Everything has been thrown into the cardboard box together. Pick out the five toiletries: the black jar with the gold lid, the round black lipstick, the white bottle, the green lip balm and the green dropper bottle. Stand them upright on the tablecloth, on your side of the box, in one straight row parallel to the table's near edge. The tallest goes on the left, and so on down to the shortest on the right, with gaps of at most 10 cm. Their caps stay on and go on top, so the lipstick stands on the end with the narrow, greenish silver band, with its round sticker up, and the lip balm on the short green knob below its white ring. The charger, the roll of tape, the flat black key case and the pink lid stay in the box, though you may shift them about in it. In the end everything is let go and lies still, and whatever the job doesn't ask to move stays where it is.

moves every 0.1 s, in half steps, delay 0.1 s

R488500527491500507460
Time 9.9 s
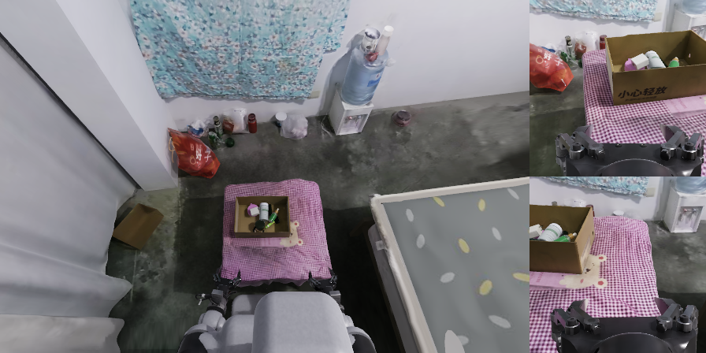C561 R550836304491558581599500511088e571761161 L446838309513557581599501483088e415762166

R474502554480500514460
R478486556490500511461
R476486553492498510480e526546556
R466498552485498512492e533552574
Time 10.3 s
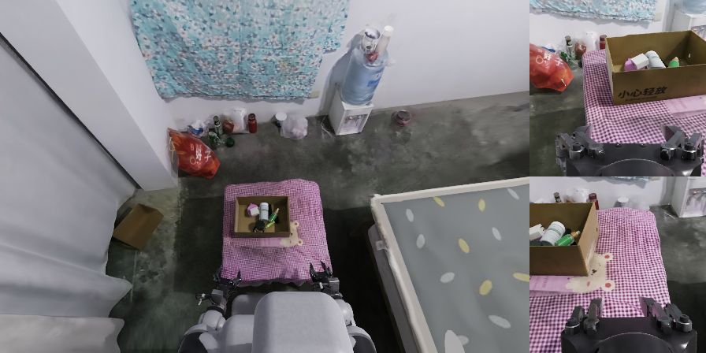C561 R546837312486565574599509510044e571770169 L446838309513557581599501483088e415762166

R460490568488496510500
R468494546492496510500
R471496545489500507500e605510602
R460502545483504506500e631504642
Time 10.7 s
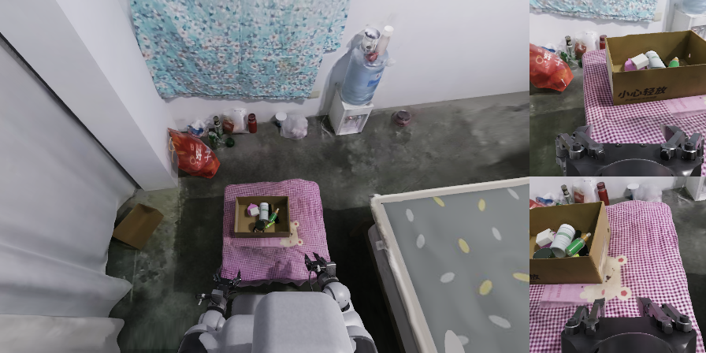C561 R539836322480570568598518510040e579779185 L446838309513557581599501483088e415762166

R451494559483502506500e598510657
R463496542488500504500
R465496543488504504500
R454500543481508506500e505518615
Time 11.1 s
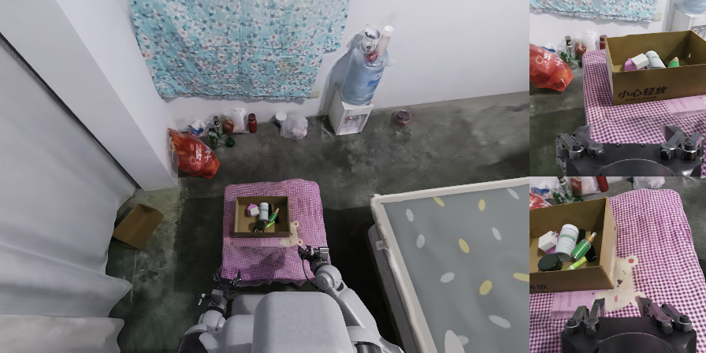C561 R533835330478576561597523506040e595780207 L446838309513557581599501483088e415762166

R449492558481508506500e493520630
R470494542490506503500
R466496541488508504500
R457502542479510505500e458518591
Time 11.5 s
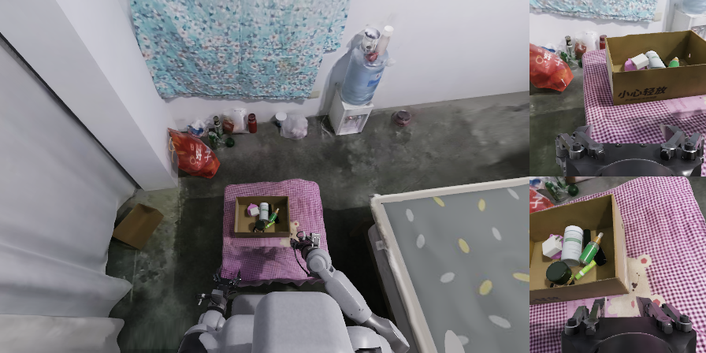C561 R523836339479583551596527496040e593784230 L446838309513557581599501483088e415762166

R446492559480510508500e453512611
R457500561479512505500
R453502558476514506500
R458502551481512506500e461486594
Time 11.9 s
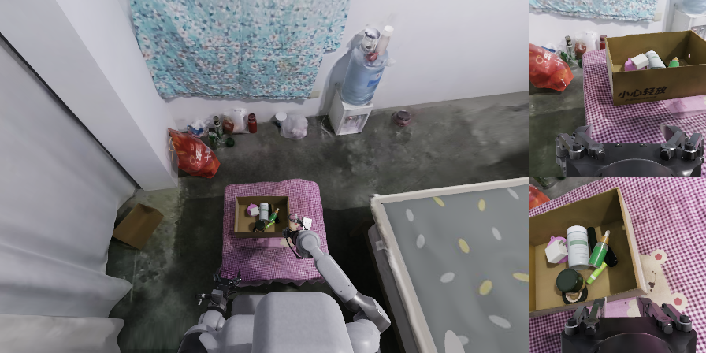C561 R513835348478589539594531483040e582787248 L446838309513557581599501483088e415762166

R465504555479514505500e477472598
R472510560475514504500
R473506550482510504500
R482516549481512506500e477464575
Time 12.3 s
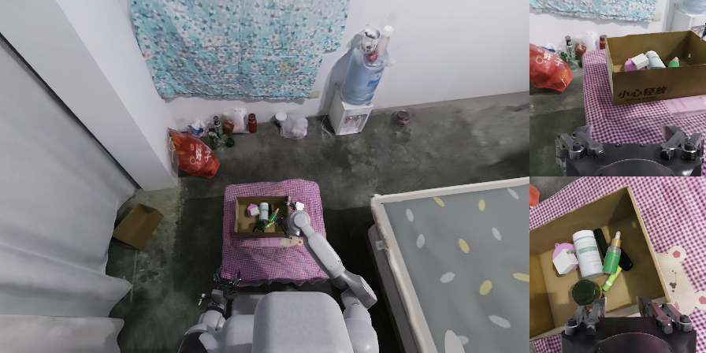C561 R505836359476593527590531471040e573783267 L446838309513557581599501483088e415762166

R485522558474516507500e477450587
R497512548484510503500
R503520539486508503500
R502532541481510506500e481456557
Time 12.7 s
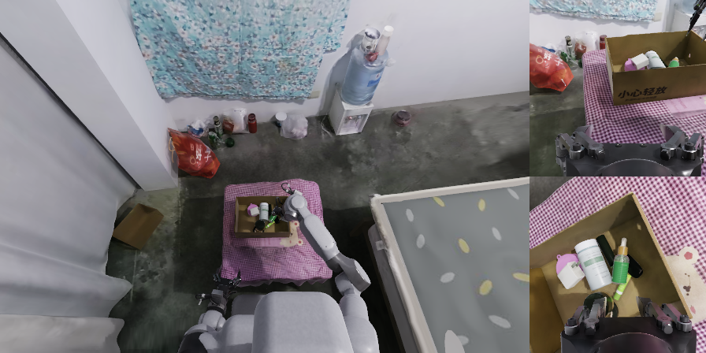C561 R502839368474595517586531460040e568776281 L446838309513557581599501483088e415762166

R506532549481512506500e482446566
R516532544486510503500
R510526521490506503500
R506524513493504502500
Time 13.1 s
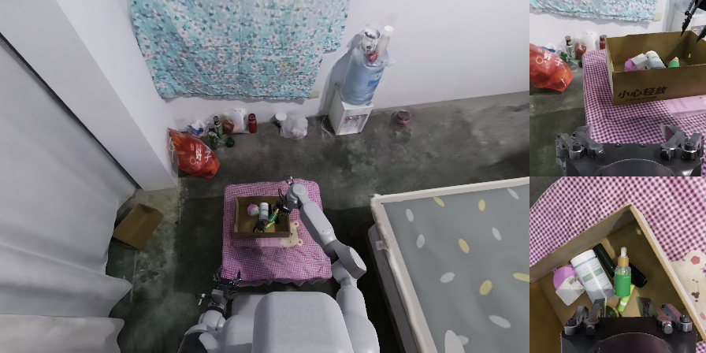C561 R503845376471595508582529451040e564768290 L446838309513557581599501483088e415762166

R501522515495502502500e497464531
R501520515496502501500e503460533
R514520514497502497500
R506518507
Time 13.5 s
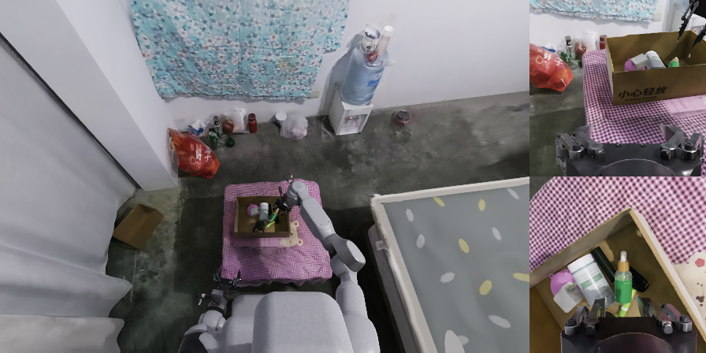C561 R503849379469595505581529449040e563763295 L446838309513557581599501483088e415762166

R499516504497502501500
R499510504e503476516
R501510504e506474517
R508514507
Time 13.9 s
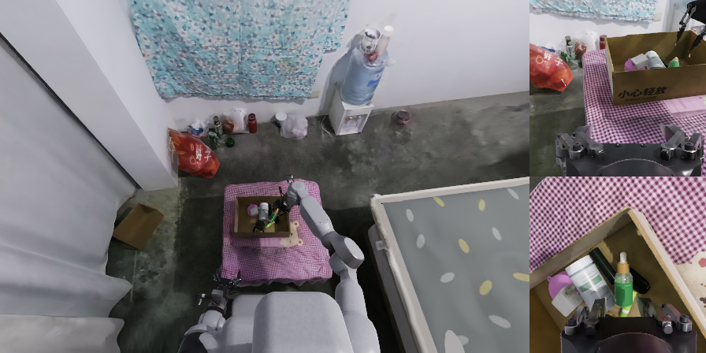C561 R502851379468595504580529447040e562761296 L446838309513557581599501483088e415762166

R501514503
R498506499
Re500490506
Re500490506
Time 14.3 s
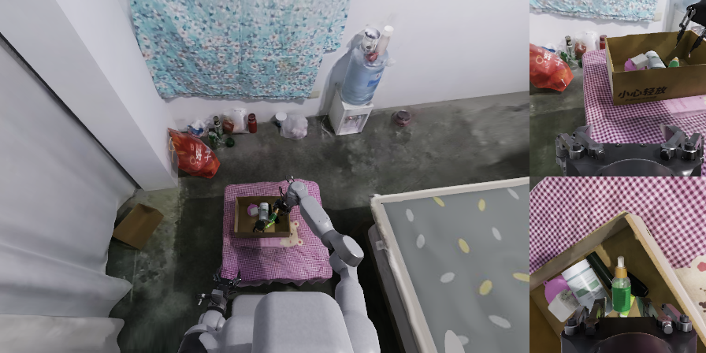C561 R502853379469595504580528447040e562759298 L446838309513557581599501483088e415762166

hold
hold
hold
R492520505498500499500
R486538508
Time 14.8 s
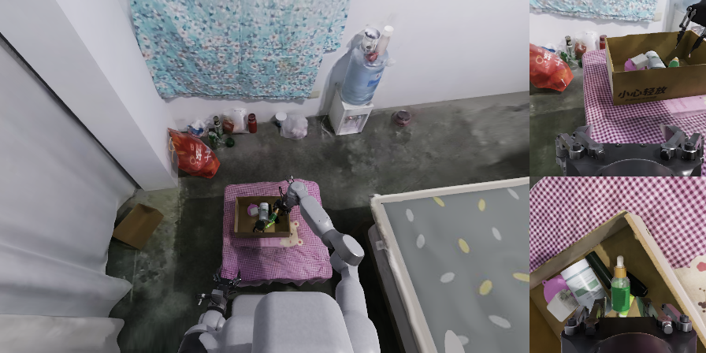C561 R502854380469595504580528447040e561758298 L446838309513557581599501483088e415762166

R489544502496500499500
R499538502
R503522503
R502518501e474484512
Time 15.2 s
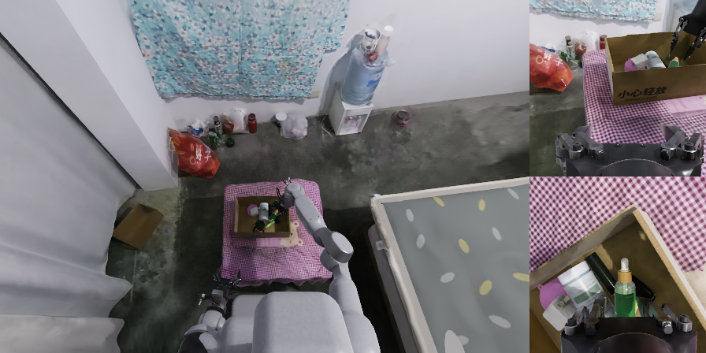C561 R499861381469595502580528447040e553757301 L446838309513557581599501483088e415762166

R500518500e476482513
R502518501e473484509
R500516500e474488507
R500514500
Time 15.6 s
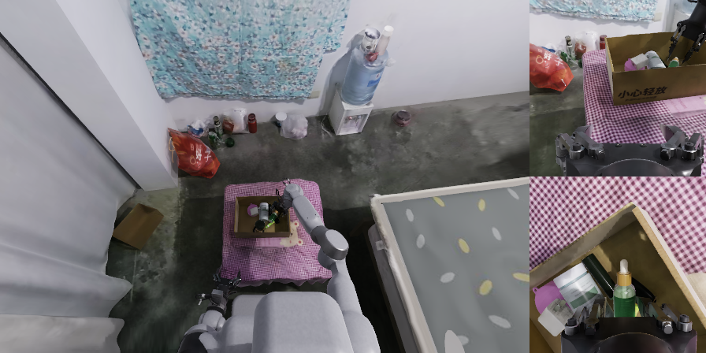C561 R499864381469595502580527447040e549755302 L446838309513557581599501483088e415762166

R503516499
R498514499
R501508498498498499481
R501502498498498499481
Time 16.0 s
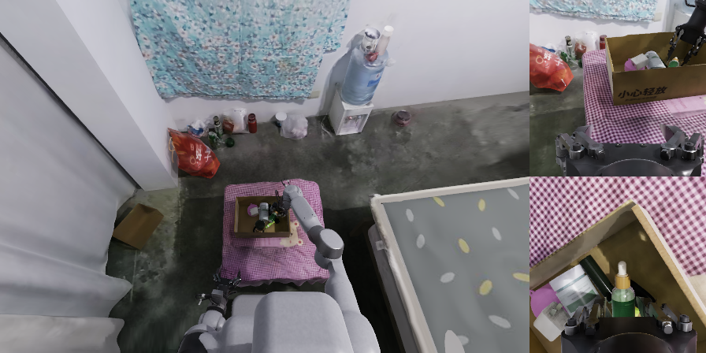C561 R499867381469595503580527447040e546754303 L446838309513557581599501483088e415762166

R503500503498498499487
R497500501497500501491
R500500500498498499491
R499500502497498501491
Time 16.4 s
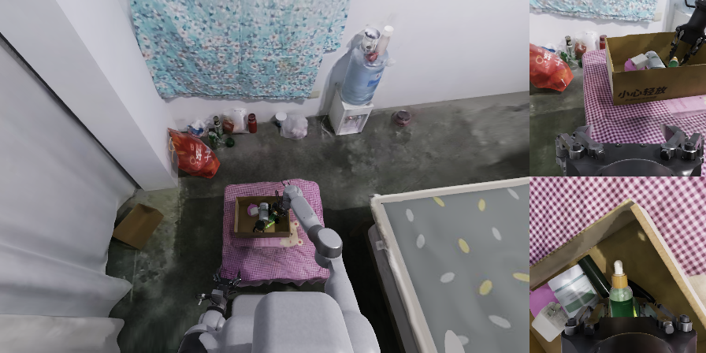C561 R499867381470595502580527447031e546753303 L446838309513557581599501483088e415762166

R499500502
hold
hold
hold
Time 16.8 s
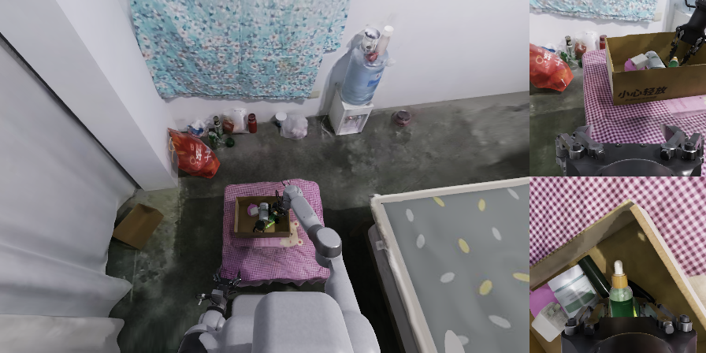C561 R499867381469595502580527447031e548752304 L446838309513557581599501483088e415762166

hold
R495468496506496500490
R492436493511494500490
R472414483521484501490
R441410474528474504490e601504473
R435420463531470503490e582512468
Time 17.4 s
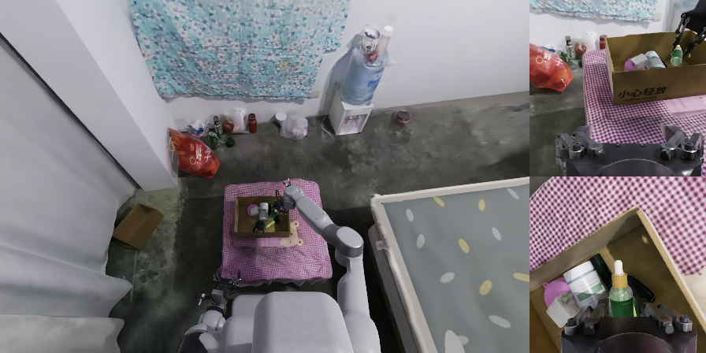C561 R499855380471595511584531455031e566750303 L446838309513557581599501483088e415762166

R439432463530476505490
R444440462531476503490
R449446460532476501490
R452454457532474501490
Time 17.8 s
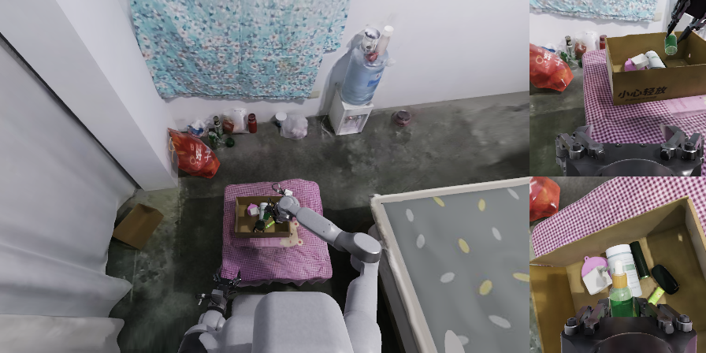C561 R489842375467590528589539478031e579750298 L446838309513557581599501483088e415762166

R453460453531474503490
R458468446531476503490
R459474438531476503490
R463490427528478504490e532524465
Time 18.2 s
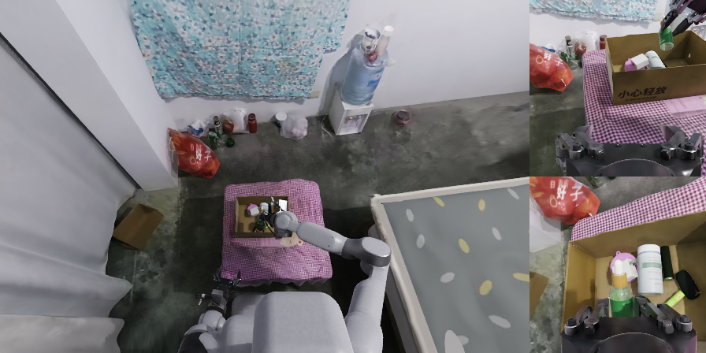C561 R481834367460582542591542503031e587750294 L446838309513557581599501483088e415762166

R469502423528478504490e532530459
R479508441516486504490
R484512445516488504490
R486514446524486504490
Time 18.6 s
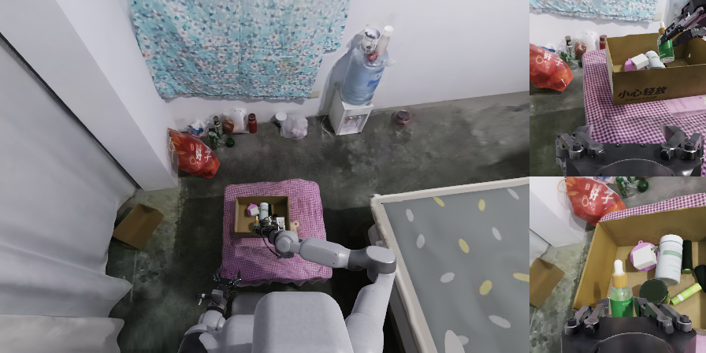C561 R476834356453573550588542522031e592754288 L446838309513557581599501483088e415762166

R491528433516488502490
R489526436522488504490
R488524440532486505490
R493542431532484501490
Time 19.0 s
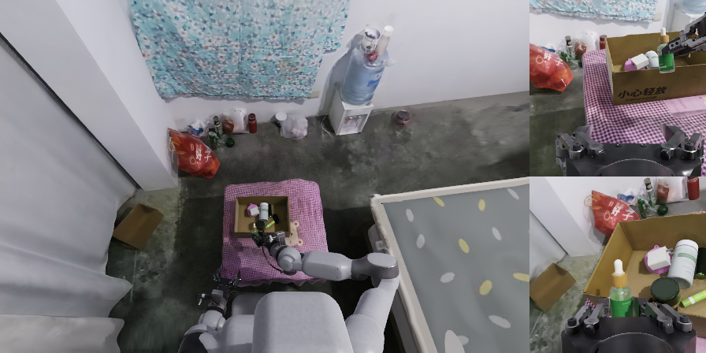C561 R473837346446561558584538538031e595758282 L446838309513557581599501483088e415762166

R493536442533486502490e502542458
R495530460533488502490e498542459
R497534461532490501490
R498530471535490502490
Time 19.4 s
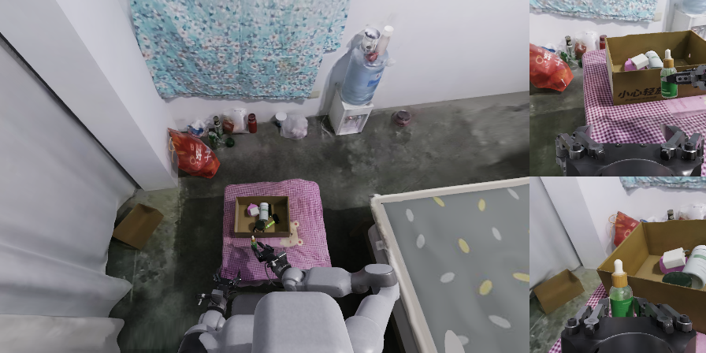C561 R471843336439544566579527555031e595765275 L446838309513557581599501483088e415762166

R497530473536490500490
R502538477535492498490
R499540478536492500490
R502542484528494500490e471548457
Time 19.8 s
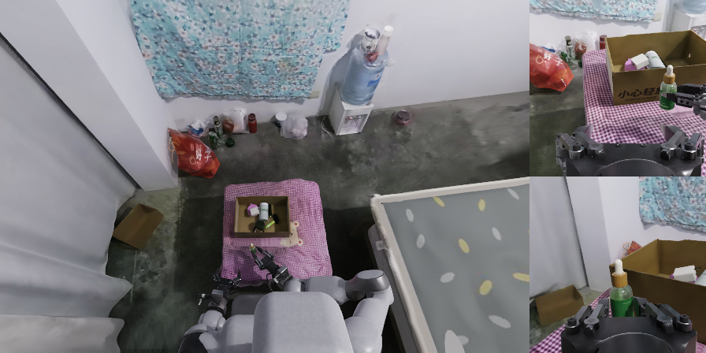C561 R470847331433525570574512566031e590772271 L446838309513557581599501483088e415762166

R506542489520496499490e478542456
R507528498513498500490
R503522499508498501490
R502516501
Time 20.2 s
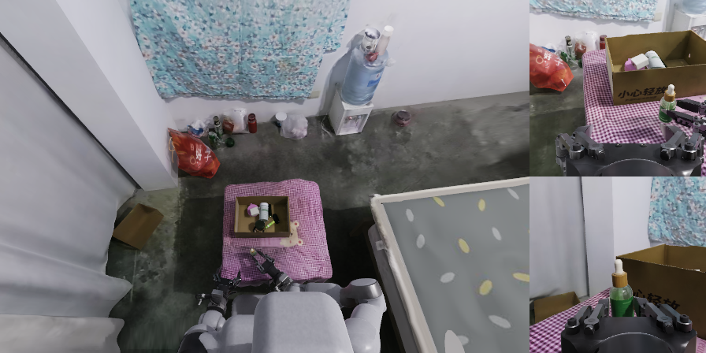C561 R470854329431516571572502570031e585779265 L446838309513557581599501483088e415762166

R499516497504500499490e492520469
R499510497e496520464
R503514497
R502512501
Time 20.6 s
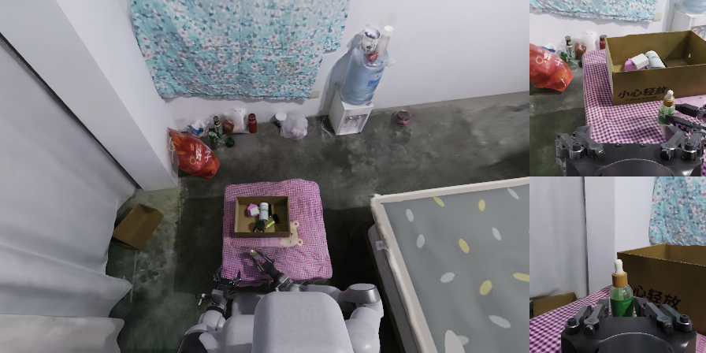C561 R470857328431514571571500570031e584782261 L446838309513557581599501483088e415762166

R500510500502500501490
R500504500e497510480
Re501508481
hold
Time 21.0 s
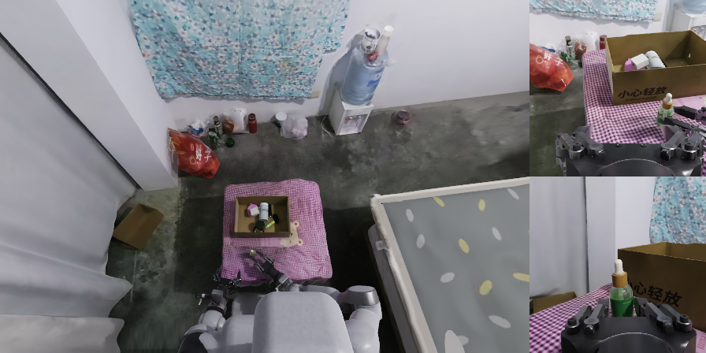C561 R470858329430513570571500570031e583783259 L446838309513557581599501483088e415762166

hold
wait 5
R501508498
R501516496
R499518496
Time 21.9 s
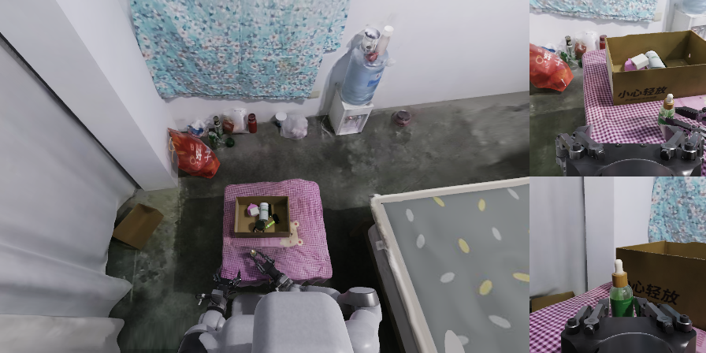C561 R470859329431514571572500570031e582784257 L446838309513557581599501483088e415762166

R499516497e488516474
R499510497e491516471
R503514499
R499514502
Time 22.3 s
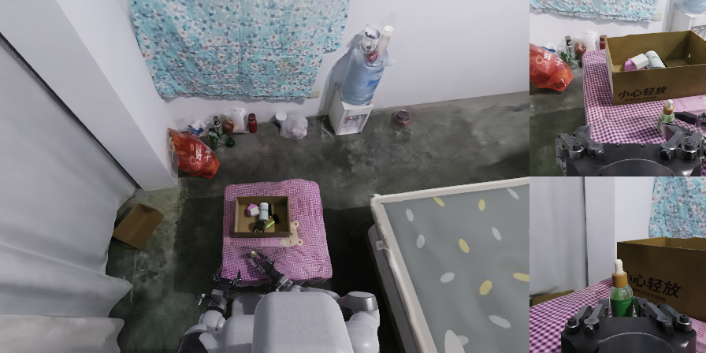C561 R470862328431514571571500570031e581786254 L446838309513557581599501483088e415762166

R497512501
R500506500e491508484
Re495508483
hold
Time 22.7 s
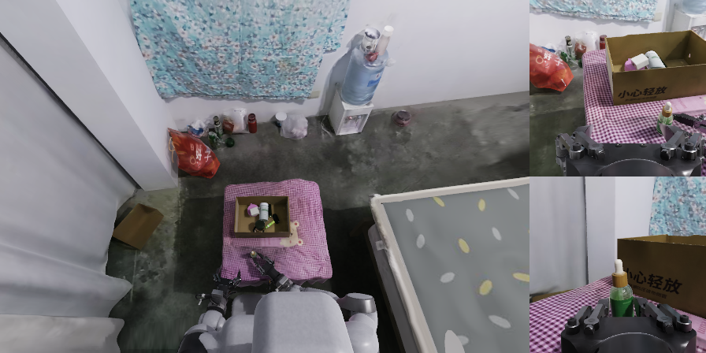C561 R470864328430513571571500570031e579787253 L446838309513557581599501483088e415762166

hold
R500502500502500501520
R500502500502500501520
R500502500500500500516
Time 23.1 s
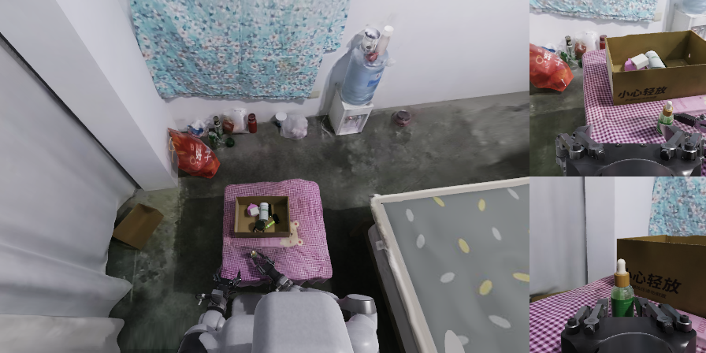C561 R470864328431513571571500570039e579787252 L446838309513557581599501483088e415762166

hold
hold
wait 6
R519474483501496496500
R540450468501492492500
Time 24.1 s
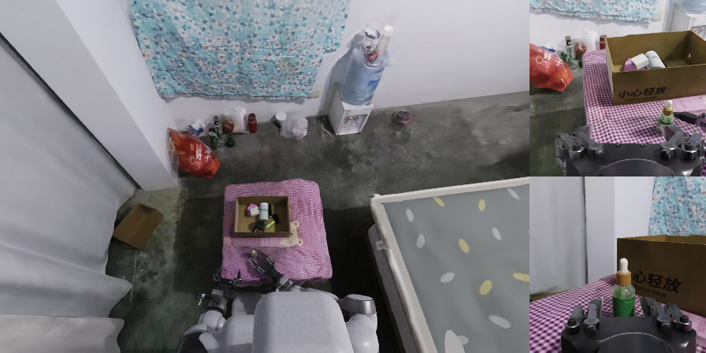C561 R470864328431513571571500570049e579788252 L446838309513557581599501483088e415762166

R543430482503482486500
R524420498502472482500e594434511
R516418527506470479476e577432524
R515428540506472479476
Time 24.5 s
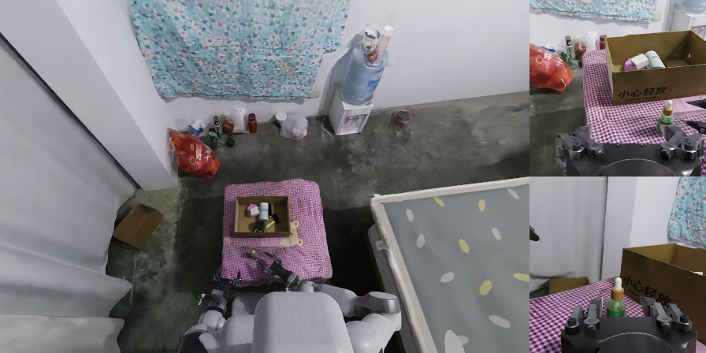C561 R479853324423523559559490580046e598775253 L446838309513557581599501483088e415762166

R514438554506474479482
R518450562506476479495
R514466548505484485500
R518474551505486487500
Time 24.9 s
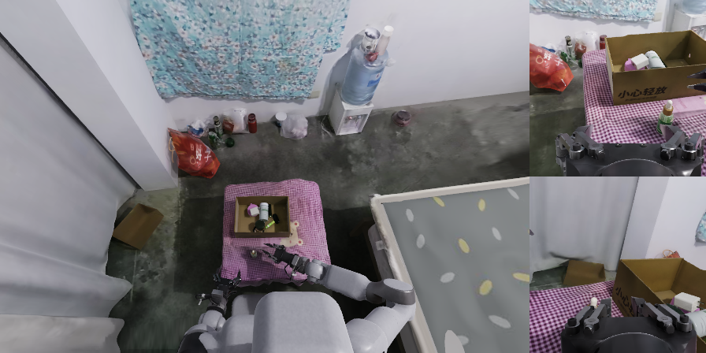C561 R482842334418533546541480589025e606764262 L446838309513557581599501483088e415762166

R521482554502482482500
R527478572504484482500
R527482572504484482500e494478534
R528490570504482478500e488480538
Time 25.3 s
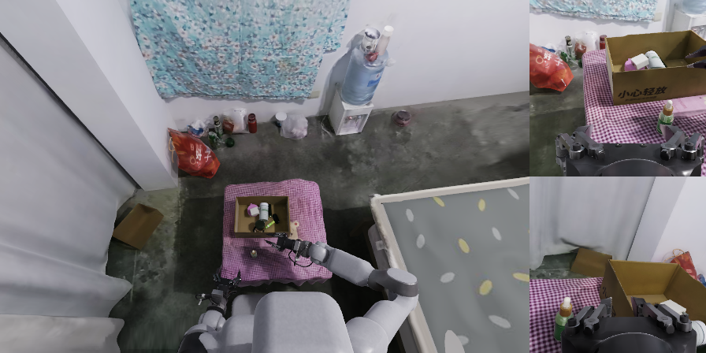C561 R486838344417542536527475593025e607757269 L446838309513557581599501483088e415762166

R523490564504486482500
R525494567505484481500
R528506563505478474500
R528504568507478470500
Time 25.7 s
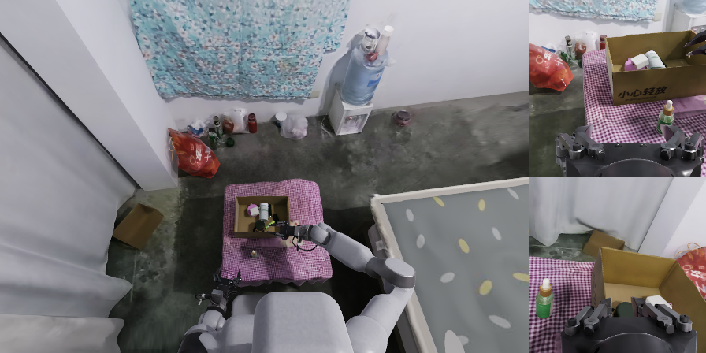C561 R490838355419554525510471595025e603753277 L446838309513557581599501483088e415762166

R528510557505478470500
R524518541503476469500
R524520539503476469500
R522522534505476470500
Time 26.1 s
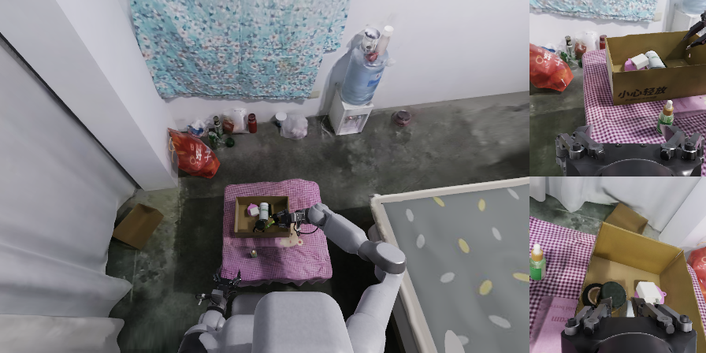C561 R494839364428568514489469594025e597748288 L446838309513557581599501483088e415762166

R519524528505478470500
R518526521502478471500
R516528521502476471500
R518532521503476469500
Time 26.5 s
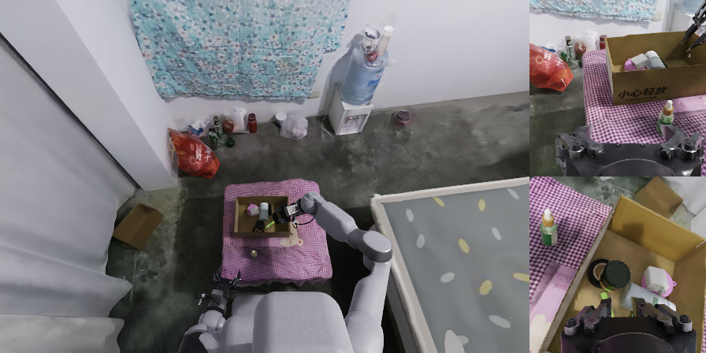C561 R497845369444583503464473589025e585743298 L446838309513557581599501483088e415762166

R517536519503476469500
R512536515503480475500e436506523
R510532512503486480500
R510524508500492487500
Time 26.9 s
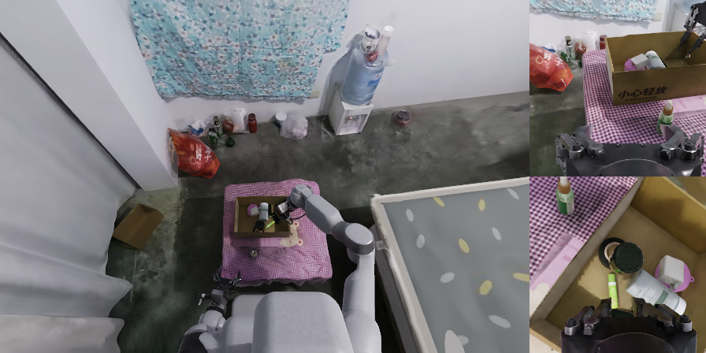C561 R499851371461592497446480581025e572742304 L446838309513557581599501483088e415762166

R505522504499494491500
R507520505500496494500
R504520501500496494500
R504516499
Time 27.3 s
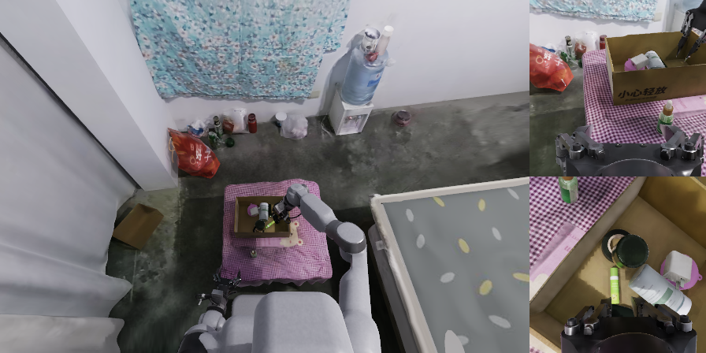C561 R499855372467594495441483579025e566743306 L446838309513557581599501483088e415762166

R501514498
R503516499
R500516500
R500510500
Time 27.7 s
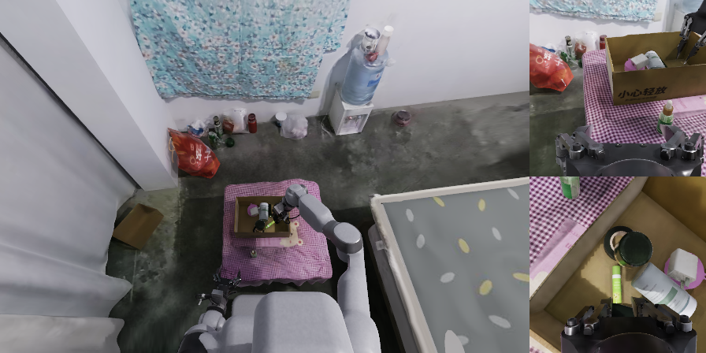C561 R499857372468595495441484579025e564744306 L446838309513557581599501483088e415762166

R502506501
R502504501
hold
hold
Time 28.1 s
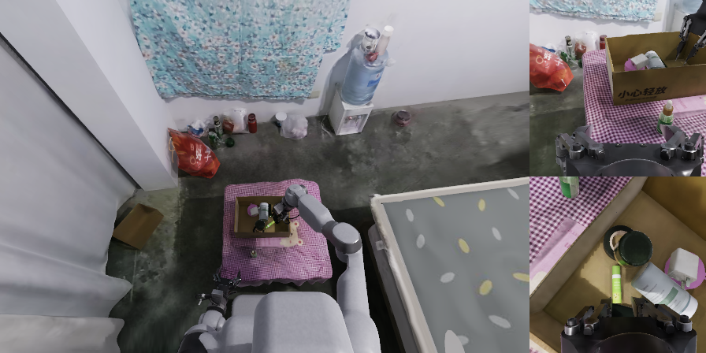C561 R499858372468595495441484579025e563745306 L446838309513557581599501483088e415762166

hold
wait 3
R494522498501498498500
R491540497
R488544491
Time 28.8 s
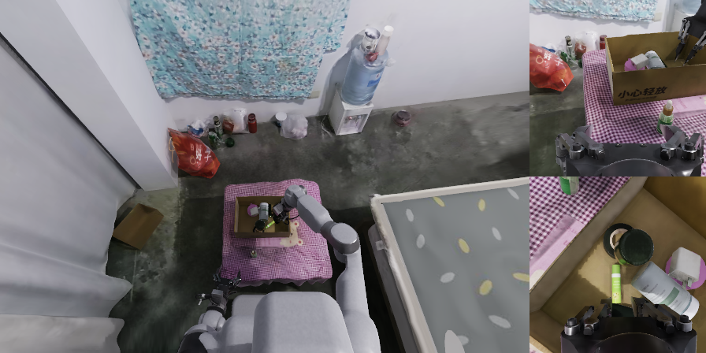C561 R499859373468595495440484578025e561745306 L446838309513557581599501483088e415762166

R497536497
R501520503
R499516502
R499516502
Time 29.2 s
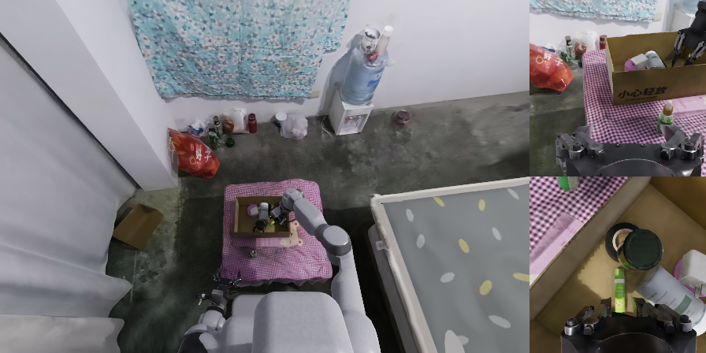C561 R496867371469595495439484578025e555750305 L446838309513557581599501483088e415762166

R498518499
R498516499
R499514502
R499514502
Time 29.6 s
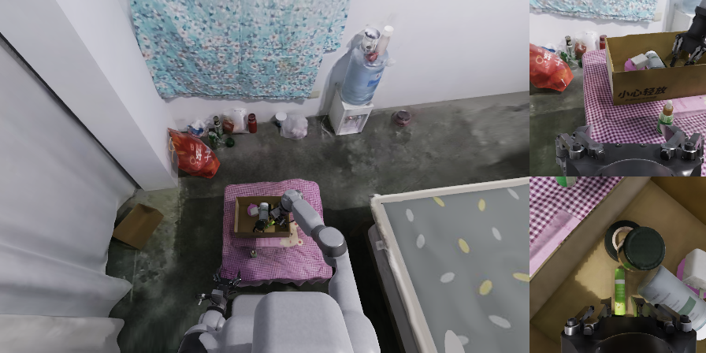C561 R495870371469595495440484578025e551752304 L446838309513557581599501483088e415762166

R500514500
R502508501501502498483
R502502501501502498483
R499498502500500500488
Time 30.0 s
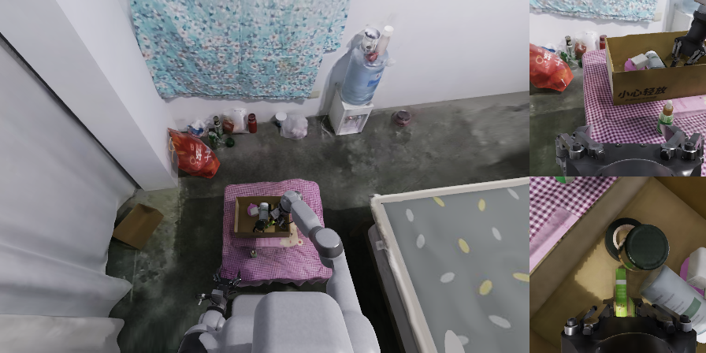C561 R495872371469595495440484578017e548753303 L446838309513557581599501483088e415762166

R501498503500500500494
R501500503500500500495
R500500500500500500495
Re508504496
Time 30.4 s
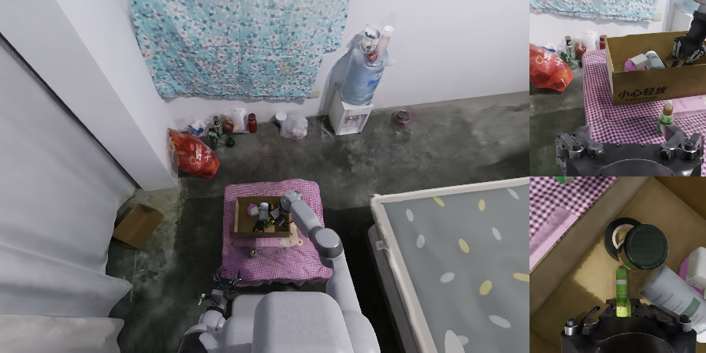C561 R495872371469595495440484578014e548753303 L446838309513557581599501483088e415762166

hold
hold
hold
hold
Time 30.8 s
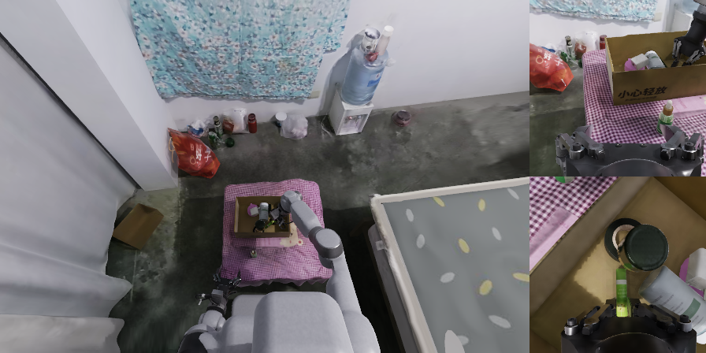C561 R495872371469595495440484578014e550753303 L446838309513557581599501483088e415762166

R509468499503498497490
R518436498508494495490
R525404496518484492490
R523396485524476487490
R520404475527474484490
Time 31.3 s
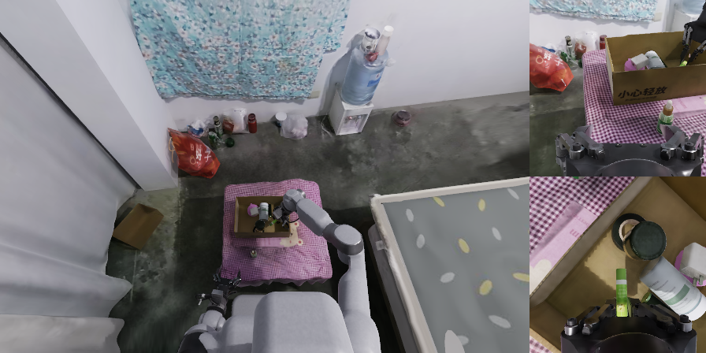C561 R502860372476597502435482574014e567745304 L446838309513557581599501483088e415762166

R520412473527474484490
R520424469526474486490e572454484
R523430472527474484490e564460481
R519440466526476486490
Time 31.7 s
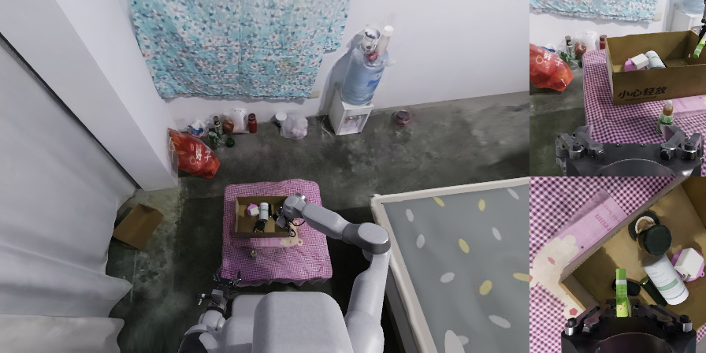C561 R509843368487597519421478558014e584733303 L446838309513557581599501483088e415762166

R512444466528476487490
R509462458529476489490
R500472453529474491490
R491490443530476494490
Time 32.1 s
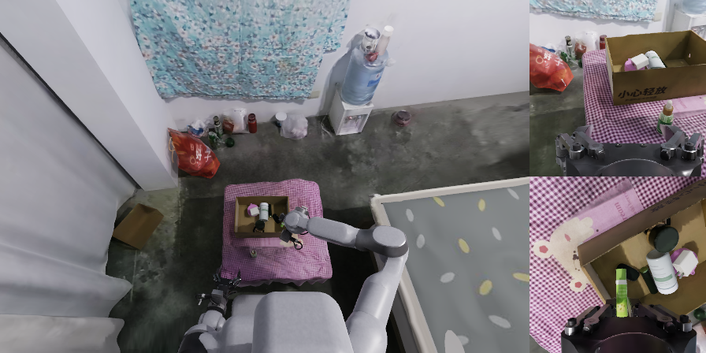C561 R513834362491592538411476539014e594726299 L446838309513557581599501483088e415762166

R481502440531476496490
R473522428529476498490
R472534426528476500490
R481526448515486501490e509540482
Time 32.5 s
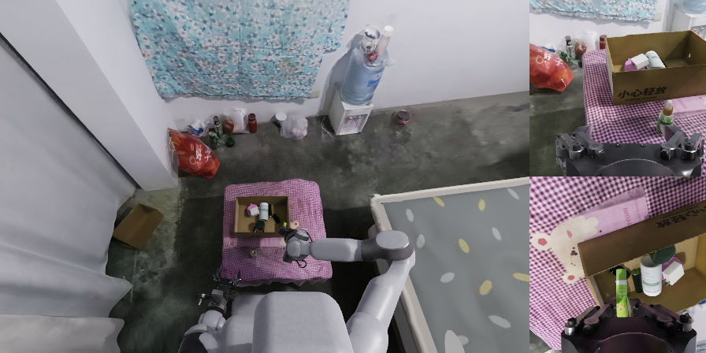C561 R510834353486581558406471518014e598728296 L446838309513557581599501483088e415762166

R483528453515486499490e506550479
R479526458528482500490
R481544436527480495490
R485542441528480493490e492568476
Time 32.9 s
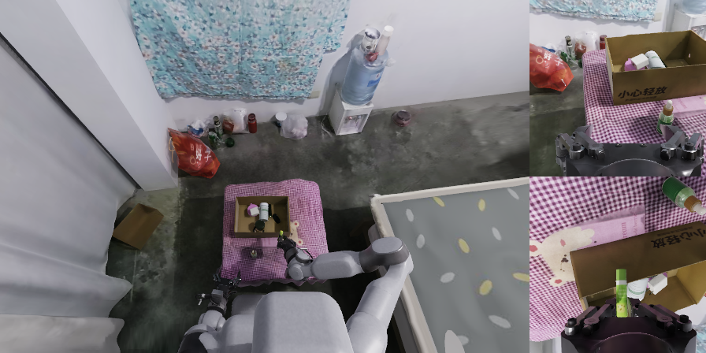C561 R507838346480571568405470503014e598736293 L446838309513557581599501483088e415762166

R491534456531482492490e499574463
R504536459529486489490
R503530467530484488490
R505530470530484488490e499560457
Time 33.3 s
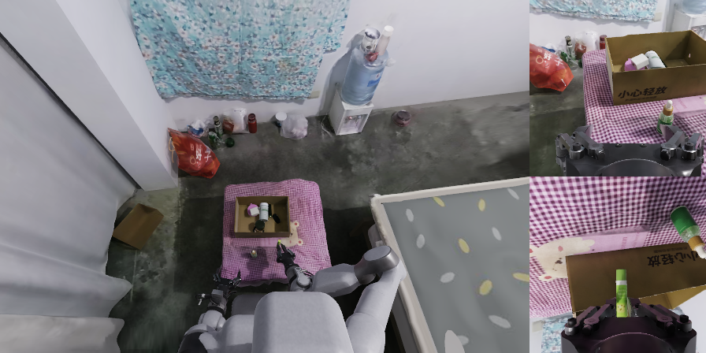C561 R504844336473553580404478482014e596750288 L446838309513557581599501483088e415762166

R508532473533484486490e509568441
R517538472531486486490
R513538481526490488490
R510536489518492492490e501546451
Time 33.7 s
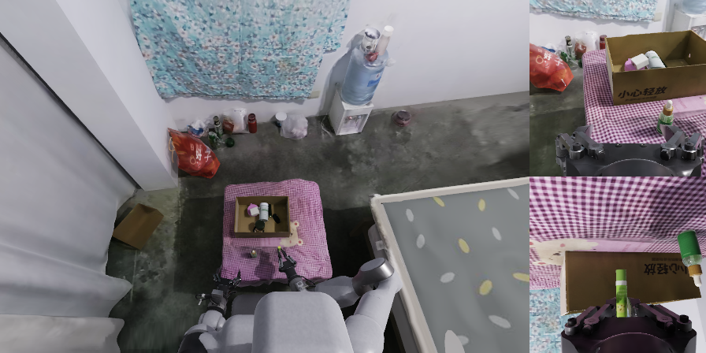C561 R504848331467537587406491468014e595760280 L446838309513557581599501483088e415762166

R505530491513494494490e512540445
R514526497508498495490
R504520499506498496490
R500516500e506522462
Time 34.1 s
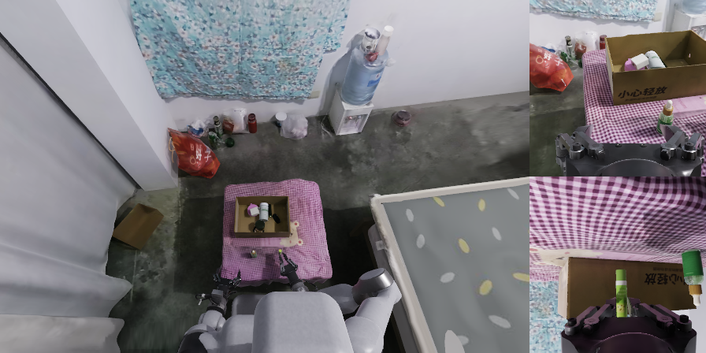C561 R505854328465530589407498463014e595767272 L446838309513557581599501483088e415762166

R500512500e513524454
R507516498501502498490
R504514501
R500514500e503516469
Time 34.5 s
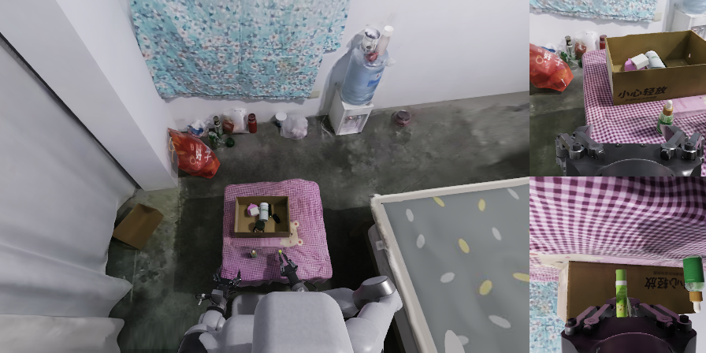C561 R505856328464529589407500463014e596771266 L446838309513557581599501483088e415762166

R501508503e507512470
R506506500
hold
hold
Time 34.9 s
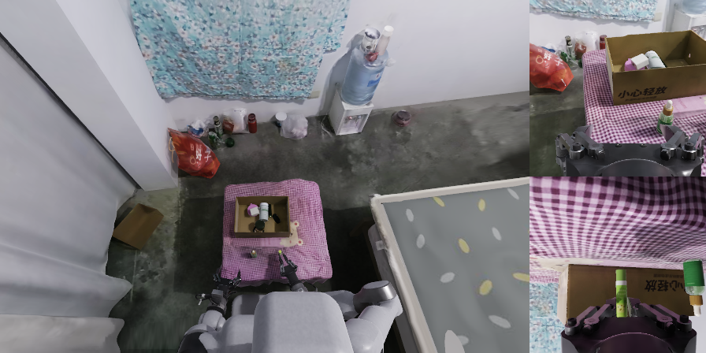C561 R505858328465528589407500463014e596773262 L446838309513557581599501483088e415762166

hold
R500510500
R500516500
R501518498e498518470
R501516498e502520460
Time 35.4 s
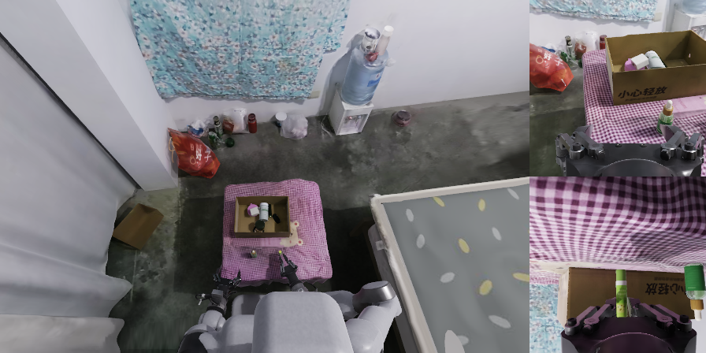C561 R506859328464528589407501463014e596773262 L446838309513557581599501483088e415762166

R507514498
R504514501
R501514503
R498512499e498516465
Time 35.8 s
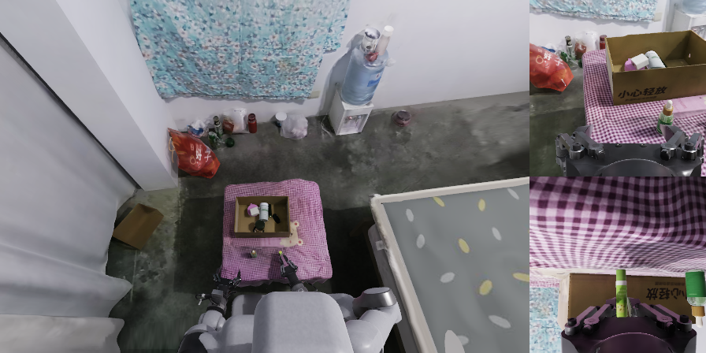C561 R506862328464528589407501463014e596776257 L446838309513557581599501483088e415762166

R500506500e502512467
R505506498
R504502501
hold
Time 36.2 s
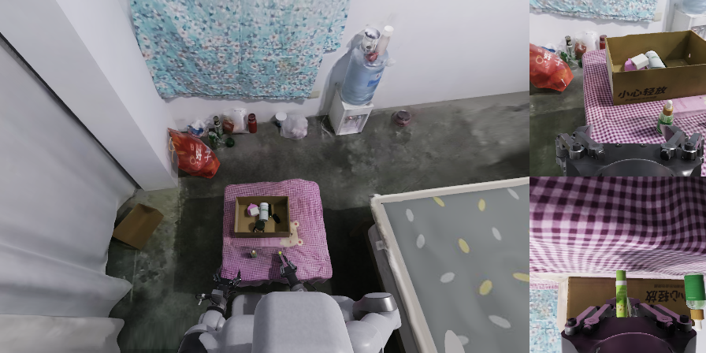C561 R505863328464528589407500463014e596778253 L446838309513557581599501483088e415762166

R500500500500500500520
R500500500500500500520
R500500500500500500517
R500500500500500500505
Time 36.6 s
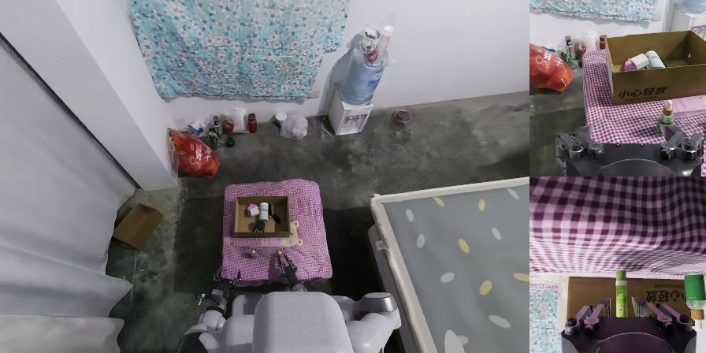C561 R506863328464528589407500463030e596778253 L446838309513557581599501483088e415762166

hold
hold
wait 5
R503490491 L514498526492496497479
R509480482 L528494553484492496479
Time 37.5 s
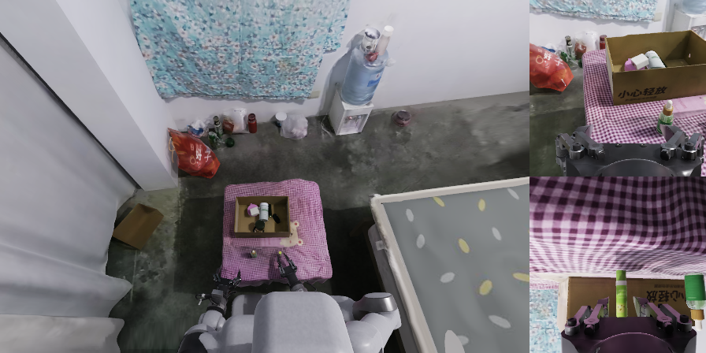C561 R506863328464528589407500463032e596777252 L446839309513559580599500484086e415763167

R508482479 L530478562491492495485
R503482480e521496467 L532478563494494493500e500560564
R501478481498498499500e522494463 L535490562488492493500e496566580
R507476481 L541486575488494493500
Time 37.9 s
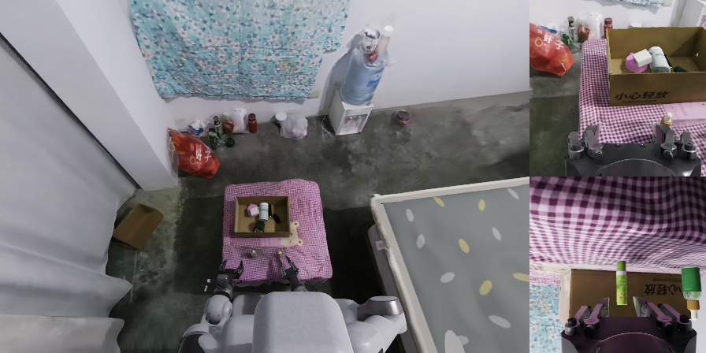C561 R507859324464529589407501462032e600776249 L451838319510566574599496490068e418775177

R502482490 L529488549493498495500
R499482491 L525492548489498496500e395520617
R502476490498498499500 L530502551480500497500e338506681
R502472490e522486480 L533494567481504499500e367502701
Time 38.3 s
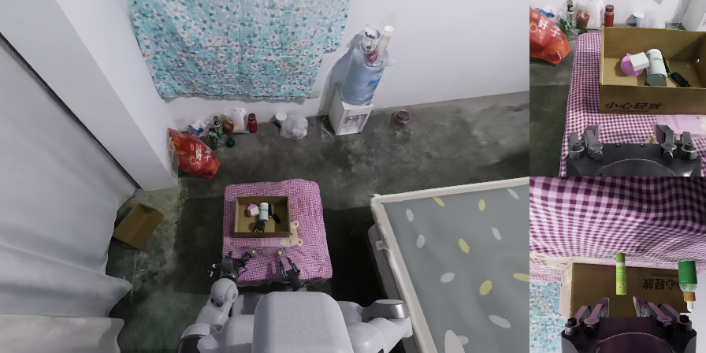C561 R508855322464529588408501462032e603774246 L457837328511573568599489495068e412783196

R501470492498496499500e520486480 L536496571478506501500e411494702
R499470491 L537496573477504500500
R499474496 L529494562483504500500
R497472497499498497500 L529496562482502502500e487476640
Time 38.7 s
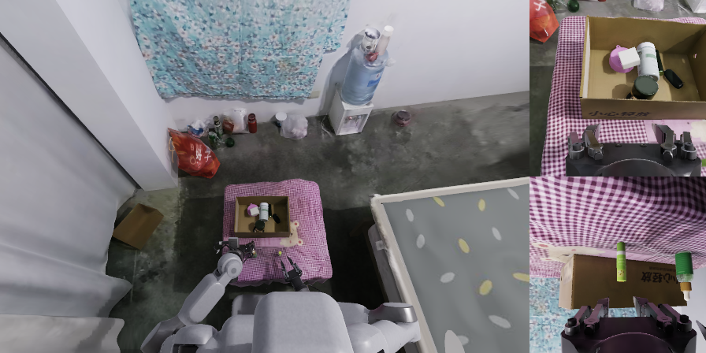C561 R509850321462531587408501460032e608770244 L465837340514583554599487495068e395782232

R499470497 L531504560474502501500e495464654
R500474500 L520496556485502501500
R499478497500498500500 L517500553486498503500
R501474498498496499500 L532514546475496504500e539478608
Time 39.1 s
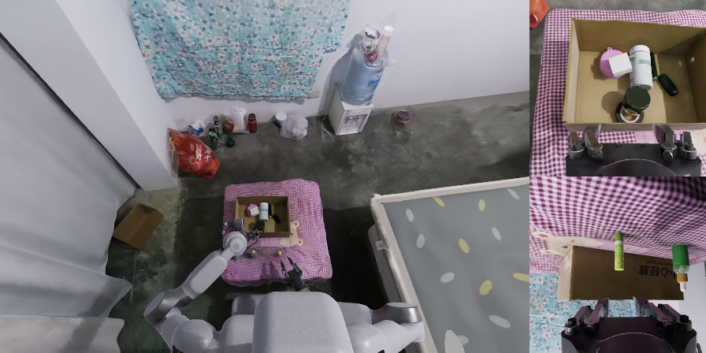C561 R509845320462532587409502459032e610768244 L470837350514590542599486496068e396778257

R499472497 L537510561476490506500e556474621
R498472495498498499500 L525512560479484511500
R498478493 L527524542481482512500
R502480494 L524526534485482512500e559476573
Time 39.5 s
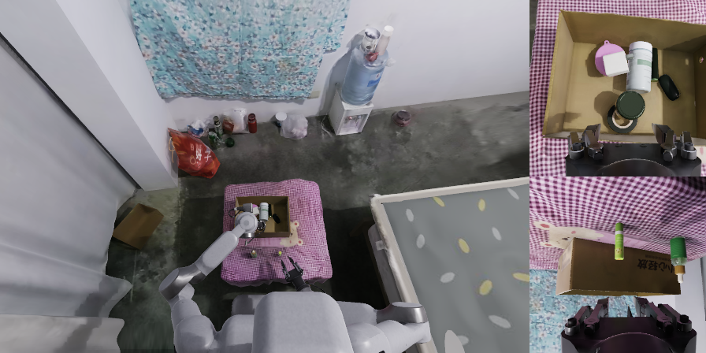C561 R509840319460533586410503457032e613764244 L477840359507596527599491506068e406775276

R499490496 L513520517491488507500e521466554
R501492496 L500518517495492507500
R499492496 L502522513496494505500
R499492496 L505522508496494505500e512476530
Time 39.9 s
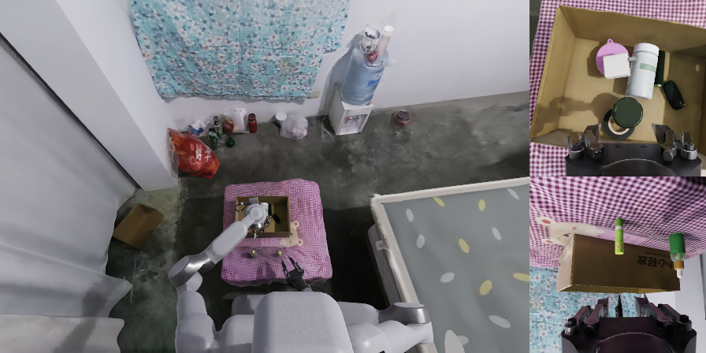C561 R510838318461533586410503457032e614763243 L480845362501598521599496515068e414771286

R499494496 L504516508497496503500e499468532
R501496496 L494514511
R501496496498500499500 L493516508499498504500
R499496496 L497512503e495474519
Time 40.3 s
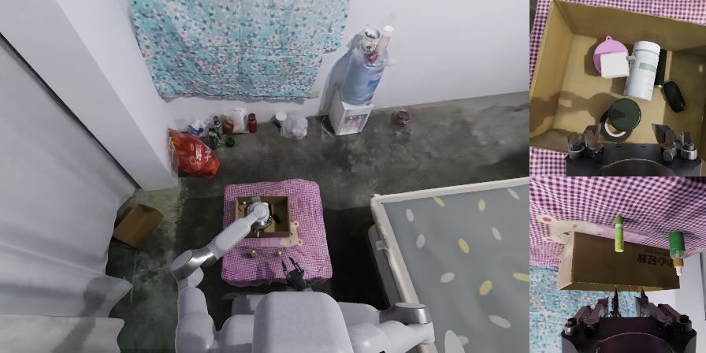C561 R510837318461533586410503457032e615762243 L481848364499598519599498517068e415768290

R499496497 L501510503e491466524
R501496498 L493510508
L492512505
L497506503e496484511
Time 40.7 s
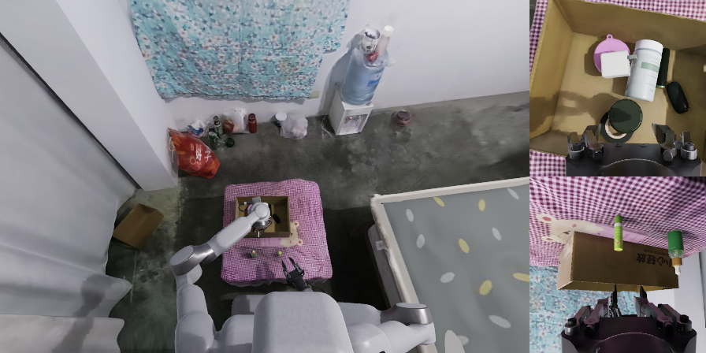C561 R510836318460534585410502457032e615762243 L481851364498598518598499518068e414763293

Le496484511
L497498503
L496500501
hold
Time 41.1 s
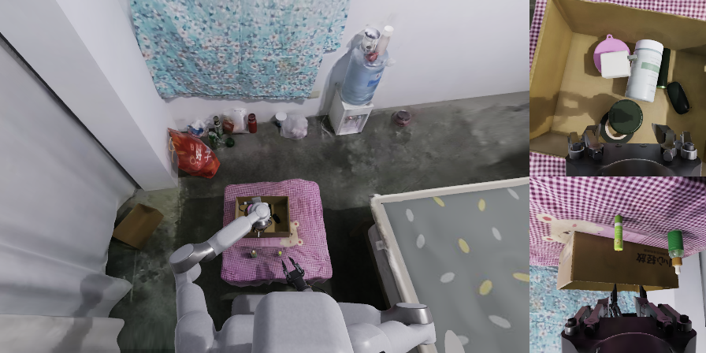C561 R510836317461534585410502457032e615762243 L481851364498598519598499518068e414762294

hold
hold
hold
L502520505
L503536510
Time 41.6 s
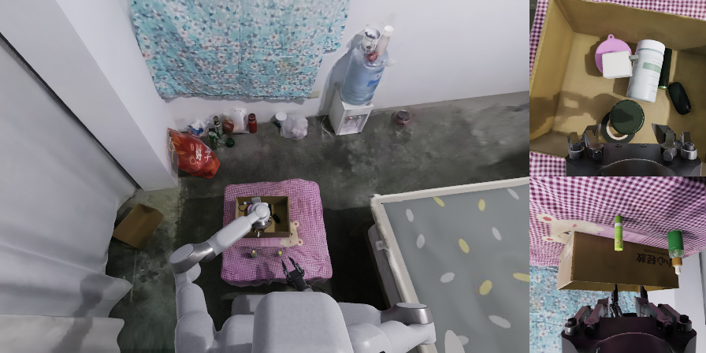C561 R510836317461534585410502457032e615762243 L481852365498598519598499518068e414762294

L497542508
L496538505e512488513
L497524503e506482517
L495516507
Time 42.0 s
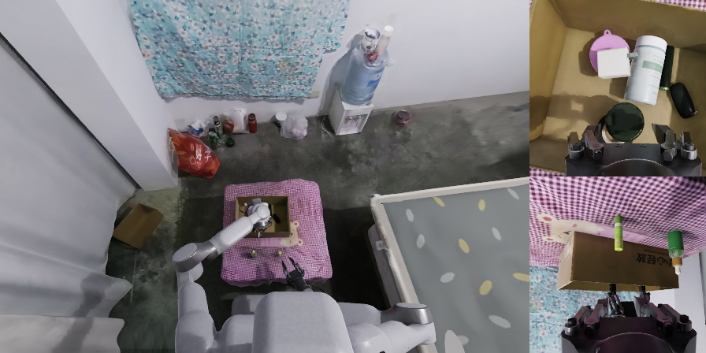C561 R510836317461534585410502457032e615762243 L481858366499598518598498518068e416762295

L500514506
L499518502
L497518501
L498518499e507490509
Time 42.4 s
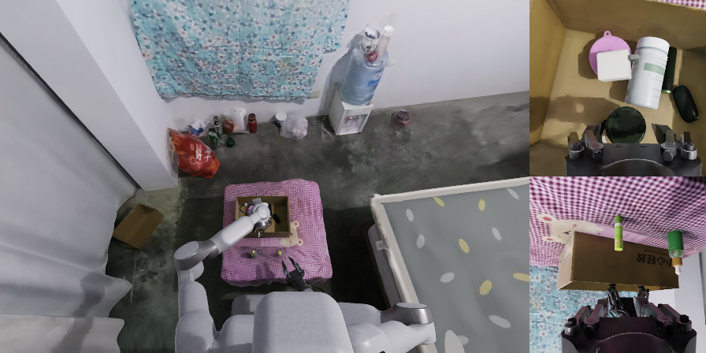C561 R510836317461534585410502457032e615762243 L481861367498598519598499518068e417761297

L498518499e509488512
L497510503
L499504504499498502472
L501502503499500502472
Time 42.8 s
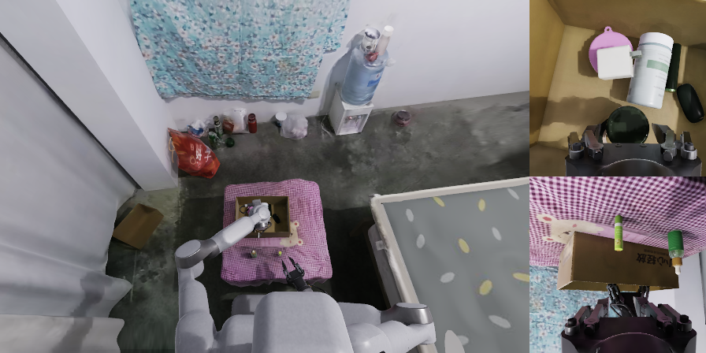C561 R510836317461534585410502457032e615762243 L480864367497598518598499518064e418760298

L501500503500500500481
L499500502500500500486
L500500500500500500486
L500500500500500500486
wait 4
R481496517507490494539 L500470500501500496490
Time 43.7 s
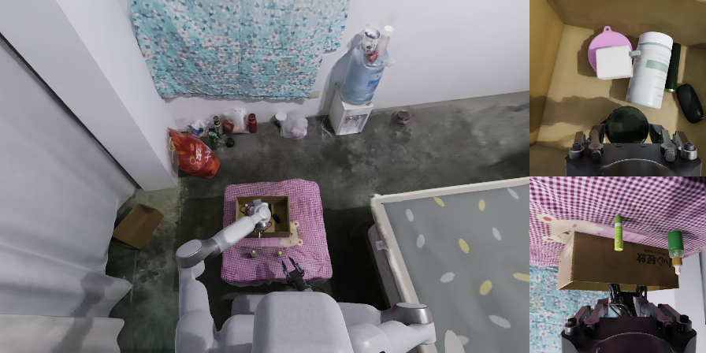C561 R510836317461534585410502457032e615762243 L481864367497598518598499518055e418759298

R462492533513480488539 L501440498503500492490
R456486544516476485529 L505420504504502484490
R461490543514478484510 L511418506504506476490
R467492537511484487500 L507432505506506479490
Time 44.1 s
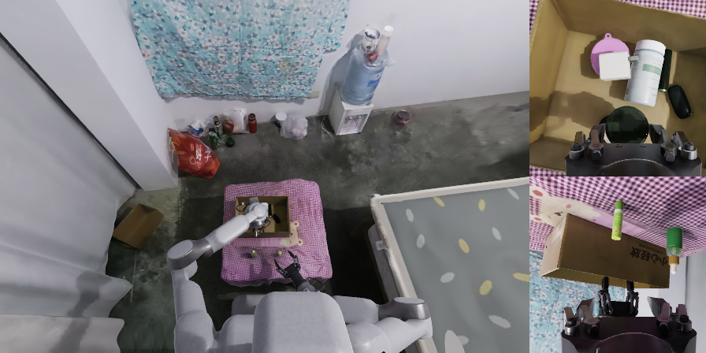C561 R503835323453531582417514447070e614762248 L481854366505598519598492517055e410757296

R466492541513480488500 L504436501507504475490
R462490546516474485500 L511432498508506467490
R469490555520474482500 L501434496509506465490
R469490550520474482500e489480558 L501442492508506467490e430472459
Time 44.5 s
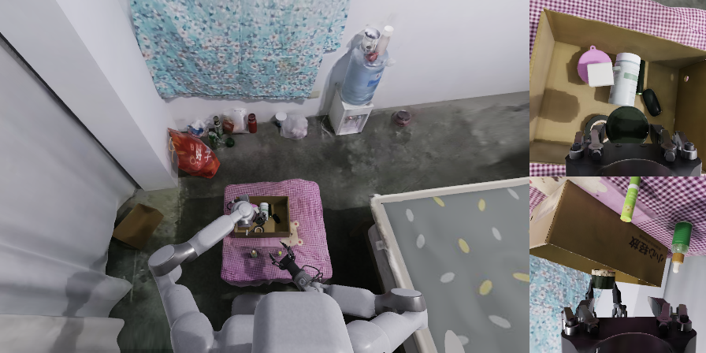C561 R496833332443528577428528436071e612761255 L482840367525594523595471513055e397752290

R477492545519472483500e491472560 L505458481510506467490e432474454
R481490540519470483500 L501468475514506469490
R492490533517472483500 L497486463515506469490
R495488526516474485500 L497498456514506469490
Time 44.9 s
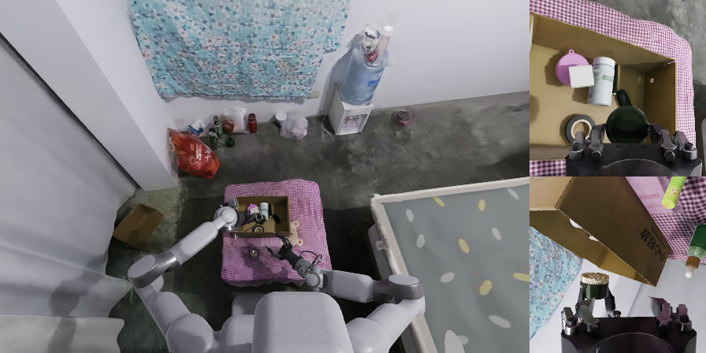C561 R491831340431527568446544428071e611756265 L483832364548583530586448505055e384749281

R500492517512484491500e498466540 L497504467507504481490
R505496510510482491500e498460542 L497504473506502483490
R500494506510476489500 L504494478509504476490e476490472
R504490512510482491500 L492506476505504481490e479488475
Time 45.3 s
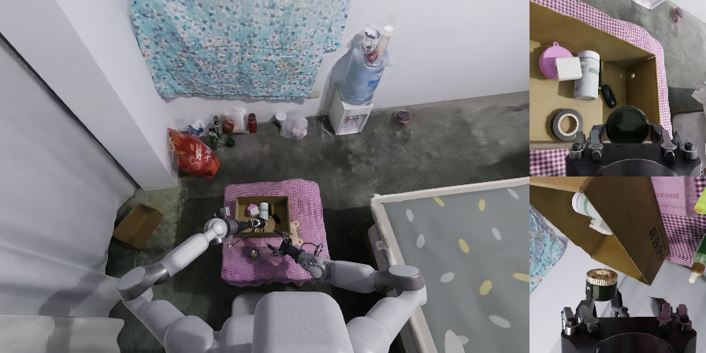C561 R490829342425527560459552425071e611750271 L483831359560572533577436499055e378749272

R500496511509486493500 L489508483504504482490
R493498508507486492500e487468542 L496502488506504479490
R491498512507486492500e482464549 L490506486503504480490
R490496511506490496500 L490506488504504478490
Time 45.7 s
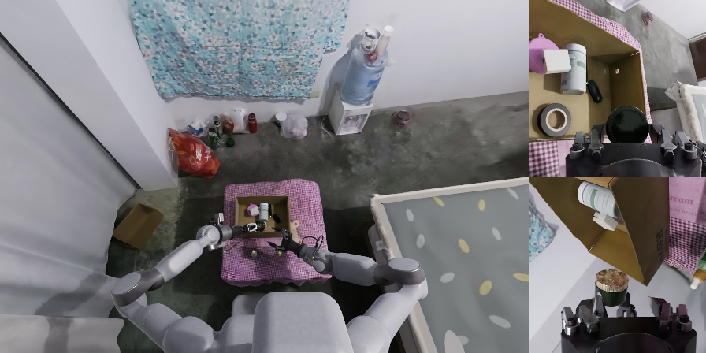C561 R490828345419528552472560425071e610744277 L483831355574559534564424493055e374748267

R491506507 L491504488504504476490
R489508502e481486529 L491508490502502482490
R494504500e484484526 L492508497501500492490
Le500494506
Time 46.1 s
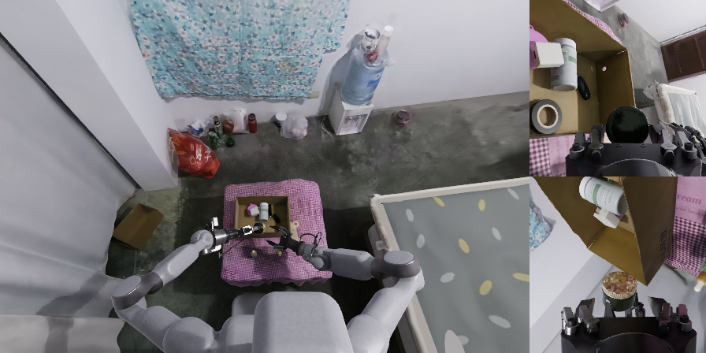C561 R488828346418528551475562425071e607742282 L481831352582547533552416489055e374749264

Le500492506
hold
L499496502
L499496502
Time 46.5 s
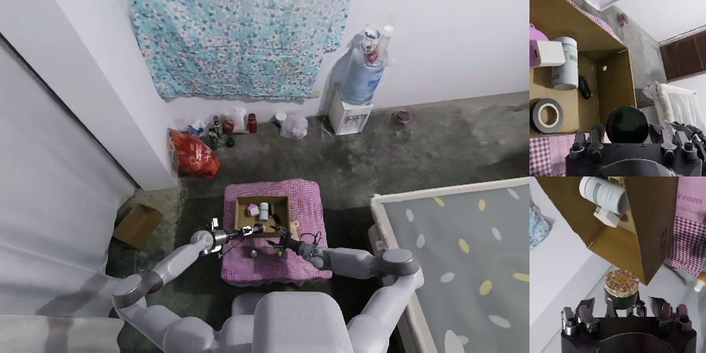C561 R488828346418528550475562425071e606741283 L481832352582546533552415489055e374749265

L499496502
L501496503
L501496503
L501496503
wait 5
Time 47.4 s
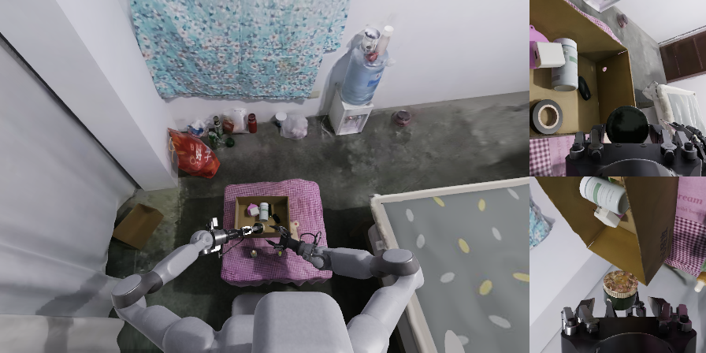C561 R488828346418528550475562425071e606741283 L481831352582546533552415489055e374749265

R481506510
R465510519
R461510520
R472510518e461496537
R486508510e468484535
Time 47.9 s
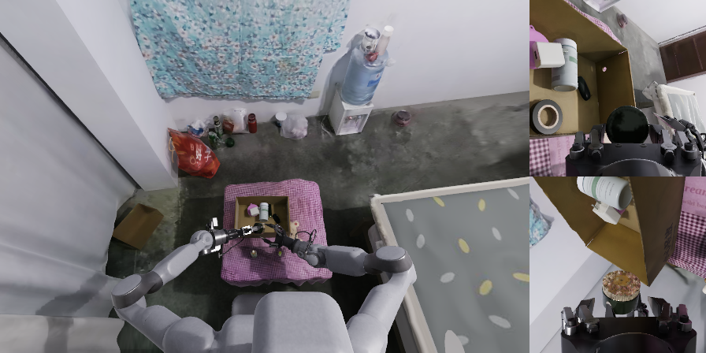C561 R482830349418528550475561425071e602743287 L481831352582546533552415489055e374749265

R486504508
R488506509
R485504507
R486504508e471490526
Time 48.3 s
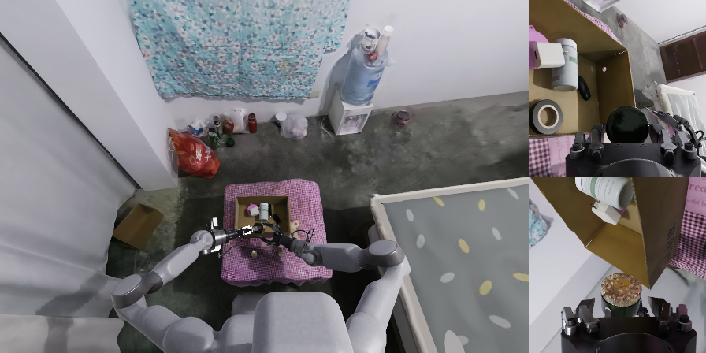C561 R480831351418528550475562425071e597741291 L481831352582546533552415489055e374749265

R488506509e468486529
R486504508
R491504507
R494502504502500501470
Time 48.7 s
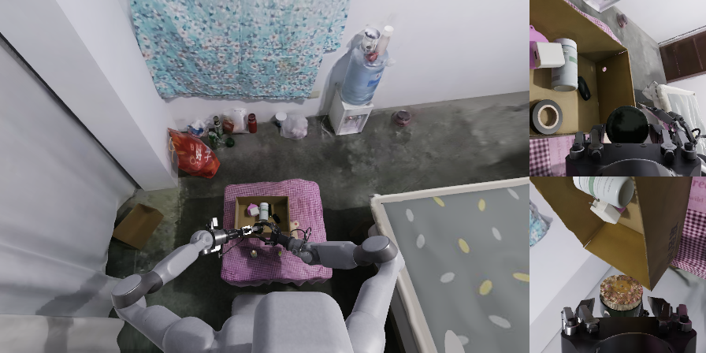C561 R477832352418528550475562425071e592740295 L481831352582546533552415489055e374749265

R497500501502500501470e491496507
R498500499500500500478e493494508
R498500499500500500486
R498500499500500500486
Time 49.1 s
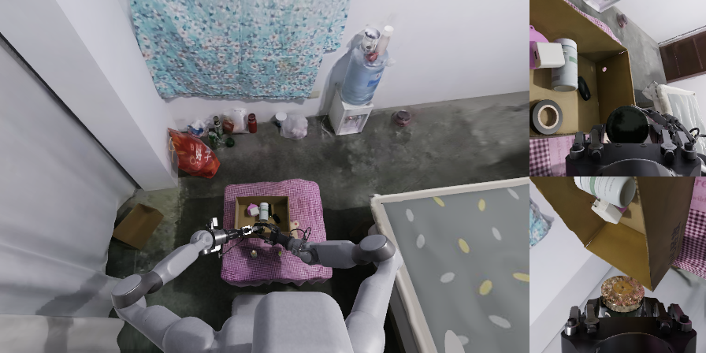C561 R477832353418527551475562426055e591740296 L481831352582546533552415489055e374749265

R498500499500500500486
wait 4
L500502500500500500517
L500502500500500500517
L500502500499500502514
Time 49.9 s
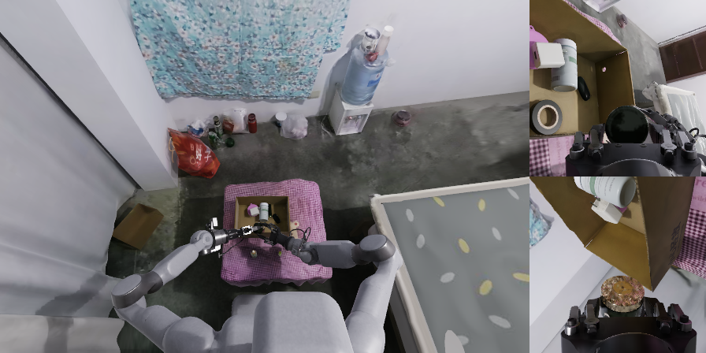C561 R476832353418527551475562426055e591740296 L481831352582546533552415489062e374749265

hold
hold
L499502497
L499504497
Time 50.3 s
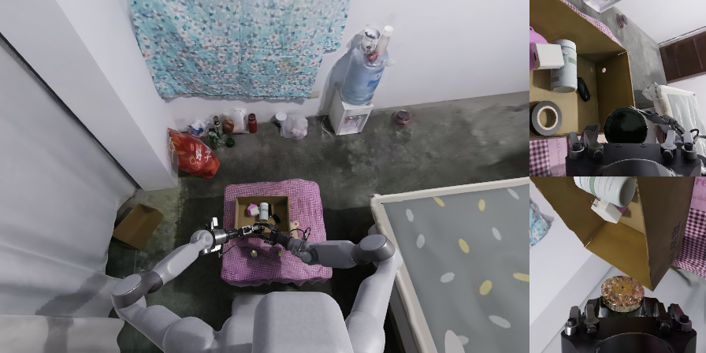C561 R476832353418527551475562426055e591740296 L481831353582546533552415489070e373748265

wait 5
R503498497495502509490 L493496495
R506496496489504519490 L486492493
R513496498482508525490 L479488492
R517494500479510529490 L480486491
R516494497478512530490 L480484491
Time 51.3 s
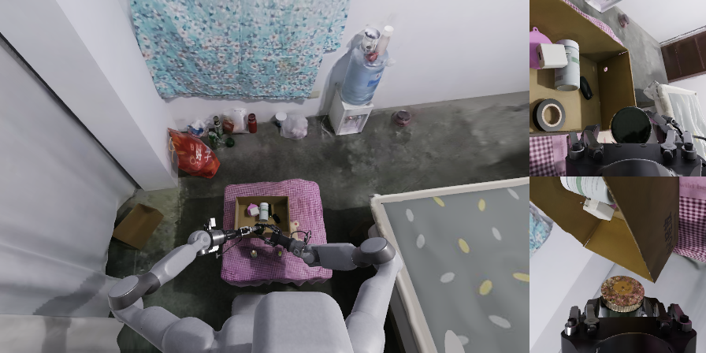C561 R478831352417521552464550421055e592743294 L478830351582547533553416489070e372746263

R514496497478512530490 L478486490
R513496494477512528490e525544454 L479486488
R516494497475514527490e531546445 L479486488
R518494498474516529490 L481486487501500498500
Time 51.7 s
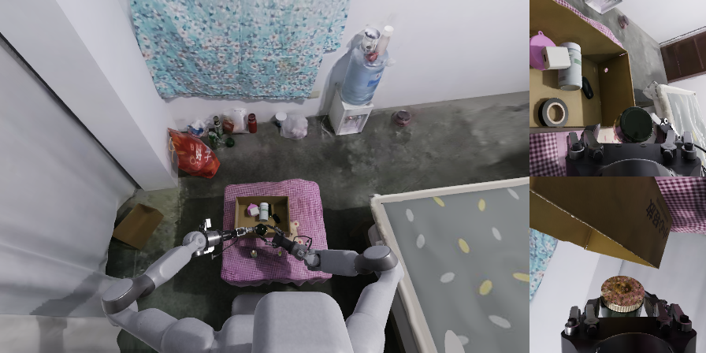C561 R480830351418513555451531419055e595749289 L474827350582547533553416489070e369744261

R511490493476512530490 L481488487
R512492491475512527490e524552428 L480490486e488476493
R517492495475516527490 L480490486e488474493
R513492494474514529490 L481490489502500501500
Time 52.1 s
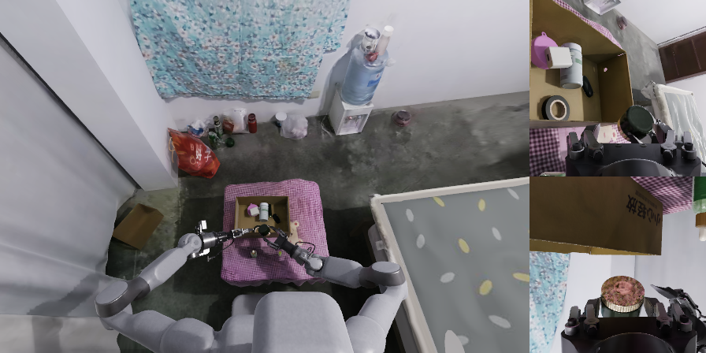C561 R485830350423508563437501422055e601760275 L470824347582546533552415489070e367740258

R512490491474512529490e511534447 L483488489
R517494494475514527490 L481488487
R516496491475514527490 L481490487
R512494490477512528490e507528447 L482492485
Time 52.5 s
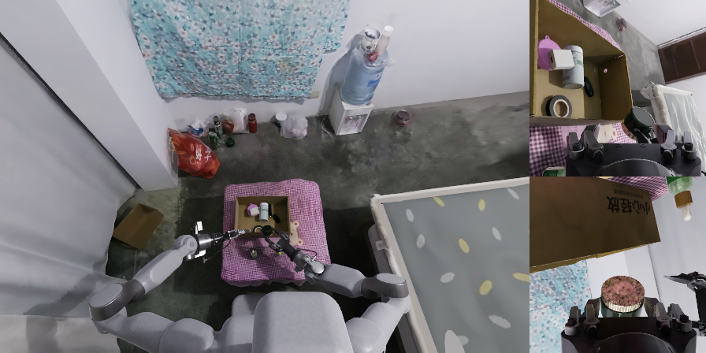C561 R488829349428506569432474432055e603765265 L466822346582546534552415488070e365736256

R517494489476512530490e505528440 L484492486503502499500
R521496490476512530490 L484494486
R519498490477512528490 L482496485
R519498490478512530490e500526442 L482496485
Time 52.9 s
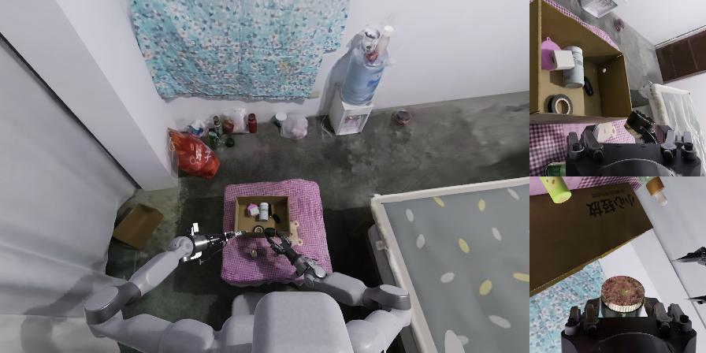C561 R492830347434505575434449445055e604770255 L462820344583545534552415487070e363734254

R519496488478510530490e496530430 L484496486
R522502487478512530490 L484496486
R521498489480512531490 L484496486
R521502489479510533490 L484500486
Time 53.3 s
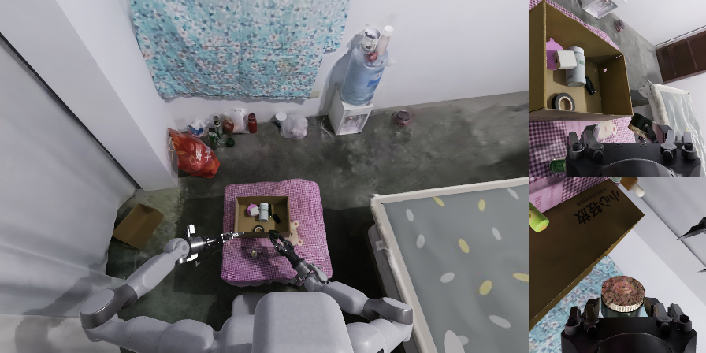C561 R496830345439504579443428460055e603774244 L459818342582545534552415487070e362731251

R519502488481510534490e484526432 L486500486
R522504487482512532490e479530424 L485502488
R527508484479514533490 L483504489
R528506489482512532490 L482508491
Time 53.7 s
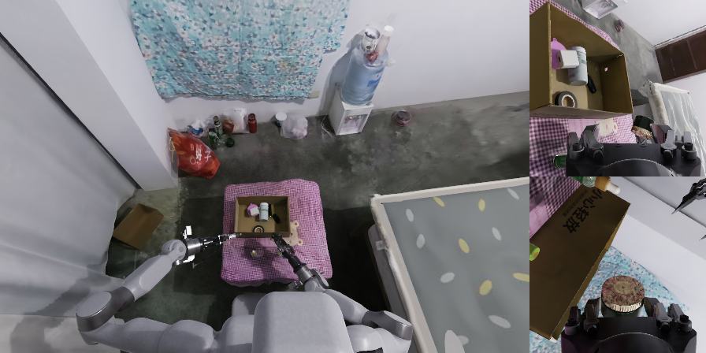C561 R501832342445503583460411477055e600779233 L456818340583545534551415486070e361729249

R521502489484510532490 L481512495
R522506487484510532490e479516448 L482514498497498501500
R526510486484512532490e478514445 L484514498e500492506
R528510487483514534490 L484512498e499492508
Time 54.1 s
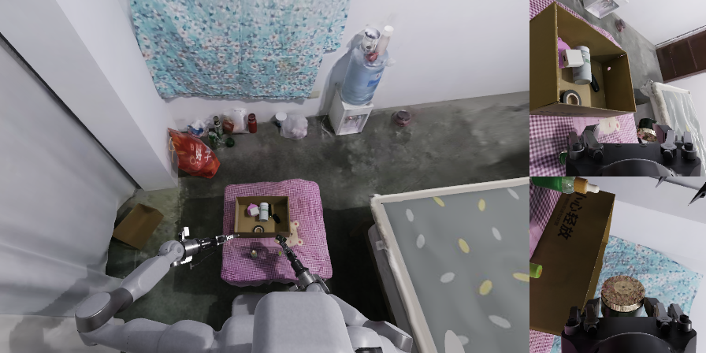C561 R506834339451502587481402492055e598781224 L453819339583545534551415487070e361729249

R526510488483512534490 L482510502497500501500
R524508487484512532490 L482508502
R526510488484512532490 L484506503
R521508489484514532490 L485506499
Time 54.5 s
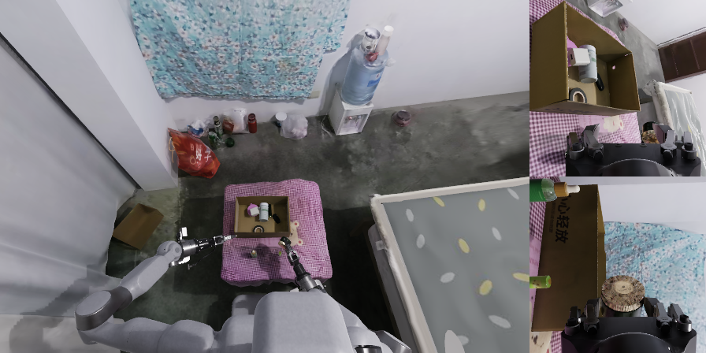C561 R511837336458503591505400506055e595782217 L450821339582546534552415489070e361728250

R521508490484514532490 L484506498
R519506490483514534490 L484506498
R521508490484514532490 L484508498
R516506491486514533490 L486508497
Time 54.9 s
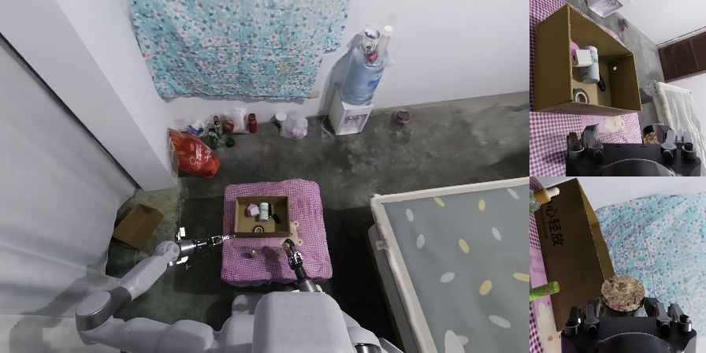C561 R516840334467507594529406517055e593783211 L448821339582545534552415488070e361728250

R518508492484514532490 L487506495
R517508494484516532490 L485506495
R515508495484516532490 L484506496
R510510495484514532490 L486506497
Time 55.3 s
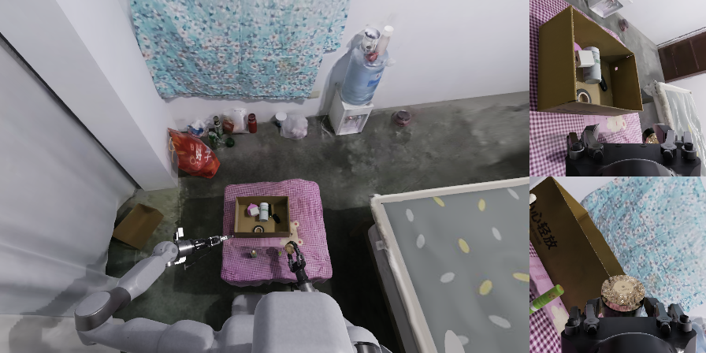C561 R519843332475512596552418524055e590783206 L446822339583545534551415488070e361728249

R512510496485514531490 L489506496
R512510496483516530490 L487506495
R510510495482516532490 L487506495e499490504
R510510497484516532490 L489504496e499488504
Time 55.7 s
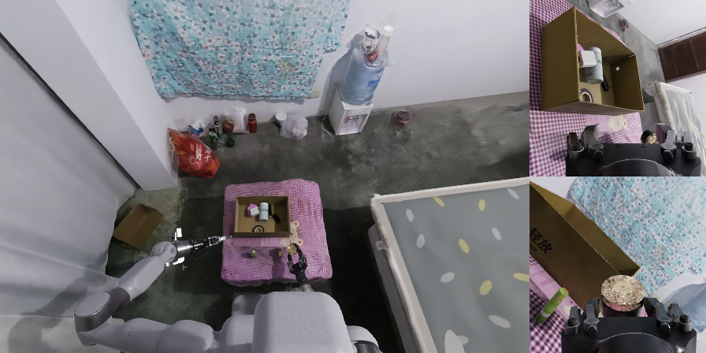C561 R522846331481519596569433527055e587783202 L444822339583545534551415488070e361727249

R511510500485516531490 L489502500
R509512499483516530490 L490500503
R509512499482516532490e473504475 L489502500
R506514500482516532490e470504476 L492500499
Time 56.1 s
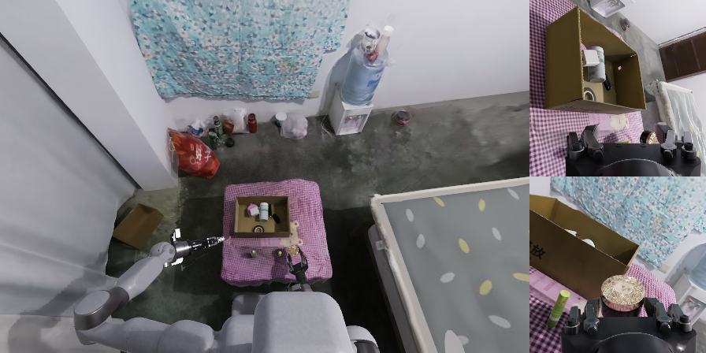C561 R524850330487530594587457526055e583784198 L443823338582546533552415489070e360726250

R509516499483518530490 L492502499
R510518502483516530490 L492502499
R508524501481516529490 L492502499
R508522501485514524490 L494502500
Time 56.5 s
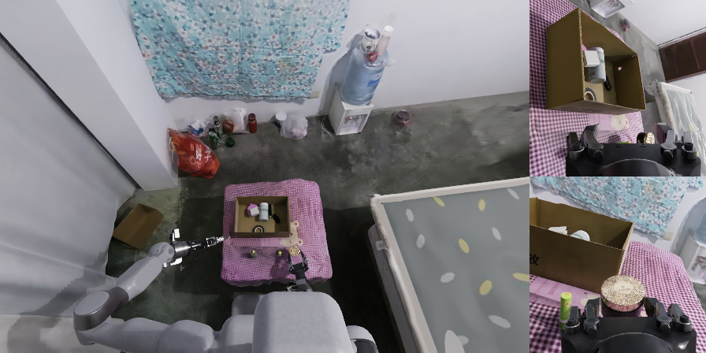C561 R525855329489540591596482519055e578785194 L442822338582546534552415489070e360726250

R504518501489510517490 L494502498
R506518500491508512490 L494502498
R504516501494506511490 L494502498
R504514501495504507490 L496502499
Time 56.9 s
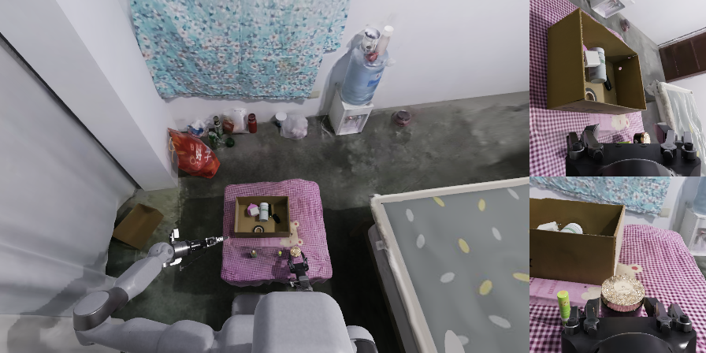C561 R525859329490546588599495514055e575785193 L441822338582546534552415489070e360726249

R504512501496504505490 L496502499
R503512503498502506490 L496502499
R503512503499502504490e509502512 L496502499e500490506
R507506505e509502512 Le500490506
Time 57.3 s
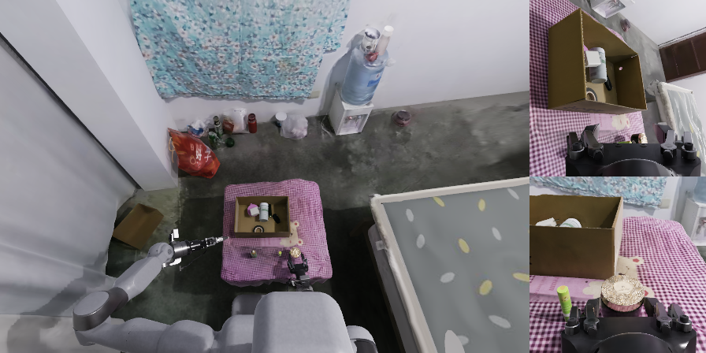C561 R526862329489549587599500512055e574786193 L441823338582546533552415489070e360726249

R501500504
R499498504 L501498504
R501498504
R501496504
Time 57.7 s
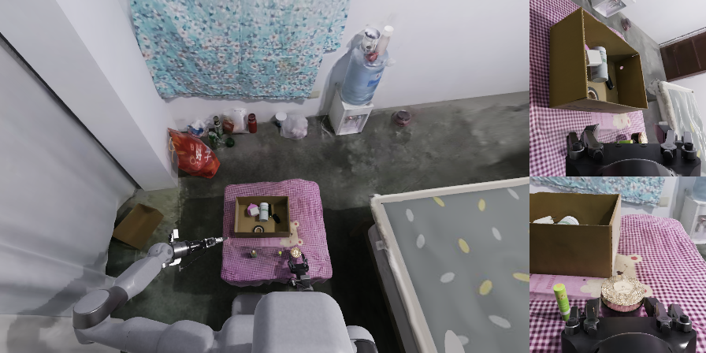C561 R526863329490549587599500512055e575786194 L440823337582546533552415489070e360725250

R501496503
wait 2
R499504502 L500500500
R499510502499502502490
R500514500 L498500499
R499506502
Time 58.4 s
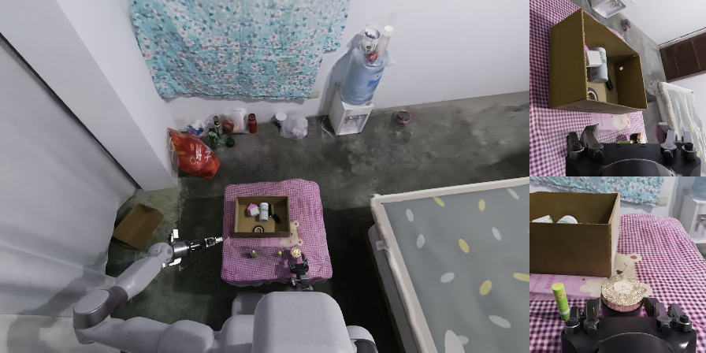C561 R526864329490549587599500511055e575786195 L440823338582546534552415489071e360725250

hold
hold
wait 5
R502510501
R502516501
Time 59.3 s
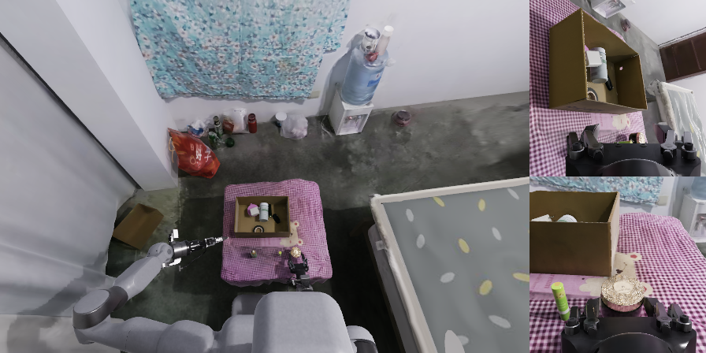C561 R526865329490549587599501511055e574786195 L440823338582546534552415489071e360725250

R503518499502500501490
R500516500
R501512498
R500510500e509502512
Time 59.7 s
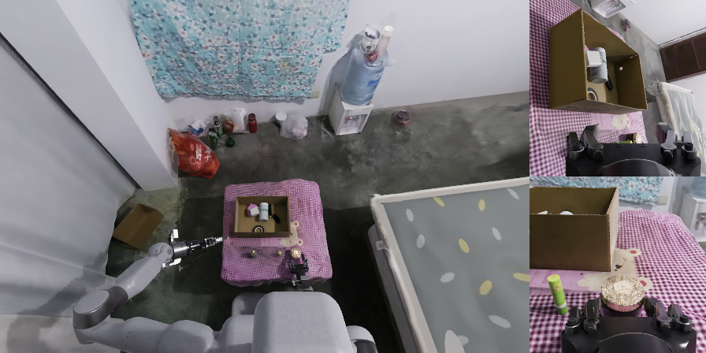C561 R527868329490548587599501511055e574787196 L440823338582546534552415489071e360725250

R499512502e510502514
R502512501
R503508499
R503504499
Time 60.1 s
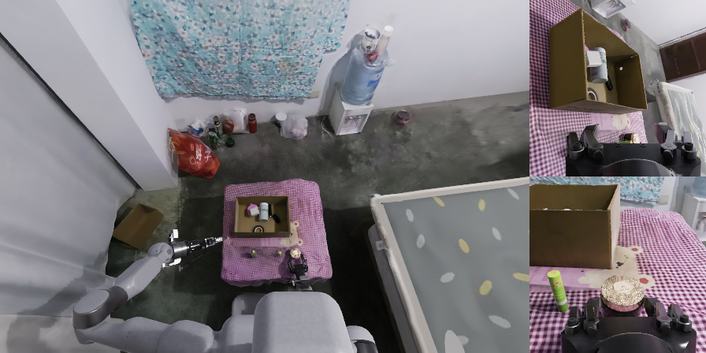C561 R526870330490548587599501511055e575788198 L440823338582546534552415489071e360725250

R503504497
R503504497
R503504497
R503504497
R503504497
R501502496
R501502498
R501502498500500500517
R501502498500500500517
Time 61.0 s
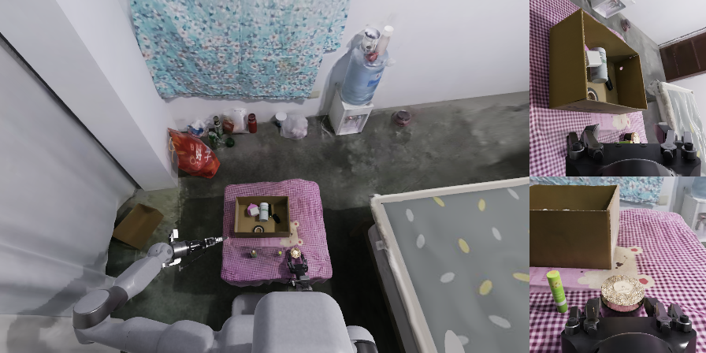C561 R526870330490548587599501511056e575788198 L440823338582546534552415489071e360725250

R501502498500500500514
R500500500500500500505
hold
hold
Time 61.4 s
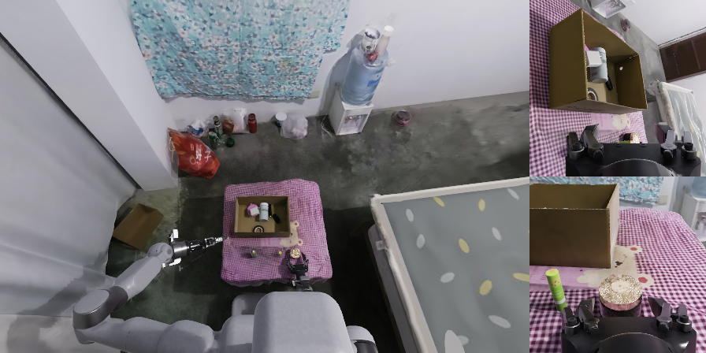C561 R526870330490548587599501511071e575788198 L440823338582546534552415489071e360725250

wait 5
R501466479
R504434461
R497410490495504502500
R490396534492506504500
R473390573493510506496
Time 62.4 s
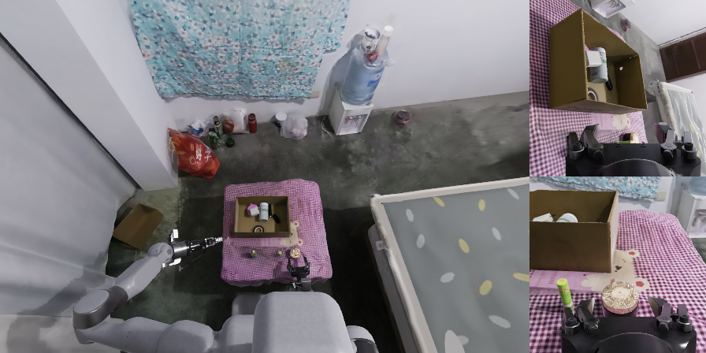C561 R526859326491552585600501509071e577785193 L440823338582546534552415489071e360725250

R463404584491512507500
R448416585486512510500
R445426582483512511500
R443448573483508511500e441538598
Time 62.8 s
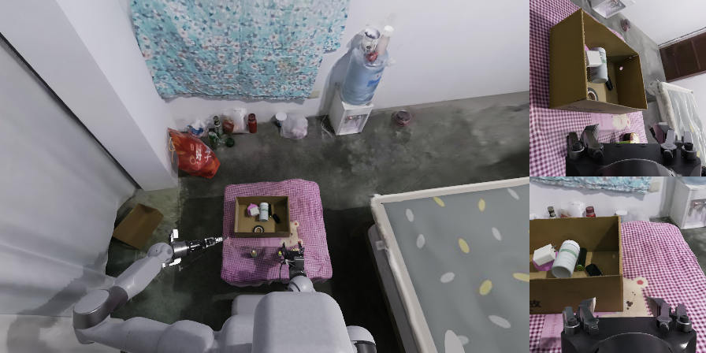C561 R518843340495561579600507501068e567791203 L440823338582546534552415489071e360725250

R449470564481504510500e460526603
R460486551485502507500
R455498552484500509500
R458516551479498510500e536496628
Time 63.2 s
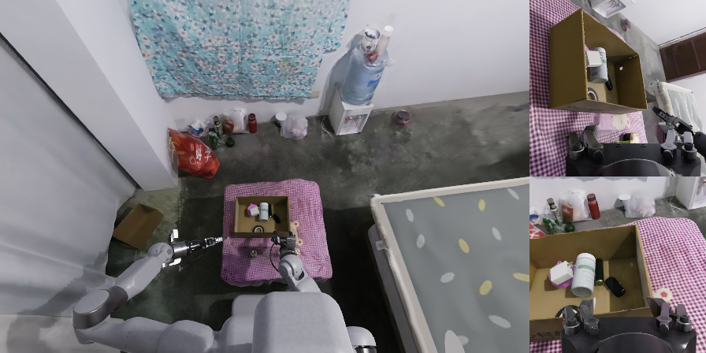C561 R507838351492570571599515496068e557796221 L440823338582546534552415489071e360725250

R472508547485496505500
R470516542487496506500
R459528542481496510500
R475518533487498506500e520482580
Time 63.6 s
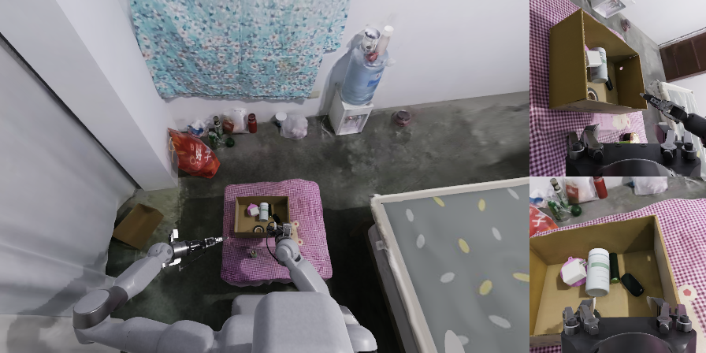C561 R499842360485578561598521496068e561795240 L440823338582546534552415489071e360725250

R482518532490496503500e518480568
R473530533485494505500
R468530540485496507500
R474528535486498508500e500476564
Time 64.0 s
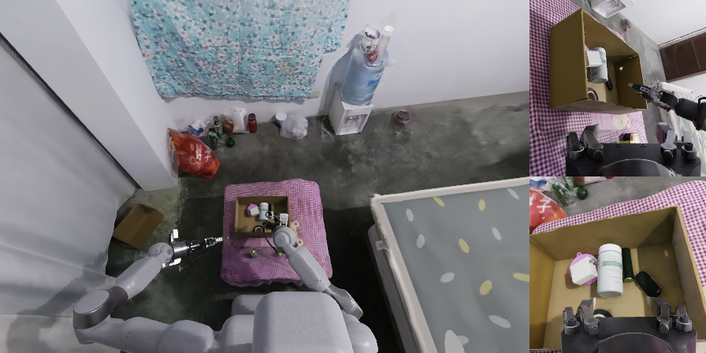C561 R493846367480583553597526497068e562792254 L440823338582546534552415489071e360725250

R491522520492498504500e518478549
R496518518496498501500
R488520515495498502500
R486516514e512478538
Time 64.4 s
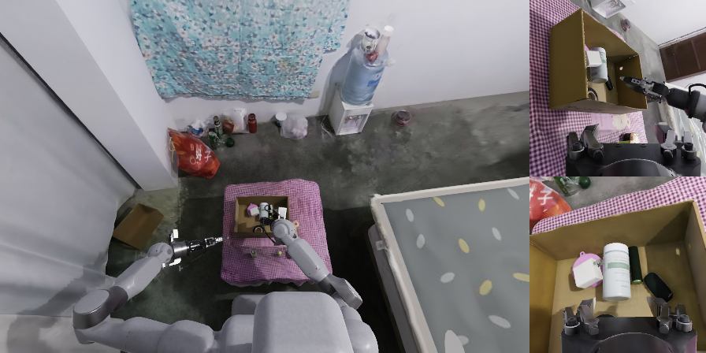C561 R491850370477585548596528497068e562789263 L440823338582546534552415489071e360725250

R491514512497500501500e524476541
R500514513498498499500
R497512509
R496510505
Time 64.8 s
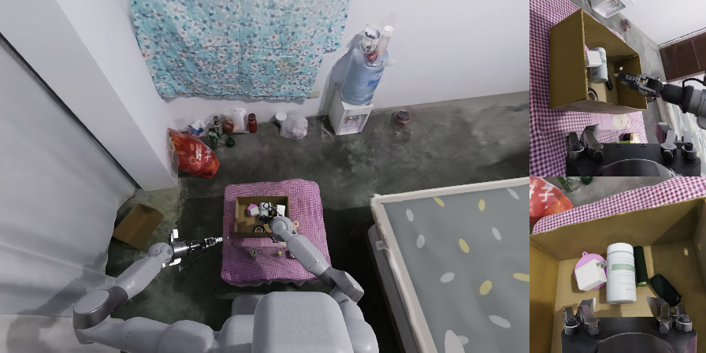C561 R488853373475585546595530497068e564785269 L440823338582546534552415489071e360725250

R492510505e521476531
R495510509499500502500e527470537
R507510511
R502506505
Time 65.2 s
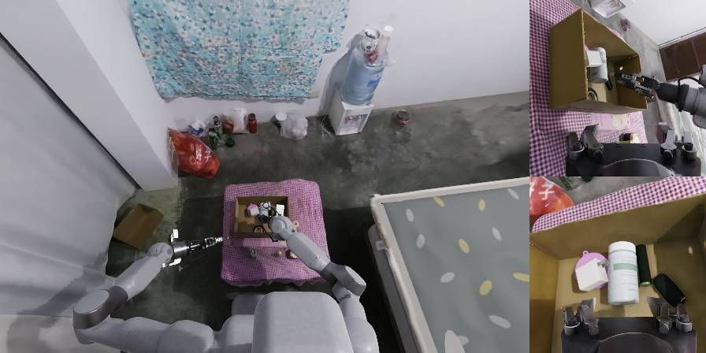C561 R487855374474585545595530497068e566781274 L440823338582546534552415489071e360725250

Re505494508
Re505494508
hold
hold
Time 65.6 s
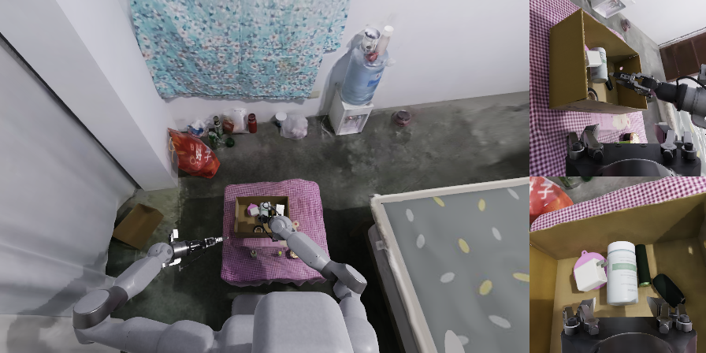C561 R487856374474586545595530497068e567780275 L440823338582546534552415489071e360725250

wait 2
R497520509
R494536517
R494540517
R497534514e495478532
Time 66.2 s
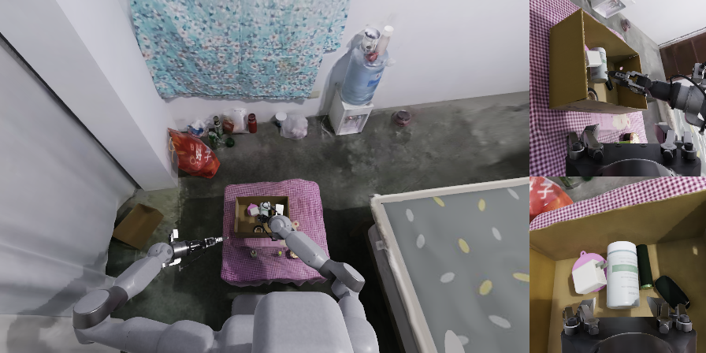C561 R486860376474585545595531497068e565780277 L440823338582546534552415489071e360725250

R498520510e505474534
R505516510
R499516508
R497518503
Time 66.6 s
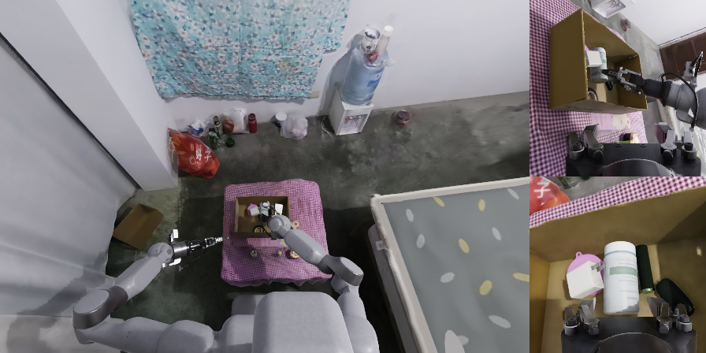C561 R486864379474585545595531497068e565776281 L440823338582546534552415489071e360725250

R496514505e496486518
R497512508e496482522
R499512508
R501512504
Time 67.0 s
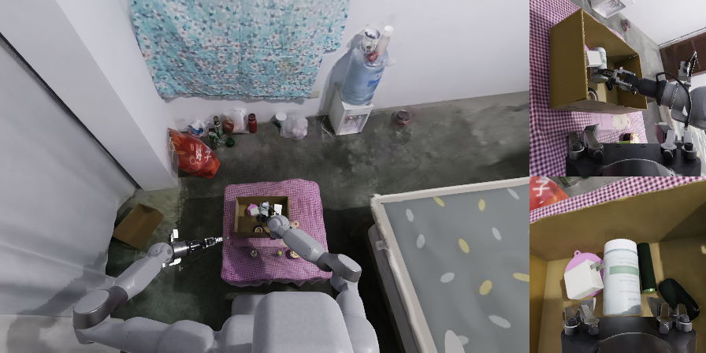C561 R485867380474585545595531497068e563775284 L440823338582546534552415489071e360725250

R497508501500500500470
R497502501500500500470
R498500499500500500478
R498500499501500498489
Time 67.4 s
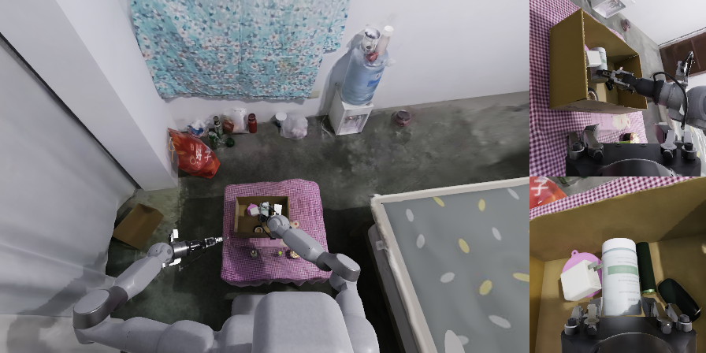C561 R485868380474586545595531496050e562774284 L440823338582546534552415489071e360725250

R498500499501500498489
R498500499500500500489
Re502494507
hold
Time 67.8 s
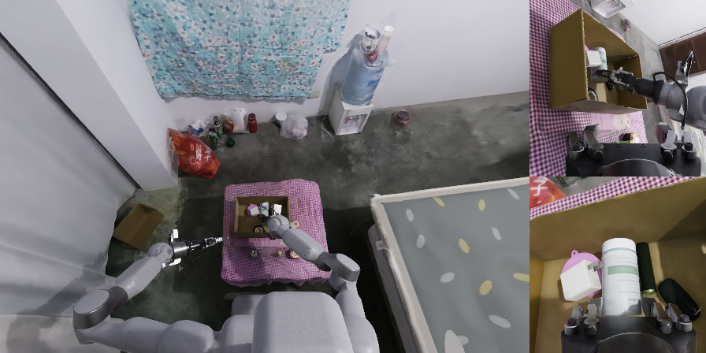C561 R485868380475586545595530496050e562774284 L440823338582546534552415489071e360725250

hold
hold
hold
R512474490502500501490 L512496507503504503500
R527450480506502502490 L522492515507506505500
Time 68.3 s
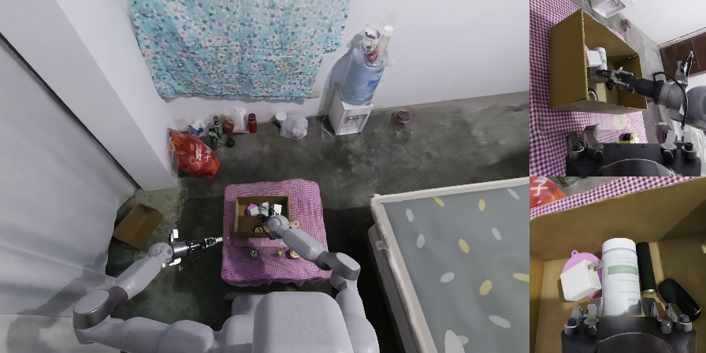C561 R485868380475586545595530496050e564774285 L440823338582546533552416488071e360725250

R519456483505502504490 L525488513508506501500
R511454483510500508490 L526488511508506501500
R523444483516502510490 L523492513508508503500
R540438483518504509490 L529488515508508503500
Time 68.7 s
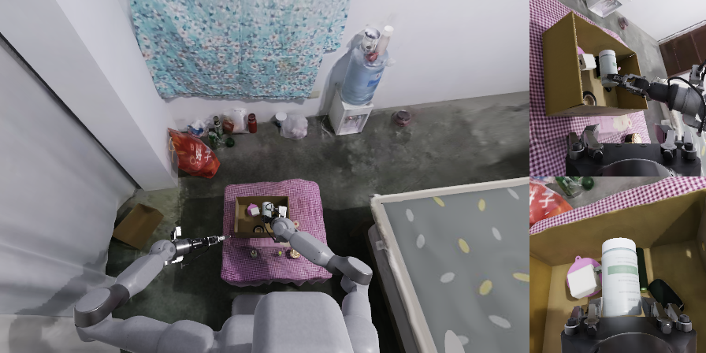C561 R491859377473582551594534497050e574774280 L444822340582547532554418482071e361725252

R516456487511502506490 L521490512506506502500
R510454484514500509490 L517492511505506504500
R521440484521502512490 L523492513507508505500
R533442480522502510490 L526490516508508503500
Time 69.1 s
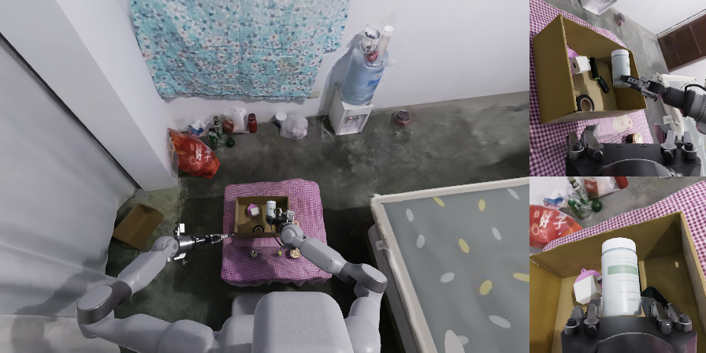C561 R496849374469574560592539499050e586773273 L447821342582548530555420477071e362726254

R495442468522494510490 L527490514508508503500
R473442458522490510490 L522488515507508505500
R468452454518488509490 L520488516507508505500
R455470454513486505490 L520486514505506504500
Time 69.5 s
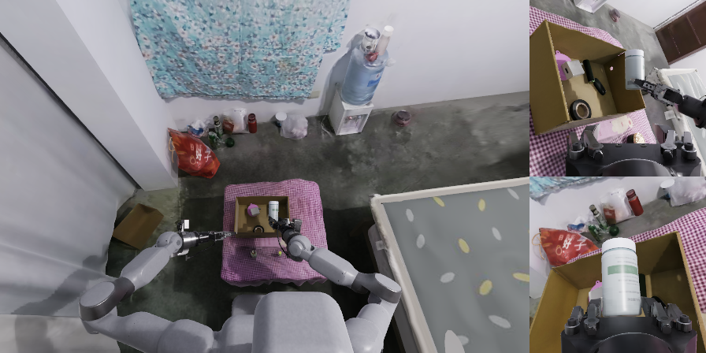C561 R497838369462562569589545508050e595772265 L451820344582549528556423470071e363727257

R444482456511484500490e494514481 L517488511503506503500
R434486453509482499490e487518484 L517488511506506502500
R454490468506488502490 L514490509
R457490472508484501490 L514494509504502501500e503492514
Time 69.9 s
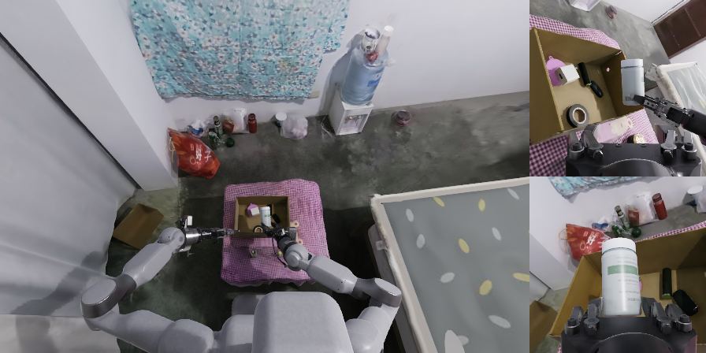C561 R487834360455556569587544521050e596774262 L453818346582551527557425466071e363727259

R448492466511480498490 L514494509504504501500e505492517
R445494463510480497490 L519494507
R463492478506486500490 L511496504
R472492483509484499490 L509500505501502503500
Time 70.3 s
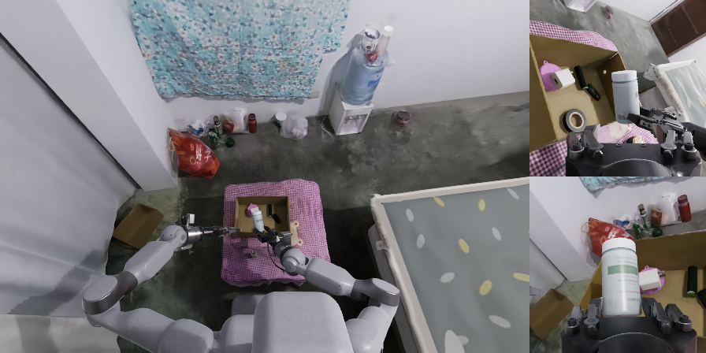C561 R478833355448553567585542533050e595774262 L455817348582551526557426464071e364726261

R472494483513480498490 L511500506
R474496484513482498490 L515500505
R488498491509490499490e499502496 L509500503
R489496494511488500490 L509498503
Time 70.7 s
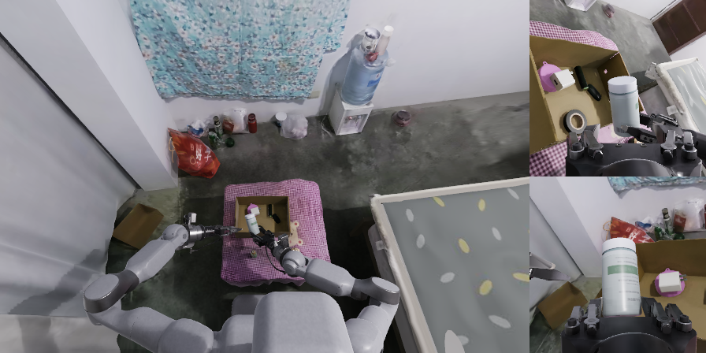C561 R472832351439547563579539547050e595773263 L457818349582552526558427463071e364727262

R490496492513484500490 L509500503
R493500491513484500490 L511500504
R495498496509488499490 L509500503e504494512
R493496495512486502490 L509500503e504492512
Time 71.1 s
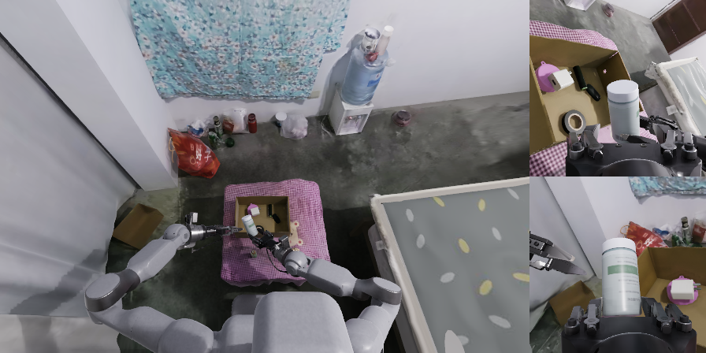C561 R469831349432542560573535558050e597772263 L458818349582552526558427463071e365727263

R491492495518482504490 L509502503
R498500495516484502490 L509502503
R500500500509492499490 L505502504
hold
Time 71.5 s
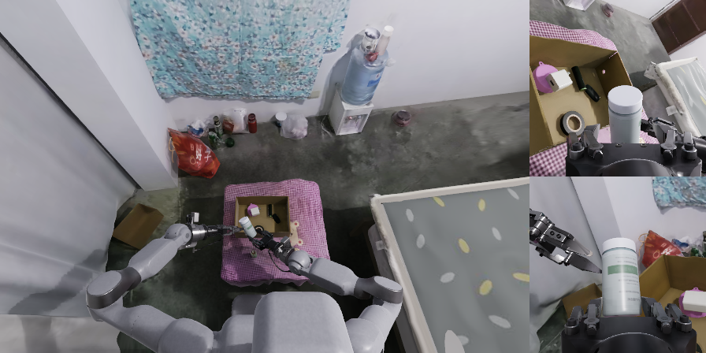C561 R468830347425535556566530569050e598771263 L459819349582552525557427463071e365726265

hold
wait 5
L517510506
L530518511
L533520508
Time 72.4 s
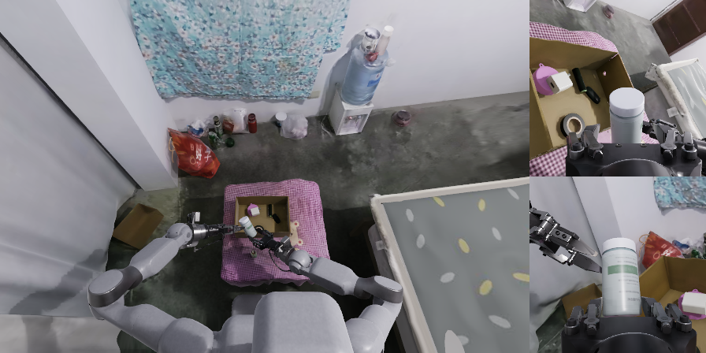C561 R468830347425535556565529570050e598771264 L460819351582551526558427463071e366727265

L523516506
L511510504
L512508502
L511510504
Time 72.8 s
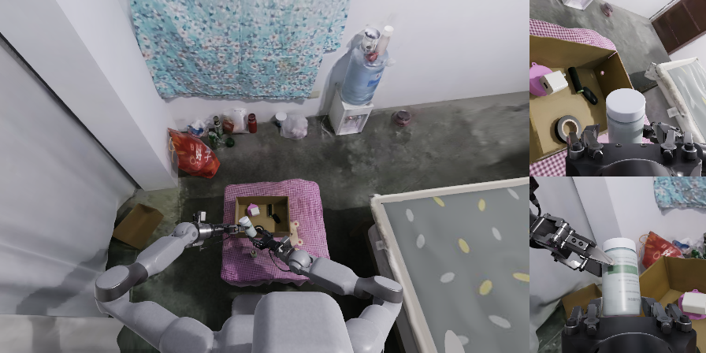C561 R468830347425535556565529570050e598771264 L466822352582551526557427463071e368730269

L514510503
L512508502
L511508504
L511508504
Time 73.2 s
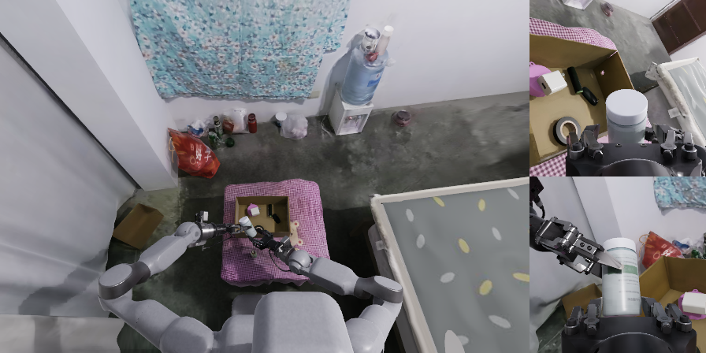C561 R468830347425535556565529570050e598771264 L468824353582551526557427463071e370731271

L508506503
L504504501500500500467
L500502500500500500467
L500502500500500500476
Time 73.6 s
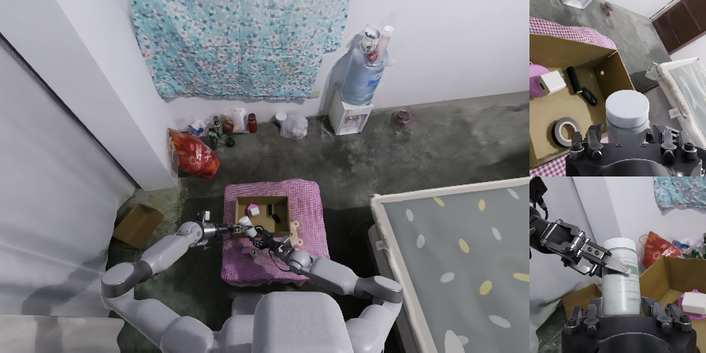C561 R468830347425535556565529570050e598771264 L470825353582551525557427463056e370732272

L500500500500500500489
L500500500500500500489
L501500498500500500489
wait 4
R500500500500500500520
R500500500500500500520
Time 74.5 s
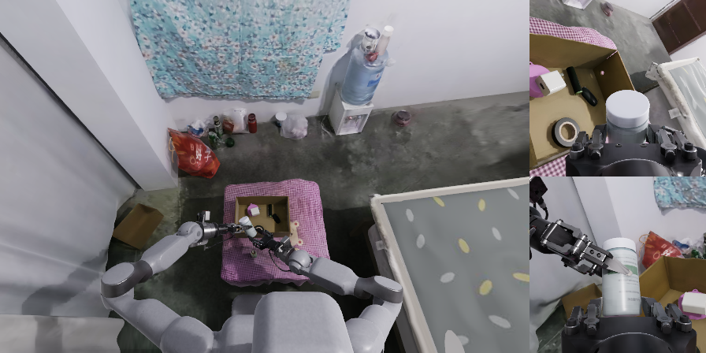C561 R468830347425535556565529570051e598771264 L470825353582551526557427463050e370732272

R500500500500500500516
hold
hold
hold
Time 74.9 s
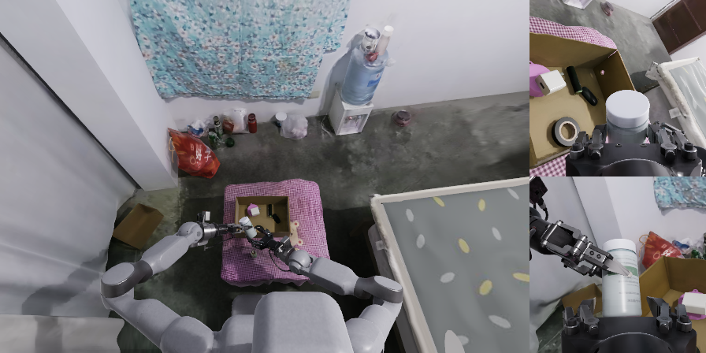C561 R468830347425535556565529570068e598771264 L470825353582552525557427463050e370732272

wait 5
R523490483 L491508490507500505490
R546478468 L483516481514498509490
R550478463 L482522472511498510490
R545472463 L483530466513500511490
R549470465499498502500 L478534466517500513490
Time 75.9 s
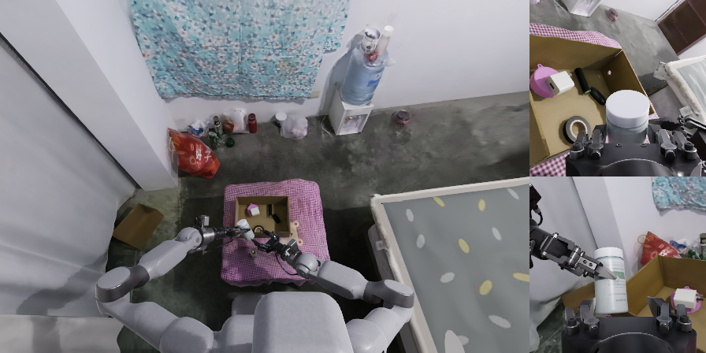C561 R476826342425535556566529570068e606766259 L467828351578554531562435457050e368731268

R557470466 L473542458516500514490
R532480476 L485528471509500510490
R537488486497500503500 L488530474509500510490
R555488490 L485536477519502513490
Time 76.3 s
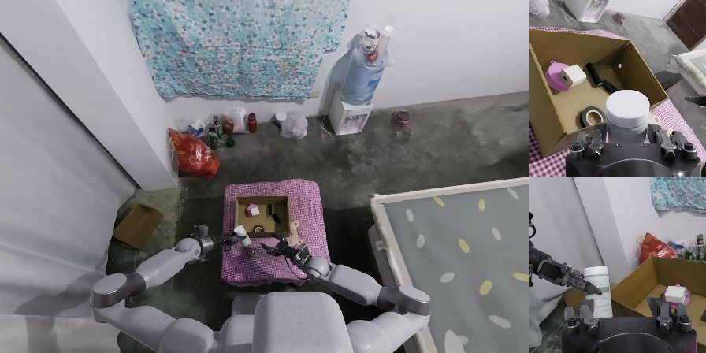C561 R485821337424535555565529570068e614759253 L462834346573557538568445451050e366730263

R570494494e536468460 L480544467518502515490
R565498496e526474463 L481544465518500515490
R568504501 L481542470520498516490
R563506508 L486538469517500513490
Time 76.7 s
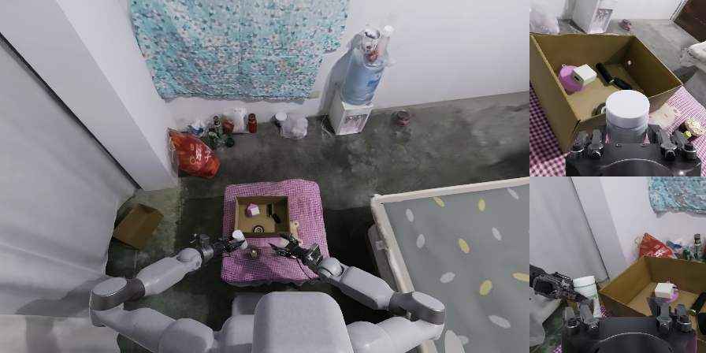C561 R498820336424534555564530570068e620753247 L458841342567558547573462443050e365731261

R563506504 L486532467519500513490e497516478
R566502499 L484526469524498517490e496516475
R558504500 L490520469516496510490
R556502499 L495514468518496509490
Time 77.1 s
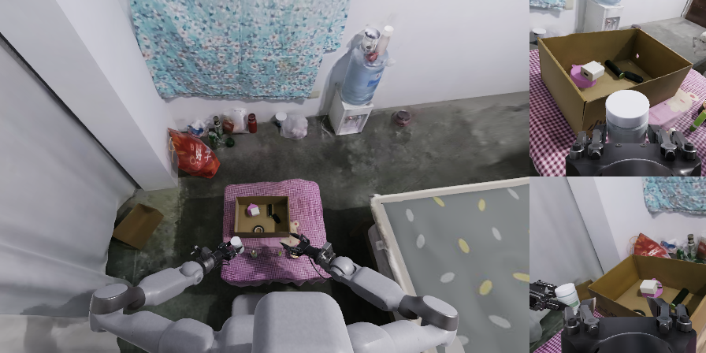C561 R511820337424535555565530570068e625746243 L454847337560557556577479440050e364734257

R562498493 L486512467528496517490
R574500495 L492524459522496515490
R566498494e515472471 L496532464516496508490
R558498493500502500500e511476474 L499534478511498504490
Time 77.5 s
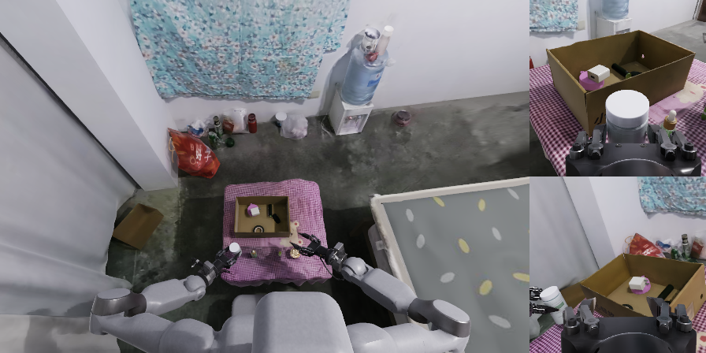C561 R523819336424535555564530570068e628739239 L452849332553551568580496440050e365737255

R555498495 L497536486
R534502495 L496522494
R529500498 L496516499
R528498493 L498518499501500503490e503516491
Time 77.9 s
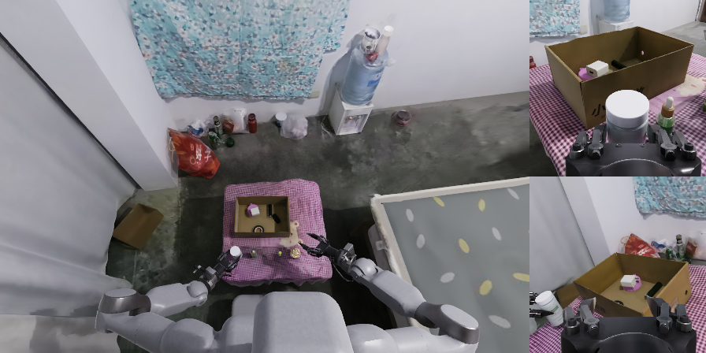C561 R531819335425535556565530570068e630735236 L452853330552549570581499441050e366741256

R529500498 L499516497e502516488
R522502497 L498508499
R520500497 L497504501
R522500497
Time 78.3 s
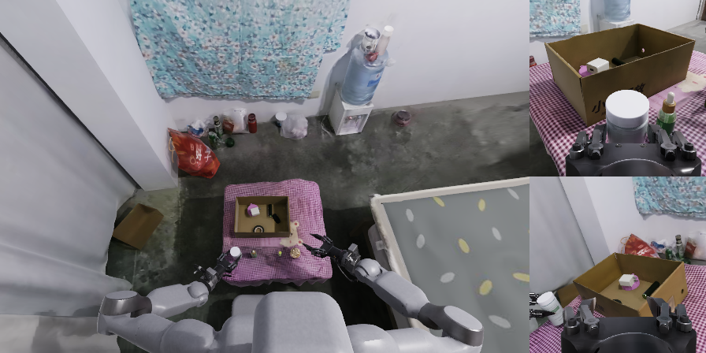C561 R536818334424534555565530570068e631733235 L452855330551549570581500441050e367743254

R513500498 L498504499
R511500498
R514500497
R515502499
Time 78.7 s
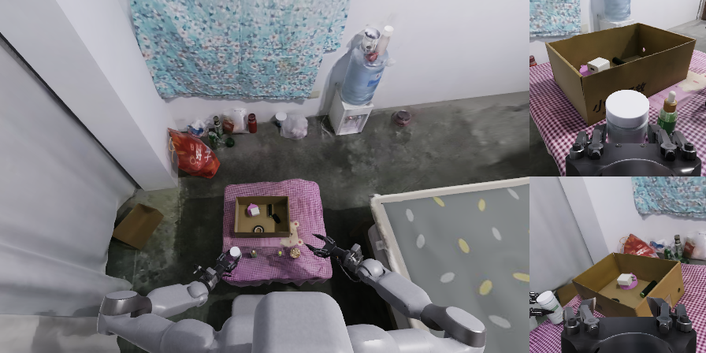C561 R538818334424534555565530570068e631731234 L451856330551549570581501441050e367743254

R513502498
R511500498
R509500499
R504500499
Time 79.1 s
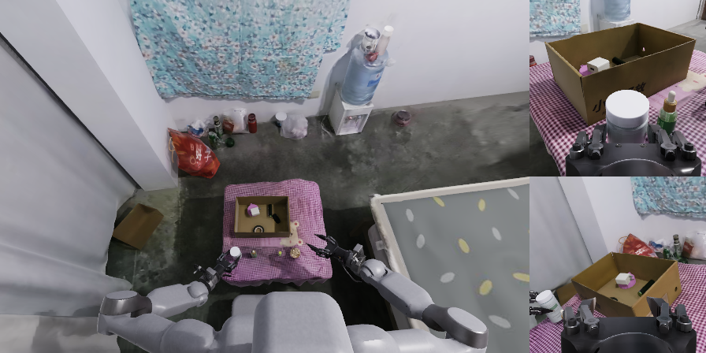C561 R540818334424535555565530570068e631730234 L451856330551549570581501441050e367743254

hold
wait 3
L503510499
L503516499
L500518500497500501490
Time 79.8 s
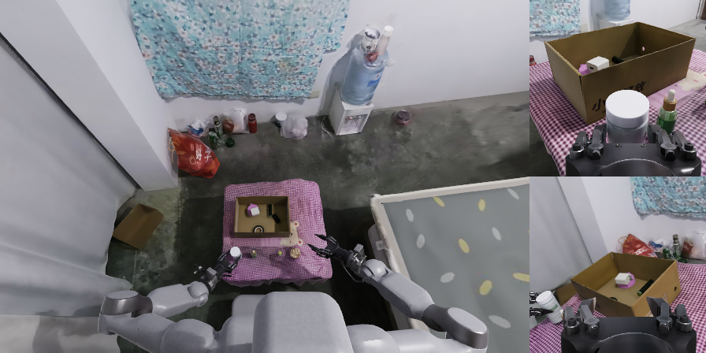C561 R541818334424535556565530570068e631730234 L452856330551549570581501441050e367744255

L497516501
L497510501
L499510502
L498514499
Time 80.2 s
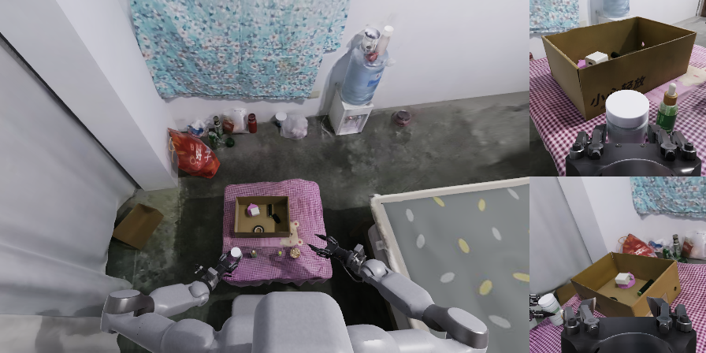C561 R541818334424535556565530570068e631730234 L452859330551550570580501440050e368745255

L498514499e503512491
L498508499e500508489
L498504499
L496504499
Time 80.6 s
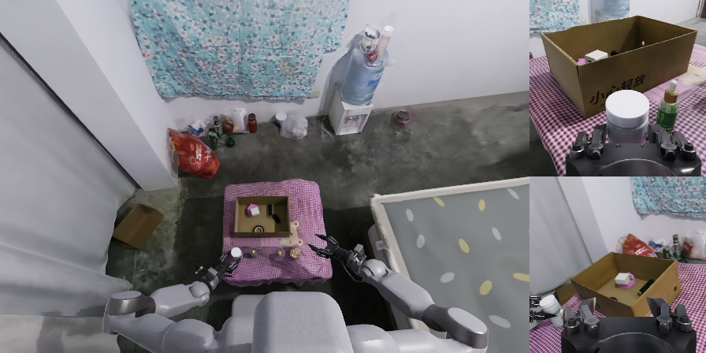C561 R541818334424535556565530570068e631730234 L452861330552550570580500441050e369747255

L496504499
L496504499
L496504499
L496504499
L496504499
L496504499
L498504499
L498502499
L499502497
L499502497
L499502497499500502519
L499504497499500502519
L501500498500500500515
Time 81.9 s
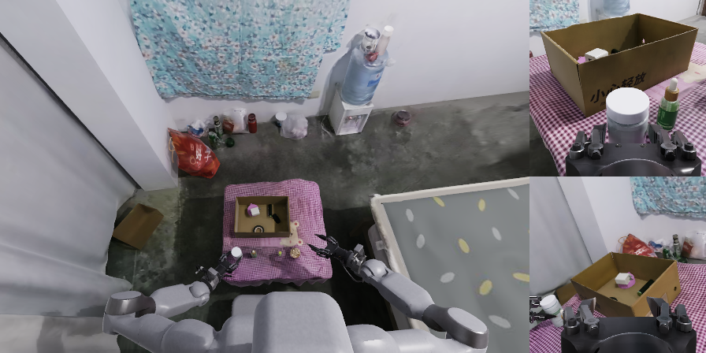C561 R541818334424535556565530570068e631730234 L452862330551551570580501441058e369747254

L502496501501500498505
L502496501
L501496503
L501496503
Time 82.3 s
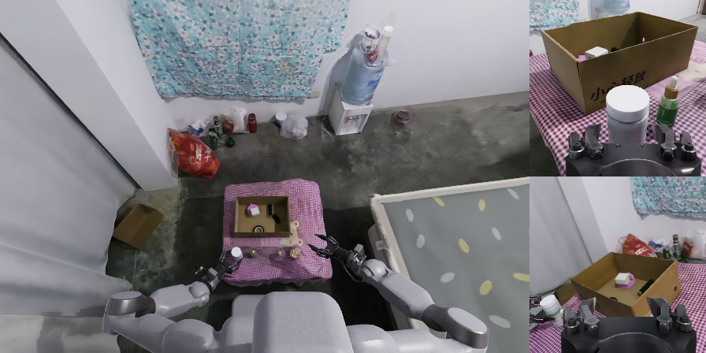C561 R541818334424535556565530570068e631730234 L451862330551551569580501441068e369747254

L503494503
L503494503
L503494503
L504494501
L504494501
L504494501
L504496501
L504496501
L504496501
L504496501
L504496501
L502496501
L502496501
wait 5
R480514518497506497468 L495492496
R460526539492512493468 L490484488
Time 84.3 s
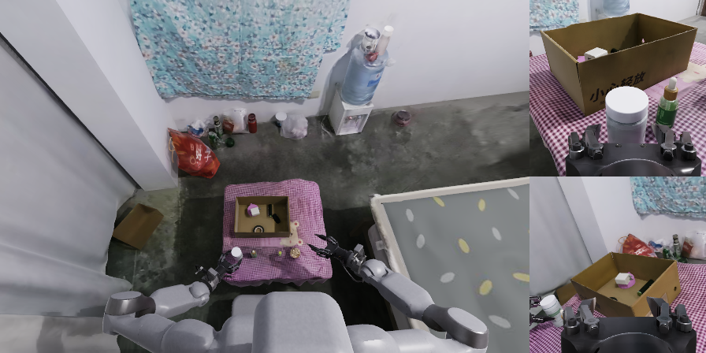C561 R541818334424535556565530570068e631730234 L452862330551550570580500441068e369747254

R450518537491508495476 L490484486
R451514540493508495493 L493484485
R454522545492512493500 L493482485
R443522545491512495500 L490482486
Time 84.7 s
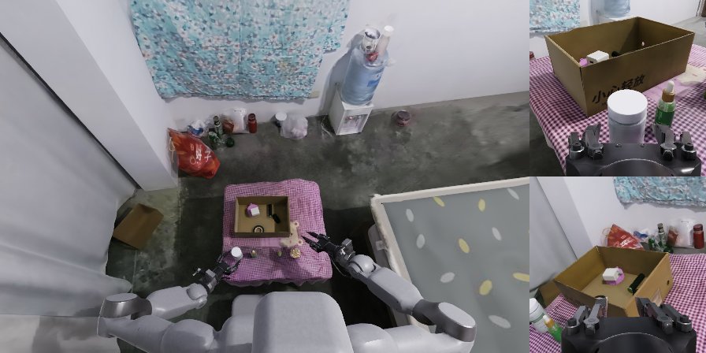C561 R535823341431542559572531562037e629737238 L450858328551550570581500441068e367744253

R460512532495508496500 L495488490
R460514534495508496500 L495486490
R457524542493512491500 L494484487
R444522548492514493500 L490482486e489484477
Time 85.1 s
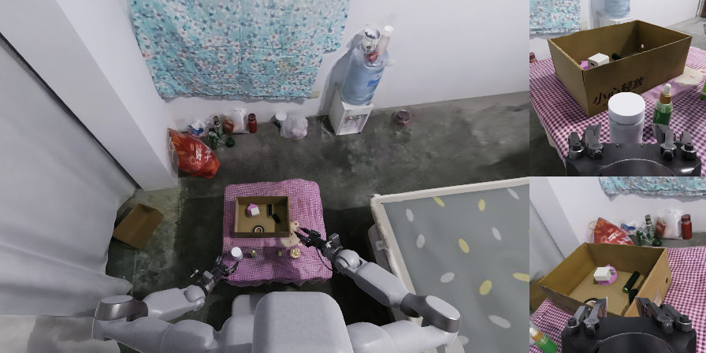C561 R525829350439549562579531553037e624747244 L448855325551550570581500441068e365741250

R467510531495508496500e472542518 L497488490e492492480
R467514531496510494500e468544518 L495488490
R464528540491516488500 L494486487
R446524536490514492500 L492484486
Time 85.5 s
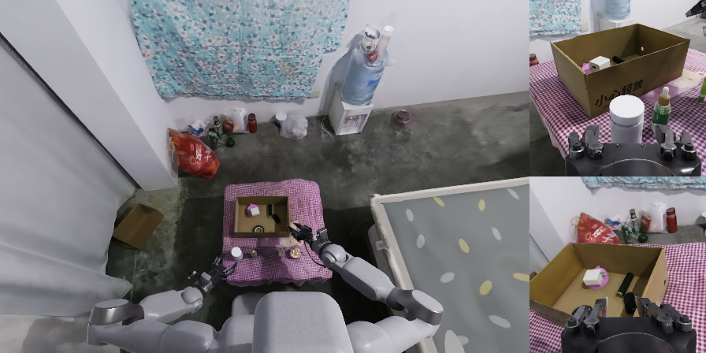C561 R517833357448555565585529544037e616757250 L446852323551550570581500441068e363738247

R456522544489516490500 L494484487499502502500
R460532545487520484500 L495482485
R460518539491514490500 L495486490
R465524538487516489500 L495486490
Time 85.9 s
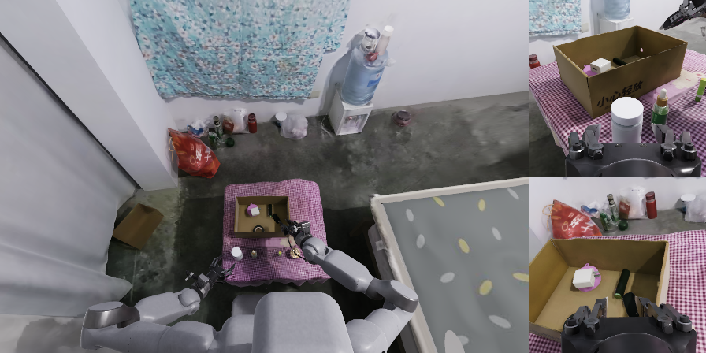C561 R508839365460565565592525531037e604767260 L445849321551551570580501441068e361734245

R473536545481522482500e410542554 L495484490
R465516532489512490500 L496488492
R480520531489512490500 L500486494502500501500
R487536536483518483500 L500484494
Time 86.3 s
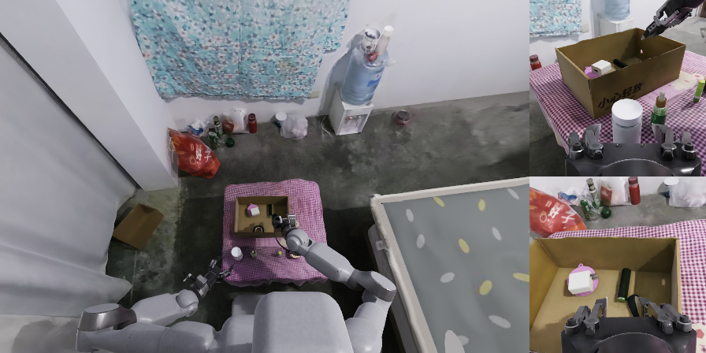C561 R502845371474574562596519518037e589774269 L444846320551551570580501441068e360732244

R468532541484516486500 L500484494
R480532537486514486500e431488562 L499486496
R498524523491510490500e468478548 L501490498
R499516521496506492500 L500492500
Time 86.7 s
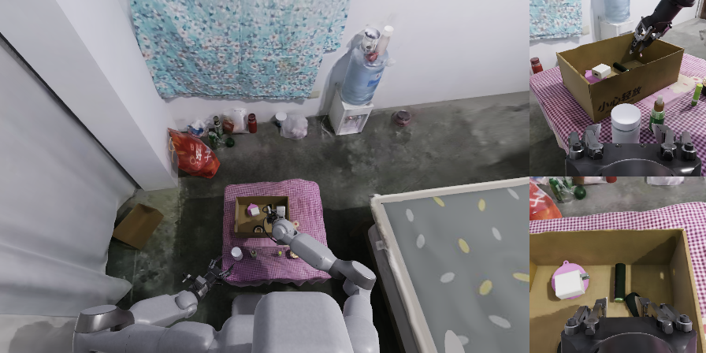C561 R497851377486582555599513506037e575776277 L444843319551550570581501441068e360730243

R496522516496504494500 L501492498
R491520514495504496500 L498492499
R497516514495502496500e483480528 L500494500501502498500
R500514511e492476529 L500496500
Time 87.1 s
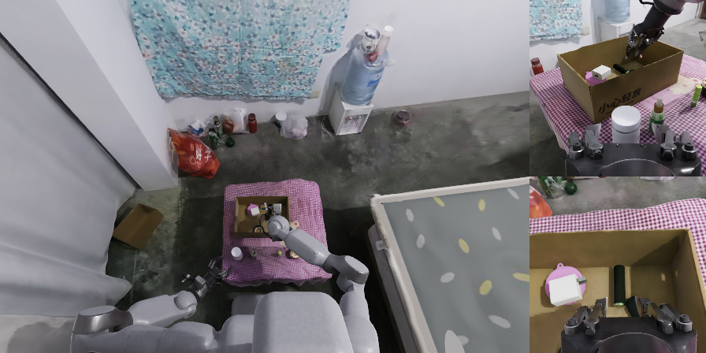C561 R496855380491584553600509502037e570774282 L443842319550551570581502441068e359728242

R502508513499502496500 L497496501
R497508508 L495498502
R493508506 L497498503
R499510508e496484516 L499496502
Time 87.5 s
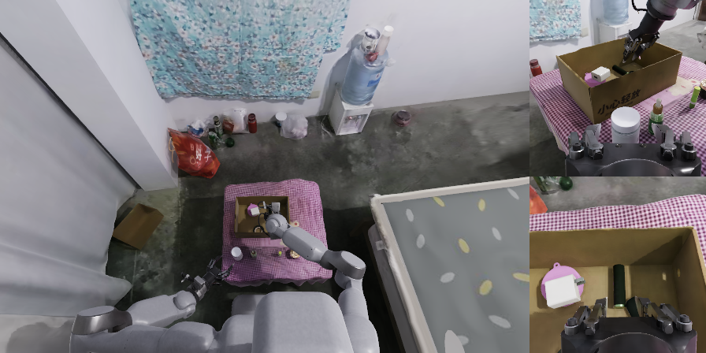C561 R496857382493586551600508501037e567771286 L443841319551550570580501440068e359728242

R499510508e498482518 L497496501e498498489
R500502506 Le498500489
hold
L501502496
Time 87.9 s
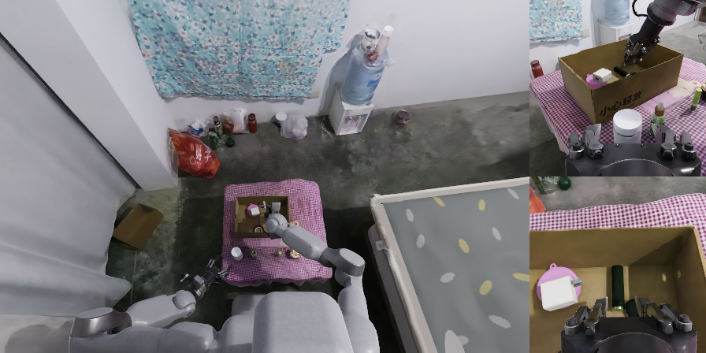C561 R496859383493585551600507501037e567769288 L443840319551550570580501440068e359727241

R497498501 L501502496
R497498501 L501502496
R497498501
R497498501
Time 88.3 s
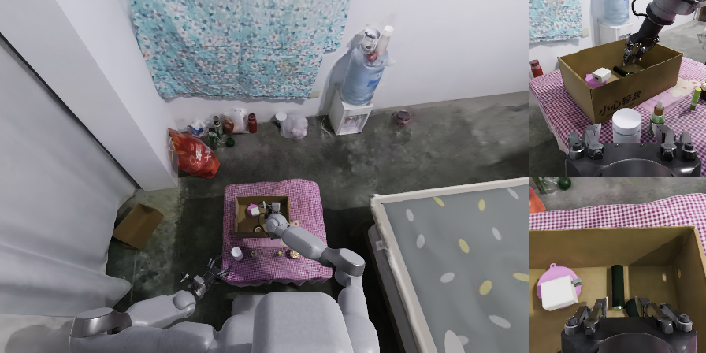C561 R496859383493585552600507501037e566769288 L443840319551550570580501440068e359728240

R497498501
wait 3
R497518509
R496534518
R501540520
R506534517
R506520513
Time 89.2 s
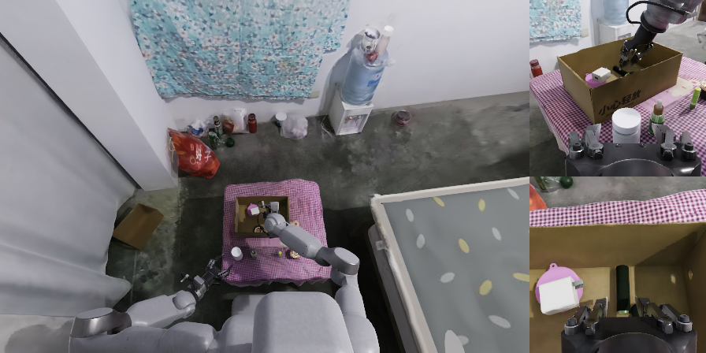C561 R494864385492585551600508501037e562769289 L443840319551550570580501440068e359728240

R505516510
R503514510
R504516508
R504514508e490490511
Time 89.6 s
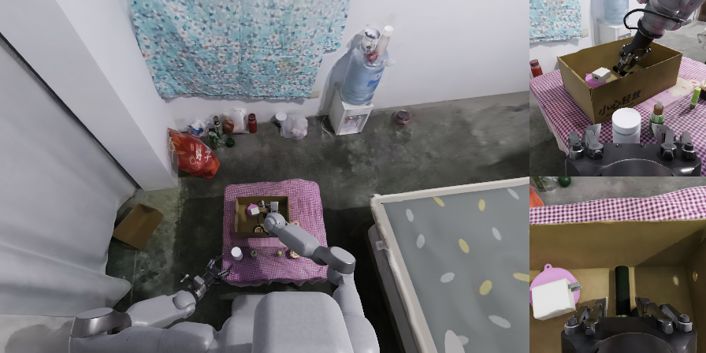C561 R494868387493586551600508501037e559769290 L443840319551550570580501440068e359728240

R504514508e490490511
R504512508
R502512505
R503506503501502498475
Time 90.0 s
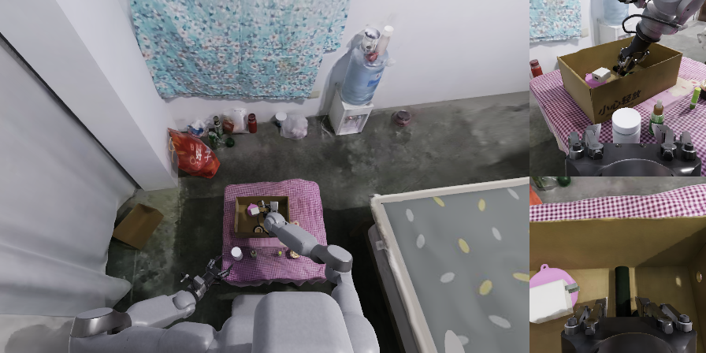C561 R494871389493585551600508501037e557768292 L443840319551550570580501440068e359728240

R504502501501500498475
R502500501501500498483
R502500501500500500492
R504502499500500500492
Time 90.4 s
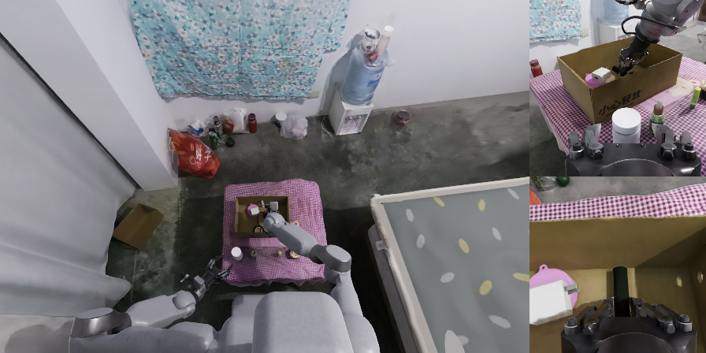C561 R494871389493585552600507501020e556768292 L443840319551550570580501440068e359728240

R504502499500500500492
R504500499
R504500499
hold
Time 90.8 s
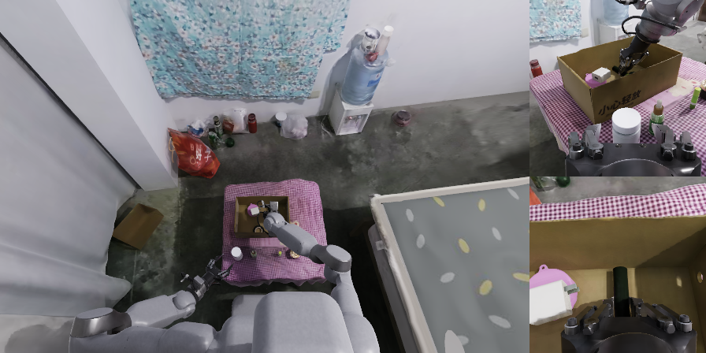C561 R494871389493585552600508501020e556768292 L443840319551550570580501440068e359728240

hold
hold
R499478496503498499490 L500500500498500499471
R497456490 L500500500498500499471
R487442483510494502490 L516490525490500498480
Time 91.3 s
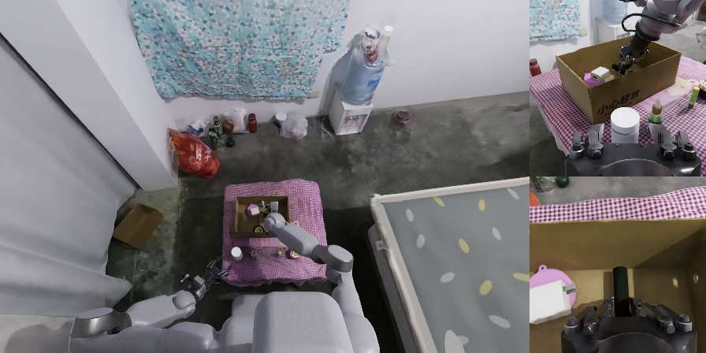C561 R495869388494585552600506501020e559768291 L443840318552550569580501440052e359727241

R480436480514490503490 L534480547482502498495
R483450477512490502490 L538466559487502495500
R479458475514490503490 L539468557486502493500
R480458473516488502490 L544472554479502492500
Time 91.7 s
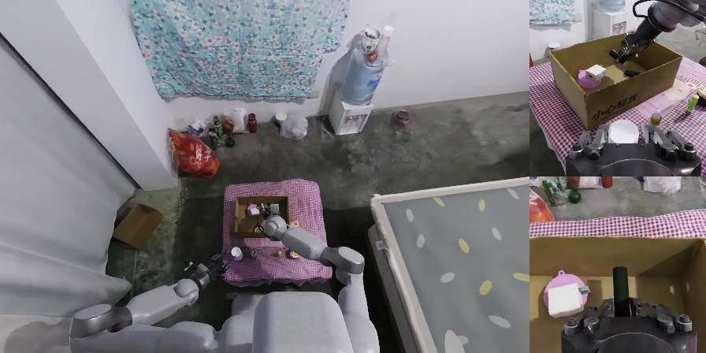C561 R493857386490580559600507507020e568768289 L449839325553558562579491439040e359727242

R482464472515488501490 L540468559484500492500
R481464472516488504490 L542466560484500492500
R481462470518488502490 L543474558480502491500
R485472471515490501490 L533472555488502491500
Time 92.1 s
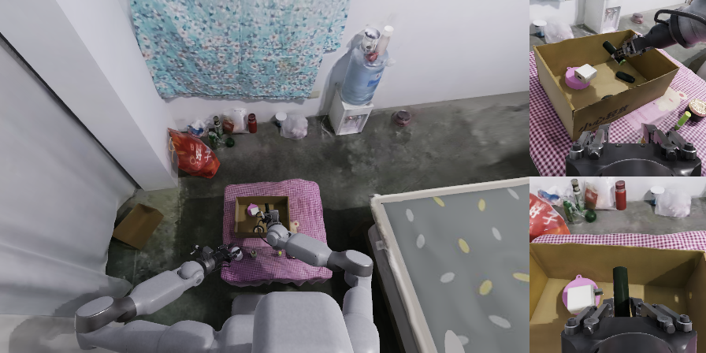C561 R491850382485573567599507514020e575767287 L456835332557563553578479441040e360729247

R480468467516488504490 L529474553488502491500
R481460463519484505490 L536478552481502489500
R486476467512488502490e528508476 L527476548490502492500e514526526
R485474460513488505490e529508472 L520476545487502495500e515524529
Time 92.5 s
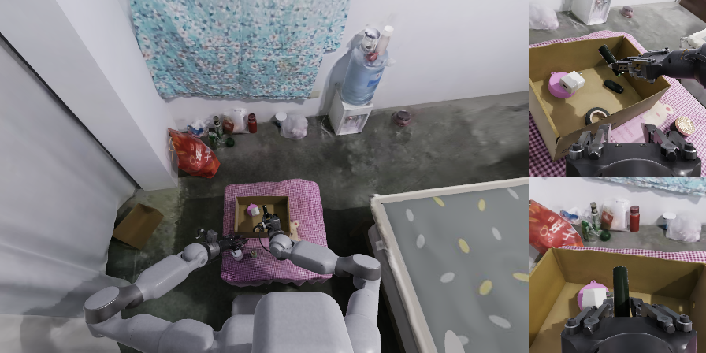C561 R488843376478563575597506524020e583767283 L465829342563565542574465442040e364733255

R484462451518486509490 L525480543475504493500
R489466443520482509490 L532464558470506493500
R485470443519482511490 L523464560469506497500
R489478454519484511490 L520464556470504500500
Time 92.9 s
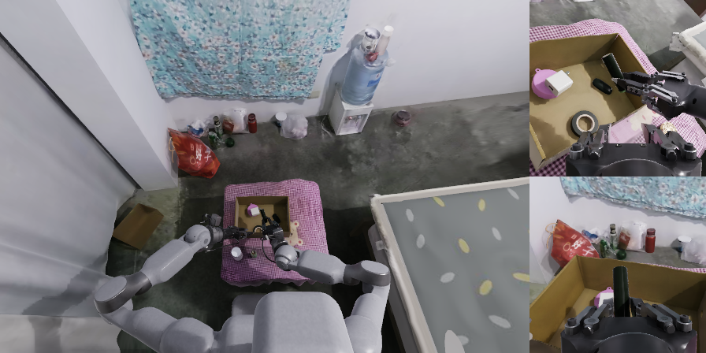C561 R486835367466550580593507535020e590767277 L471826348567569525570451447040e368737264

R490484462519484513490 L518470549472504500500e539446597
R497494478512490509490 L510480536485502501500e526436575
R501498485512492507490e513508477 L495494530487504506500
R494492487516490508490e509510476 L503496520482504502500
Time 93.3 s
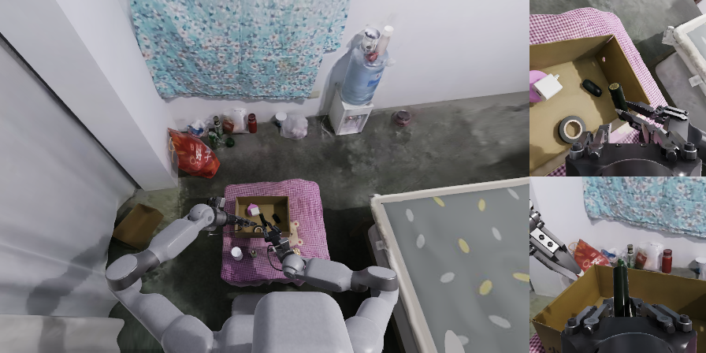C561 R485832362457539581590509543020e595767273 L476820355569572512568443453040e375731279

R505502487511494506490 L506492525486504503500
R503498491511494506490 L500498523490502505500
R498496489513492505490 L500504517492500504500
R500500487513492505490 L505502515493500502500
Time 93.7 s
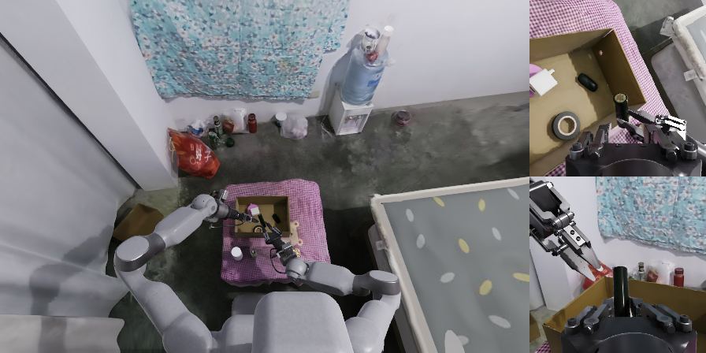C561 R484829359449527582586509550020e597768269 L478820357568573501567438459040e383719292

R501502492508494503490 L502502511e528466529
R503506497 L503504510499500504500e527468525
L502508507
L504506506499500502500
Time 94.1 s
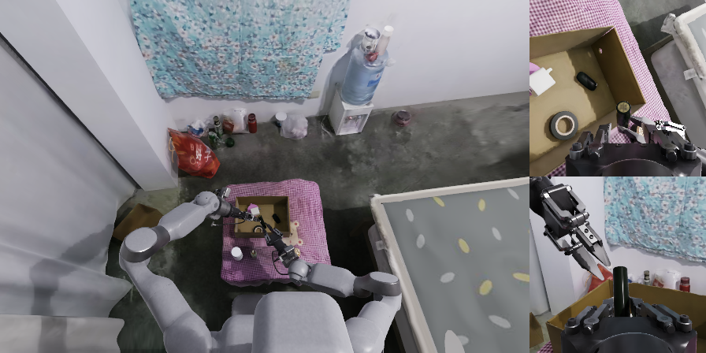C561 R484829358446522581584508553020e597768268 L480820358568573498567437460040e388714297

L500504506e515486512
L498502506e513486511
L496500505
L497496508
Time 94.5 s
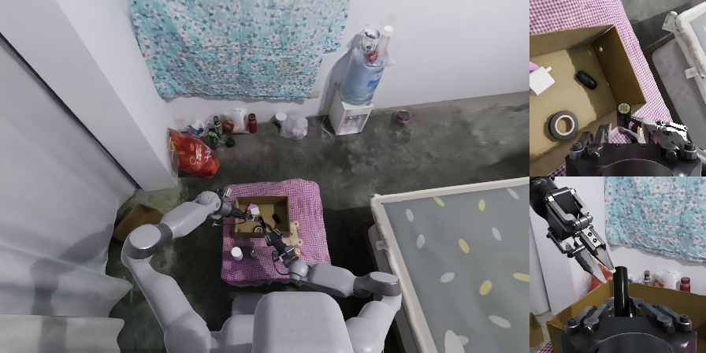C561 R484829358446522581584508554020e597768268 L480821358568574498567437461040e390712299

L498498506
L498498506
L498498506
L498498506
L499498504
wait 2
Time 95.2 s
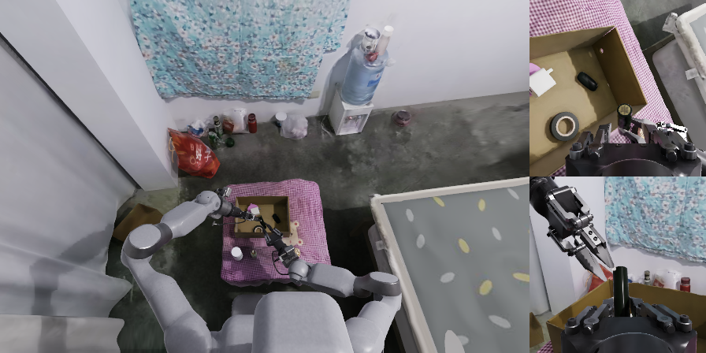C561 R484829358446522581584508554020e597768268 L480821359568574498567437461040e390712299

hold
L509510503
L515518505498500499500
L518524502
L515520501e534488523
L508512501e532476522
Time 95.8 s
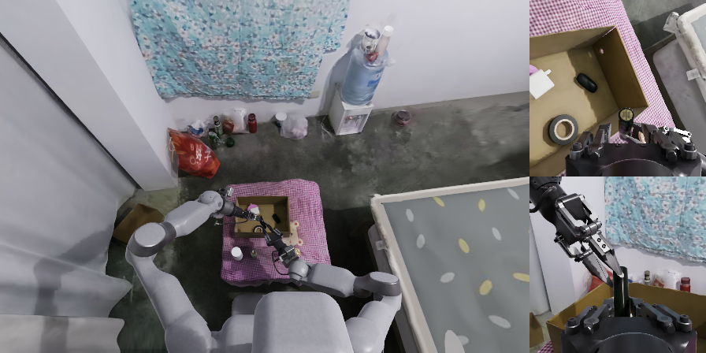C561 R484829358446522581584508554020e597768268 L482823360568574498567437461040e393714301

L501512498
L501510503
L509512499
L511514498e530488517
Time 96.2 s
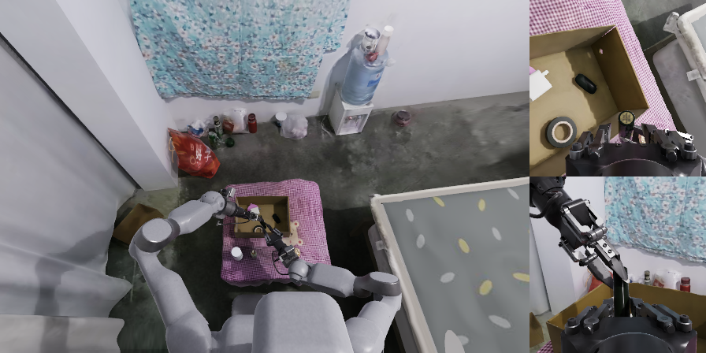C561 R484829358446522581584508554020e597768268 L484825360568573498567437461040e397710304

L510514497e534484519
L501510498499502502471
L497504501500500500471
L497502501500500500480
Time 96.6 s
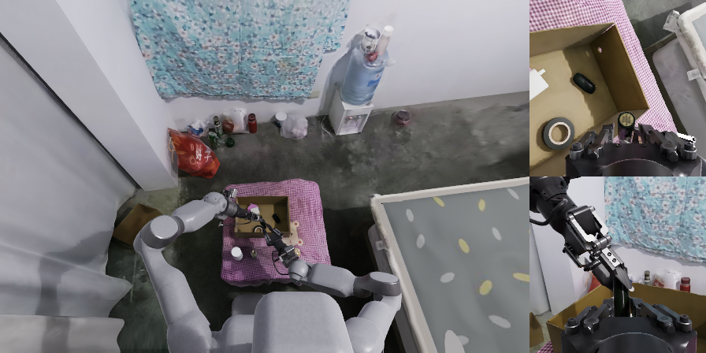C561 R484829358446522581584508554020e597768268 L486827360568573497567436461032e401709306

L500500500500500500492
L500500500500500500492
L499502497500500500492
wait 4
R500500500500500500520
R500500500500500500520
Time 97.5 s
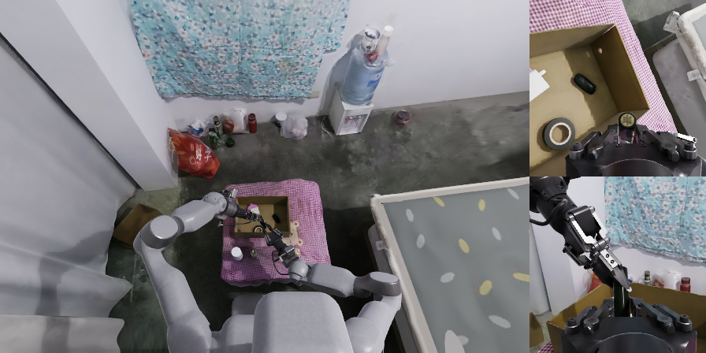C561 R484829358446522581584508554020e597768268 L486827360568573498567436461020e401709306

R500500500500500500516
R500500500500500500505
hold
hold
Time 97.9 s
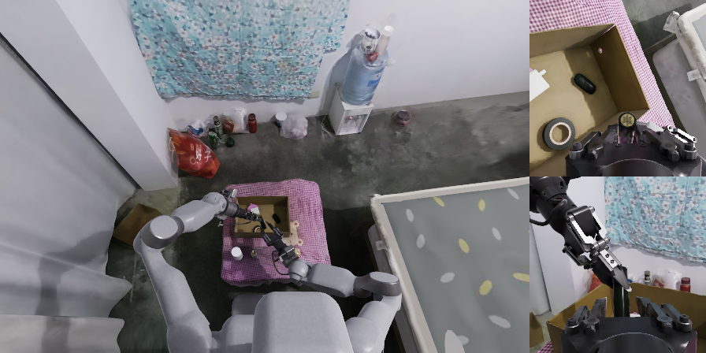C561 R484829358446522581584508554038e598768268 L486827360568573498567436461020e401709306

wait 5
R516490478 L504508489505496504490
R534478455 L506514477511492510490
R534478448 L512508466510492508490
R532468459499498504500 L516514457512490509490
R541458468500498506500 L512528449514488514490
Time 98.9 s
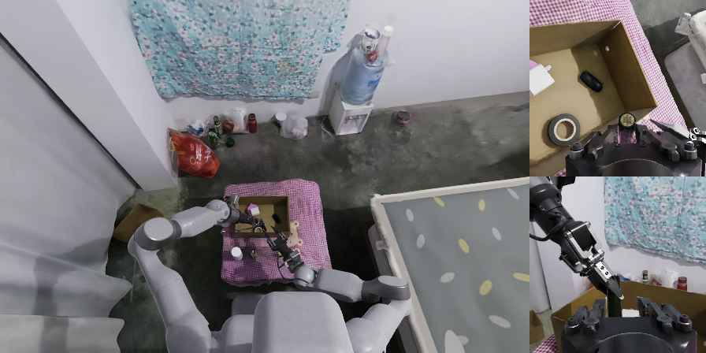C561 R490826351446522581584508554039e605764263 L486831357563578508573445461020e398707304

R546460474 L513530441512490513490
R550474486499502502500e539474463 L514528445514490514490
R558486498e535476462 L508534450517490517490
R559492507500504500500 L510532448512492515490
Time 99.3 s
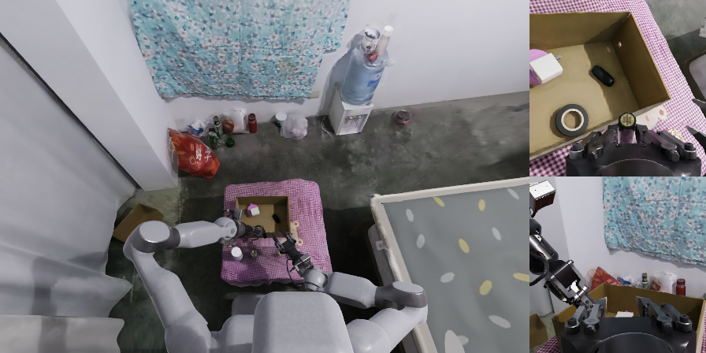C561 R500820347445521581584510554039e613758257 L487837349552582524583459462020e396707303

R559488507 L512528449513492516490
R563484504 L510524455519488518490
R551490506 L515520454512492513490
R549486507501500498500 L515520454514490514490e529538515
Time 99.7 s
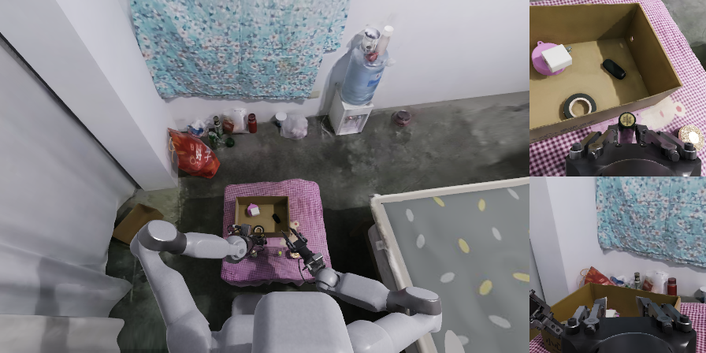C561 R513819347447522582585510553039e620751252 L488843341539584538590474465020e400711305

R556480504 L509520465524484517490e547554523
R571478509 L521530442522486516490
R559478507501498498500 L521534444521486518490
R553480507e520470469 L514538456516488514490
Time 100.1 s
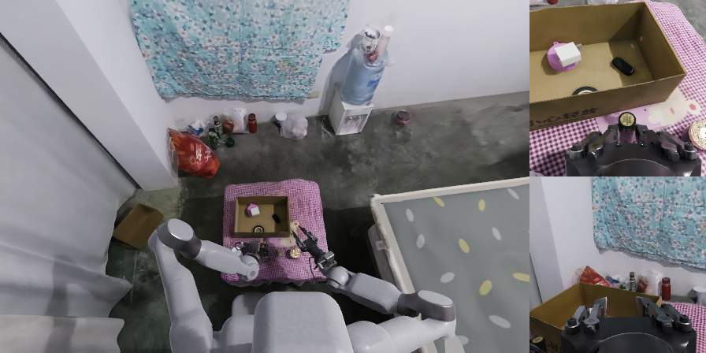C561 R524816348446522581584509553039e624744248 L489847335523580556596491474020e410721309

R551482506e516476468 L514540467512494509490e532584493
R529492502 L502526490506496507490e490566481
R527494501 L499524491501494503490
R527490501 L501518503
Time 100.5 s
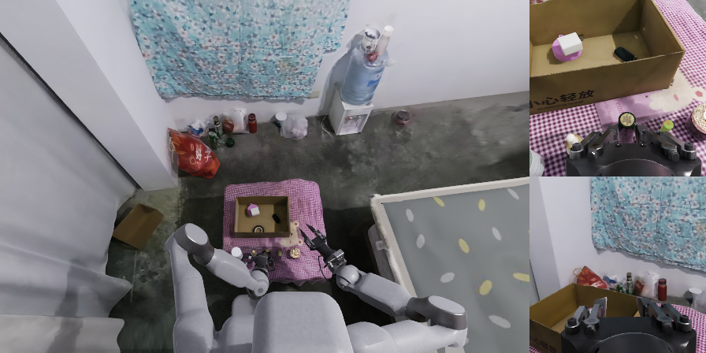C561 R532813348446522581584508554039e627739243 L490853329515577562597499477020e417735310

R526492503 L503518499502498501490e487538483
R519494505 L499514502e477540477
R518494504 L497514501
R521492506 L499512504
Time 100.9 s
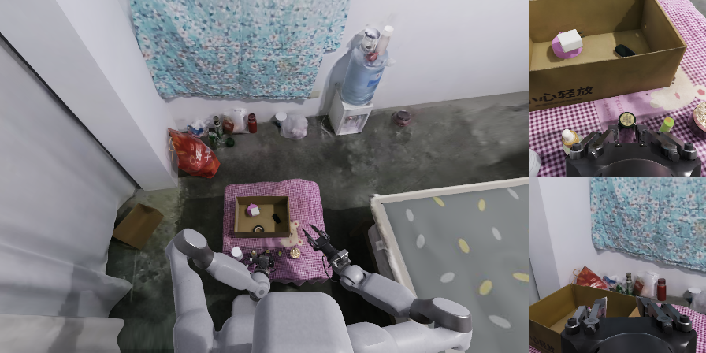C561 R536812348446522581584509554039e629736242 L491856329514577563598500478020e415741307

R513492505 L501508504
R513492505 L501504504e486520486
R513494505 Le483522483
R513494505 L495502502
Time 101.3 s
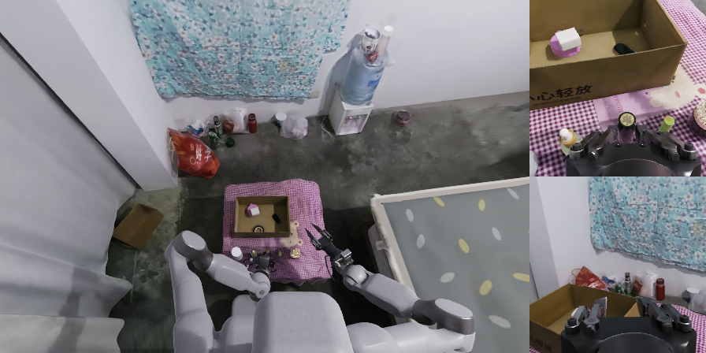C561 R539812348446523581584509554039e629735241 L491857329514576563598500478020e414743305

R511494504
R511492504 L499498504
R509494505e502502488 L499498504
R504494506e500504489 Le496510494
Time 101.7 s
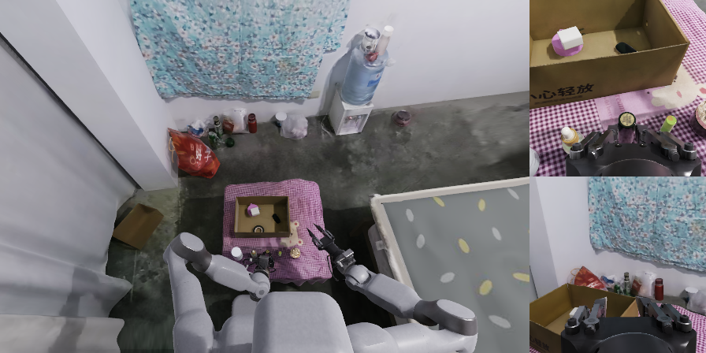C561 R541812348446523581584508554039e630734240 L491857329514577563598500479020e412744304

Le496510494
hold
hold
hold
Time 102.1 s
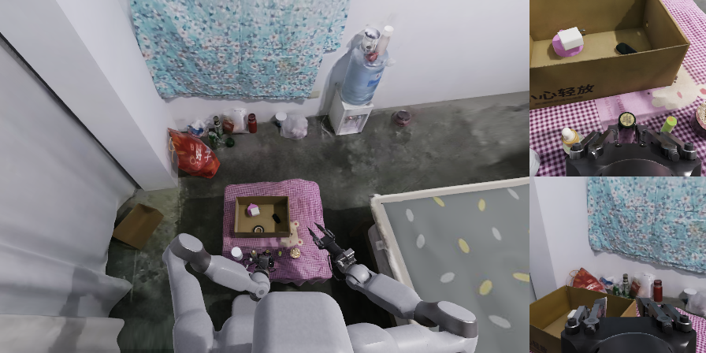C561 R542811349446522581584508553039e630734239 L491857329514576563598500479020e412745303

L500510500502500501490
L500518500
L498522499
L500518500
L500512500e493518489
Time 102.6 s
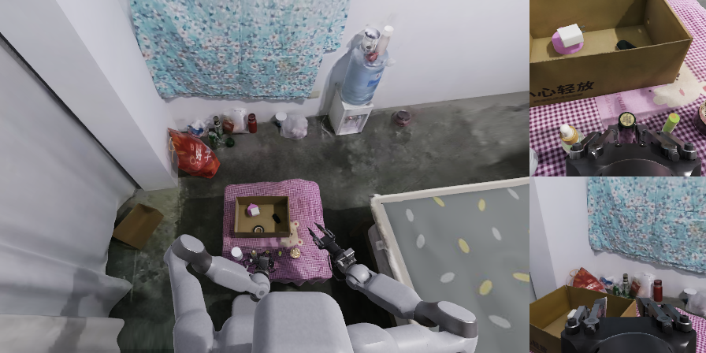C561 R542811349446522581584508554039e630734239 L490860329513576564598500479020e412747303

L503512499e492520486
L498514499
L499514502
L499508502
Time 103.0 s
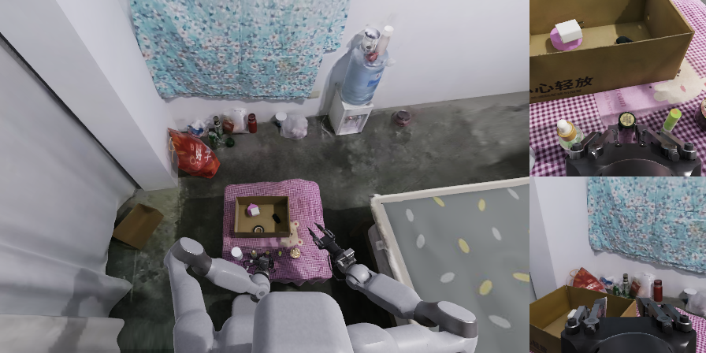C561 R542811349446522581584508554039e630734239 L490863329513576564598500479020e411750301

hold
hold
hold
L502500501502500501520
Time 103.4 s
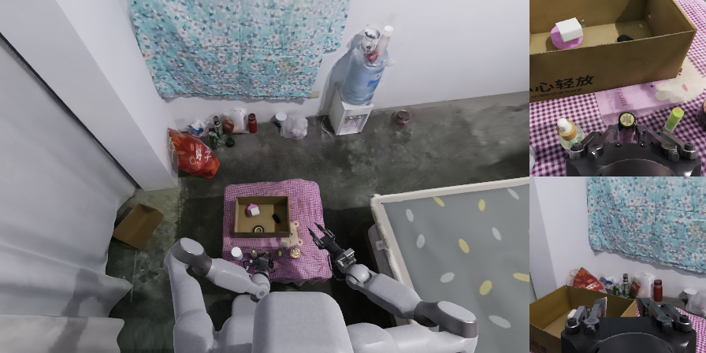C561 R542811349446522581584508554039e630734239 L490863329513576564598500479020e411750301

L502500501502500501520
L501502498500500500516
L498502499499500502505
hold
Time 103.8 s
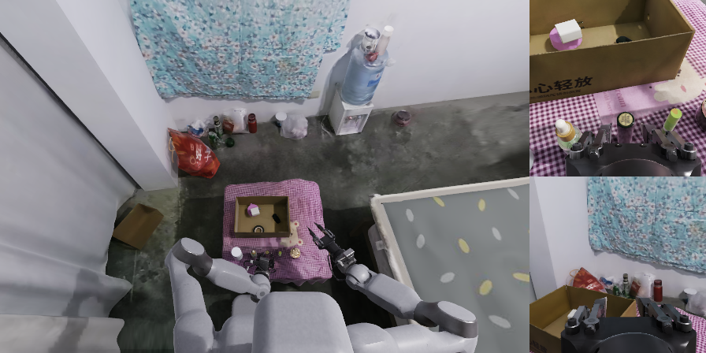C561 R542811349446522581584508554039e630734239 L491863329513575564598501479038e412750301

hold
hold
L497472486
L493442472
L500408466
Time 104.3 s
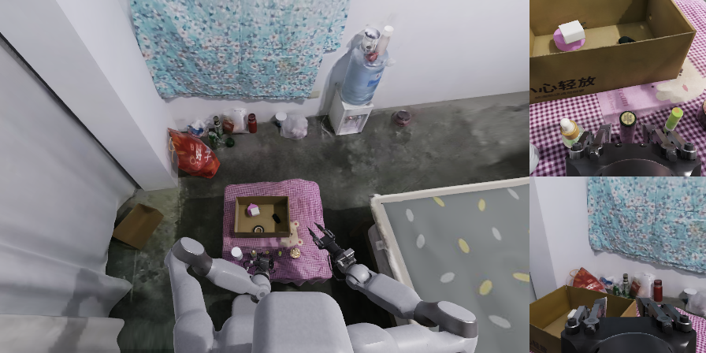C561 R542811349446522581584508554039e630734239 L489860328512576564598502480039e411749301

L499392468e453460495
L503388474e451462493
L502392477
L507432488
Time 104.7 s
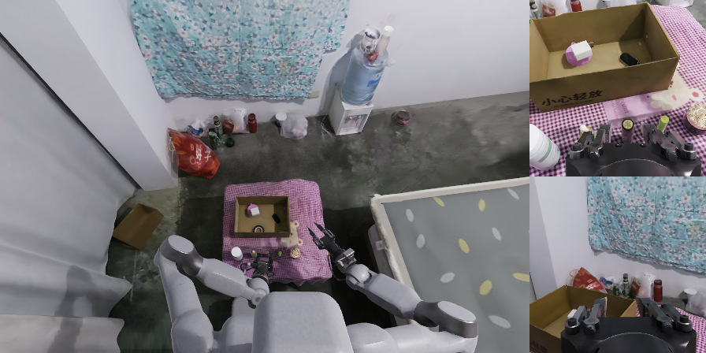C561 R542811349446522581584508554039e630734239 L488841322512576564598502480039e404742301

L506474496
hold
hold
hold
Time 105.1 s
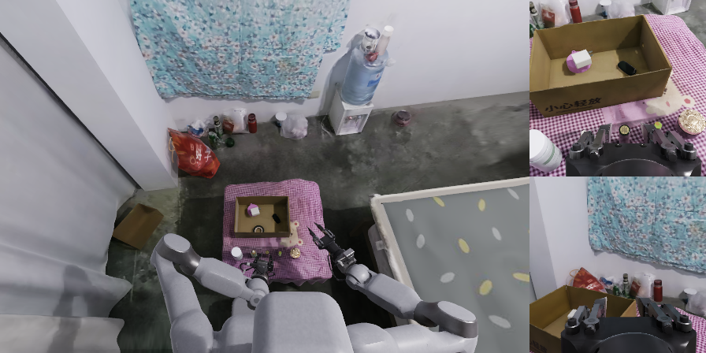C561 R542811349446522581584508554039e630734239 L489835321513576564598501479039e403739302

hold
hold
hold
hold
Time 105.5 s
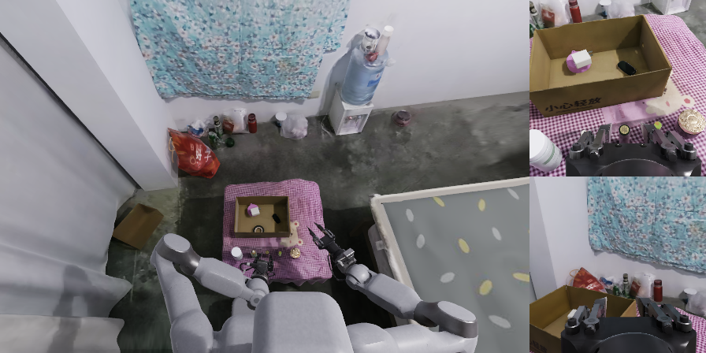C561 R542811349446522581584508554039e630734239 L489835321513576564598501479039e403739302

hold
hold
hold
hold
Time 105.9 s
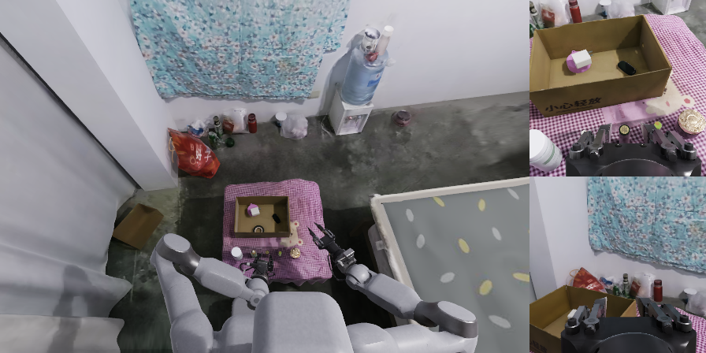C561 R542811349446522581584508554039e630734239 L489835321513576564598501479039e403739302

hold
hold
hold
hold
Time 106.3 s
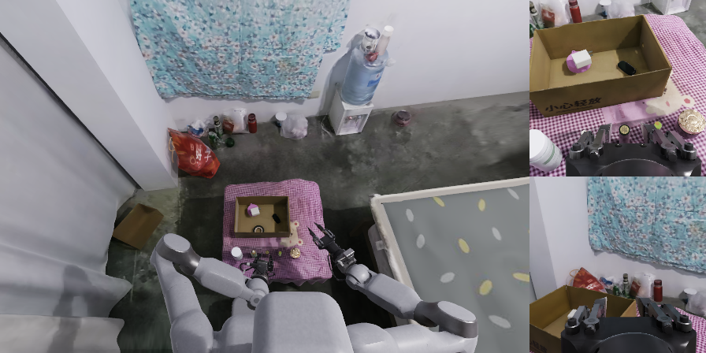C561 R542811349446522581584508554039e630734239 L489835321513576564598501479039e403739302

done
